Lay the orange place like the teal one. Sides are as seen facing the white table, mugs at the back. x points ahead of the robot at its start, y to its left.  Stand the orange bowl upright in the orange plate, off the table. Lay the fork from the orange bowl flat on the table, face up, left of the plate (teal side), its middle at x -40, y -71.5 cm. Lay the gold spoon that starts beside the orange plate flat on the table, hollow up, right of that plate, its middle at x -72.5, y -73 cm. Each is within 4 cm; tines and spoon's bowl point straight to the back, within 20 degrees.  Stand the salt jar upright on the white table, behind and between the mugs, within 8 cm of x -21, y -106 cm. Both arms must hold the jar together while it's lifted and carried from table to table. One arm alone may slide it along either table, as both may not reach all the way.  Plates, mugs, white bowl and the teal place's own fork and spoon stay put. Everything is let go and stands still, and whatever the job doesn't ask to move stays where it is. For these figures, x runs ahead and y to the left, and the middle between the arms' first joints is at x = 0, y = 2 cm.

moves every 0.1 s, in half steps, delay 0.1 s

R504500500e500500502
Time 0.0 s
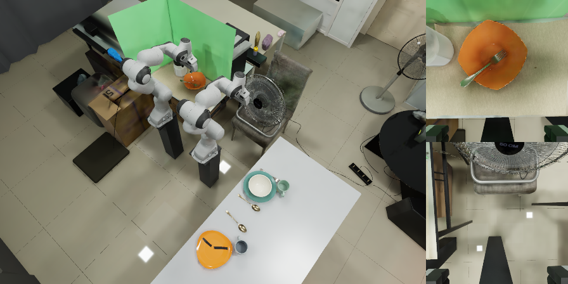C563 R543931551498600496577499436078e470842466 L447932630496600496576501435079e375842546

R514502497502504502500e500496510
R532504495506508504500e501494522
R554506488512512508500e503488536
R579512481518518511500e510484554
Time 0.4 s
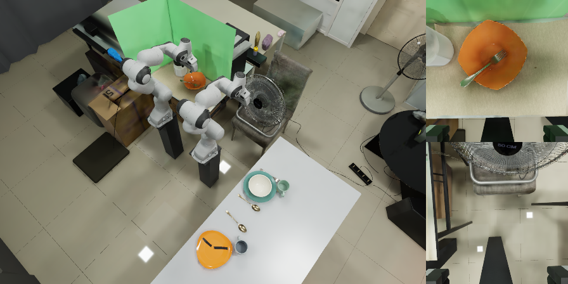C563 R546931550498600498575500434078e470841467 L447932630496600496576501435078e375842546

R603516472522522511500e521478569
R627522459524528511500e535474581
R646526440526532509500e551472588
R663530418530538507500e568470589
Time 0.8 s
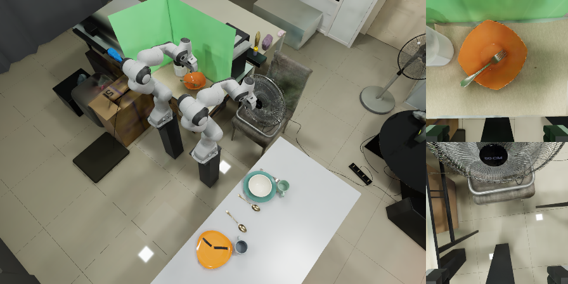C563 R561932544495599511565511425078e471840474 L447932630496600496576501435078e375842546

R676536389532542501500e583472585
R685540355532548497500e597476576
R683546317530552491500e611480564
R673550277525556485500e622486547
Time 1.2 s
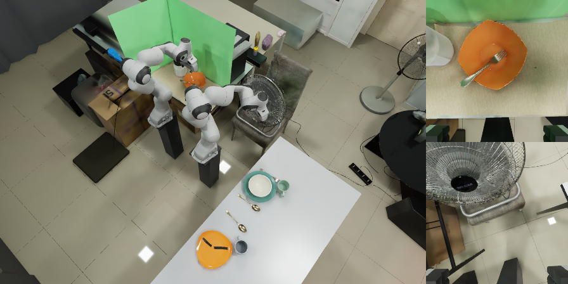C563 R586935523503596528546524414078e479837484 L447932630496600496576501435078e375842546

R622542333516540489500e599492530
R605548308511544486500e603496514
R589552274507550482500e606500498
R573562211505560478500e613506480
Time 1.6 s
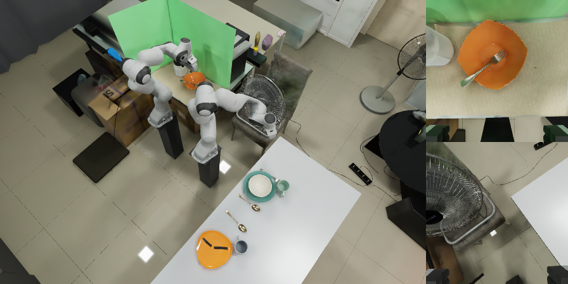C563 R603940492519593532525527407078e491836488 L447932630496600496576501435078e375842546

R547552270501546484500e593506478
R518562245497548486500e595512462
R487568226493554486500e592516446
R486554292494542488500e572514455
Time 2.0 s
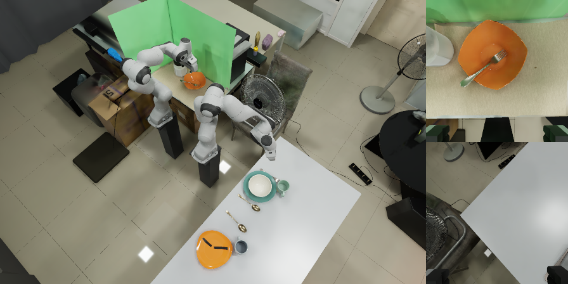C563 R606947452536590524500526403078e501836484 L447932630496600496576501435078e375842546

R449566258490548490500e572520441
R410574239484554493500e567524427
R426560301488542496500e554522440
R386570284486546501500e547526424
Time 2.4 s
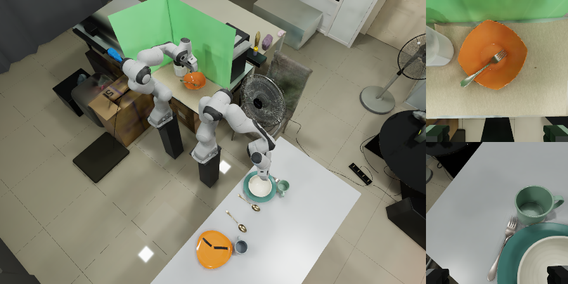C563 R594954416545589508476521405078e508838476 L447932630496600496576501435078e375842546

R353574282484550503500e537530411
R388560338486538503500e529526427
R358568337486540505500e523530419
R338570346486544507500e515534413
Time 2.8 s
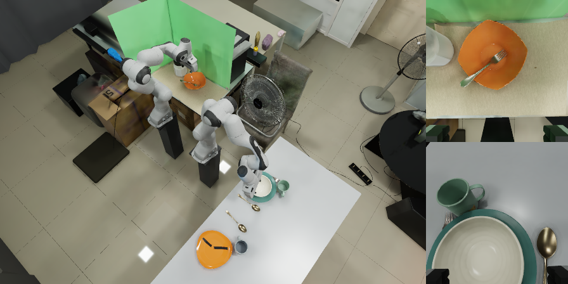C563 R572962388544589492455514412078e510841466 L447932630496600496576501435078e375842546

R310576349486548511500e506536408
R295578364488546512500e498538406
R306574389491540514500e493538412
R335564418493534514500e491534426
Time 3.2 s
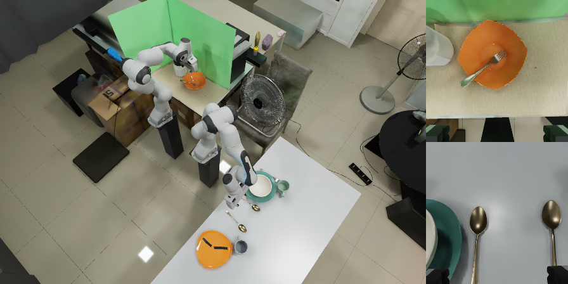C563 R541971368535590476434506425078e509845456 L447932630496600496576501435078e375842546

R378550443494526512500e494530440
R425536463496518508500e498524458
R465524479496508504500e503516472
R489518486
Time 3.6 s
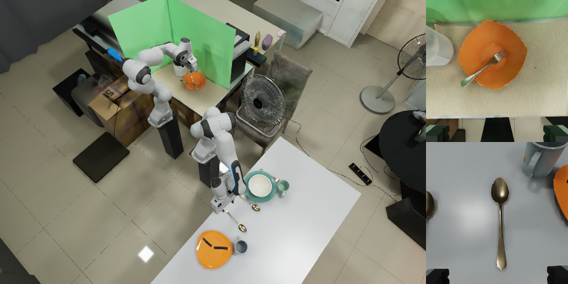C563 R525976361528591471426502433078e507847450 L447932630496600496576501435078e375842546

R500514492
R502512492
R500512494
R500512494
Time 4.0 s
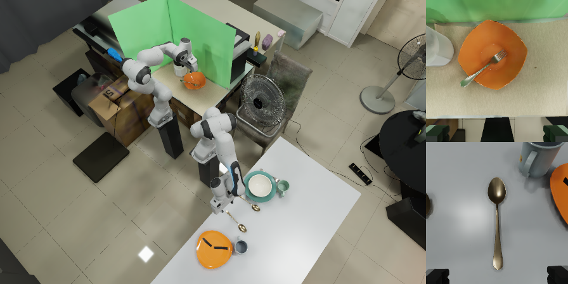C563 R525976361529591470426501433078e508848449 L447932630496600496576501435078e375842546

R500512494
R500510496
R500506496
hold
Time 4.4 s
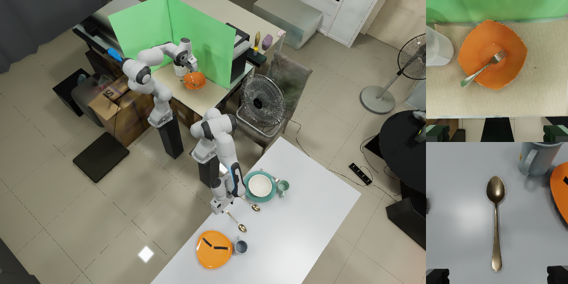C563 R525977361527591470426500433078e508849448 L447932630496600496576501435078e375842546

hold
hold
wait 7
R510520496500500500460
R518542487500500500460
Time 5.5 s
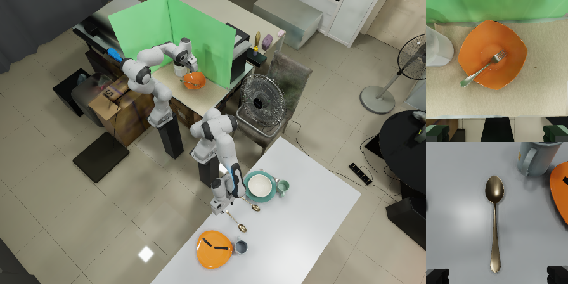C563 R525978360528591470426500433062e509850447 L447932630496600496576501435078e375842546

R527568477500500500470
R531590467502502502492
R529596463502502504509
R525594461
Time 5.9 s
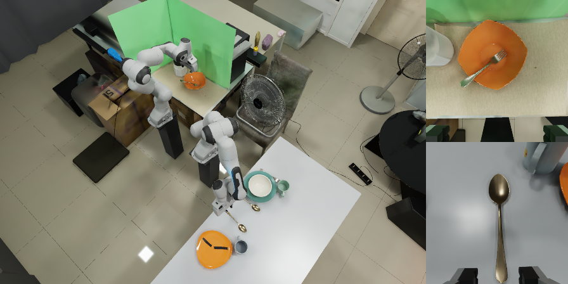C563 R529985359529591470426501433032e511854442 L447932630496600496576501435078e375842546

R519584463
R515570465
R511556468
R509544472
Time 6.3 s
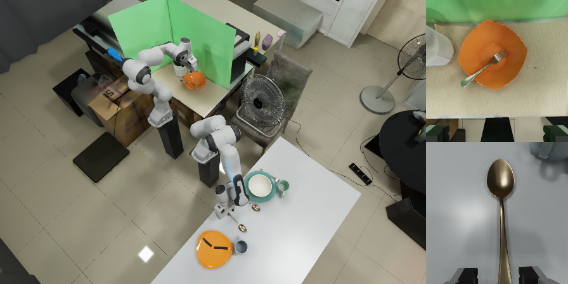C563 R532996356528592471425501433032e514862434 L447932630496600496576501435078e375842546

R507530478
R505526482
R505524484
R505524484
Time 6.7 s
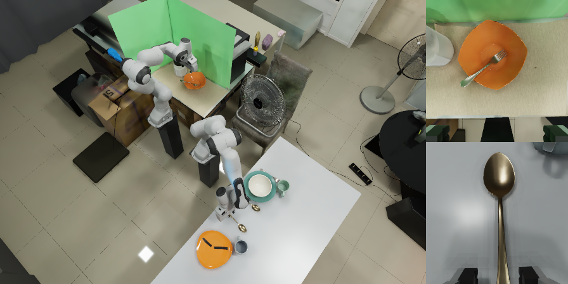C563 R533999354528591470425501434032e515865431 L447932630496600496576501435078e375842546

R503522486
R503524486
R503524486
R502520488
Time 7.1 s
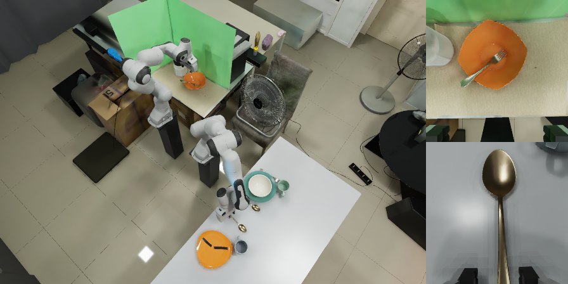C563 R534999353528591470425501434032e516867430 L447932630496600496576501435078e375842546

R502516490
R500512490
R500510492
R500508492
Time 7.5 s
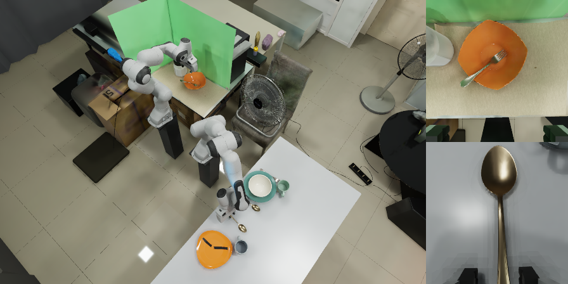C563 R534999353528591470425501434032e516868429 L447932630496600496576501435078e375842546

R500508492
R500508494
R500506496
R500504498
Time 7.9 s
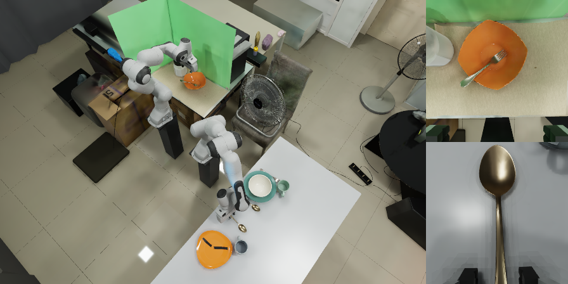C563 R534999352527592470425500434032e516869429 L447932630496600496576501435078e375842546

hold
hold
hold
R500500500500500500467
R500500500500500500467
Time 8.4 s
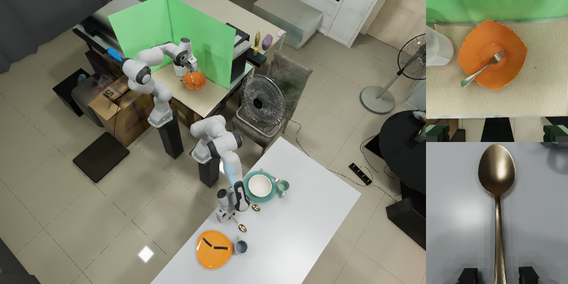C563 R534999352527591470425500434017e517869428 L447932630496600496576501435078e375842546

R498500500500500500482
R498500500500500500490
R498500500500500500490
R500500502500500500490
R500500502
hold
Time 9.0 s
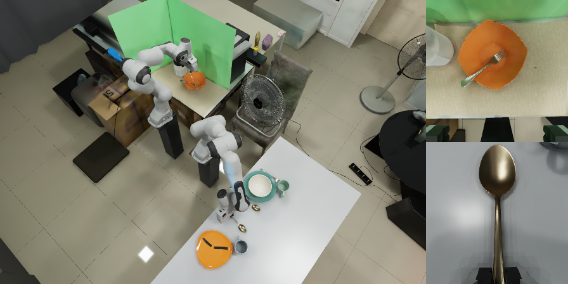C563 R534999352527591470425500434010e517869428 L447932630496600496576501435078e375842546

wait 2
R500480500 L498502504500496500500
R500462500 L496504508502492500500
R488434496 L493508516504484500500
R478408495 L491512522506476500500
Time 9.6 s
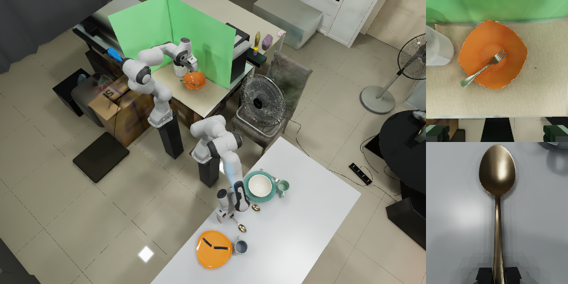C563 R534999351527591469425499433010e516868429 L447932631496600497578501437078e375842545

R470396499 L489516524506474502500
R456400502502500496490 L487522527506470502500
R446410504502498496490 L487528529506466504500
R434420505504498494490 L485532531508464504500
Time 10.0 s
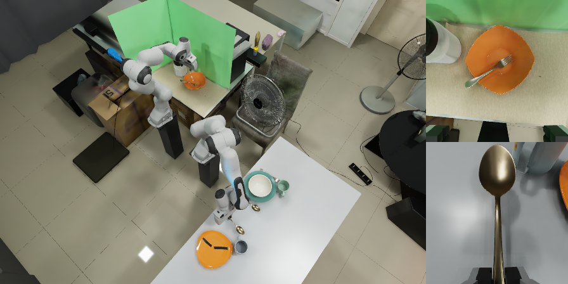C563 R527990346525591466425496434010e513862433 L445932634498600499585501448078e377842545

R448440510506498496490 L489528524506472506500
R446448506506498494490 L489528526506472506500
R442450500506498494490 L489528528506470506500
R434448493506498494490 L487530533508466506500
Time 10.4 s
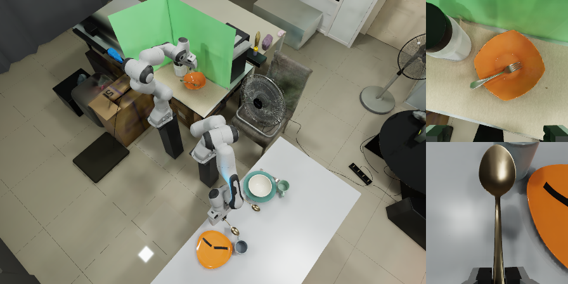C563 R517984343525591466426495433010e509858436 L444935638498600502592503461078e380841546

R450456498506498494490 L489526524506474506500
R449464486504498494490 L487528527506472504500
R451472474504498494490 L487528527506470504500
R446478458504496496490 L485528531508466504500
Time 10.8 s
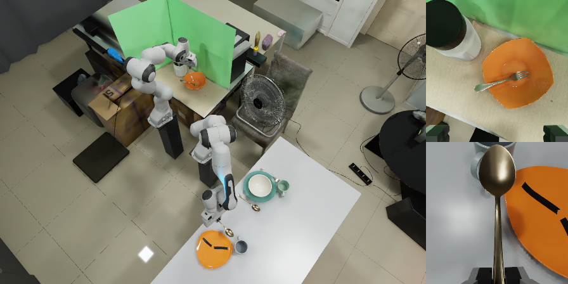C563 R508979339526590465426495433010e506857436 L442937642497600504597504474078e383840547

R459482464504496496490 L487526525506474506500
R454490456 L489526526506472506500
R450498448504498496490 L489528528506470506500
R444502438 L487530533508466504500
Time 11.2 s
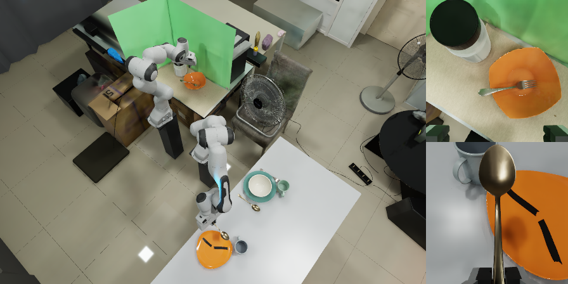C563 R500977333527590465426495433010e503858434 L440939645496600507599505488078e386839549

R454504448504498498490 L489526526506474504500
R450506444502496498490 L489526526506472504500
R450506440 L489526528506470504500
R443504434502494498490 L487528533506466504500
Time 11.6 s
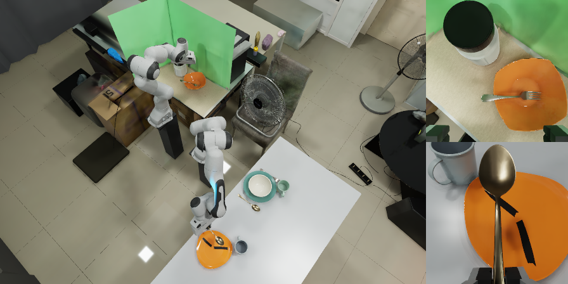C563 R491977325527589463426495433010e500862430 L439941649495599510600505502078e389838551

R454502446502494498490 L491526526504474504500
R452508440502494498490 L491526528504472504500
R453512434502494498490 L491526532506470504500
R451516426502494500490 L489526536508466504500
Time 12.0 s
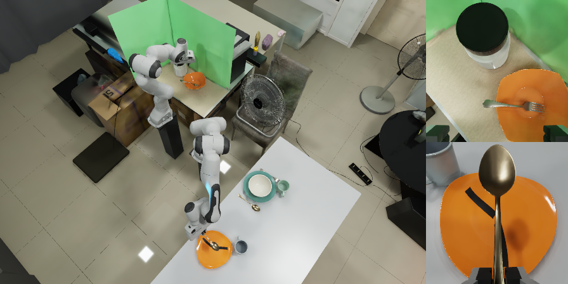C563 R483978316528588462426494432010e497867425 L437943652493599511599505516078e392837553

R462514439504494500490 L493522532506474504500
R461518435504496500490 L493522532504474504500
R459520430 L495522534504470504500
R455522420504496498490 L493524538506466504500
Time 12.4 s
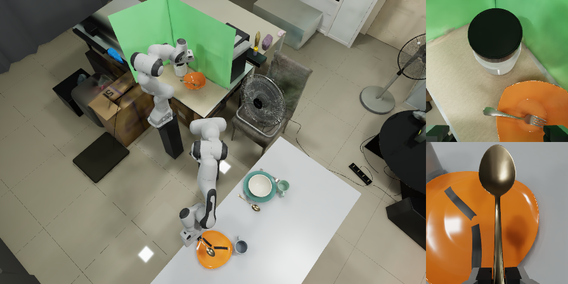C563 R477980307528588461428493431010e494875420 L435945655491599514595505530078e394837556

R463518433 L495522534504474504500
R461520429 L495524534504472502500
R459522426504498500490 L495526536504470502500
R455522416 L494526540506466502500
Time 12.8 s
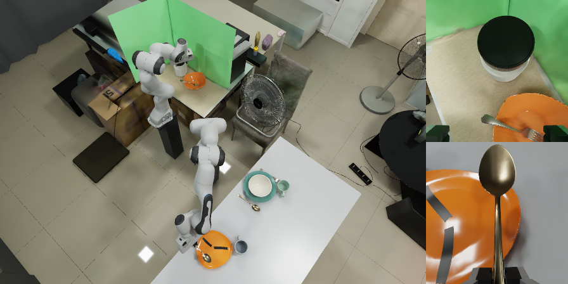C563 R470984298530587461429493430010e490884415 L433947659489598515590504543078e397836559

R463518429 L495524534504474502500
R463526427504498500490 L493526538506470502500
R465530429 L494528540506466502500
R467530431 L494528540506466502500
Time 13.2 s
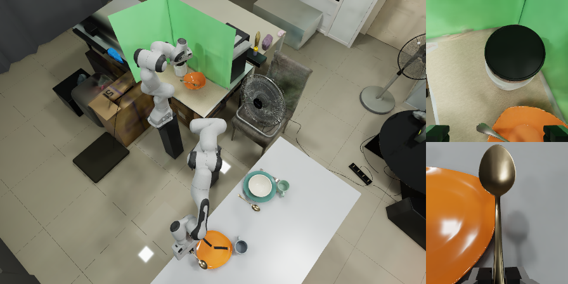C563 R464987289531586460429492430010e486897411 L431949663486598517583502556078e399836564

R478538445 L495528538506468502500
R488540458 L495526536504470502500
R499540472 L497524532504474502500
R503528480 L499522528504480500500
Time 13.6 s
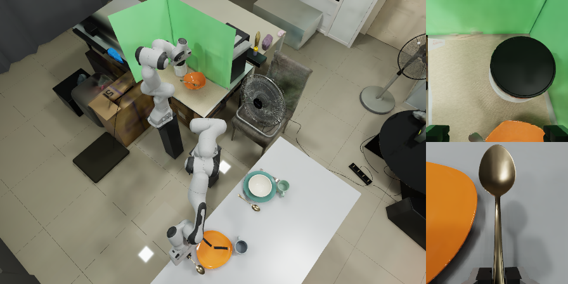C563 R461994283531586460429493430010e482909409 L429951667483597517574501568078e401836568

R505520486 L503520524502484500500
R504512490 L503518518502488500500
R502508492506500502490 L503516516500490500500
R500506494506500502490 L503514516502492502500
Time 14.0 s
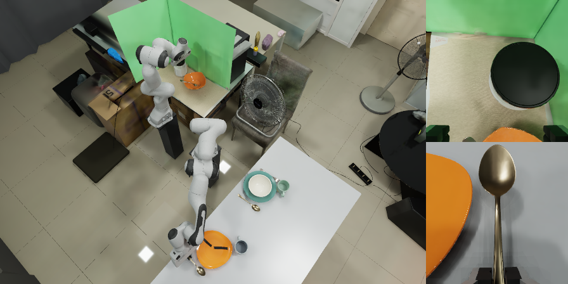C563 R462998281531586459430492429010e481916408 L429952669482597517569500572078e401836571

R498506496506502502490 L503514516502492502500
R500506496506502502490 L505512514
R500504498506502502490 L504512512
R500500496506502502490 L504512510
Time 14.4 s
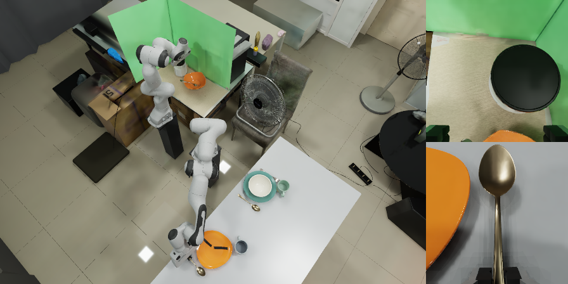C563 R462999281531586459430492429010e481919408 L429952669481597518568500574078e402836572

R500494496506502502490 L504512510
R500492496506502502490 L504512510
R500490496506502502490 L504510508
R500490498506502502490 L504508506
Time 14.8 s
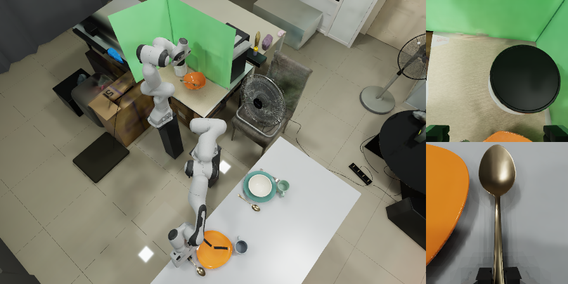C563 R462999281531586459430492429010e481920408 L429953670480596518567500574078e402836573

R500490498506502502490 L502504504
R502490500506500502490
R500494500
hold
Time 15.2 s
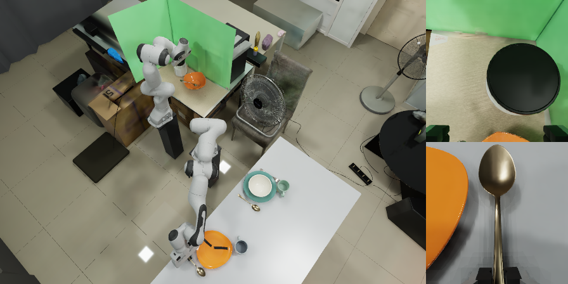C563 R462999281530587461430493429010e480920408 L430954671481597517567500574078e402836575

hold
hold
hold
hold
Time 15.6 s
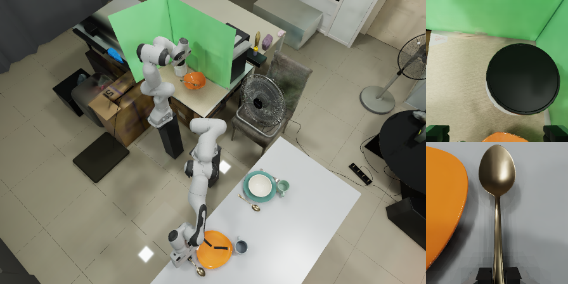C563 R462999281530587462430493429010e480920408 L430954671481597517567500574078e402836575

hold
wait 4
R500498500500500500514
R500498500500500500513
R500498500500500500513
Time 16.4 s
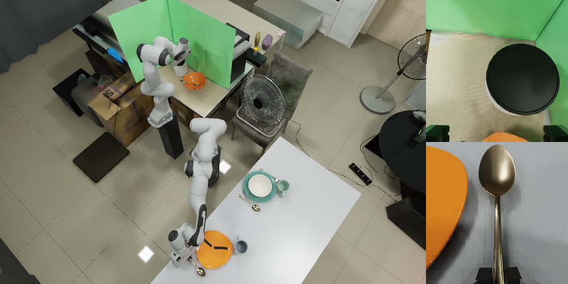C563 R462999281530587462430493429024e480921408 L430954671481597517567500574078e402836575

hold
hold
L498502496
L498502496
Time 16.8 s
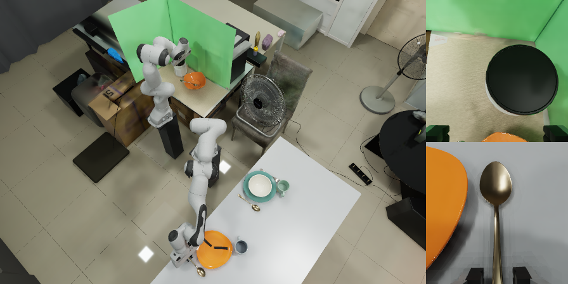C563 R462999281530587461430493429023e480920408 L430954671481597518567500574078e402836574

L498502496
R500468510
R499436516
R495398538500500500513
R494370560502500500513
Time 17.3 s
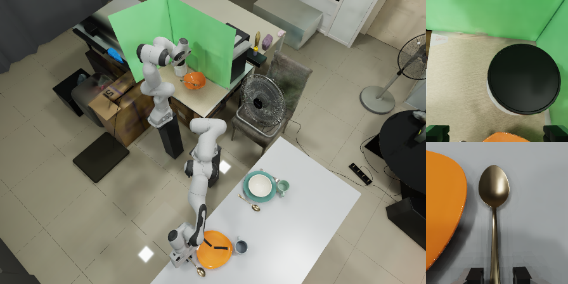C563 R461995281530587461429493430028e481914409 L429954670480597517567500575078e402836574

R499368578502500500508
R503376590
R511418580
R517458565
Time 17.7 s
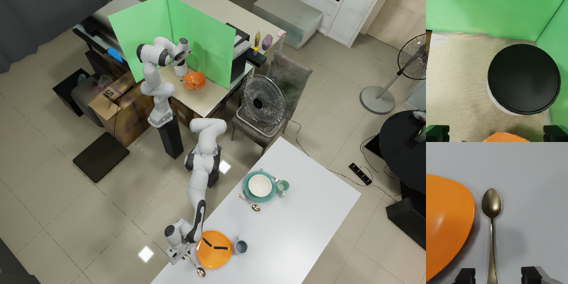C563 R458976286529587461429492430036e483897411 L429954670480596518567500575078e402836574

R518490551
R515506537
R513510528
R511508522
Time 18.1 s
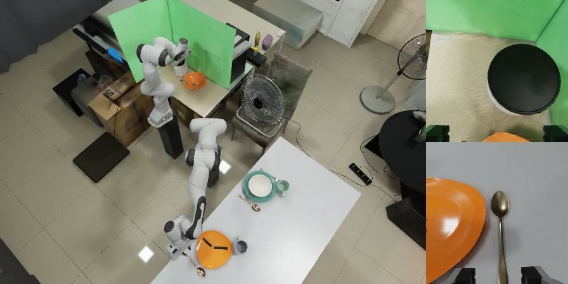C563 R459974290530587462429493430036e485889413 L429954670480596518567500575078e402836574

R505510518
R499512516
R494512510
R494508504
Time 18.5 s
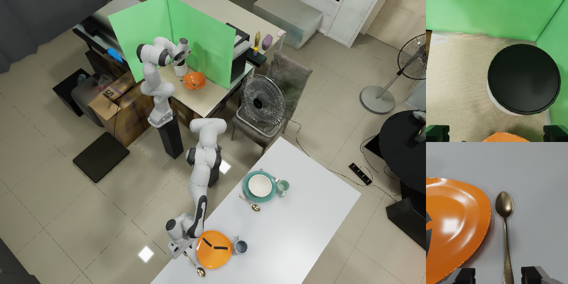C563 R460975292530587461429493430036e486886414 L429954670480596518567500575078e402836574

R498504498
R500502494
R502500494
R502500494
R502500494
R502500494
R502500494
R502500494
R500500494
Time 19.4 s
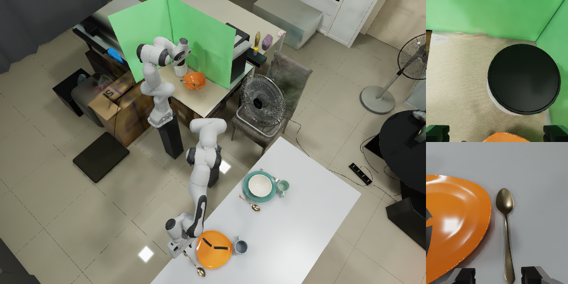C563 R460975293529588462429493430036e486886414 L429954670480596518567500575078e402836574

R500502496
R500504496
R500504498
R498504498
R498504498
R498504498
R510504498500498498500e502502498
R546500500502496496500e514494501
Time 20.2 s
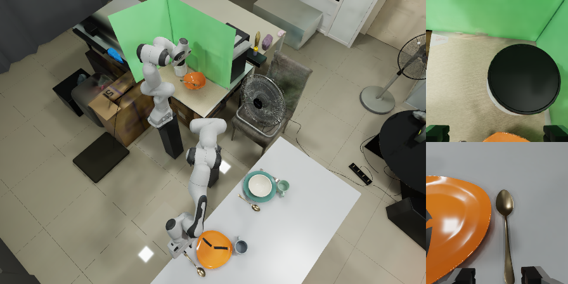C563 R460975292530587461429493430036e487886414 L429954670480596518567500574078e402836574

R600494506504494492500e536480507
R669488517506490488500e565462516
R736480541509486484500e591440530
R791472575513484479500e614416550
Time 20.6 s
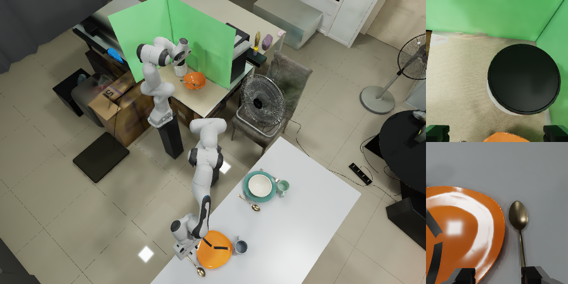C563 R479976291536586463433497426036e493885415 L429954670480596518567500574078e402836574

R719472576511488486500e588422547
R736466611513486483500e591406565
R756464652517484483500e591394585
R689470635516490487500e565410574
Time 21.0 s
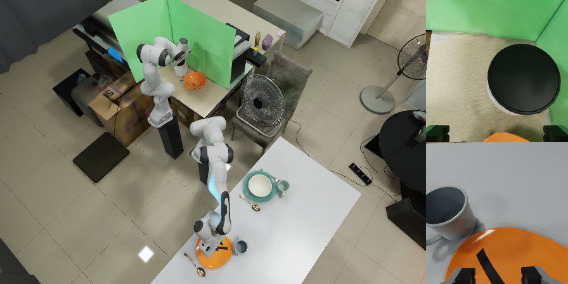C563 R520973300547584472440507420036e507878420 L429954670480596518567500574078e402836574

R729470679519486485500e576400595
R648474640514492491500e547420576
R688474695520486489500e554410600
R722474756524480487500e555400624
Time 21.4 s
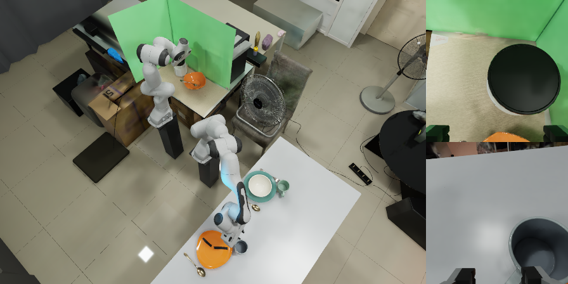C563 R553971319555582483448517416036e519869430 L429954670480596518567500574078e402836574

R673476717520484491500e538414607
R687476775524480493500e535406629
R604478702518488497500e512426598
R610480760522484495500e504418616
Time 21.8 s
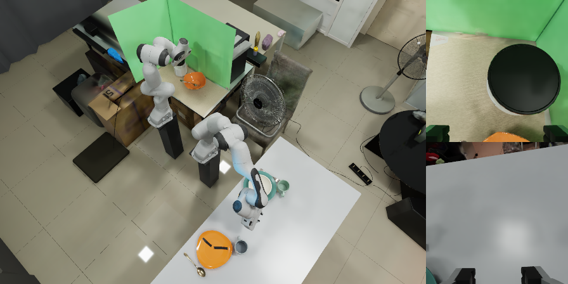C563 R586970351560580498459529414036e527861442 L429954670480596518567500574078e402836574

R560482694516488497500e491436588
R576484763522482499500e486428611
R542484699516488501500e481442587
R548486766522482503500e472434607
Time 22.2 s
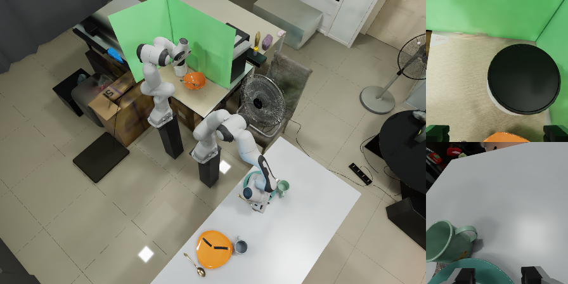C563 R601970382562578511467538414036e529854455 L429954670480596518567500574078e402836574

R534488817526478505500e459430622
R514488758520482503500e458440598
R491490785520478507500e442440602
R459490788520478509500e426442597
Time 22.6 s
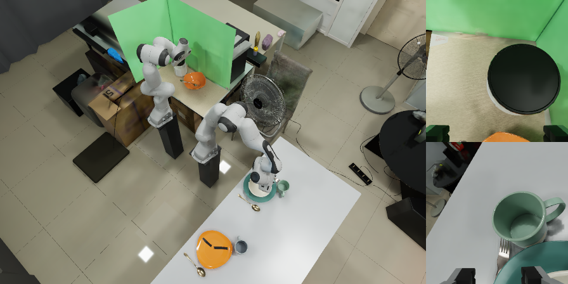C563 R611970420558577527477547415036e528848468 L429954670480596518567500574078e402836574

R450490716516484507500e433452573
R431492723516482509500e423454569
R414494715514482511500e416458561
R400498714514480511500e412460555
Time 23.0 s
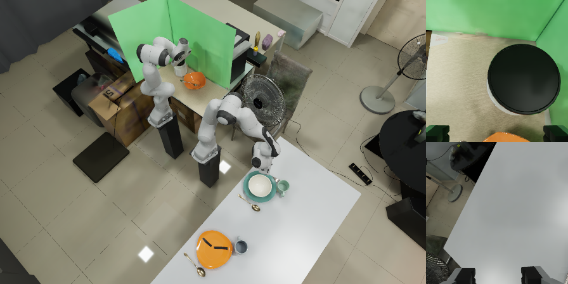C563 R607971453552576540483554418036e523843478 L429954670480596518567500574078e402836574

R396498696513482514500e412466547
R400496656508486512500e419472535
R418494601506490508500e431478523
R440492554502496504500e446484512
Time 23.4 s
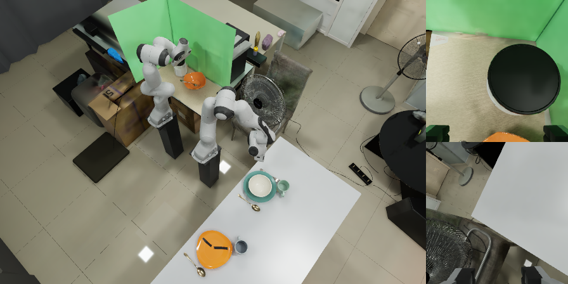C563 R598972479543576548488558420036e517840484 L429954670480596518567500574078e402836574

R457492524
R466494513
R470494511
R470496513
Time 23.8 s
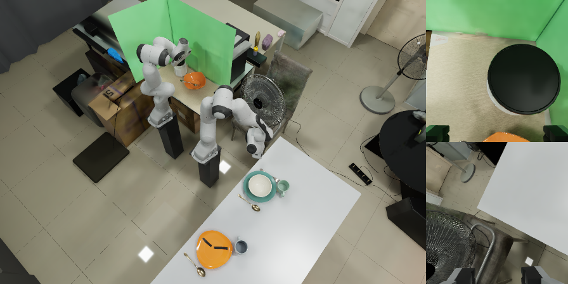C563 R595971480543576549488558420036e513839485 L429954670480596518567500574078e402836574

R474496511
R482496511
R492496506
R498498504
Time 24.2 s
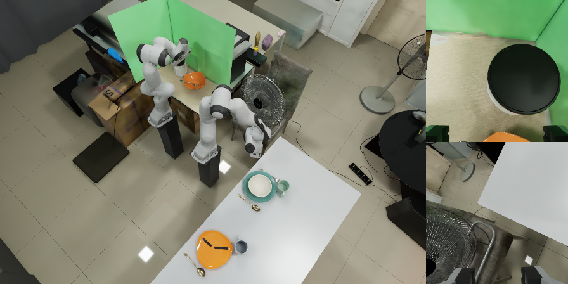C563 R592971482543576549488558420036e511838485 L429954670480596518567500574078e402836574

hold
R504502500
R504504498
R504504498
R504504498
R504504498
R504504498
R504504498
R504504498
R506504504e508502500
R511504520502496500500e510502504
R516504545502492502500e516504509
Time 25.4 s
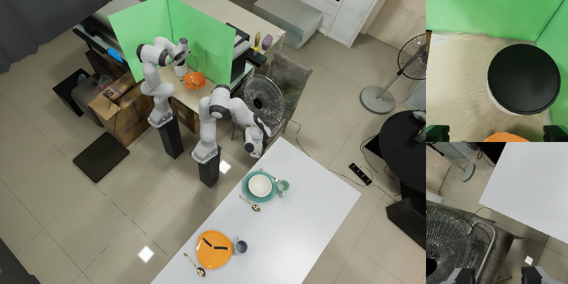C563 R592970482543576549488558420036e510838486 L429954670480596518567500574078e402836574

R523504577502488502500e521504517
R528504611502484502500e525506527
R527506641502480502500e529508535
R522508667502478504500e532510545
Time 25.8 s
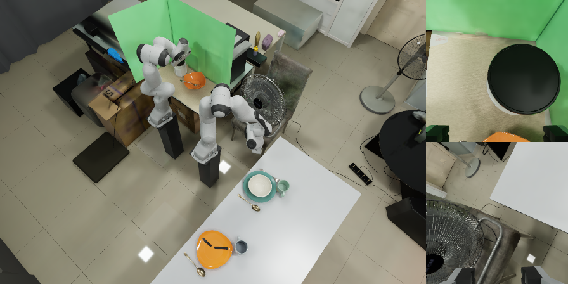C563 R595970496539575553493560420036e512838489 L429954670480596518567500574078e402836574

R511508692504474504500e532510553
R496510714504472506500e528512563
R475512729504470506500e525514571
R451514740502468506500e519516577
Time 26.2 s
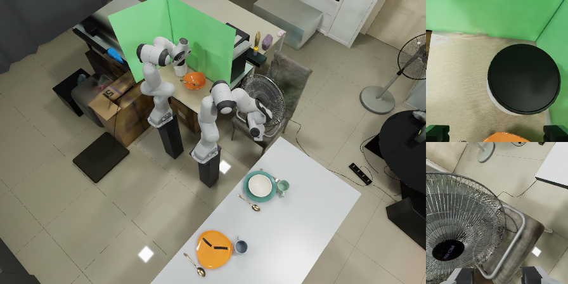C563 R594970528529574561503563422036e514839497 L429954670480596518567500574078e402836574

R424516747502466508500e509516584
R394516750502466508500e499518588
R363518747502466510500e488520591
R333518739502466512500e476520593
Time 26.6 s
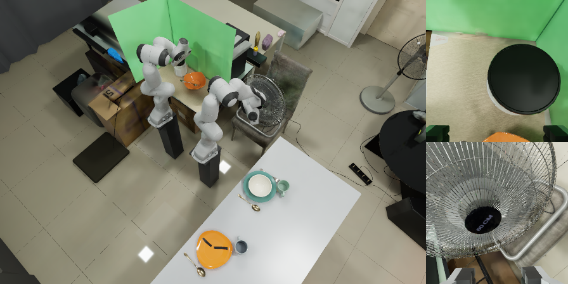C563 R578971567514573567515565425036e513841509 L429954670480596518567500574078e402836574

R306520722500466512500e465520589
R286520700500466512500e453522586
R271520675498466512500e445522580
R262520647498468512500e437522573
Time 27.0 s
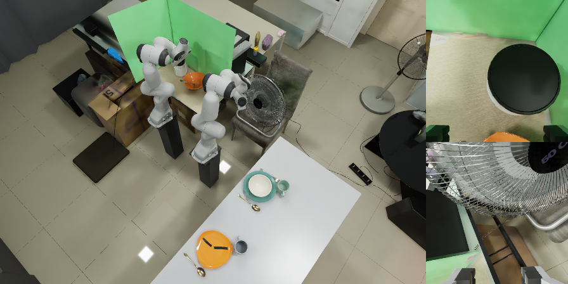C563 R544974600495573568523567430036e506843520 L429954670480596517567500574078e402836574

R260520617496470512500e432520563
R267518591496472510500e432520553
R280518567496474510500e434520545
R300516548496478508500e437518536
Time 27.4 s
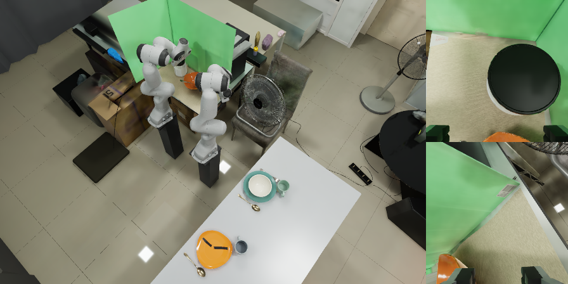C563 R504976615478573565530568433036e495846528 L429954670480597517567500574078e402836574

R327514531496482508500e443516528
R359512519496486506500e453514522
R396508514498490504500e465512515
R438506512500494502500e478508511
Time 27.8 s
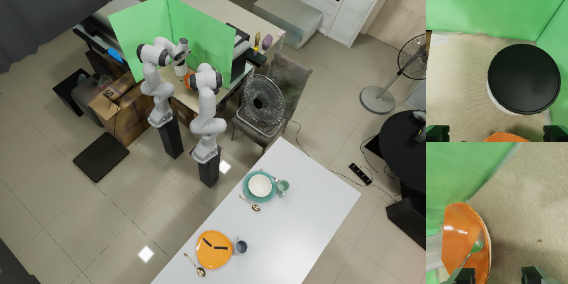C563 R477978618469573560533568435036e487847531 L429954670480597517567500574078e402836574

R476502511e490506508
R500500512
R510498512
R512498512
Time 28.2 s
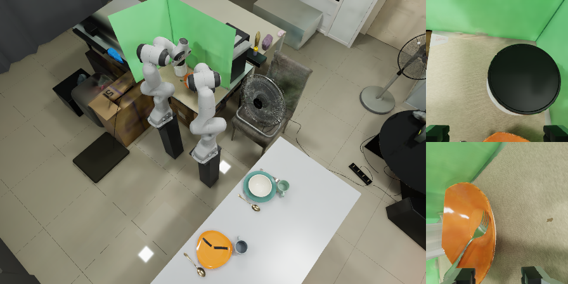C563 R473978618467573560534568435036e485848532 L429954670480597517567500574078e402836574

R512498512
R512498512
R510498512
R506500508
R504500504
hold
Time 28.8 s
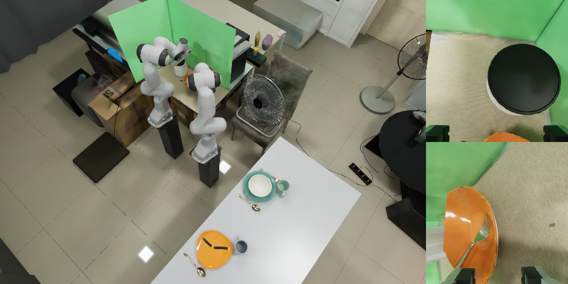C563 R474978619468573560533568435036e485848533 L429954670480597517567500574078e402836574

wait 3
R495518520 L487504525500496492500
R488538541 L472506549499490486500
R482552555 L459510572499484480500
R478562561 L451514586497480476500
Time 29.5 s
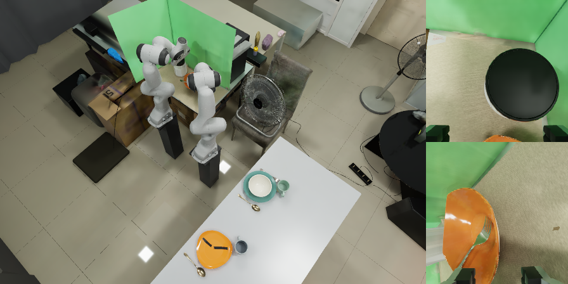C563 R474980622469573561534568435036e485851536 L427954675485597518564496577078e401836578

R476564559 L451518588497480476500
R474558553 L457520582497484480500
R472548543 L465520569499488484500
R473538535 L472516557499490486500
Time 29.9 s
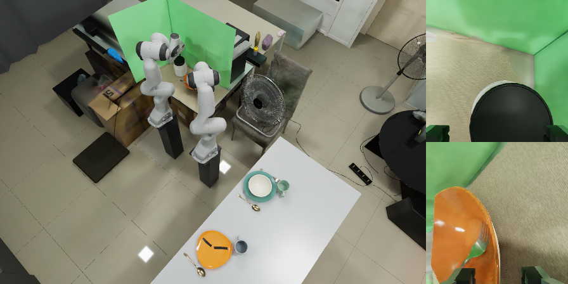C563 R472989629469573560534568435036e483857544 L419956686494599516556490582078e400837586

R477526527 L482512543500494490500
R479518523 L483508533500496494500
R483514521 L485508525
R483512519 L485506521
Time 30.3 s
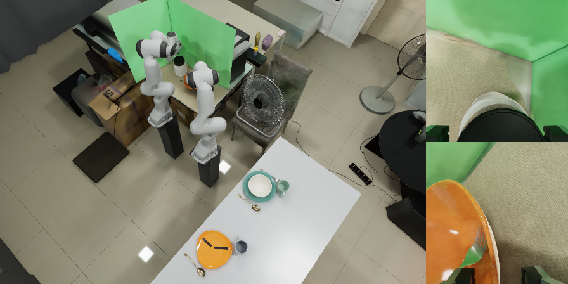C563 R470993633469573560534568435036e482862548 L415958691497599516553489584078e399839592

R485512515 L485506517
R486508511 L485506517
R486504507 L485506517
R488500504 L485506517
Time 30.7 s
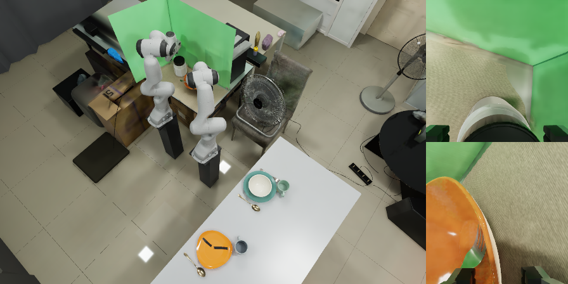C563 R470995634469573560534568435036e482863550 L413959693497599515553489584078e399839594

R488496504 L489504514
R490496504 L492502512
R490496502 L498498508
R492496502 L500498508
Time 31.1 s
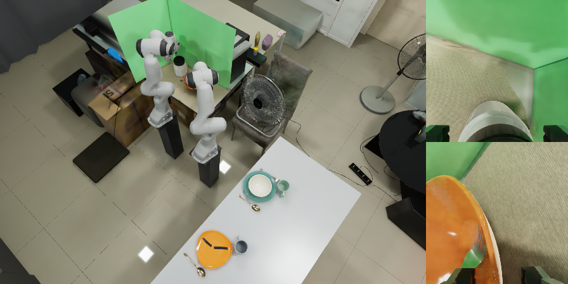C563 R469995634468573560534568435036e482864550 L411960694497599515553489584078e398840595

R494498500 L500496506
L500496506
L500498504
hold
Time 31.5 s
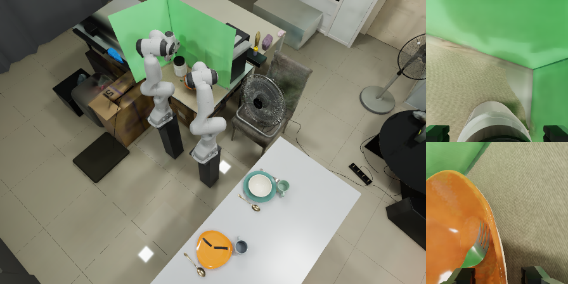C563 R468994634468573560534568435036e481864550 L411960694497599516553488584078e398840595

hold
hold
hold
hold
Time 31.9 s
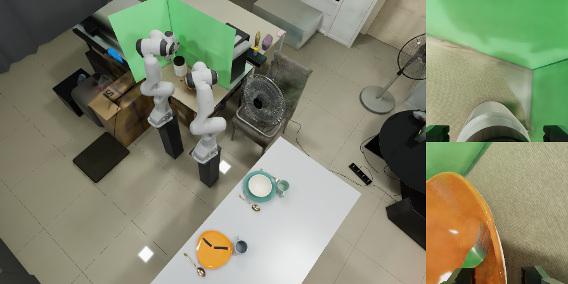C563 R468994635468573560534568435036e481864550 L411960694498599516553488584078e398840595

hold
hold
hold
R500500498498500500463
R500500498498500500463
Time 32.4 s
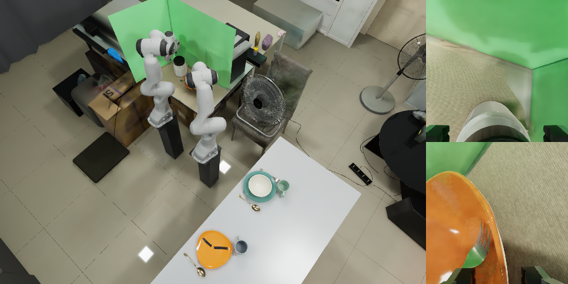C563 R468994635468573561534568436021e481864550 L411960694498599516553488584078e398840595

R500500498498500500479
hold
hold
hold
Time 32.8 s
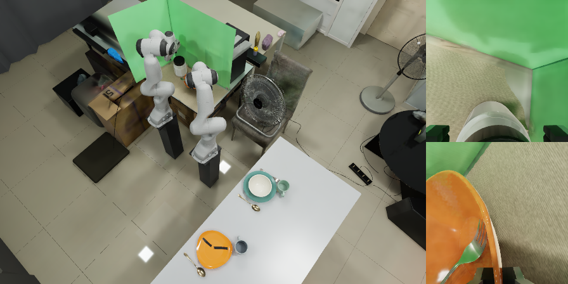C563 R468995635468573560534568435004e481864550 L411960694498599516553488584078e398840595

hold
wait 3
R500492500 L500506500
R500484500 L500512500
R502466496 L500522500
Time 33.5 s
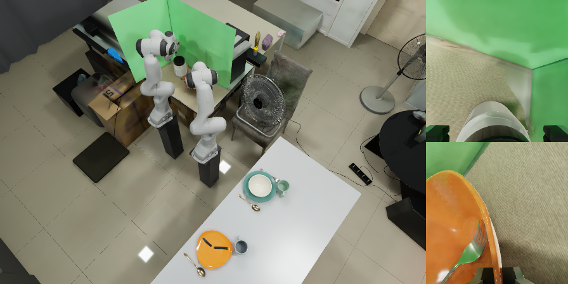C563 R468994635468573560534568435004e481863550 L411960694498599516553488584078e398840596

R502446492500498500496 L500530500
R503422480502494500496 L500534500
R505402464504490500496 L498532498
R508400456504488502496 L498528498
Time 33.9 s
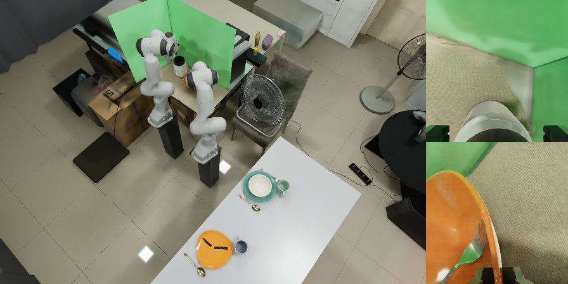C563 R468989634467574558536567435004e482860546 L412964695499599515553488584078e398841598

R508398442502486502496 L496524498
R509400434502484502496 L496524498
R509406430502482502496 L494522498
R509416418502478502496 L494522498
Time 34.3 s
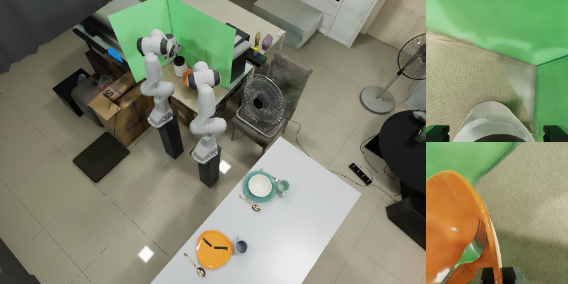C563 R469977627462574555542567438004e485851537 L412967694499599515553488584078e398842601

R508424406502474502496 L494520498
R506434402504474504496 L496518498
R504442400504474506496 L496512498
R504448406504474508496 L498508498
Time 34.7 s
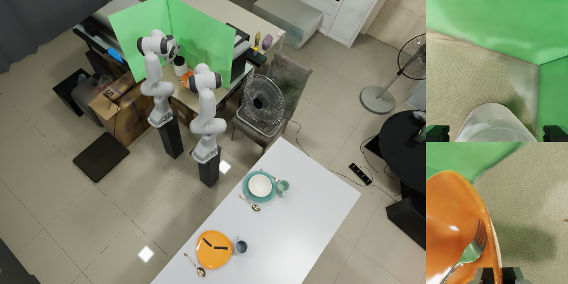C563 R470969616457575550550566444004e487844525 L412970694499599515554488583078e398843603

R503454416502478508496 L498504498
R503458428502480506496
R502462440504484506496
R498468456504490506496
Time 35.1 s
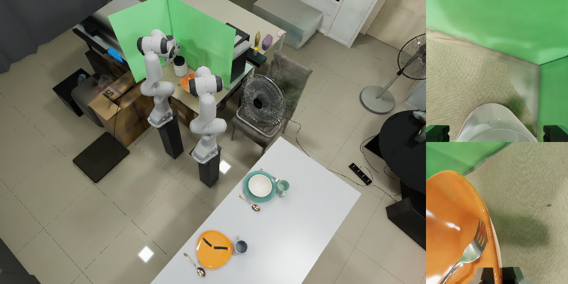C563 R471966606452575545556566449004e488840515 L412970694499599515554488584078e398843604

R499472464504492508496
R499474470504492506496
R501476474502492506496
R501476474502492506496
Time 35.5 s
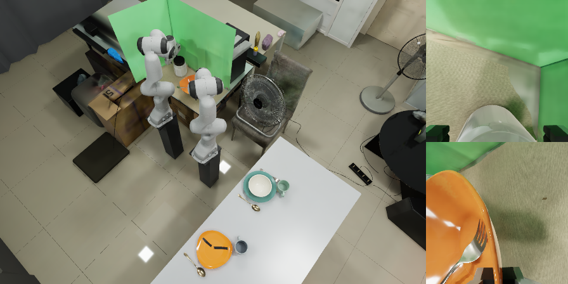C563 R471964602450575543558566452004e488838510 L411970695498599516553488584078e398843604

R501476474502492508496
R501476474504494508496
R503478480504496508496
R503480484504498506496
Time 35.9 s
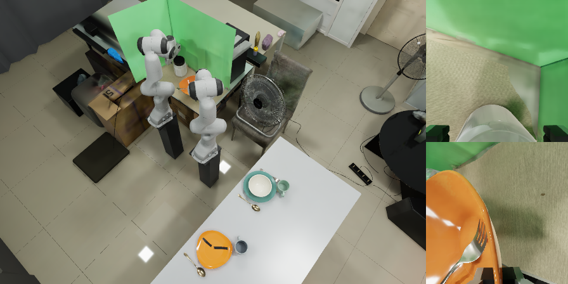C563 R471963600449575541559566453004e488838508 L412970694498599516553488584078e398843604

R502482490504498506496
R502484494504498506496
R500484494504498506496
R500486496502498506496
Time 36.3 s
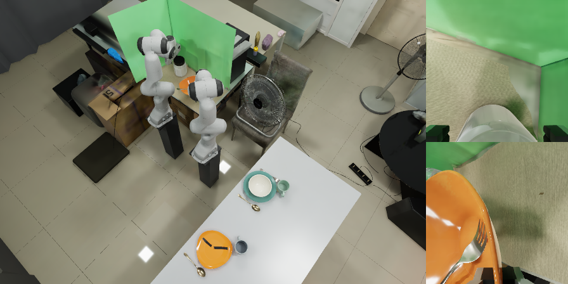C563 R471962599448575541559566453004e489837506 L412971694498599516553488584078e398843604

R502486496502498506496
R502490496
R502494498
hold
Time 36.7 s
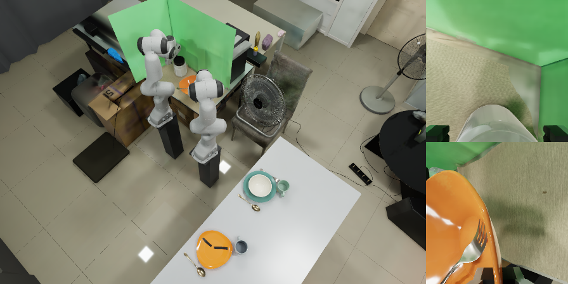C563 R471961598446573542557568455004e489837505 L412971694498599516553488584078e398843604

hold
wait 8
R506502504e500500504
R532502505502504498496e506500502
R570500507502508498496e512500502
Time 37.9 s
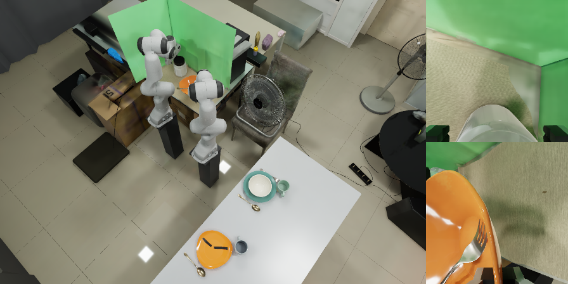C563 R472960598446573542557568455004e490837504 L412971694498599516553488584078e398843604

R616498507504512498496e520500497
R660494502506516498496e528498493
R698492486508520500496e533498485
R725490463510524498496e535498477
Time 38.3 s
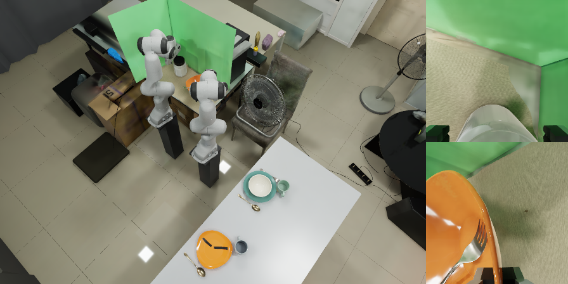C563 R492960599451574546554568450004e493837504 L412971694498599516553488584078e398843604

R744488433510526498496e535496467
R750486396510526498496e532496455
R745484358508528498496e528496445
R731484323508530498496e520496437
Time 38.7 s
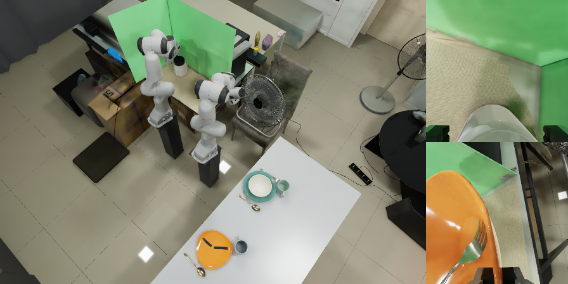C563 R531960587459573554547568444004e499837500 L412971694498599516553488584078e398843604

R649486366508520498496e506496450
R628486347508520498496e500496448
R611488324506522498496e494496446
R612490282506526500496e488498438
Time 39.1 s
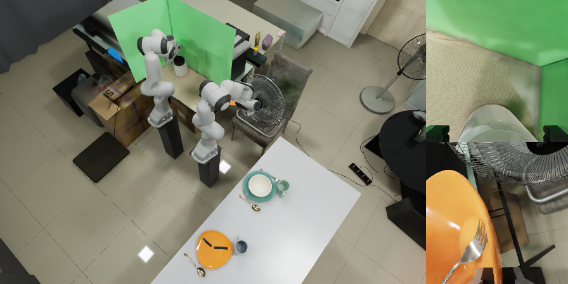C563 R557960562467573560538569438004e502836493 L412970694498599516553488584078e398843604

R598490248508532500496e481498435
R566490235510534500496e471498435
R528490247510532502496e462498441
R493490270508530502496e454500450
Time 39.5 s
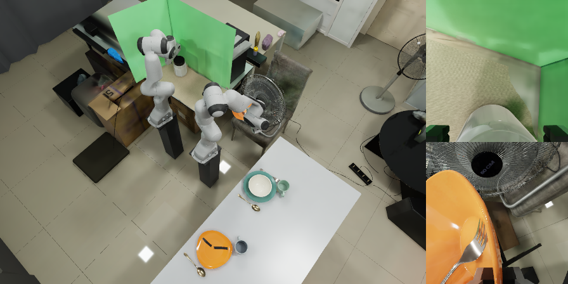C563 R570960521476571566525570433004e501836485 L412970694498599516553488584078e398843604

R468490299508526502496e450500458
R453490330508524500496e451500468
R447490362508520500496e451500476
R448492392508518498496e457500484
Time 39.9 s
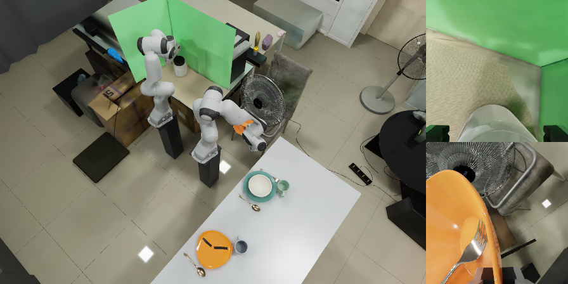C563 R565960490483569570511572432004e496836480 L411970694498599516553488584078e398843604

R455492424508514496496e463500487
R470492455506508496496e472500493
R485492481504502494496e480500497
R496494498504498494496
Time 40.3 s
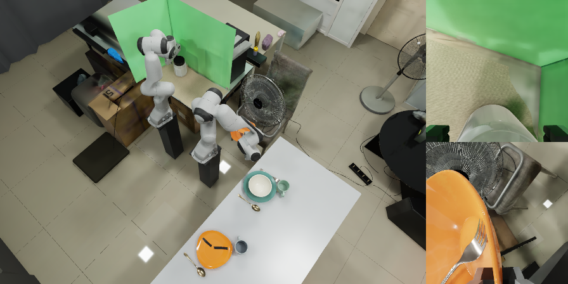C563 R559960480487567573505574433004e492836478 L411970694498599516553488584078e398843604

R500494504504498492496
R502496504502498492496
R502496504502498492496
R502496504502498492496
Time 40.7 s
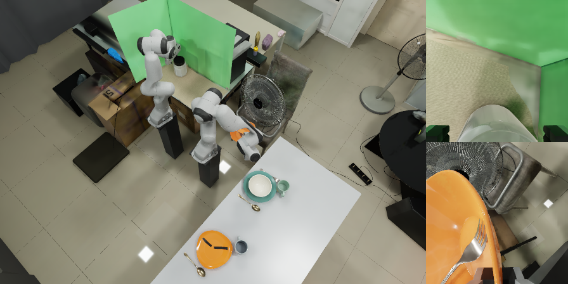C563 R558960480487567573506574433004e492836478 L411970694498599516553488584078e398843604

R502496504502498494496
R502496502
R502498502
hold
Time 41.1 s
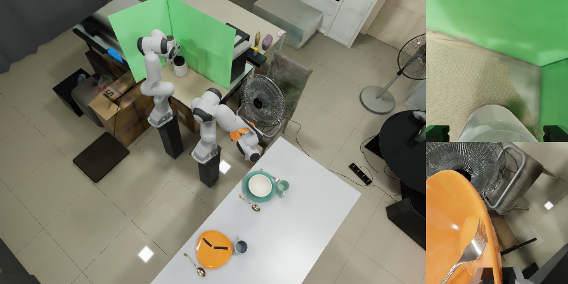C563 R558959480488567573509574433004e491836478 L411970694498599516553488584078e398843604

hold
hold
R508500492500506500496e506500500
R523498465498514500496e516500501
R545494424496530502496e534500501
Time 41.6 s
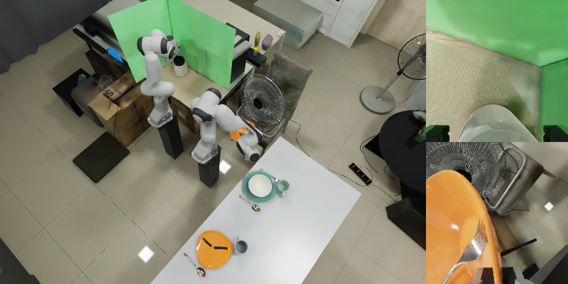C563 R559959479489567574508574434004e491836478 L411970694498599516553488584078e398843604

R569490369492546504496e556502496
R585488311488564508496e584506489
R587492256486576513496e611512474
R565502307490558512496e601512474
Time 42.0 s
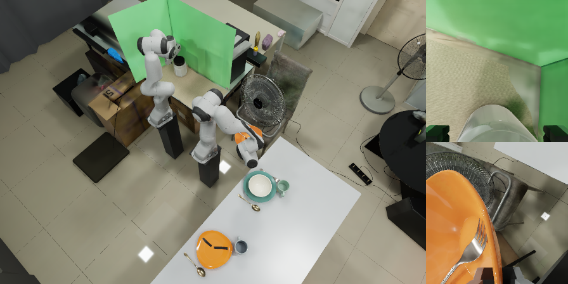C563 R567955458511570571490572431004e494837477 L411970694498599516553488584078e398843604

R553506278491562514496e614522458
R538510244493572516496e622534435
R530510297497556516496e602530442
R506512244497566514496e603544418
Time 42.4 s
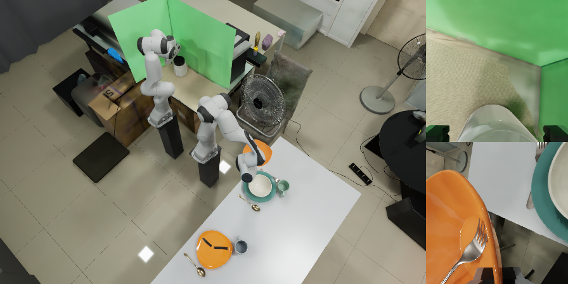C563 R571953424532574559465568435004e504839471 L411970694498599516553488584078e398843604

R475514205499578514496e598560390
R481516269500560512496e580552407
R446520232500566510496e571570381
R411528213502574510496e555586360
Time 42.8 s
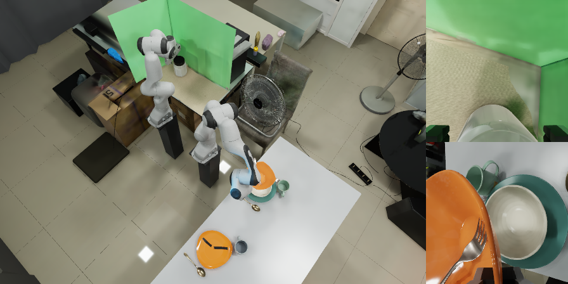C563 R564952387549577542443564449004e511844460 L411970694498599516553488584078e398843604

R433526276504558508496e544574384
R392534256504562506496e523592365
R358542249506566502496e500606354
R396536306506550502496e499590382
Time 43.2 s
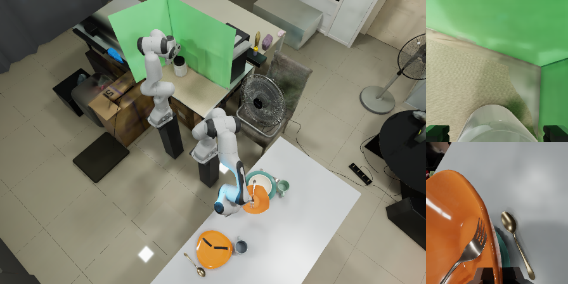C563 R545953352560578521428563472004e512852445 L411970694498599516553488584078e398843604

R358544299506554500496e477604375
R334550306506556498496e455614376
R306554303506562496496e433626374
R358548355506544496496e448604404
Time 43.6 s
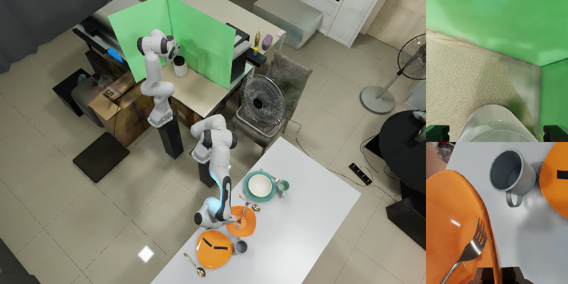C563 R517957324564577501423564495004e506863430 L411970694498599516553488584078e398843604

R357552375506538494496e439606412
R372550393506536492496e437604426
R376548401506536492496e437602434
R391544418506530492496e442594446
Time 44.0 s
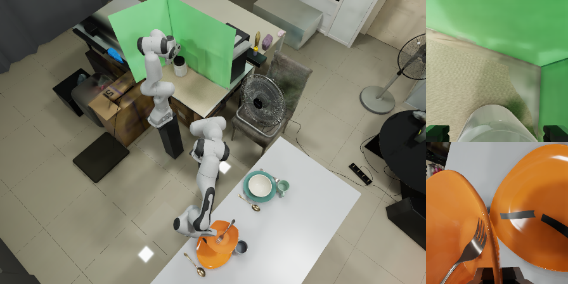C563 R490963310565574486427567512004e496874420 L411970694498599516553488584078e398843604

R428536439506520494496e456576460
R474526457506508496496e477556471
R513518467
R531512475
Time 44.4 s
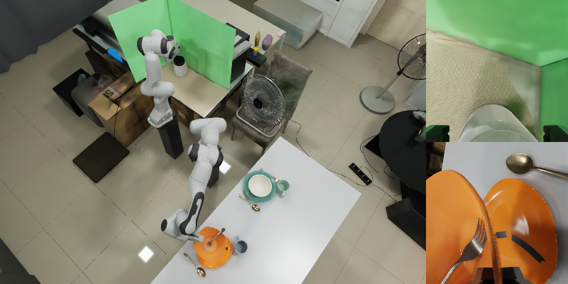C563 R477966305566573481429568518004e489881416 L411970694498599516553488584078e398843604

R535510479
R529510483
R520512487
R512510492
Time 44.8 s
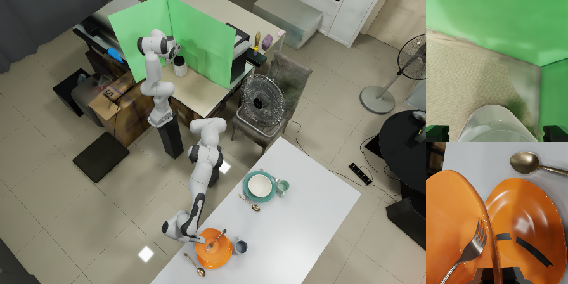C563 R480966303566573482430569519004e489883415 L411970694498599516553488584078e398843604

R504506496
hold
R494496500
R494494502
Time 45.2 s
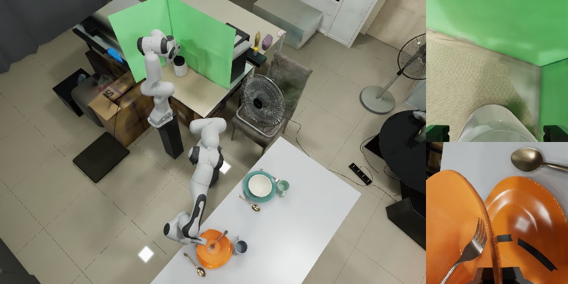C563 R481968302566573483430569519004e489885414 L411970694498599516553488584078e398843604

R498496502
hold
R504500504
R502500504
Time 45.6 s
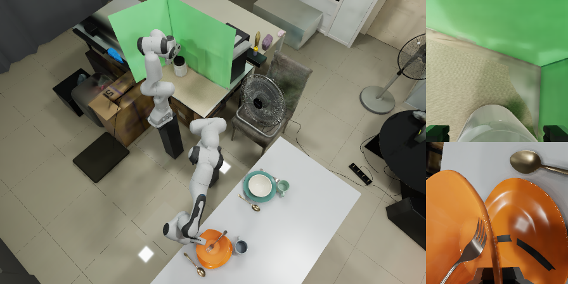C563 R481967302566573483430568519004e489885414 L411970694498599516553488584078e398843604

hold
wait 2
R498516504 L505500486
R500534502 L513500471
R500558502 L518500459
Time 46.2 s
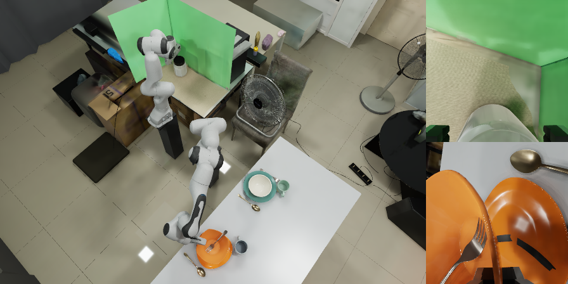C563 R481968302566573483430568520004e489886414 L412971693498599515553488584078e398843603

R500576498 L522498453
R500588496 L528498449
R500592490494500502496 L536500445
R497588486492500502496 L542502442
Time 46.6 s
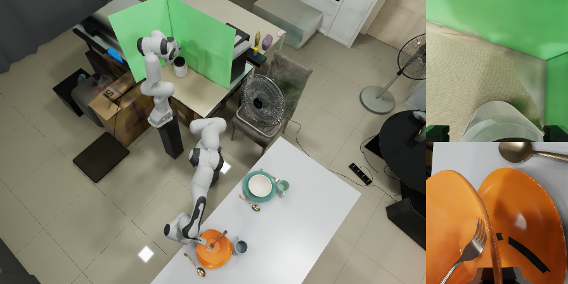C563 R481979304567573485430568522004e490890412 L414970688498599515553489584078e399841600

R497584482492500502496 L546502440
R495568480492498502496 L544502440
R493552480492498500496 L544504440
R491538478492498500496 L542504440
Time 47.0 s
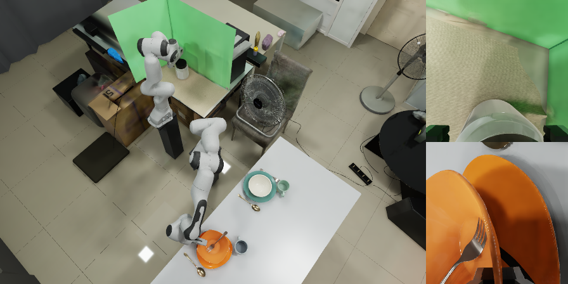C563 R482990305566574485430568522004e490896410 L419970682498599515553488584079e400840596

R491528478492498500496 L540506440
R491518478490500500496 L540506440
R493512480490500500496 L540506440
R495508482492500500496 L540506440
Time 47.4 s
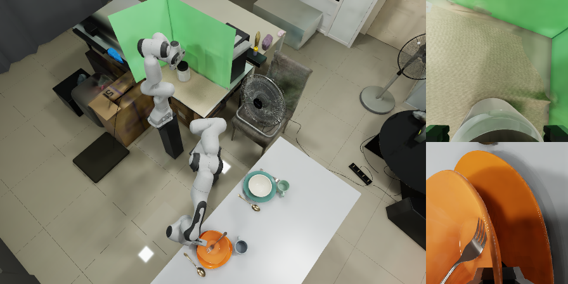C563 R481992304566573485430568522004e489898410 L424970676498599515553488584079e401839592

R495508484492498500496 L540506440
R495508484492498500496 L532506451
R493508484492498500496 L519506473
R493506486494500500496 L506508492
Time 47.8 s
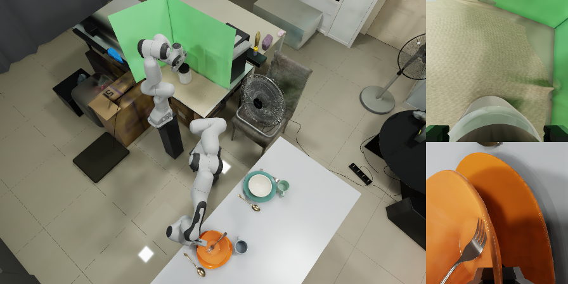C563 R481993303566573483430568521004e489899410 L428970671498599515553488584079e401838589

R494506490 L500508504
R496504496 L498508510
L497508516
L493508520
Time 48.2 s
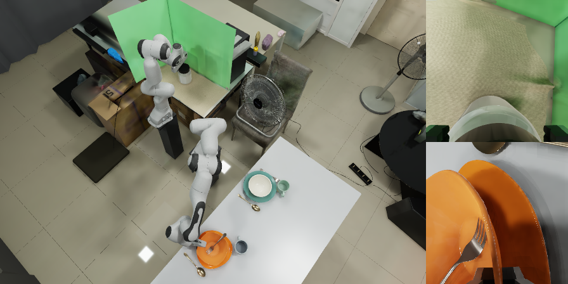C563 R480993302566572482430569519004e487900409 L427970671498599515553488584079e401838589

L493508526
L493508526
L497508526
L499508524
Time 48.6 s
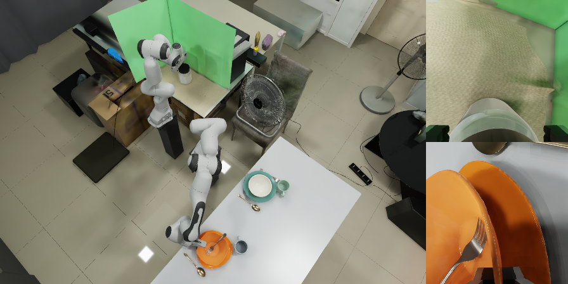C563 R480993302566572482430569519004e487900409 L426969672498599515552488585079e401838589

L501510522
L501510520
L501512518
L501512518
L501510516
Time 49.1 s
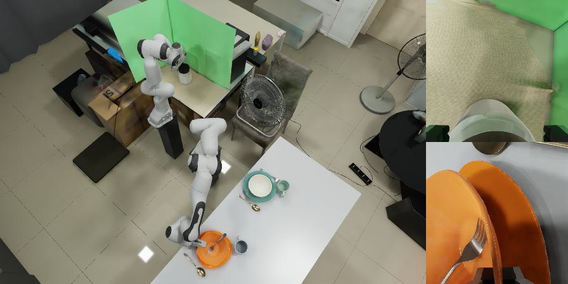C563 R480993302566572482430569519004e487900409 L426970673498599515552488584079e401838590

L503508514
L504506508
L504502504
L504498500
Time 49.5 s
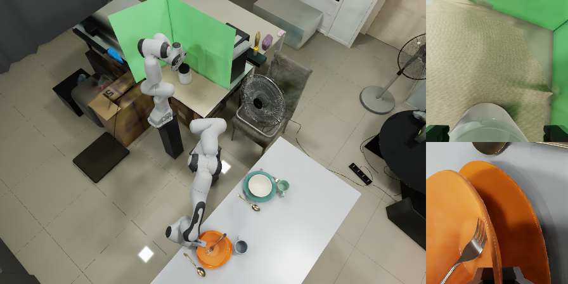C563 R481993302566573482430569519004e487900409 L426971675497599515553489584079e401839592

L504496498
L502496496
L502496496
L500496496
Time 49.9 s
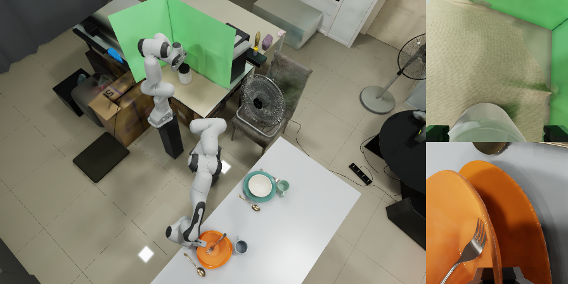C563 R481993302566573482430569519004e487900409 L426971675498599515553488584079e401839593

L500496496
L498496496
L498496496
L498496496
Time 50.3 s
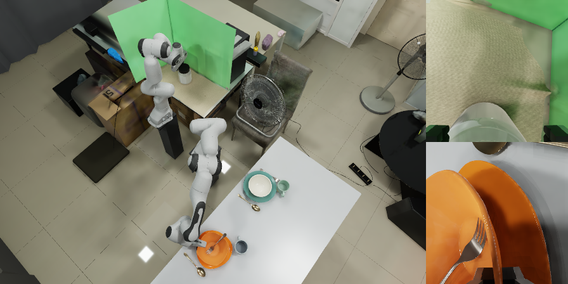C563 R481993302566573482430569519004e488900409 L427971675498599515553488584079e401839593

R500500502502500502519 L498496496
R500500502502500500519 L500496496
R500500502500500500518 L500498496
R500496498 L500498494
R496492494 L498500494
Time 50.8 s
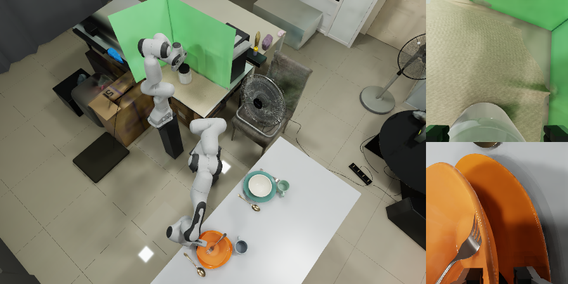C563 R481994303566574483429568520024e488900409 L427971675498599516553488584079e401839592

R496490494 L498500496
R494484494 L490496502
R490480496 L482492511
R480468501 L480494513492500494500
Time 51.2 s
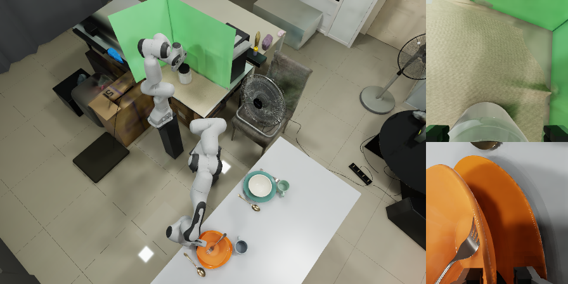C563 R480994303565574483429567520024e488900410 L426970675497599516552488584079e401839592

R470458505 L478496513484502489500
R472448513502502500508 L482506511471506481500
R477442519504502502508 L488512510465508475500
R505440528510508508506 L496516512461510469500
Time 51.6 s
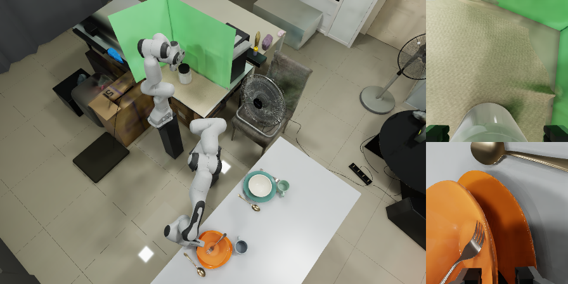C563 R475988302563575480428566520031e489896410 L423970674505600507550492586079e401839592

R533440535515512513500 L505524514459510466500
R562442538519516521500 L511538518460510462500
R578444539521520527500 L515548519464508455500
R584446543521522529500 L517558519466506451500
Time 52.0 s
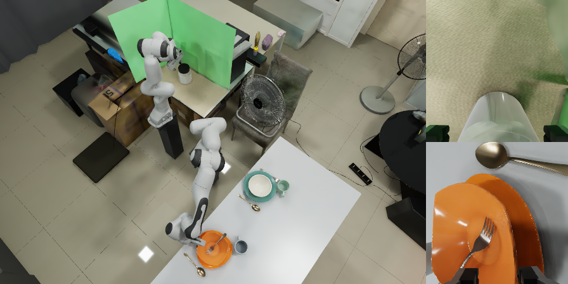C563 R480980304555582482424557530031e495888414 L422972673520597488551500586079e400840596

R580448545521522529500 L519562519468506449500
R574454547521524531500 L519558521472506451500
R568460547523526531500 L519552523474506455500
R570470545523526533500 L519538525483506465500
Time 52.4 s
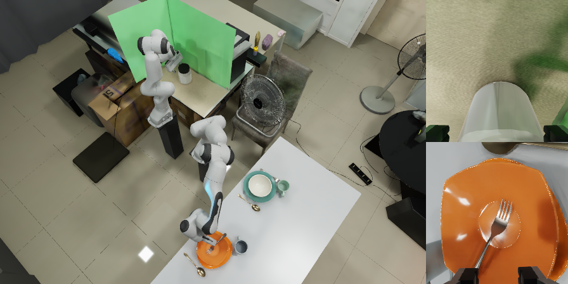C563 R493973308539591486420541544031e509879419 L422978672539589474551502586079e398844606

R572480545523528533500 L517526525491504474500
R572488541521526533500 L519516523495504482500
R566496537519524531500 L519510519497504486500
R551498530517520527500 L517506517500504488500
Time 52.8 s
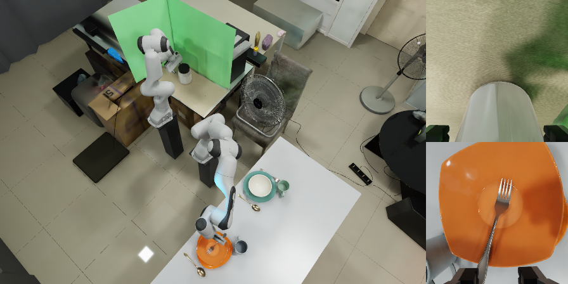C563 R505969314522597493421522557031e519875425 L422981673543585471552503585079e397847611

R539500525513518524500 L515506517500504488500
R527502519513516520500 L511508516500502490500
R519506517511514518500 L506508512500502494500
R515508513511510514500 L502506506
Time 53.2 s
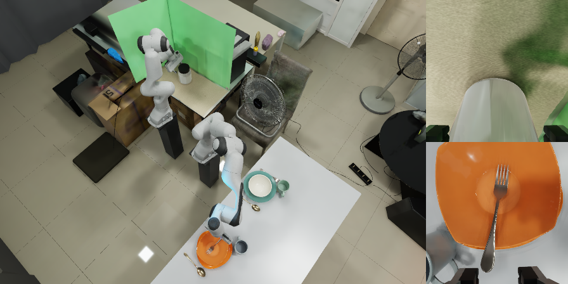C563 R512968316512599496424511564031e526875428 L424981675547583470553500585079e396848613

R513510514511508514500
R510512512510506512500
R510512512510506512500 L500496498
R512512510510506512500 L500496498
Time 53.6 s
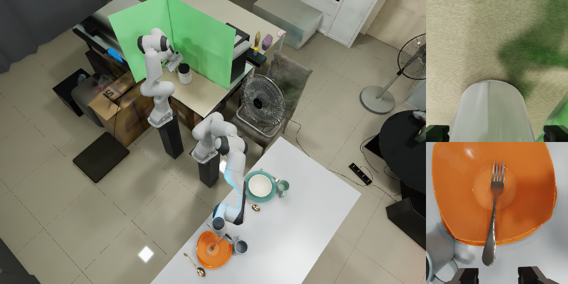C563 R514967318507600498426507567031e528875430 L424982676547583470554500584079e396849614

R514512509510506512500 L500496498
R510512506510504510500 L500496498
R506512504508502508500 L500496498
R500512500508500506500 L500496496
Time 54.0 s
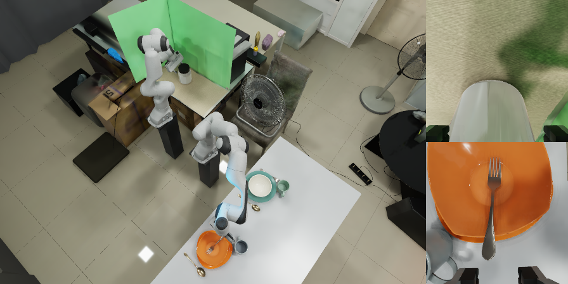C563 R516967319505600500428503569031e530875431 L424982676547583470554500584079e396849614

R498510498506500506500 L500496498
R498510498506500506500 L500496498
R500510498506500504500 L500496498
R502510496504500504500 L500496496
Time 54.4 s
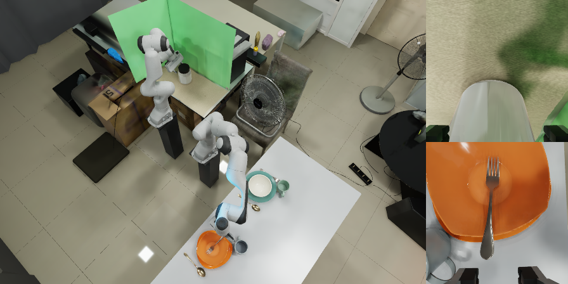C563 R515967319504600501428502569031e530876430 L424982676547583470554500584079e396849614

R502508496 L500498496
R500506496 L500498496
L500500494
L500500494
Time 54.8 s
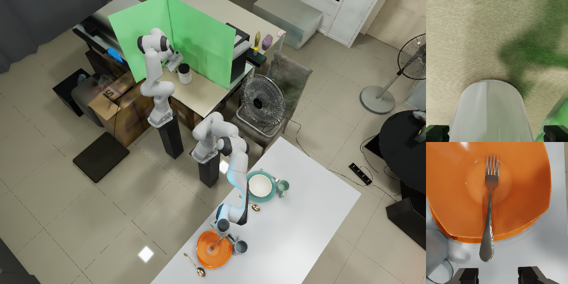C563 R516969319502600502428500569031e531878430 L424982676547583470554500584079e396848614

R498496500 L500500494
R500496502
hold
hold
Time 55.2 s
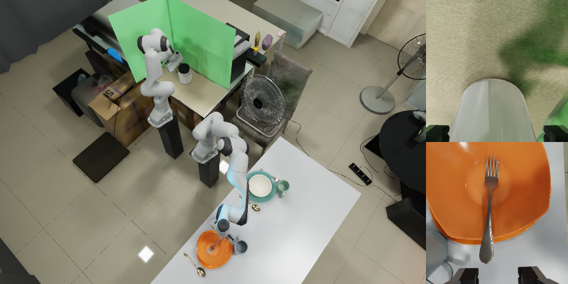C563 R515969318502600502428500569031e531878429 L424981675547583470554500584079e396848613

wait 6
R496506494502502498493 L508502492
R491514486500502498493 L515502481
R481530473500504498500 L527502469
R472544457500506498505 L534500459
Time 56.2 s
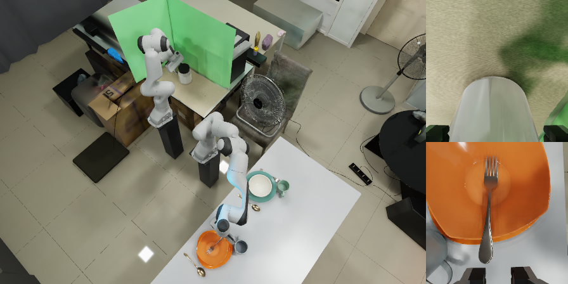C563 R515969319502600503428500570024e530879428 L426982673547582469554501584079e397848613

R468556445500508500500 L542498450502502500500
R466564437500510500500 L550498442502506500500
R469568435500510500500 L555498432500510500500
R471570433498508498500 L559500426500512500500
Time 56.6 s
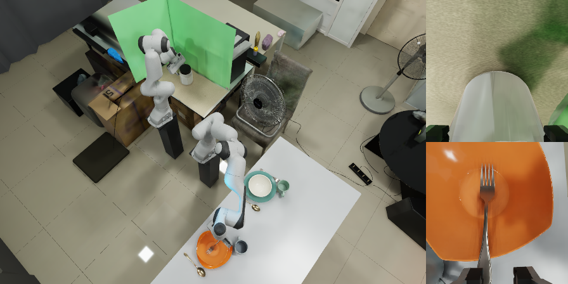C563 R509975313502600503432499573024e527884424 L431981667547583469554500584079e399846610

R482574443498506498500 L559500422500512500500
R488578454 L557500422500512500500
R499576466 L555500422502514500500
R505570474 L555502422502514500500
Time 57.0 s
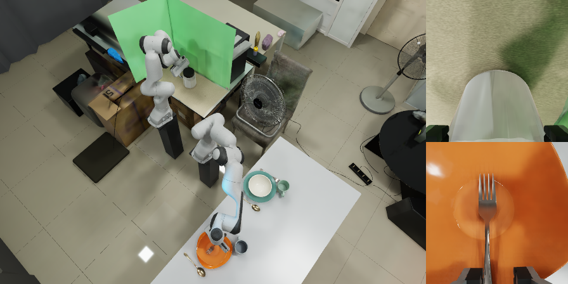C563 R506984309502600504433498574024e524892419 L440981658546583467558501582079e402844605

R505560478 L553504422502514500500
R505550480 L553504422502516500500
R501540478 L553504422502516500500
R499534478494502498500 L553504422502516498500
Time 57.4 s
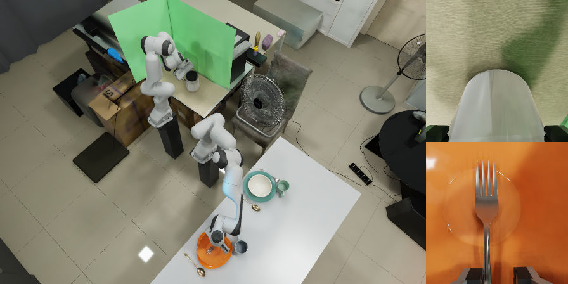C563 R507990309502600506433497574024e523897417 L447981649544583465562501579080e404842601

R499528476494502498500 L553504422500516498500
R497526478494502498500 L553504422500516498500
R497522480494502498500 L553504422502518498500
R499520480494502498500 L553504424502516500500
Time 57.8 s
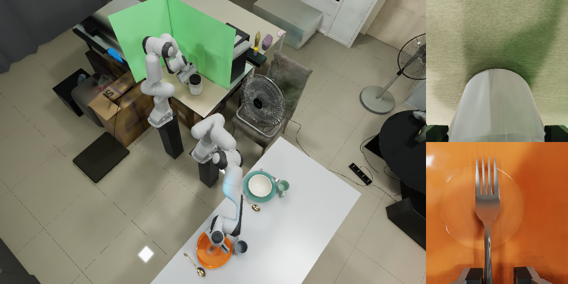C563 R507992309501600506433497574024e523898417 L455980639542583462565501576080e407841598

R499516480492502496500 L553504422502516500500
R499516480492502496500 L553504424502516500500
R497514482494502498500 L551504424502516498500
R498512488 L551504424502516500500
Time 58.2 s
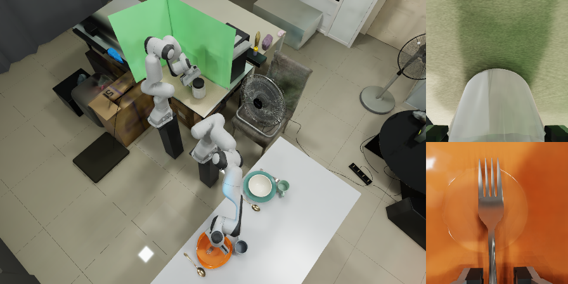C563 R507993307503600503434499575024e523899416 L463980630540583461570501572080e410841594

R500506492 L551504424500516500500
R502502496 L553504424500516500500
L547504434500514500500
R502496500 L542504444500512500500
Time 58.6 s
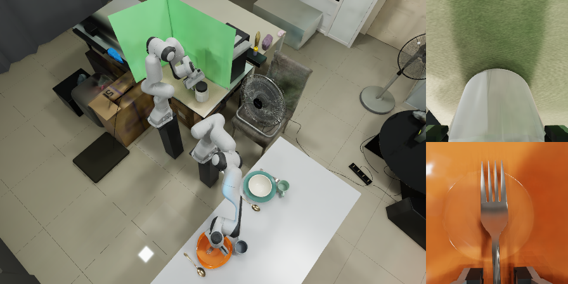C563 R507994306502600502434500575024e522901416 L470980621538583458574500567080e412840592

R500496502 L517502481500510500500
R498498504 L496502510500506500500
R498498504 L489502522
R498498504 L487490525490504492500
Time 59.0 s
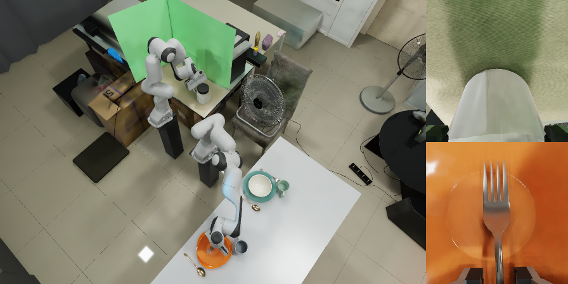C563 R507994306503600502434500575024e522901416 L471980619536583458576500565080e413840591

R498498504 L491478522483504487500
R498498504 L495472520479504481500
R498498504 L497472522483506481500
R498498504 L497474518485506483500
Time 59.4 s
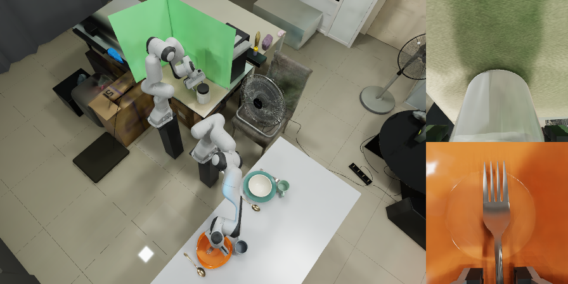C563 R507994306503600502434500575024e522901416 L469978621541577452575502567080e411840592

R498498504 L499474514487508484500
R500498504 L500474512487508484500
R500498504 L500474512487508484500
R500498502 L499476514487506484500
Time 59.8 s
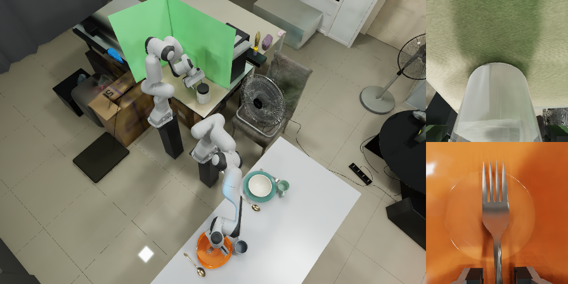C563 R507994306503600502434500575024e522901416 L469975621545571447575502566080e410840592

R500496502 L499482514491506486500
R500496502 L498488512496506490500
R502496502 L500492510498508492500
R500496502 L500494508500508494500
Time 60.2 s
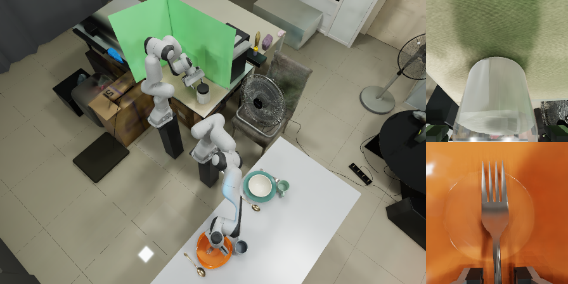C563 R507994306503600502434500575024e522901416 L469973622548568445574502567080e409840593

R500496502 L500494508500508494500
L500496510500508494500
L500496510500506496500
L500498508
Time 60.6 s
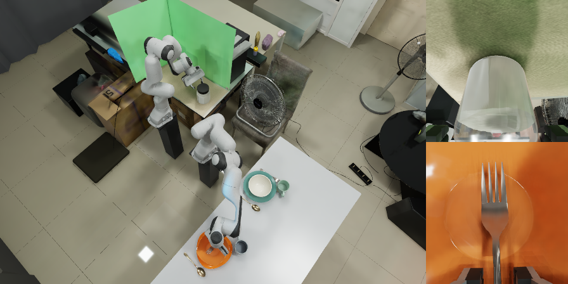C563 R507994306503600502434500575024e522900416 L469972623548567444576500565080e409840593

hold
L502504500
L502506498
L502506498
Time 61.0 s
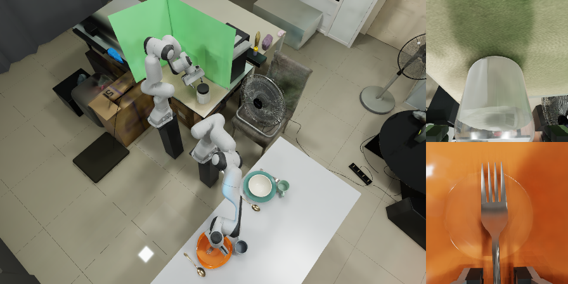C563 R507994306503600502434500575024e522900416 L469972623548567443577500564080e409840593

L502506498
L502504500
hold
hold
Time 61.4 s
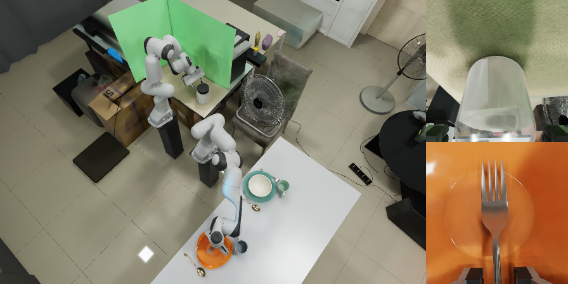C563 R507994306503600502434500575024e522900416 L469973623548567443577500564080e409840594

hold
hold
hold
R500500500500498500476
R500500500500498500476
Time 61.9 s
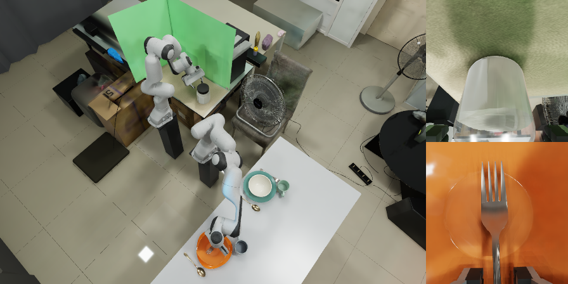C563 R507994306503600502434500575010e522900416 L469973623548567443577500564080e409840594

R500500500500498500490
R500502500500498500493
R500502500500498500493
R500502500500498500493
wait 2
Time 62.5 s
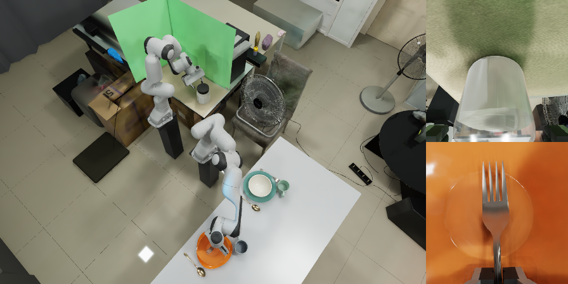C563 R507994306503600502434500575007e523900416 L469973623548567443577500564080e409840594

hold
hold
R502492502496500504493
R504482504492500510493
R508458508481500521493
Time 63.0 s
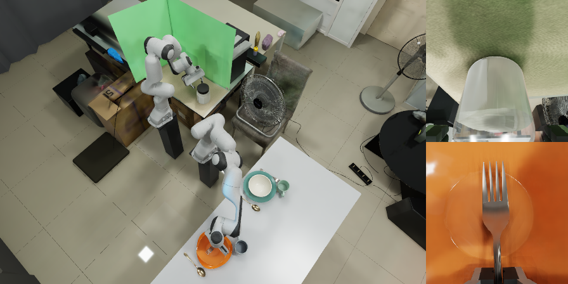C563 R507994306502600501434500575007e525899417 L469973623548567443577500564080e409840594

R512438512473500531493
R517428519471496533493
R519428529473492533493
R513444536481480525493
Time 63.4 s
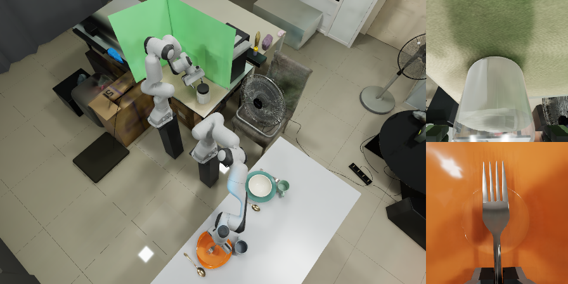C563 R509985306487598488430500572007e533895423 L469973623548567443577500564080e409840594

R506460540489468516493
R498474540494456512493
R494478540496452510493
R497480538498448508493
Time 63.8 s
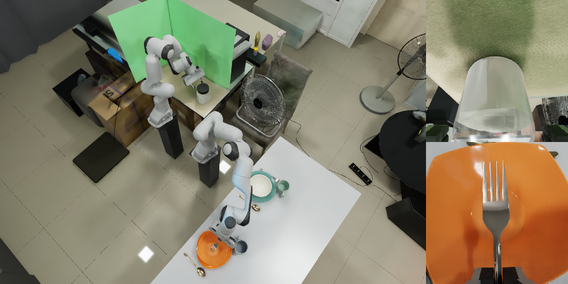C563 R511980311482596480418496557007e539888429 L469973623548567443577500564080e409840594

R505484538498448506493
R513488538498446506493
R515490537496446504493
R515492537496446504493
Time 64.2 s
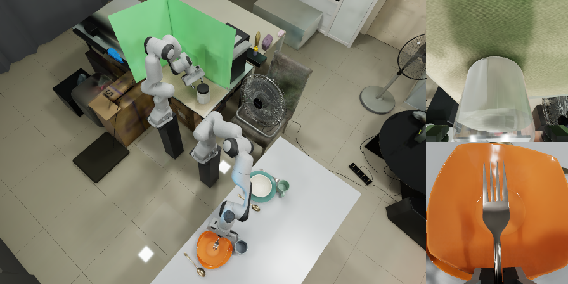C563 R511979316484595475406493533007e539882433 L469973623548567443577500564080e409840594

R513492538496446504493
R513490536496446504493
R513488534494446504493
R513490532494446502493
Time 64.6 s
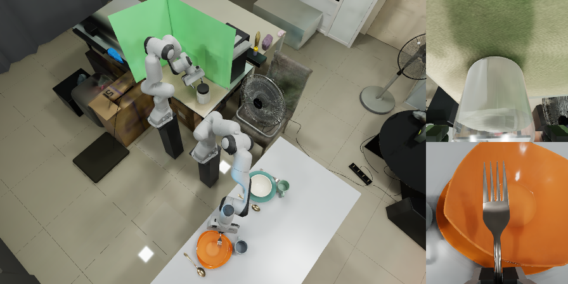C563 R513980322487595470401488505007e536876435 L469973623548567443577500564080e409840594

R511490530494446502493
R507498528492446500493
R505502528492448498493
R505508528490448498493
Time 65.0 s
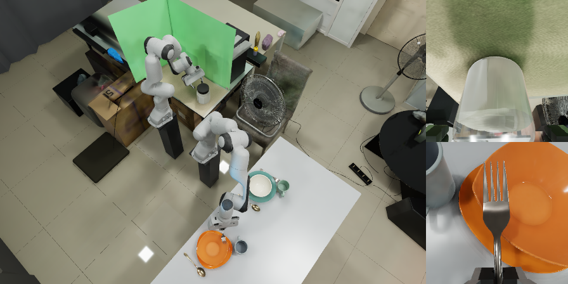C563 R515981327494594466404485477007e531870436 L469973623548567443577500564080e409840594

R503510528490448498493
R505510526490448498493
R503510526490450498493
R503508524490450498493
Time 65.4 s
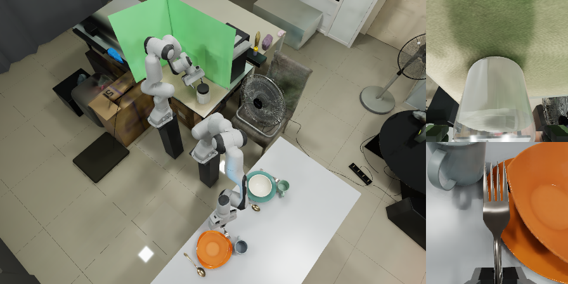C563 R517986333503593463414483451007e522866433 L469973623547567443577500564080e409840594

R501508524490450498493
R501514518490454498493
R501518514490460498493
R498528502492476498493
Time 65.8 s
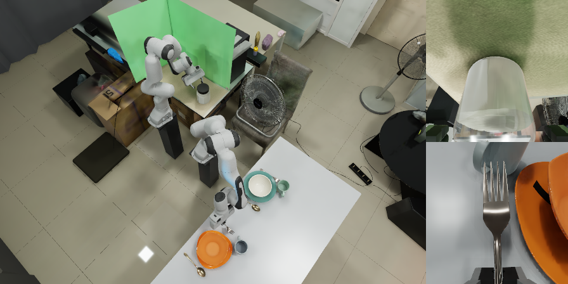C563 R518990338512592462431481431007e511865430 L469973623547567443577500564080e409840594

R498532492494488498493
R497538484496498498493
R499534480
R499534474496504496493
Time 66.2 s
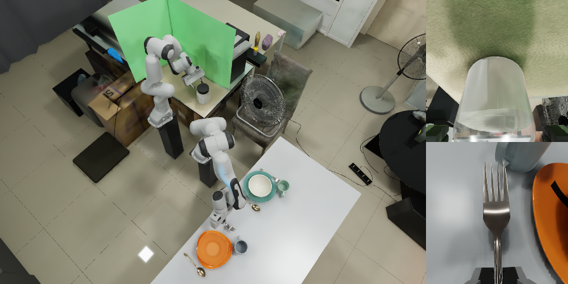C563 R519994341515592463437480425007e504866427 L469973623547567443577500564080e409840594

R499528468494506496493
R497526466494508496493
R493526464496508496493
R493524466496508496493
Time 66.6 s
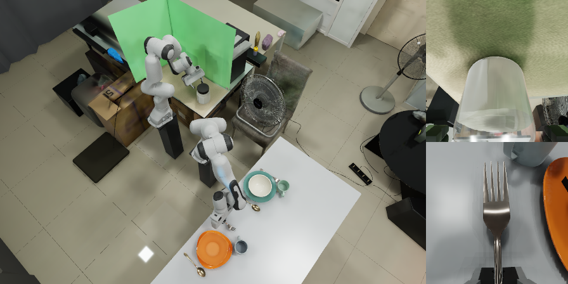C563 R519997341515591463437480425007e502868425 L469973623547567443577500564080e409840594

R493522466496508496493
R495520466496508496493
R493516468496508496493
R493512468496508496493
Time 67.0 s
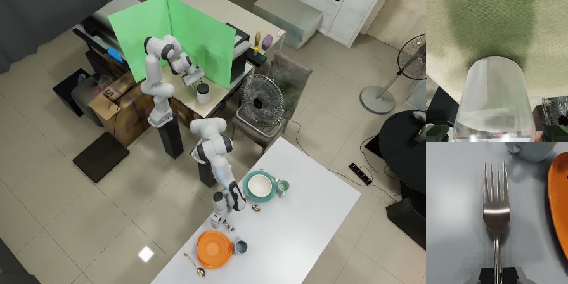C563 R519999341515592463438480425007e502870423 L469973623547567443577500564080e409840594

R493508468494508496493
R493506468494508496493
R493504468496508494493
R493506470496510494493
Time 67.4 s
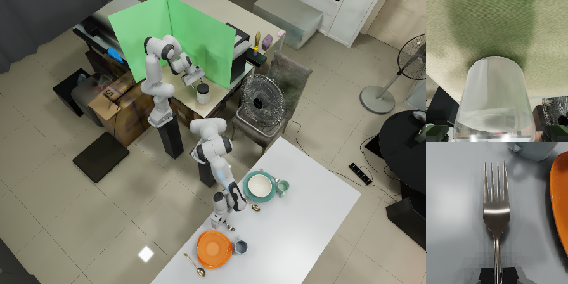C563 R519999340515591462437479425007e501871422 L469973623547567443577500564080e409840594

R493506472496508496493
R495504480498506498493
R500504488
R502502496
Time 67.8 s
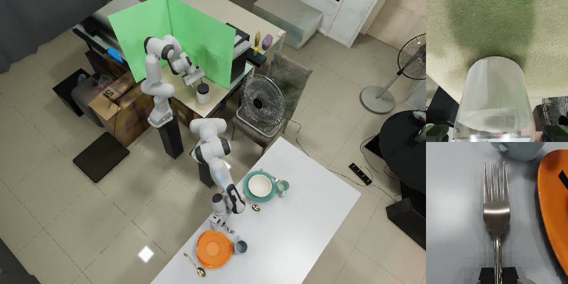C563 R518999337516590460434480428007e499873421 L469973623547567443577500564080e409840594

R504498502
R504496504
R502496504
R502496504
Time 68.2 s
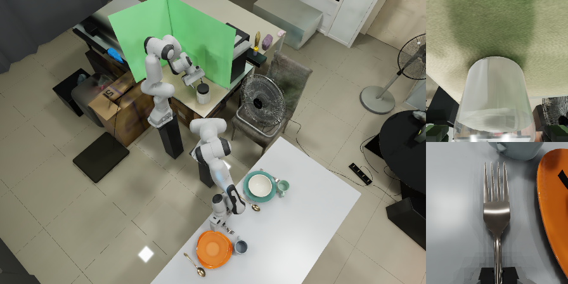C563 R518999336515590460434479428007e500874420 L469973623547567443577500564080e409840594

R500496504
R500494502
R498494502
R498494502
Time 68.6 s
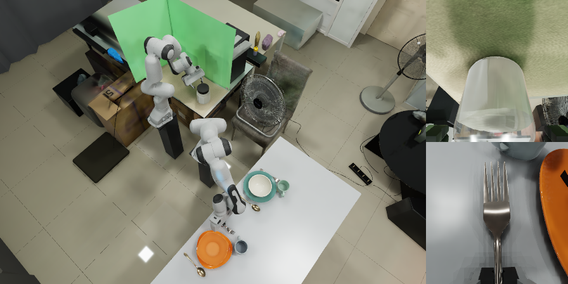C563 R518999336515591460435479427007e501874421 L469973623547567443577500564080e409840594

R500494502
R502494502
R502496504
R502498504
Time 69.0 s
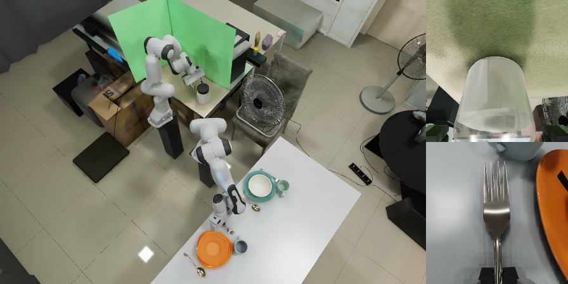C563 R518999336515590460434479428007e501874421 L469973623547567443577500564080e409840594

R500500506
R500500506
R500500506
R500500504
hold
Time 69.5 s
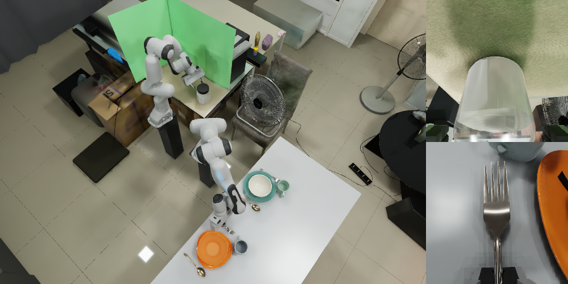C563 R519999337515591460434479428007e501873421 L469973623547567443577500564080e409840594

hold
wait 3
R500500500500498500517
R500500500500498500517
R500500500500498500516
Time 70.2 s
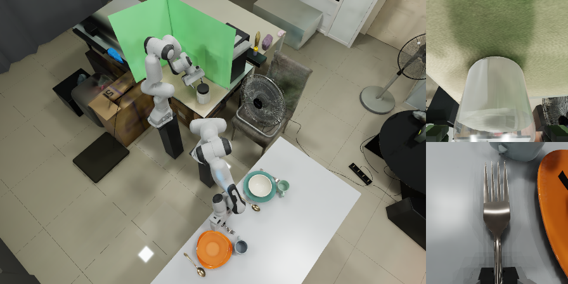C563 R519999337515591461434480428024e501873421 L469973623547567443577500564080e409840594

hold
hold
hold
hold
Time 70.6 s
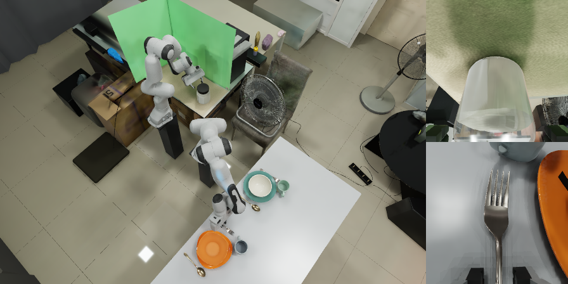C563 R519999337515591461434480428023e501873421 L469973623547567443577500564080e409840594

hold
R496470504
R494440508
R487400521498500500540
R483372533498502500540
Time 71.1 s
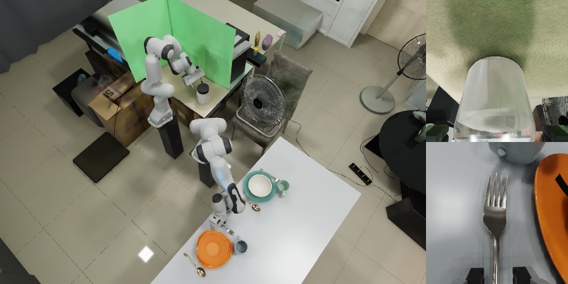C563 R517996337516591461435479427037e502868425 L469973623547567443577500564080e409840594

R482368545500502500540
R482374551502502498519
R488416545502502498507
R493454534
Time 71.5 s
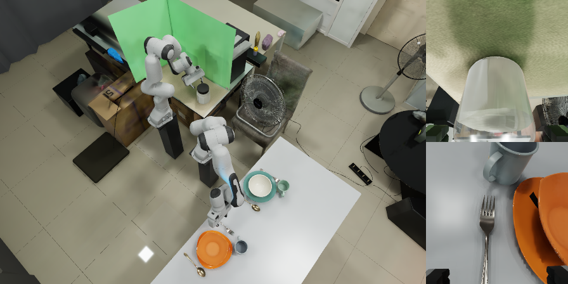C563 R515977341516590460435479427077e504857436 L469973623547567443577500564080e409840594

R499484522
R500502510
R502506502
R504504498
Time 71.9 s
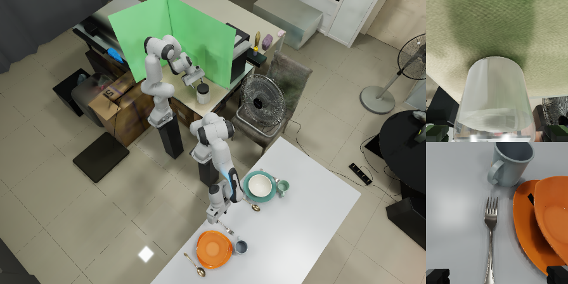C563 R514975344517590461435480427077e503853440 L469973623547567443577500564080e409840594

R504502496
R504502494
R502502494
R500504494
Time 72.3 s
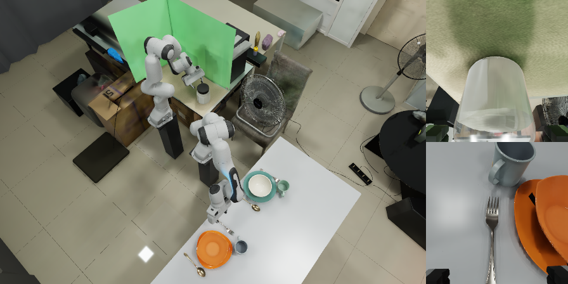C563 R515975344516590461435480427077e504853441 L469973623547567443577500564080e409840594

R498504494
R498504494
R500504494
R500504494
R500502494 Le490502510
R500502494 Le477502519
R500500496 Le463504529
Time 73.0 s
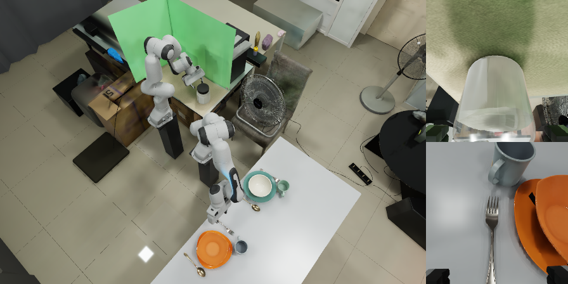C563 R514975344516590461435480427077e504853440 L470972622547567443577500564080e407840595

L494504504e444508542
L496504504e426514555
L504504502e413520567
L510500502496498494500e405526570
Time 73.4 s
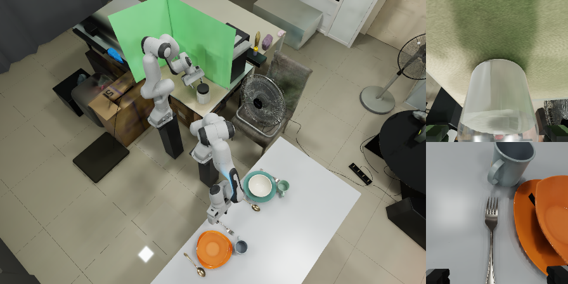C563 R515975343516590461435480427077e504853440 L467973623545569444577501564080e400841598

L514496499498498494500e401530568
L512496498498498494500e400534562
L508496496e404536554
L502498496e408540548
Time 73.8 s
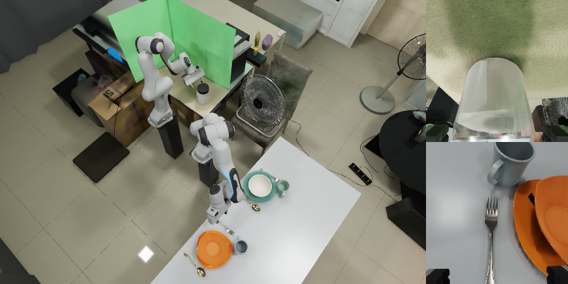C563 R514975343516590460435480427077e504853440 L469973624548567443577500564080e387846607

L498500494e414542541
L496500494e417544537
L496500496e421548535
L496502496e423550533
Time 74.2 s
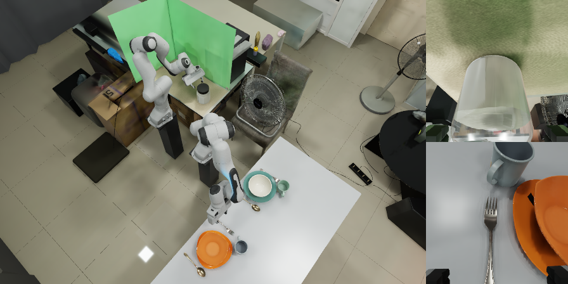C563 R514975343516590460435480427077e504853440 L469972623549566443576499564080e375852614

Le425556531
Le425560531
Le425564529
Le427570527
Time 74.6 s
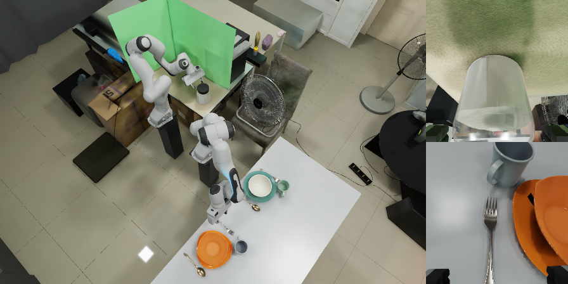C563 R514975343516590460435480427077e504853440 L469972623548567443577500564080e364860618

L498504502e429574527
L498504502e429578523
Le433582521
Le435584517
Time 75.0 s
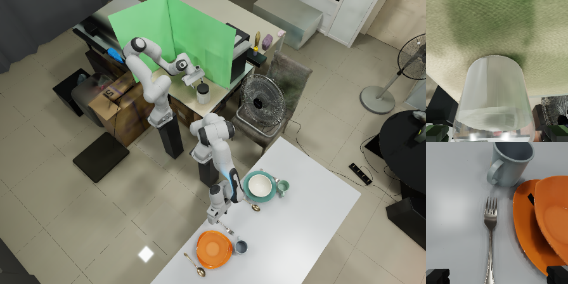C563 R514975343516590460435480427077e504853440 L469973623548567443576499565080e354870621

Le438586512
Le442586510
L496500504e444588506
L496502506e448590504
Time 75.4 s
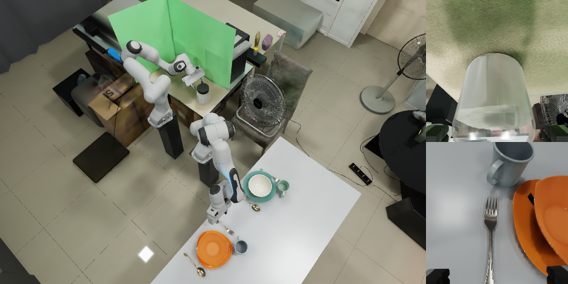C563 R514975343516590460435480427077e504853440 L469972622549566443576499565080e345883623

L498502506e452594502
Le456596500
Le458598496
Le462600493
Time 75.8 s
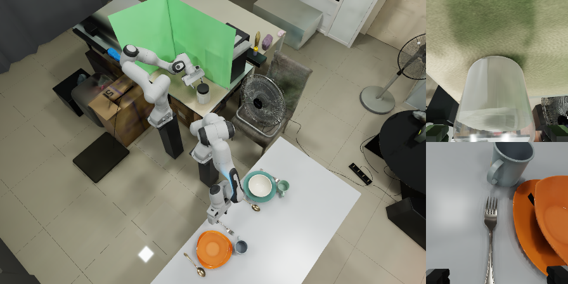C563 R514975343516590460435480427077e504853440 L469973623548567443577500564080e338896623

Le464602489
Le474580489
hold
hold
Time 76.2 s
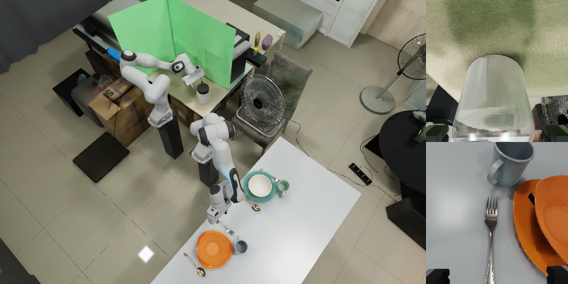C563 R514975343516590460435480427077e504853440 L469972623549565442576500565080e334907622

L496502500
L494504500504502504500
L494504500504502504500
L496502500
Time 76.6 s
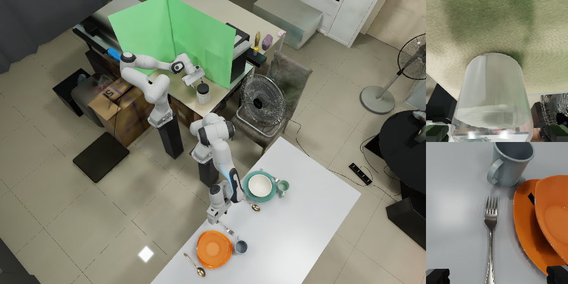C563 R514975343516590460434480427077e504853440 L469972623549565443576500565080e333910621

L496502500
hold
hold
R512498506e506498504
R545496522502490500500e515492515
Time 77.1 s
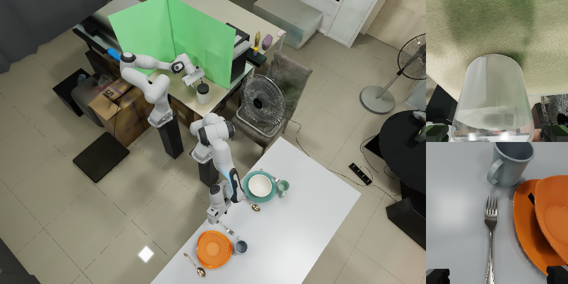C563 R514975343516590460435480427077e505853440 L469973623549566443576500564080e333910621

R592492550504478498500e527484531
R648486590506464496500e540472554
R695476635508452494500e549460580
R725468681512440492500e548450604 L502498496
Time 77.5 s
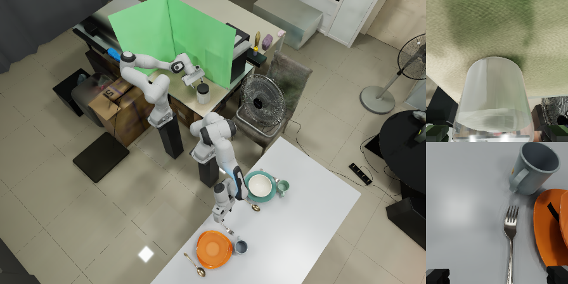C563 R531976352521591464445481419077e509852444 L469973623548567443577500564080e333909621

R662470646510454492500e529456587 L502498496
R657468674510448492500e518454599 L502498498
R650468708512438490500e506452610
R660468758516426489500e495450624
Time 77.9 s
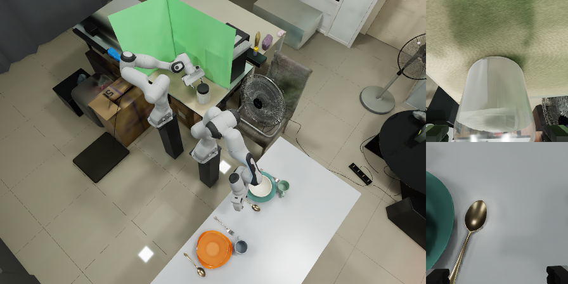C563 R559973376532591476469486406077e515846456 L469973623548567443577500564080e333909621

R616472706512444492500e490460600
R603470728512440492500e476460605
R580472747512434490500e460462604
R567476780516426489500e444464606
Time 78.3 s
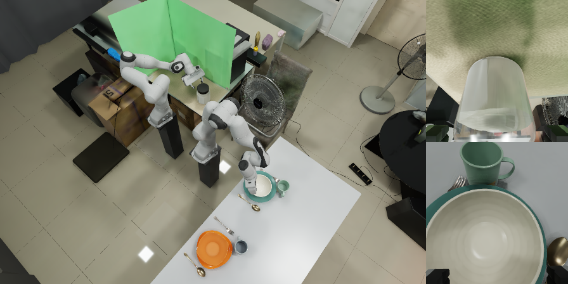C563 R579971411540591493501492400077e515842470 L469973623548567443577500564080e333909621

R540478711512446492500e449472580
R520476709512446492500e437474575
R502478700514446489500e428478563
R488482705514444489500e424480557
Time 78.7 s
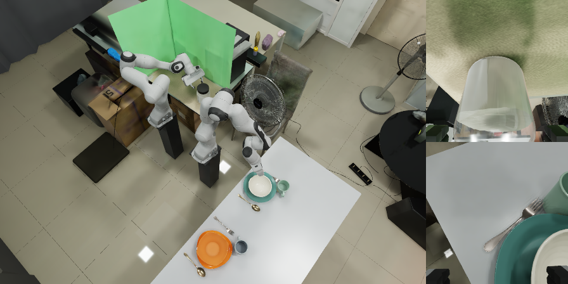C563 R586970444542590510530496405077e510838482 L469973623548567443577500564080e333909621

R479484693514448489500e424484549
R474484661512456492500e429488537
R478484611510468492500e443492524
R486486563508482494500e458494514
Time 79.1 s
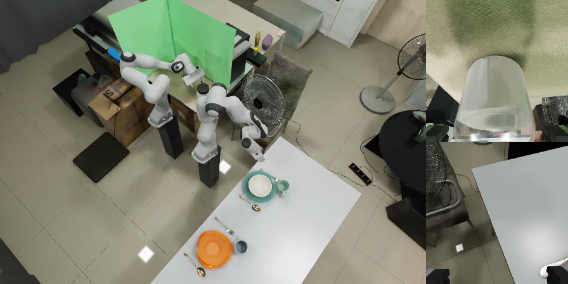C563 R583969469540589522551498414077e503836488 L469973623548567443577500564080e333909621

R493488532508490494500
R499490518508496496500
R501492514508496496500
R501494514508498498500
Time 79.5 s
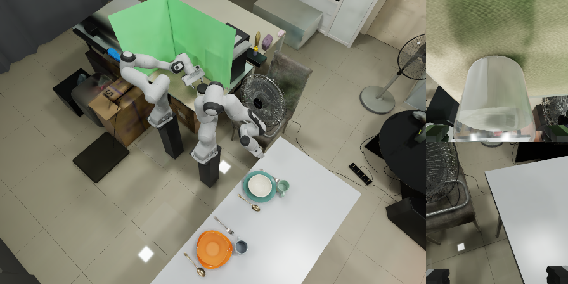C563 R582968471541588523554498416077e500836489 L469973623548567443577500564080e333909621

R501494514508498498500
R500494510506498498500
R500494506
R500496504
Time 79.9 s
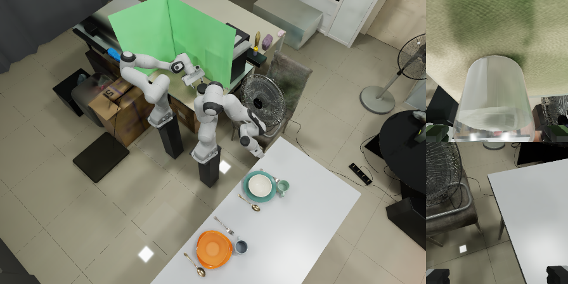C563 R582968472541587526554500416077e500836489 L469972623548567443577500564080e333909621

hold
hold
hold
hold
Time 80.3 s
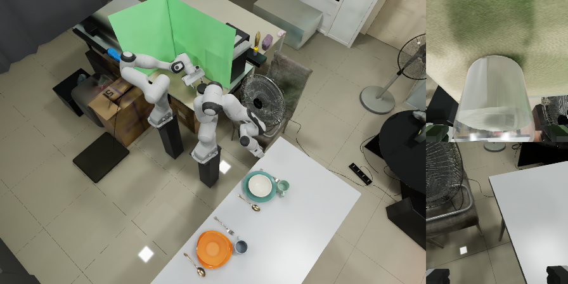C563 R582967473542587527555500416077e499836489 L469972623548567443577500564080e333909621

R502502506500498500500e504500500
R507504530502490500500e506500502
R513506568502478500500e510502506
R516508611504466498500e516502509
R514510656504454498500e521502515
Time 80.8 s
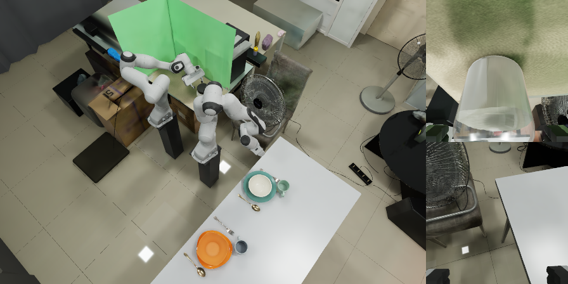C563 R583967480540586532562501421077e499836490 L469973623548567443577500564080e333909622

R506514694504442498500e525504521
R491518725506432498500e531504529
R468520747508424498500e535506535
R440524763508418498500e538508541
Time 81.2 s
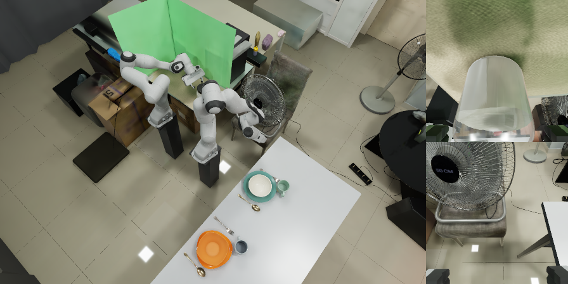C563 R581968512528584547584502446077e499836493 L469973623548567443577500564080e333909622

R408526768510414498500e538508547
R374526765510412498500e536510551
R407524684508438498500e534508541
R385524673508438500500e530510543
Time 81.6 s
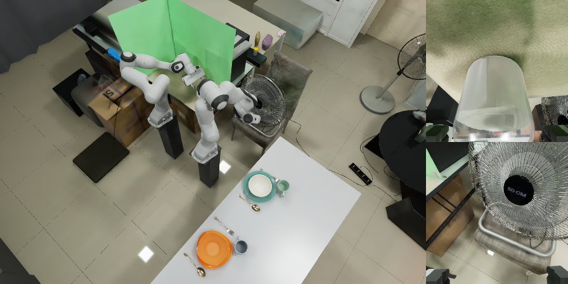C563 R563969551506580559599502487077e499836498 L469973623548567443577500564080e333909622

R358524668510434500500e524510549
R315524679512426502500e516512555
R281522675512422502500e508512560
R270520651512424504500e502512556
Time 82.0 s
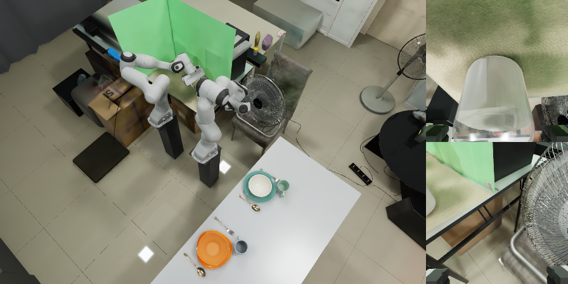C563 R538970575484577562597501524077e498837503 L469973623548567443577500564080e333909622

R276518619512430504500e500512552
R299518588512440506500e500512548
R330516563510452506500e502512544
R368516543508464506500e504510540
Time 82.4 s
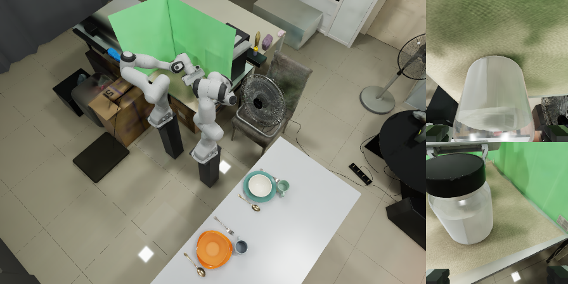C563 R504971589462573557583500556077e495838507 L469973623548567443577500564080e333909622

R413516529506476504500e507510536
R459516520504488504500e511508532
R489516516
R503516514
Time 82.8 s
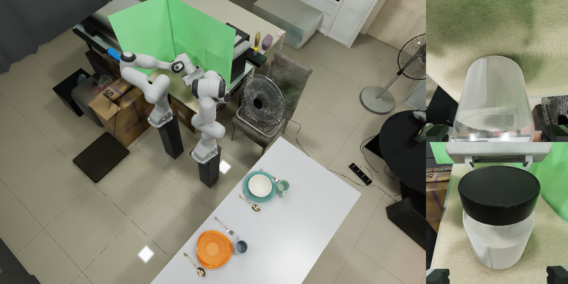C563 R493971591455571554576499564077e493838509 L469973623548567443577500564080e333909622

R505516514
R501514514
R499514514
R496512512
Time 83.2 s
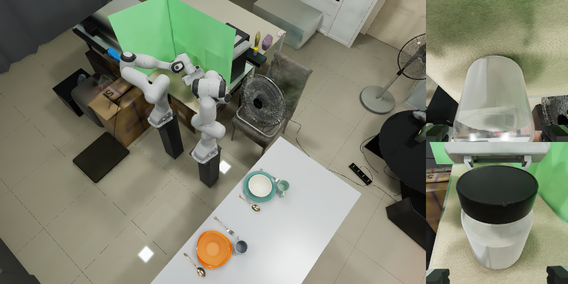C563 R494972592455570555577499564077e494838510 L469973623548567443577500564080e333909622

R498510508
R500506504
hold
hold
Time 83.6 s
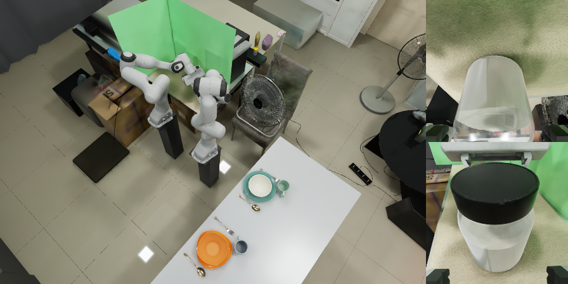C563 R494973593454570554577501564077e496839512 L469973623548567443577500564080e333909622

hold
R500496498
R500496498
R500496498
R500496498
R500496498
R500496498
R500496498
R485496515 L506500490
R469498531 L511500482
R469498529 L511500482
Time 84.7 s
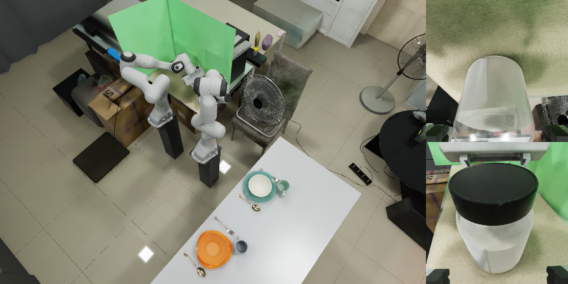C563 R493973594454569555577500564077e495839513 L469973623548567443577500564080e333909622

R465504535 L513500477
R467510535 L513500477
R469514535494500498500 L511498478
R477516529494500498500 L509498480e506486506
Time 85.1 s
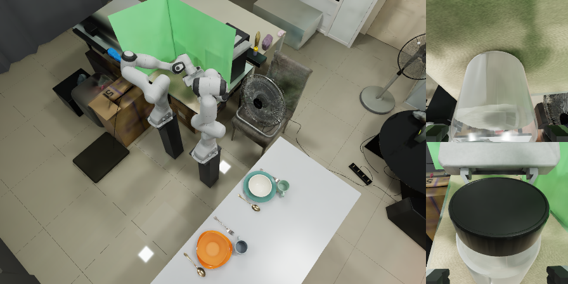C563 R487971599454569556576499564077e494839514 L471973621548566442578499563080e335909623

R483518527494502498500 L509498480e508484508
R487518525494502498500 L511500478
R487518523494502500500 L511500476502496504500
R485518523494502500500 L511500476502496506500
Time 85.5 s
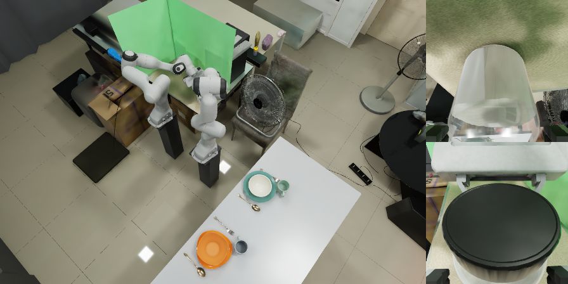C563 R485971602454569556576499565077e495840516 L473973619549565442578498563080e336909625

R489516520494502500500 L509500478502496506500
R487516521494502498500 L509502480502496506500
R483516521 L509502480502496506500
R483514519 L507502482502496506500
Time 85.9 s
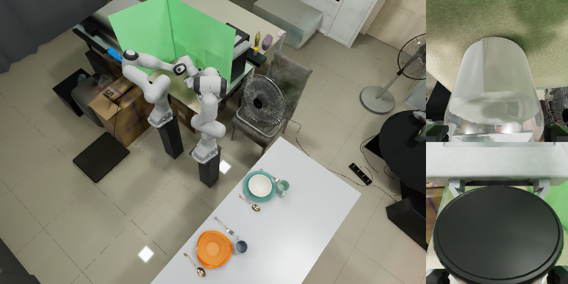C563 R484971603455570556577499564077e495841517 L474973616548565441578499563080e337908626

R483514517 L505502484502496506500
R485512517 L503502486504496504500
R485512515 L503502486504496504500
R485510515 L503502486504496504500
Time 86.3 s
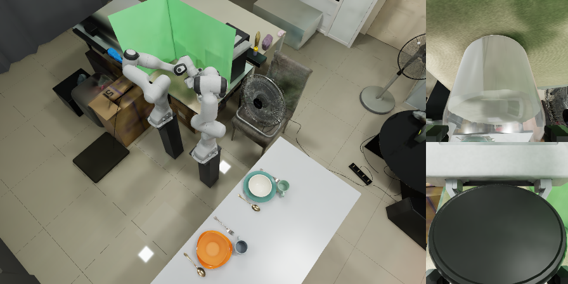C563 R484972604455570555577499564077e495841518 L474973616548565441578499563080e338908626

R485510515 L503502486504496504500
R486508513 L503502486504496504500
R488506510 L503502486504496504500
R488506510 L503502486
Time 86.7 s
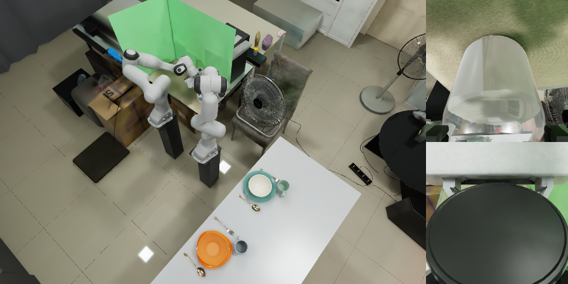C563 R484972604456571555577499564078e495841519 L475973616548566442577499563080e338908626

R488506510 L503502486
R488506510 L503502486
R488506510 L503502486
R488506510 L503502486
R488506510 L503502486
R488506510 L503502486
R488506510 L503502486
R488506510 L503502486
R488502510 L503496486
R488498510 L503492486
R488486510 L503482486
R488474510 L503470486
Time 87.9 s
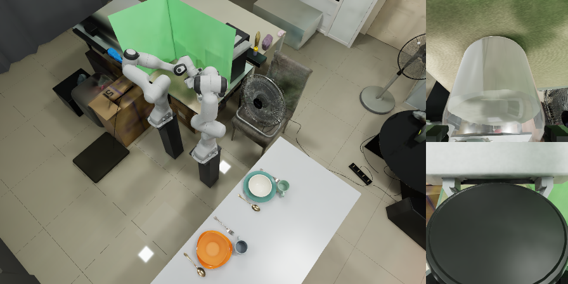C563 R484972604456571555577499564078e495841519 L475973616548566442577499564080e338907626

R496464502 L513460479
R506454496 L521450473
R529448477 L544446456
R552442460 L568444437
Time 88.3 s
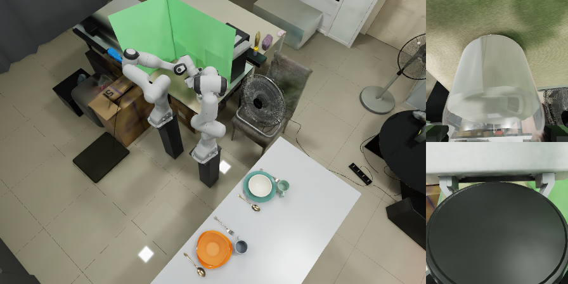C563 R484971604456572553577500564078e495841517 L475971616547568444577499564080e339905628

R556444454 L571448433
R564444445506500506500 L579454425
R568446441506500508500 L583456423
R566446443506498508500 L581458425
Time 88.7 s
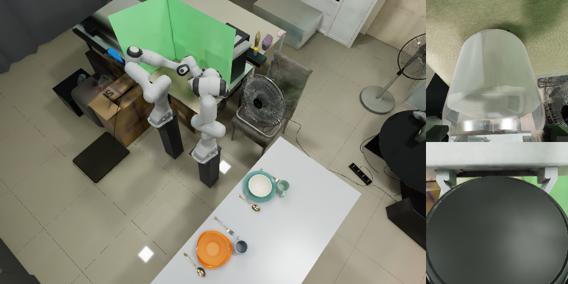C563 R494969598457573552577500564078e494839511 L484967609547568444577499564080e347903634

R570448441506498508500 L585460423
R572450439506500506500 L587462421
R572452437506500506500 L587464419
R571456433506500506500 L587468415
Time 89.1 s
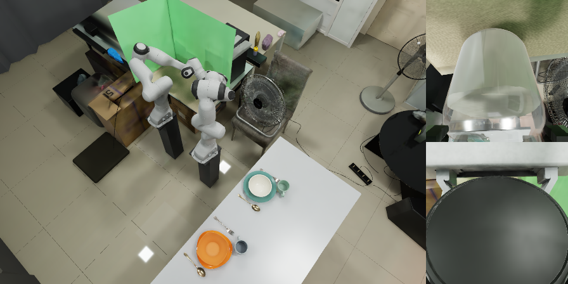C563 R505967590457573552577500564078e494837505 L496965601548568444577499564080e360901641

R571460431506500506500 L587472413
R571462429506498506500 L585476413
R552464444504498506500 L565478427e595492524
R550466446506498506500 L565480427
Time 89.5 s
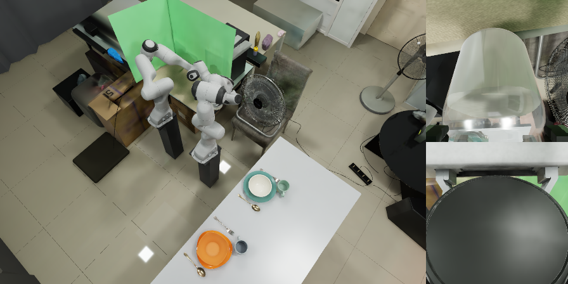C563 R516966580457573552577500564078e494836500 L507964592547568444577499564080e375899646

R552466444506498506500 L567480427
R560466440506498506500 L575480421496496498500
R548466448506498506500 L563480431
R552468446508498506500 L567480429
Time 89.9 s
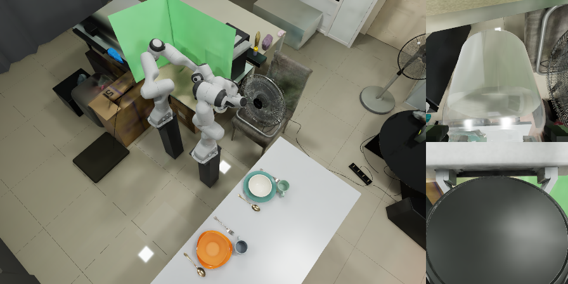C563 R525966573456574552577501564078e495836497 L516964584547568444577500564080e389897648

R554468444508498506500 L569480427
R560466438508498506500 L575478421
R548466448506498506500 L563478431
R552466448506498506500 L567478431
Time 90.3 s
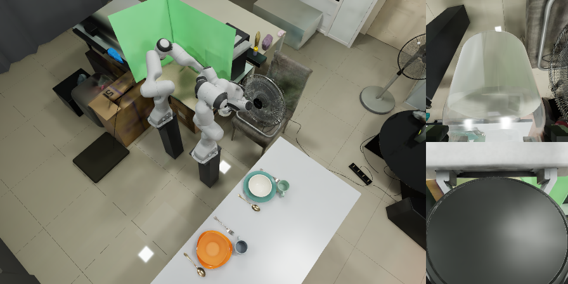C563 R534966564456573552577501564078e497836495 L525964576547568444577500564080e403895648

R556468448506498504500 L569478431
R562468444508496506500 L575478427
R550470454508498506500 L564480437
R552474452508498506500 L568482435
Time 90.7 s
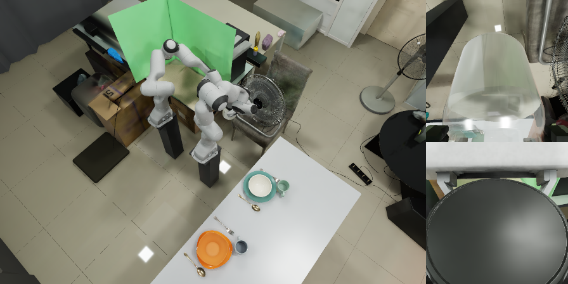C563 R543964557456573552577500564078e499836494 L534964568547568444577500564080e416893645

R556476450506496506500 L569482433
R562478444504496508500 L577480429496496498500
R550478454504496508500 L566480439496496498500
R550480450506496508500 L565482433
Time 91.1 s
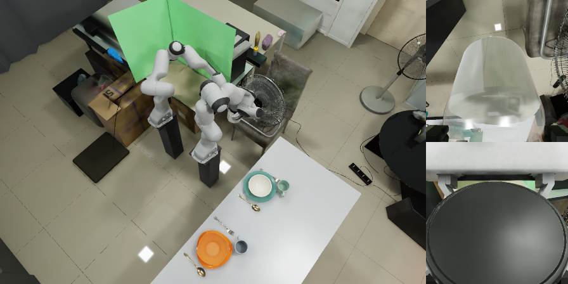C563 R552964549457573552577499564078e502836493 L543964560547568444577500564080e428893640

R550480444506496508500 L565482429498494498500
R556480436506494508500 L569482419498494498500
R542480446504496508500 L557480432
R542478440504496508500 L555480426
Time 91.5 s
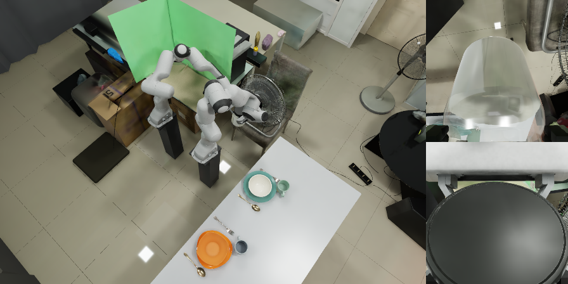C563 R561964541457573552576499565078e506837493 L551964552547568444576500565080e439893635

R539478434504496508500 L553480420498496496500
R541478426504494508500 L557478412496494496500
R530478439506496508500 L545478424496496496500
R531478435506496508500 L547478420
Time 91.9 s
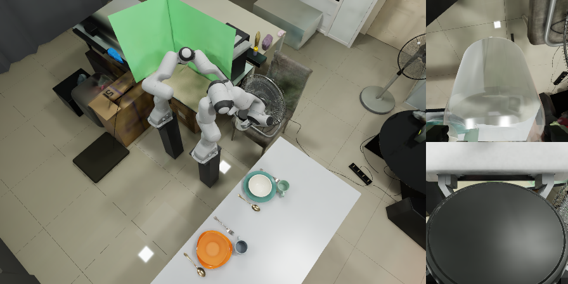C563 R568964531456573552576499565078e511838493 L558964542548568444576500565080e448893627

R531478431504496508500 L547478418
R535478423504496508500 L553478410498494498500
R528478437504496508500 L543478422498494498500
R529478433504496508500 L547480418498494496500
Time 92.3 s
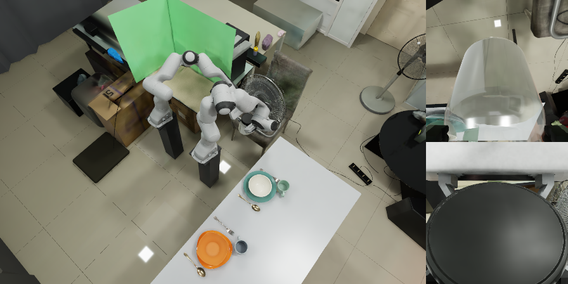C563 R574965521456573551575499566078e515839492 L564965532548568445575501566080e455893619

R529478429504496510500 L549478416498496496500
R535478423504496510500 L553478410498496496500
R526478437504498510500 L543478424496496496500
R527478433504498510500 L547480420496496496500
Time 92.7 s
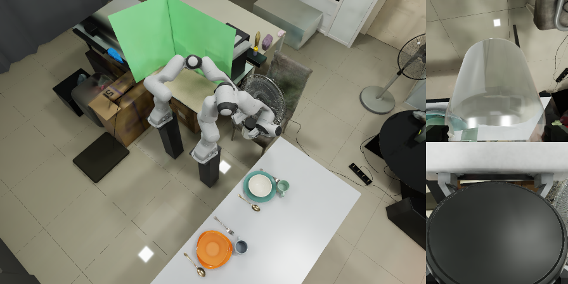C563 R581964511455573551574498567078e520841492 L570964522549568446575500567080e462893610

R527478431504496510500 L551482418496496498500
R531478423504496510500 L557482410496494498500
R522478435504496510500 L549484422496496498500
R523480431504496510500 L553488418494496498500
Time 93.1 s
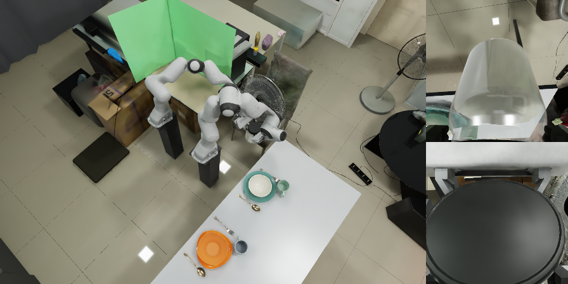C563 R587964501455574551574498568078e525843491 L575963512550569447574498567080e467894602

R523480429504496510500 L557490414494494500500
R527480421504496510500 L562492408492494500500
R520478435502498512500 L555492422492494500500
R521480431504498512500 L557494418492494500500
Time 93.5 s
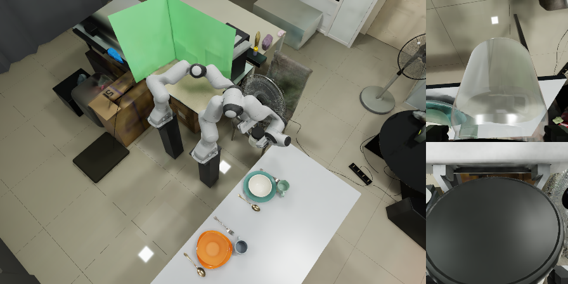C563 R593965490455574550573498568078e531846490 L580963501550569447574498567080e471898593

R523480429504498512500 L561496418492494500500
R527482425504496512500 L565496413492494500500
R531484419504496512500 L570500407494494500500
R535486415504496512500 L572504403494494500500
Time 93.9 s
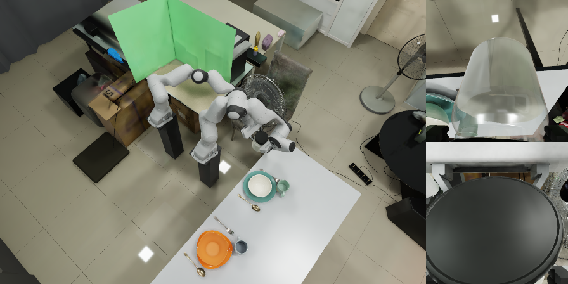C563 R600965480454574550572498569078e538850488 L586963491551569448573498569080e475903583

R529488427504498512500 L567504415494496500500
R529490427504498512500 L569508415494496498500
R531490427504498512500 L571510417492498498500
R522486441504498512500 L561508432492498498500
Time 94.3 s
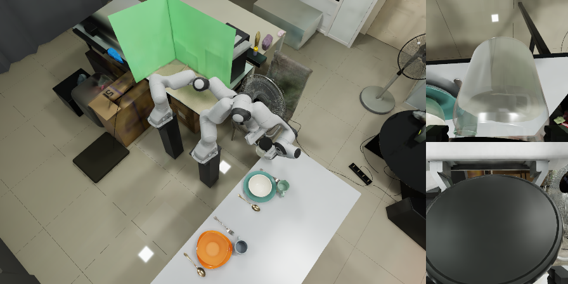C563 R607967469454574549571498570078e545856486 L593965479551569449572498570080e477911570

R514488449504498512500 L556512442492498498500
R508488458504498512500 L548516452492496498500
R499490474504500512500 L539518468494496498500
R489492484505500514500 L529520479494498498500
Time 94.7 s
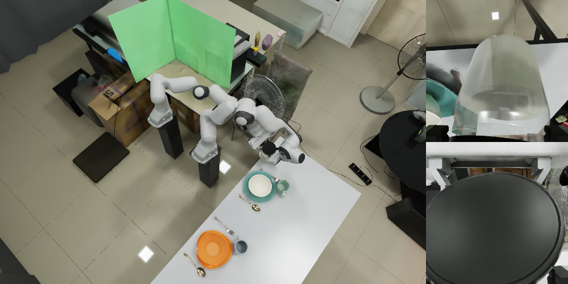C563 R612970462454574548571498571078e551862484 L599967472552568449571498570080e476919559

R484492493505500514500 L520520489494498500500
R480492497504502512500 L516518495494498500500
R480490497506502512500 L512514498
R482492495506504510500 L508514498e495512480
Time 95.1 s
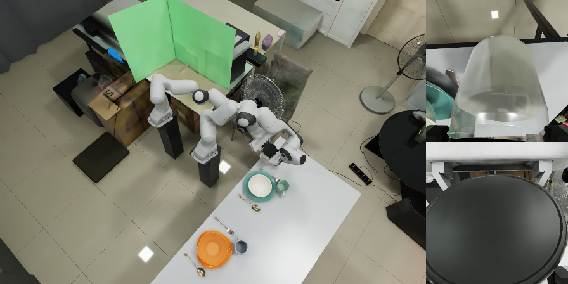C563 R613973462452574548570499572078e553864484 L600970472553568449571498571080e475923554

R485496487504504510500 L500516500e498504492
R487500482504504510500 L494520504
R497500470504504508500 L486518509
R505500462504506508500 L479518515
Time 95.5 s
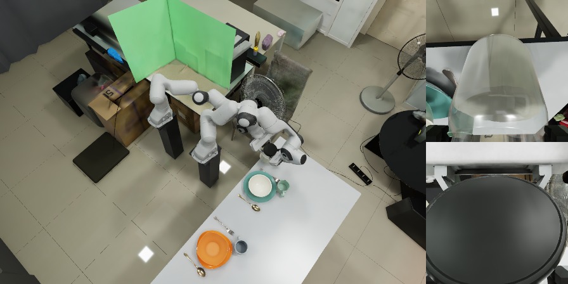C563 R614973462451573547569499572078e554866483 L601972472554566448571498571080e475924554

R501498462504506508500 L479514515
R500494458504506508500 L477512519498500506500
R500490458504506508500 L477508523498498508500
R500488460504506508500 L479508525498498506500
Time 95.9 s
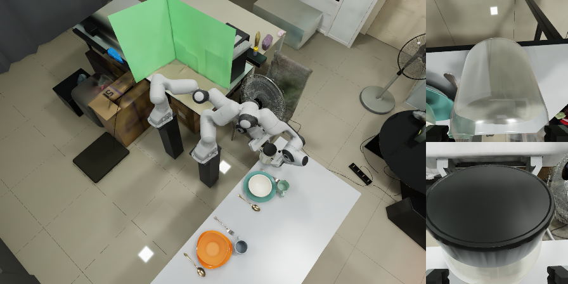C563 R617975459451573547569500572078e557869482 L599972472554566447572498570080e476922557

R498486460504506508500 L479508525498496508500
R497486462504506508500 L481508527500496506500e505464534
R497486462504506508500 L481508527500496506500e503464532
R497486464504506508500 L483510527500496506500
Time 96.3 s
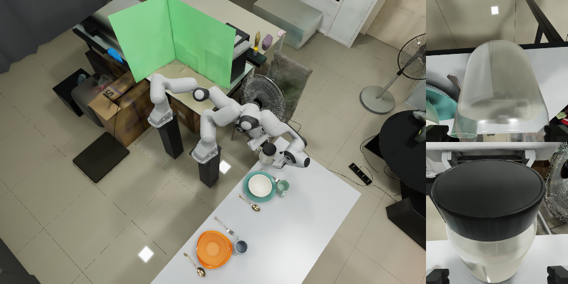C563 R619975457451573547569500572078e558871481 L597972473554565447572497569080e477919560

R495486464504506508500 L485510529498496508500
R489488468504506508500 L489510530498496508500
R485488473504506508500 L493512528498494508500
R481486475504506508500 L495512526498494508500
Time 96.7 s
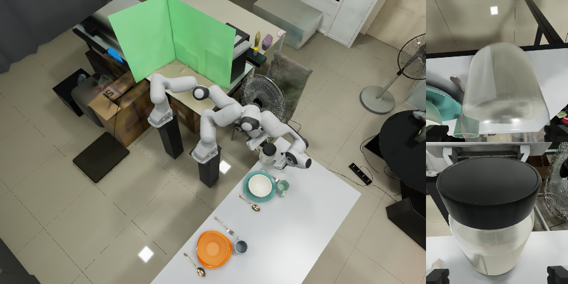C563 R621975455451573547569500572078e559873480 L595972474554565447572497569080e477917561

R481486477504506506500 L495512522498494508500
R479484477504506506500 L497512520498494508500
R483486479504506506500 L497510520498496506500
R487488484502504504500 L499506514
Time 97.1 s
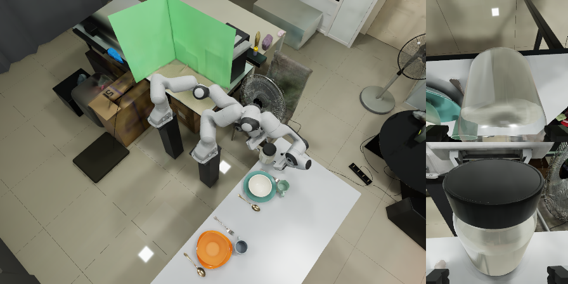C563 R619974453450571549570500571078e559873479 L595973476553566447571499570080e477916562

R494492492 L498502508
R498496502
R498498508 L500498496
R498498508 L500498494
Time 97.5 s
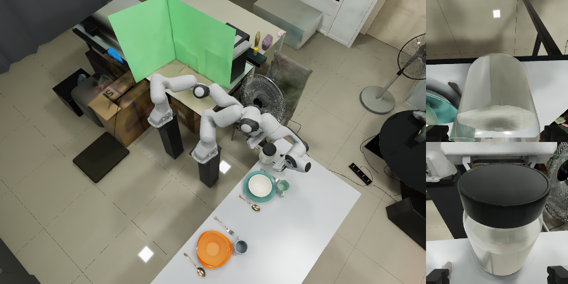C563 R619973452450570551571500570078e559873477 L595973477552567447571500571080e477916564

R498498504 L502500496
R498498502 L502500496
L502500498
R496498498
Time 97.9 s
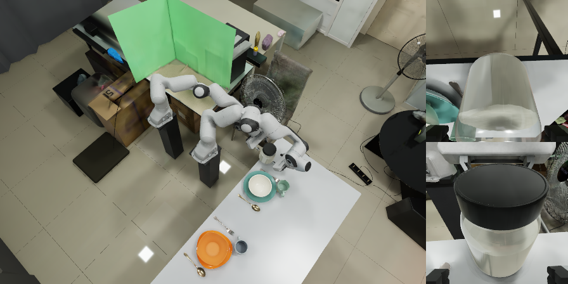C563 R619973453450570551571500571078e559873477 L594973477552567447571500571080e477915564

R496498498
R496498498
R496498498
R496498498
R496500498
R496500500
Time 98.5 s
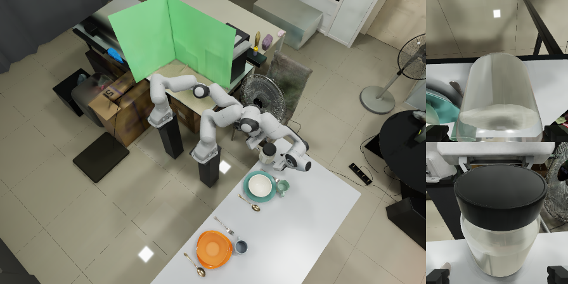C563 R619973453450570550571500571078e559873478 L594973477552567447571500570080e477915564

hold
hold
hold
hold
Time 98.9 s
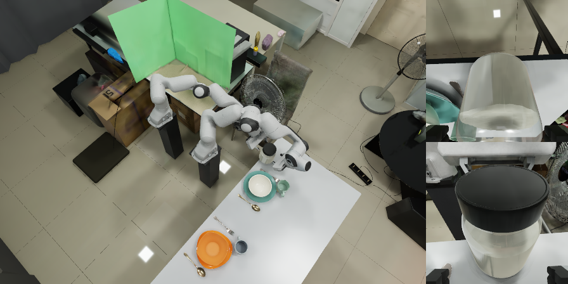C563 R618973453449570550571501571078e559872478 L594973477552567447571500571080e477915564

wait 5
R500492502496500494500 L489500518
R498480506490500488500 L475496537
R494464510483500483500 L458492562
R491450516481500481500 L441488580
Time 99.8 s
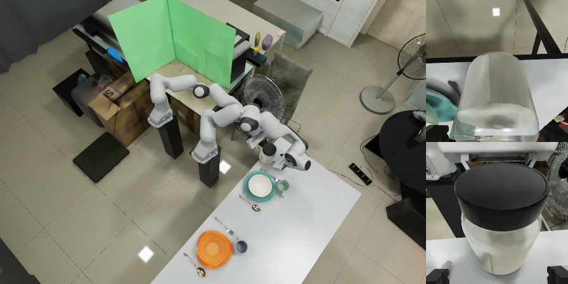C563 R619972452453575547571501571078e556869480 L594973479554565447570500571080e477914566

R487442521479500479500 L430482595
R485454519485502483500 L433484579504502506500
R481456519483502483500 L425484579506502506500
R481460517483502481500 L417484577506504506500
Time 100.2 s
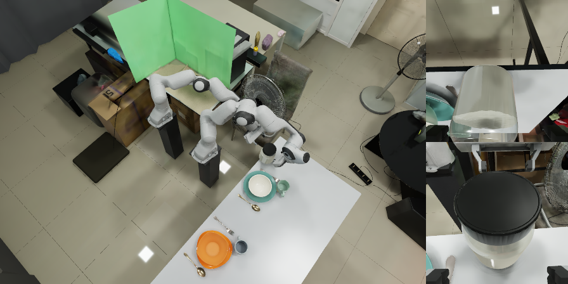C563 R619964455460583539570500571078e549860484 L590971490555565447570500572080e476906576

R481458517479502479500 L411486584504504506500
R483464517485502483500 L421488571504502506500
R473470523485498483500 L419490577504502506500
R465476525485494483500 L415488579506502506500
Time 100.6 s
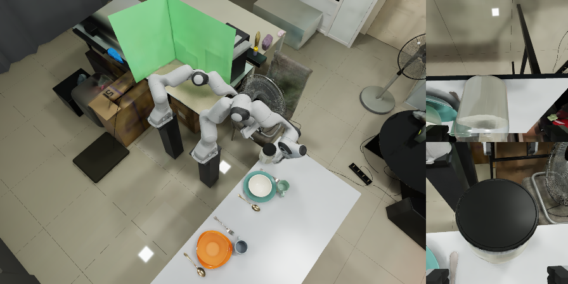C563 R617959457468590531570500572078e540852487 L584969500555565447570500572080e473898585

R457482530483490481500 L409486586504502506500
R463486527489492484500 L421488571504502506500
R455488532489490482500 L417490575504502506500
R451492532489488480500 L413490575504504504500
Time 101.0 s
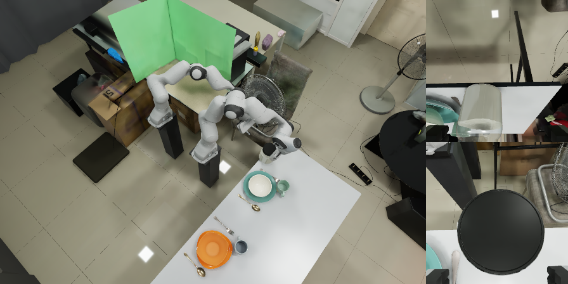C563 R612958461474594523565500576078e530846488 L578967510555565447570500572080e470891592

R443494534487486478500 L407488582504504504500
R453494530489490484500 L419488567504504506500
R451492532489488482500 L417486569504502506500
R451492532489488480500 L413484569504504504500
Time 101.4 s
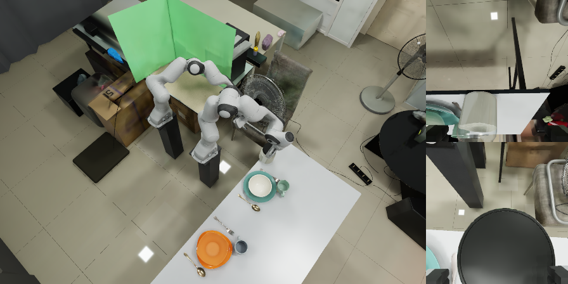C563 R605958466481597515559499581078e520841487 L571966521555565447569500572080e465886600

R447492534487486478500 L407484574504504504500
R455492528491490482500 L416488559504504504500
R447494536489486478500 L418490557504506504500
R442496540485482475500 L422492553504506504500
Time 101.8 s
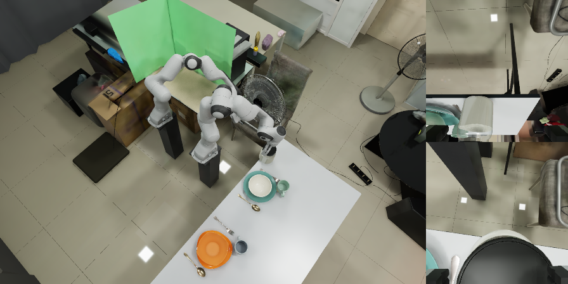C563 R598959470489599507552500586078e509838484 L565964531555566448568501573080e459882607

R449496536487486476500 L429494537504508502500
R451520534489492476500 L441498524504508502500
R459542526489496474500 L450500508506508502500
R467552515489498476500 L458500498506508502500
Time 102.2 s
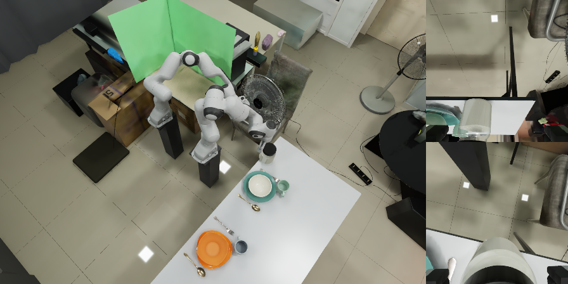C563 R590962476501600500544500590078e501836482 L561963536555565447568501573080e455880612

R478566505487502478500 L462500493506508502500
R492566494489504480500 L464500495506506502500
R505566484489506482500 L466502499506506502500
R511566480489506486500 L470502501504504502500
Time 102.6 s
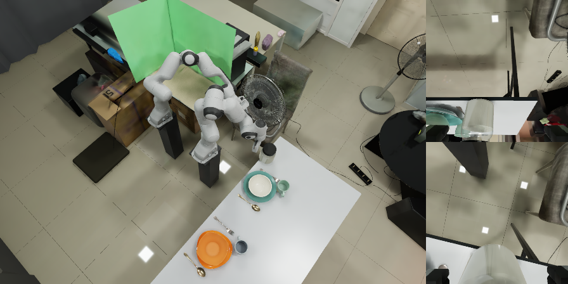C563 R586970479513599496543498590078e503837483 L559963535554566447570501572080e454879612

R515560477490506490500 L478500505
R517546479492504494500 L486500505
R519540479492504496500 L494500502
R521534477494506496500
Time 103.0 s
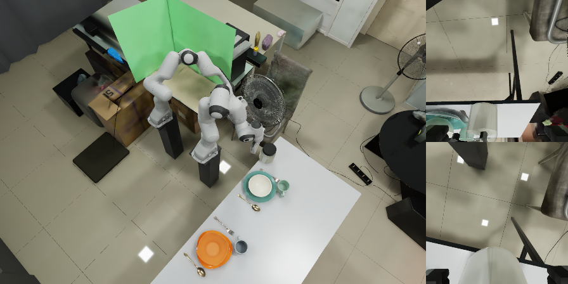C563 R585976480518598494543498590078e510838485 L556963536553567448571500571080e453878612

R523532475494506496500 L504500498
R525532471494506496500 L506500498
R527532471492506496500 L506500498
R529534475492504496500 L506500498
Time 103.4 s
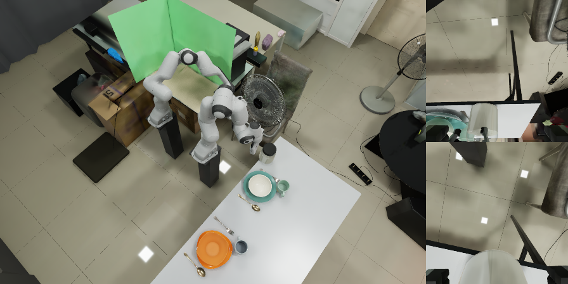C563 R585979479521598493543497590078e515839486 L556963536553567448571500571080e453877612

R529530477492504498500 L506500498
R529526479492504498500 L506500498
R529520477492504500500 L506500498
R527516477492504500500 L506500498
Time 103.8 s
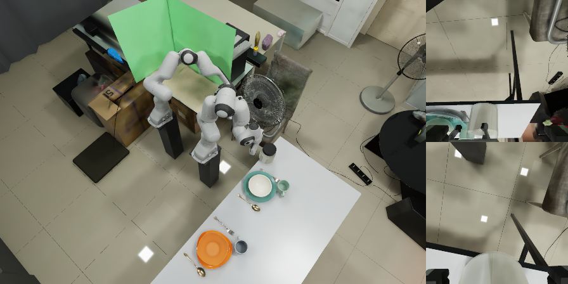C563 R585981479522597492543497590078e519840488 L556963536553567448571500571080e453877612

R527512475494504500500 L506502500
R525510475494504500500 L506502500
R521510477494504500500 L504502498
R513510483 L504502498
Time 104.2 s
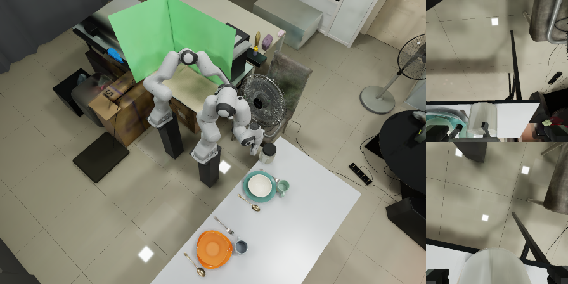C563 R588981478522597490544499590078e521841489 L556962536553567448570500571080e453877612

R506508490 L502504498
R502504498 L502504496
L502504496
R498498504 L500502498
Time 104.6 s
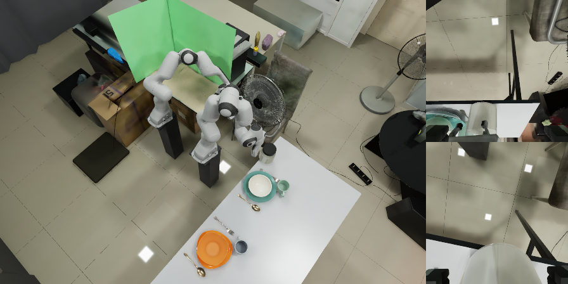C563 R589983476521597488545501589078e524842490 L556963536553567447570501571080e453878613

R498496506
R498496506
R496496504
R496496502
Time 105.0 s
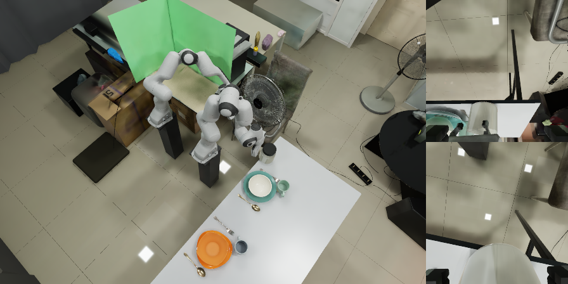C563 R589983476521597489545501589078e524842490 L556963535553566447570501571080e453878613

R496496500
R496496500
R496496500
R496496500
R496496502
R504498498502498500500
R510498494
R523498483500494500500
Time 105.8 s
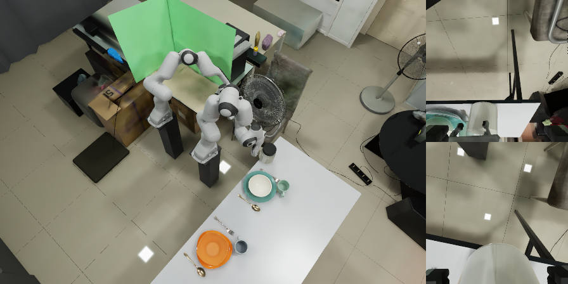C563 R589983477522597489545500589078e524842489 L556963535553566447570501571080e453878613

R539498470498492500500
R558498454496494496500
R572502445496498494500
R584506437494502494500
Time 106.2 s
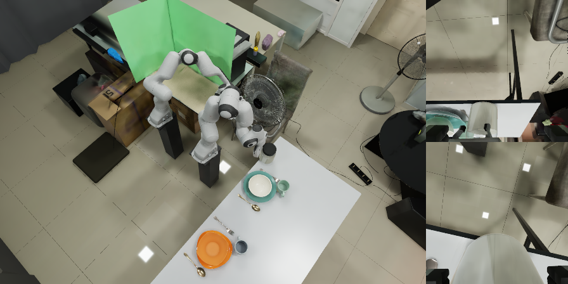C563 R594981473525596490543498590078e525843487 L556963535553567447570501571080e453878613

R591514432492506492500
R592520434492506494500
R597522432492506492500
R599522430492506490500
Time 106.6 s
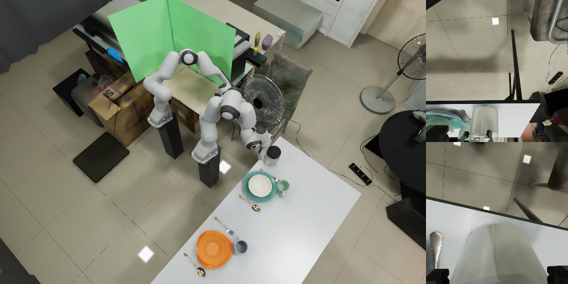C563 R604980466528595487546499589078e529845486 L556963536553567447570501571080e453878613

R603524426492508490500
R586524439492506492500
R586524439492506492500
R590524436494506490500
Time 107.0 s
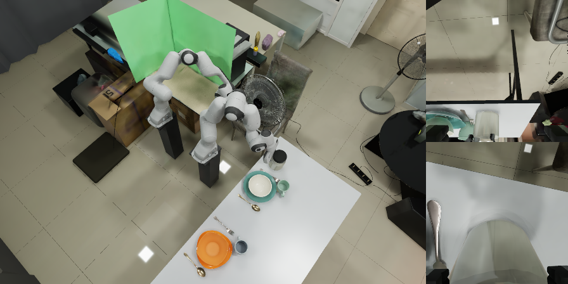C563 R614980458532593482550500587078e535848485 L556963536553567447570501571080e453878613

R597522430494506488500
R586524439494504490500
R588526437494504492500
R592526434496504492500
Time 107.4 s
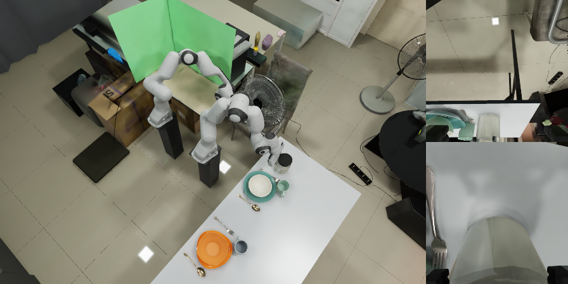C563 R624979451536591479552499585078e540852484 L556963536553567447570501571080e453878613

R597526430496506492500
R584528439498504494500
R588528439498512496500
R592528438498518498500
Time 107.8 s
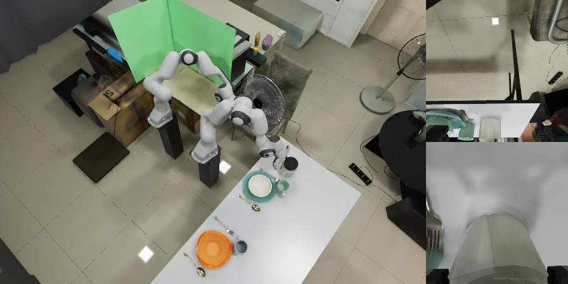C563 R634979444539589477555498584078e545857482 L556963536553567447570501571080e453878613

R592528440498522498500
R596528438498534498500
R598530436500544498500
R594530434498554498500
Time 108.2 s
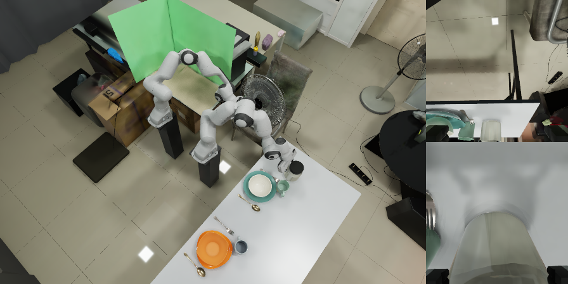C563 R644979437538588471566497575078e551862482 L556963536553567447570500571080e453878612

R590530434498558498500
R583530433496558498500
R577532431496558498500
R569532423496560498500
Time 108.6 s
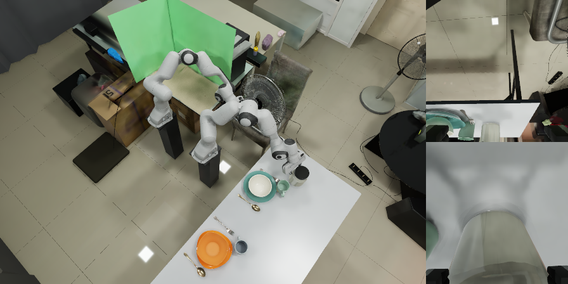C563 R654978429530587462584496555078e557869486 L556963536553567447570500571080e453878612

R563532418496560498500
R555532412496560498500
R549532410494560500500
R539534410494560500500
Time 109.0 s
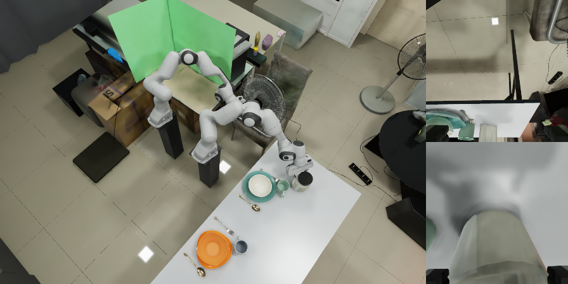C563 R661978419519586453596494529078e563878488 L556963536553567447570500571080e453878612

R533534411494560500500
R524536409496560502500
R516536409496560502500
R504538402498558502500
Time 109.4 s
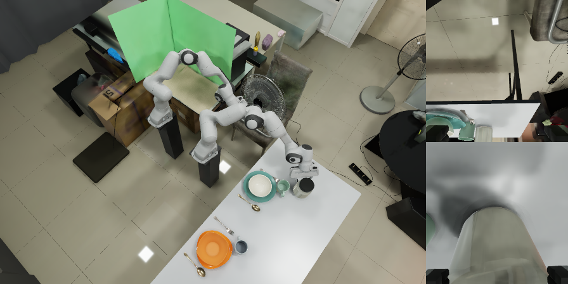C563 R664978408505585448600494500078e567887486 L556963536553567447571500571080e453878612

R492540394500556502500
R489542410500542502500
R475544411502530504500
R465546411502522504500
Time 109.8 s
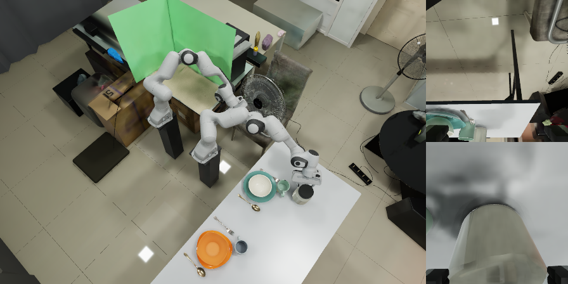C563 R663977395494584446598493479079e569894482 L556963536553567447570500571080e453878612

R454544410504520504500
R459544430506516504500
R500500500500500500500
R500500500
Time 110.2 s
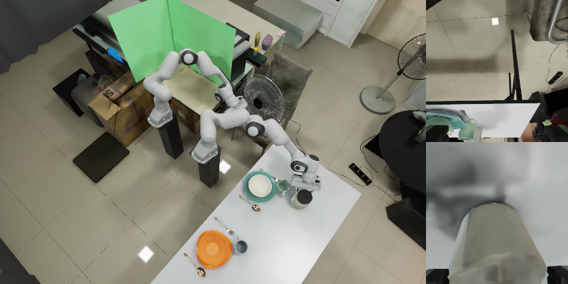C563 R660977388492583445596493475078e569896478 L556963536553567447570500571080e453878612

R504502506
R500506506
R496512504
R496514502
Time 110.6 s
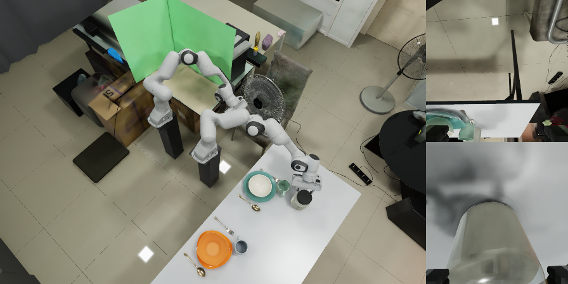C563 R661975388493582444597492475078e569896479 L556963536553567447570500571080e453878612

R496516504
R496518504
R496518504
R496518504
R496514504
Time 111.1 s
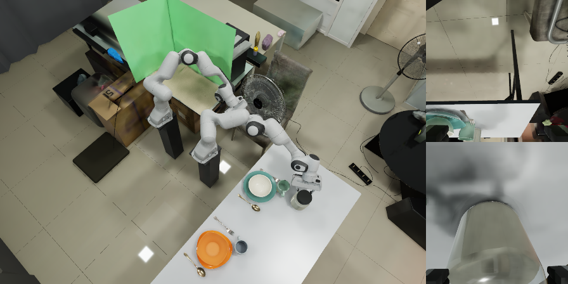C563 R660976388492583444597492475078e569896479 L556963536553567447570500571080e453878612

R498510502
R500506500
hold
R502502498
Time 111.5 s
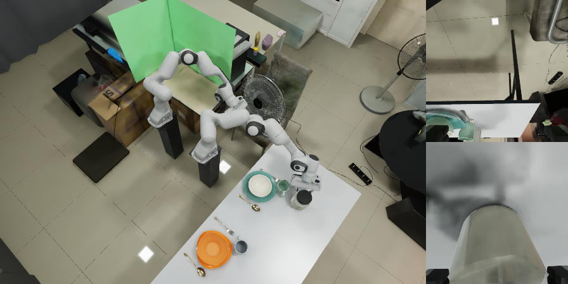C563 R660977389492583446597493475078e569896479 L556963536553567447570500571080e453878612

R502500496
R508506502500504502500
R512510506500508506500
R516524511502512510500
R523536513502516512500
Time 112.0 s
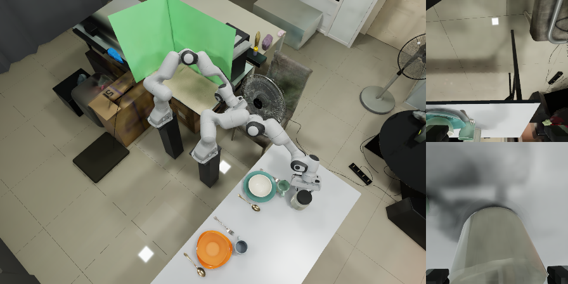C563 R660978390490584447597495474078e570898478 L556963536553567447570500571080e453878612

R518546505500514508500
R514550493498510504500
R499538472498508502500
R488522456498508502500
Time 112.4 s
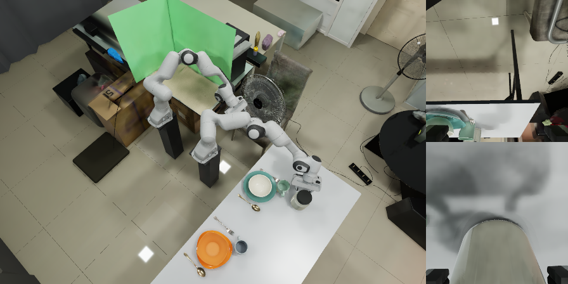C563 R661985391485584448596499471078e571904476 L556963536553567447570500571080e453878612

R474506437498506500500
R465496425
R467494433
R457494426
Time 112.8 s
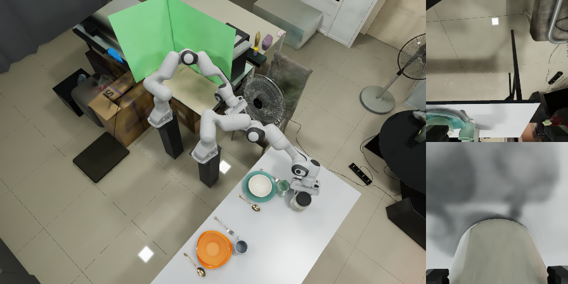C563 R658986383485584448595499470078e570906472 L556963536553567447570500571080e453878612

R449494420
R451496428
R445494422
R439492418
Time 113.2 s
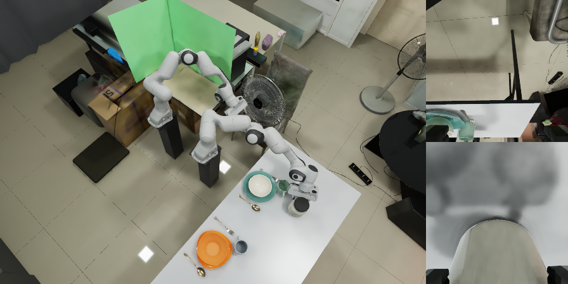C563 R652987373485584448595498470078e569906468 L556963536553567447570500571080e453878612

R445490428
R441490424
R439490422
R445488432
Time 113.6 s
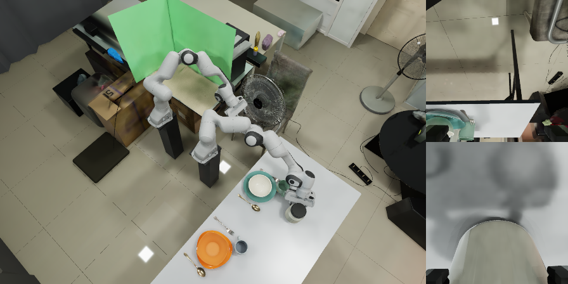C563 R645987363485584448595498470078e568906464 L556963536553567447570500571080e453878612

R443488426
R441488422
R447488432
R443490426
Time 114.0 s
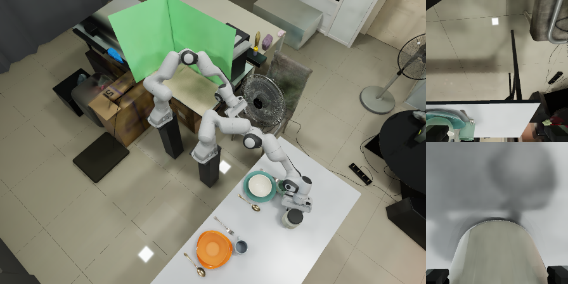C563 R638987353485584448595498470078e566906459 L556963536553567447570500571080e453878612

R443490422
R449492432
R447492426
R447494420
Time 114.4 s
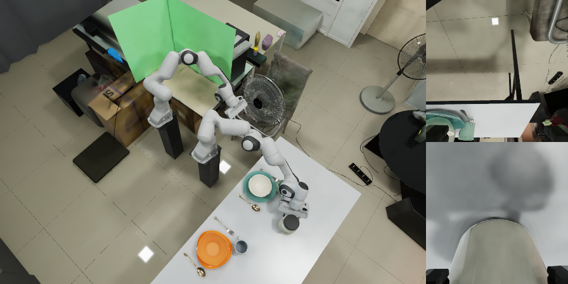C563 R631986344484584448595499469078e564906454 L556963536553567447570500571080e453878612

R455494430
R455496422
R453498418
R467500435
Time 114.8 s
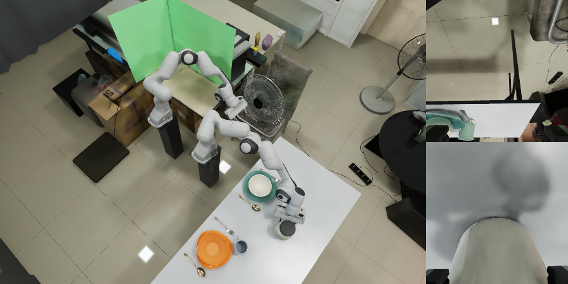C563 R623986334484584449595499469078e562907449 L556963536553567447570500571080e453878612

R472500439
R478500445
R489498466
R495496482
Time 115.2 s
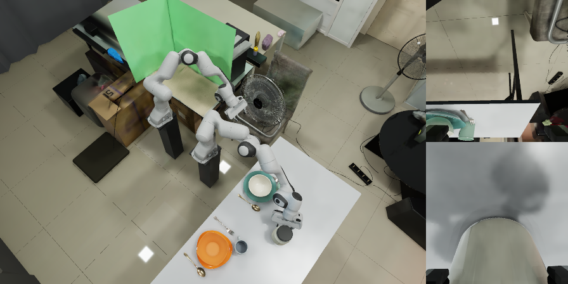C563 R619986328484584448595499469078e560908446 L556963536553567447570500571080e453878612

R505482518
R512470548
R515460567
R498430594
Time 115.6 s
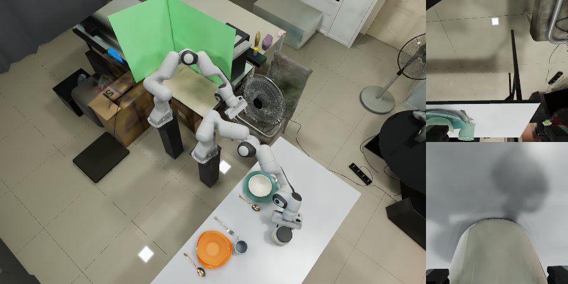C563 R621985330485584447596498470078e560906448 L556963536553567447570500571080e453878612

R478402613
R462398608502506500500
R454406600504508500500
R455438574504506500500
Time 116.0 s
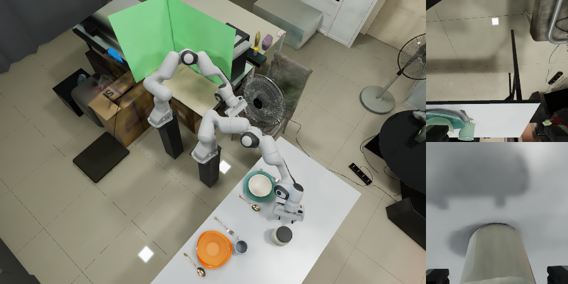C563 R621972342485583446596498471078e563895459 L556963536553567447570500571080e453878612

R462466550504506500500
R469488529
R477496517
R484496511
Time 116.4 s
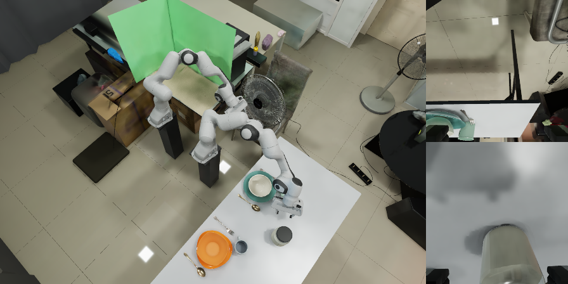C563 R618969346485584448595498469078e563887464 L556963536553567447570500571080e453878612

R490492510
R494490510
R498488508
R498492506
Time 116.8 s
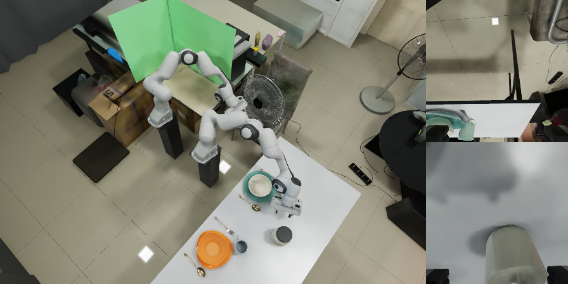C563 R617969348484584448595498469078e563886465 L556963536553567447570500571080e453878612

R498496502
hold
R500502496
R500502496
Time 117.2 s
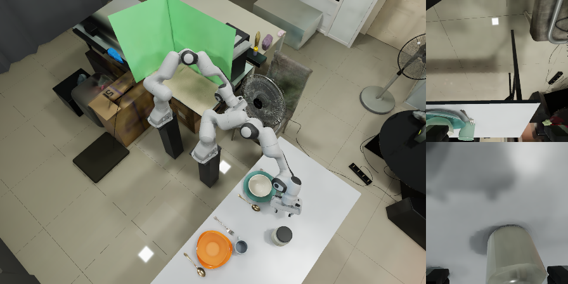C563 R616968348484584448595499469078e562884466 L556963536553567447570500571080e453878612

R502502498
R502502498
R502502498
R502502498
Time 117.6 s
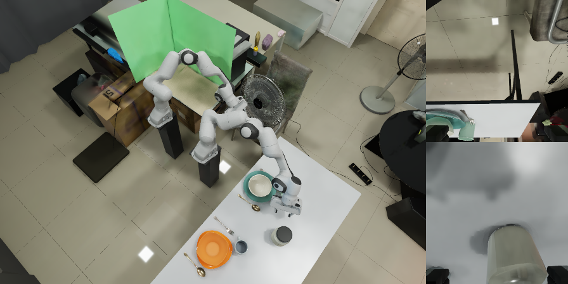C563 R616968348484584448595498468078e562884466 L556963536553567447570500571080e453878612

R502502498
R502502498
R502502498
R502502498
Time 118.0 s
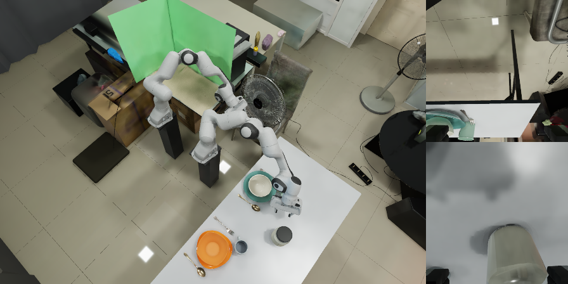C563 R616968348484584448595498468078e562884466 L556963536553567447570500571080e453878612

R502502498
R502502498
R502502498
R502502498
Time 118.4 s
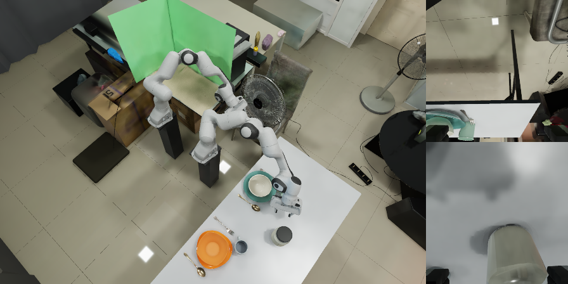C563 R616968348484584448595498468078e562884466 L556963536553567447570500571080e453878612

R502502498
R502502498
R502502498
R502502498
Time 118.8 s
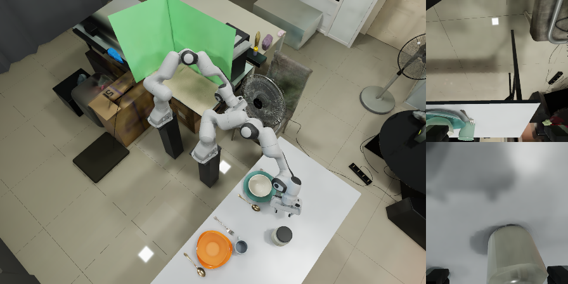C563 R616968348484584448595499468078e562885466 L556963536553567447570500571080e453878612

done
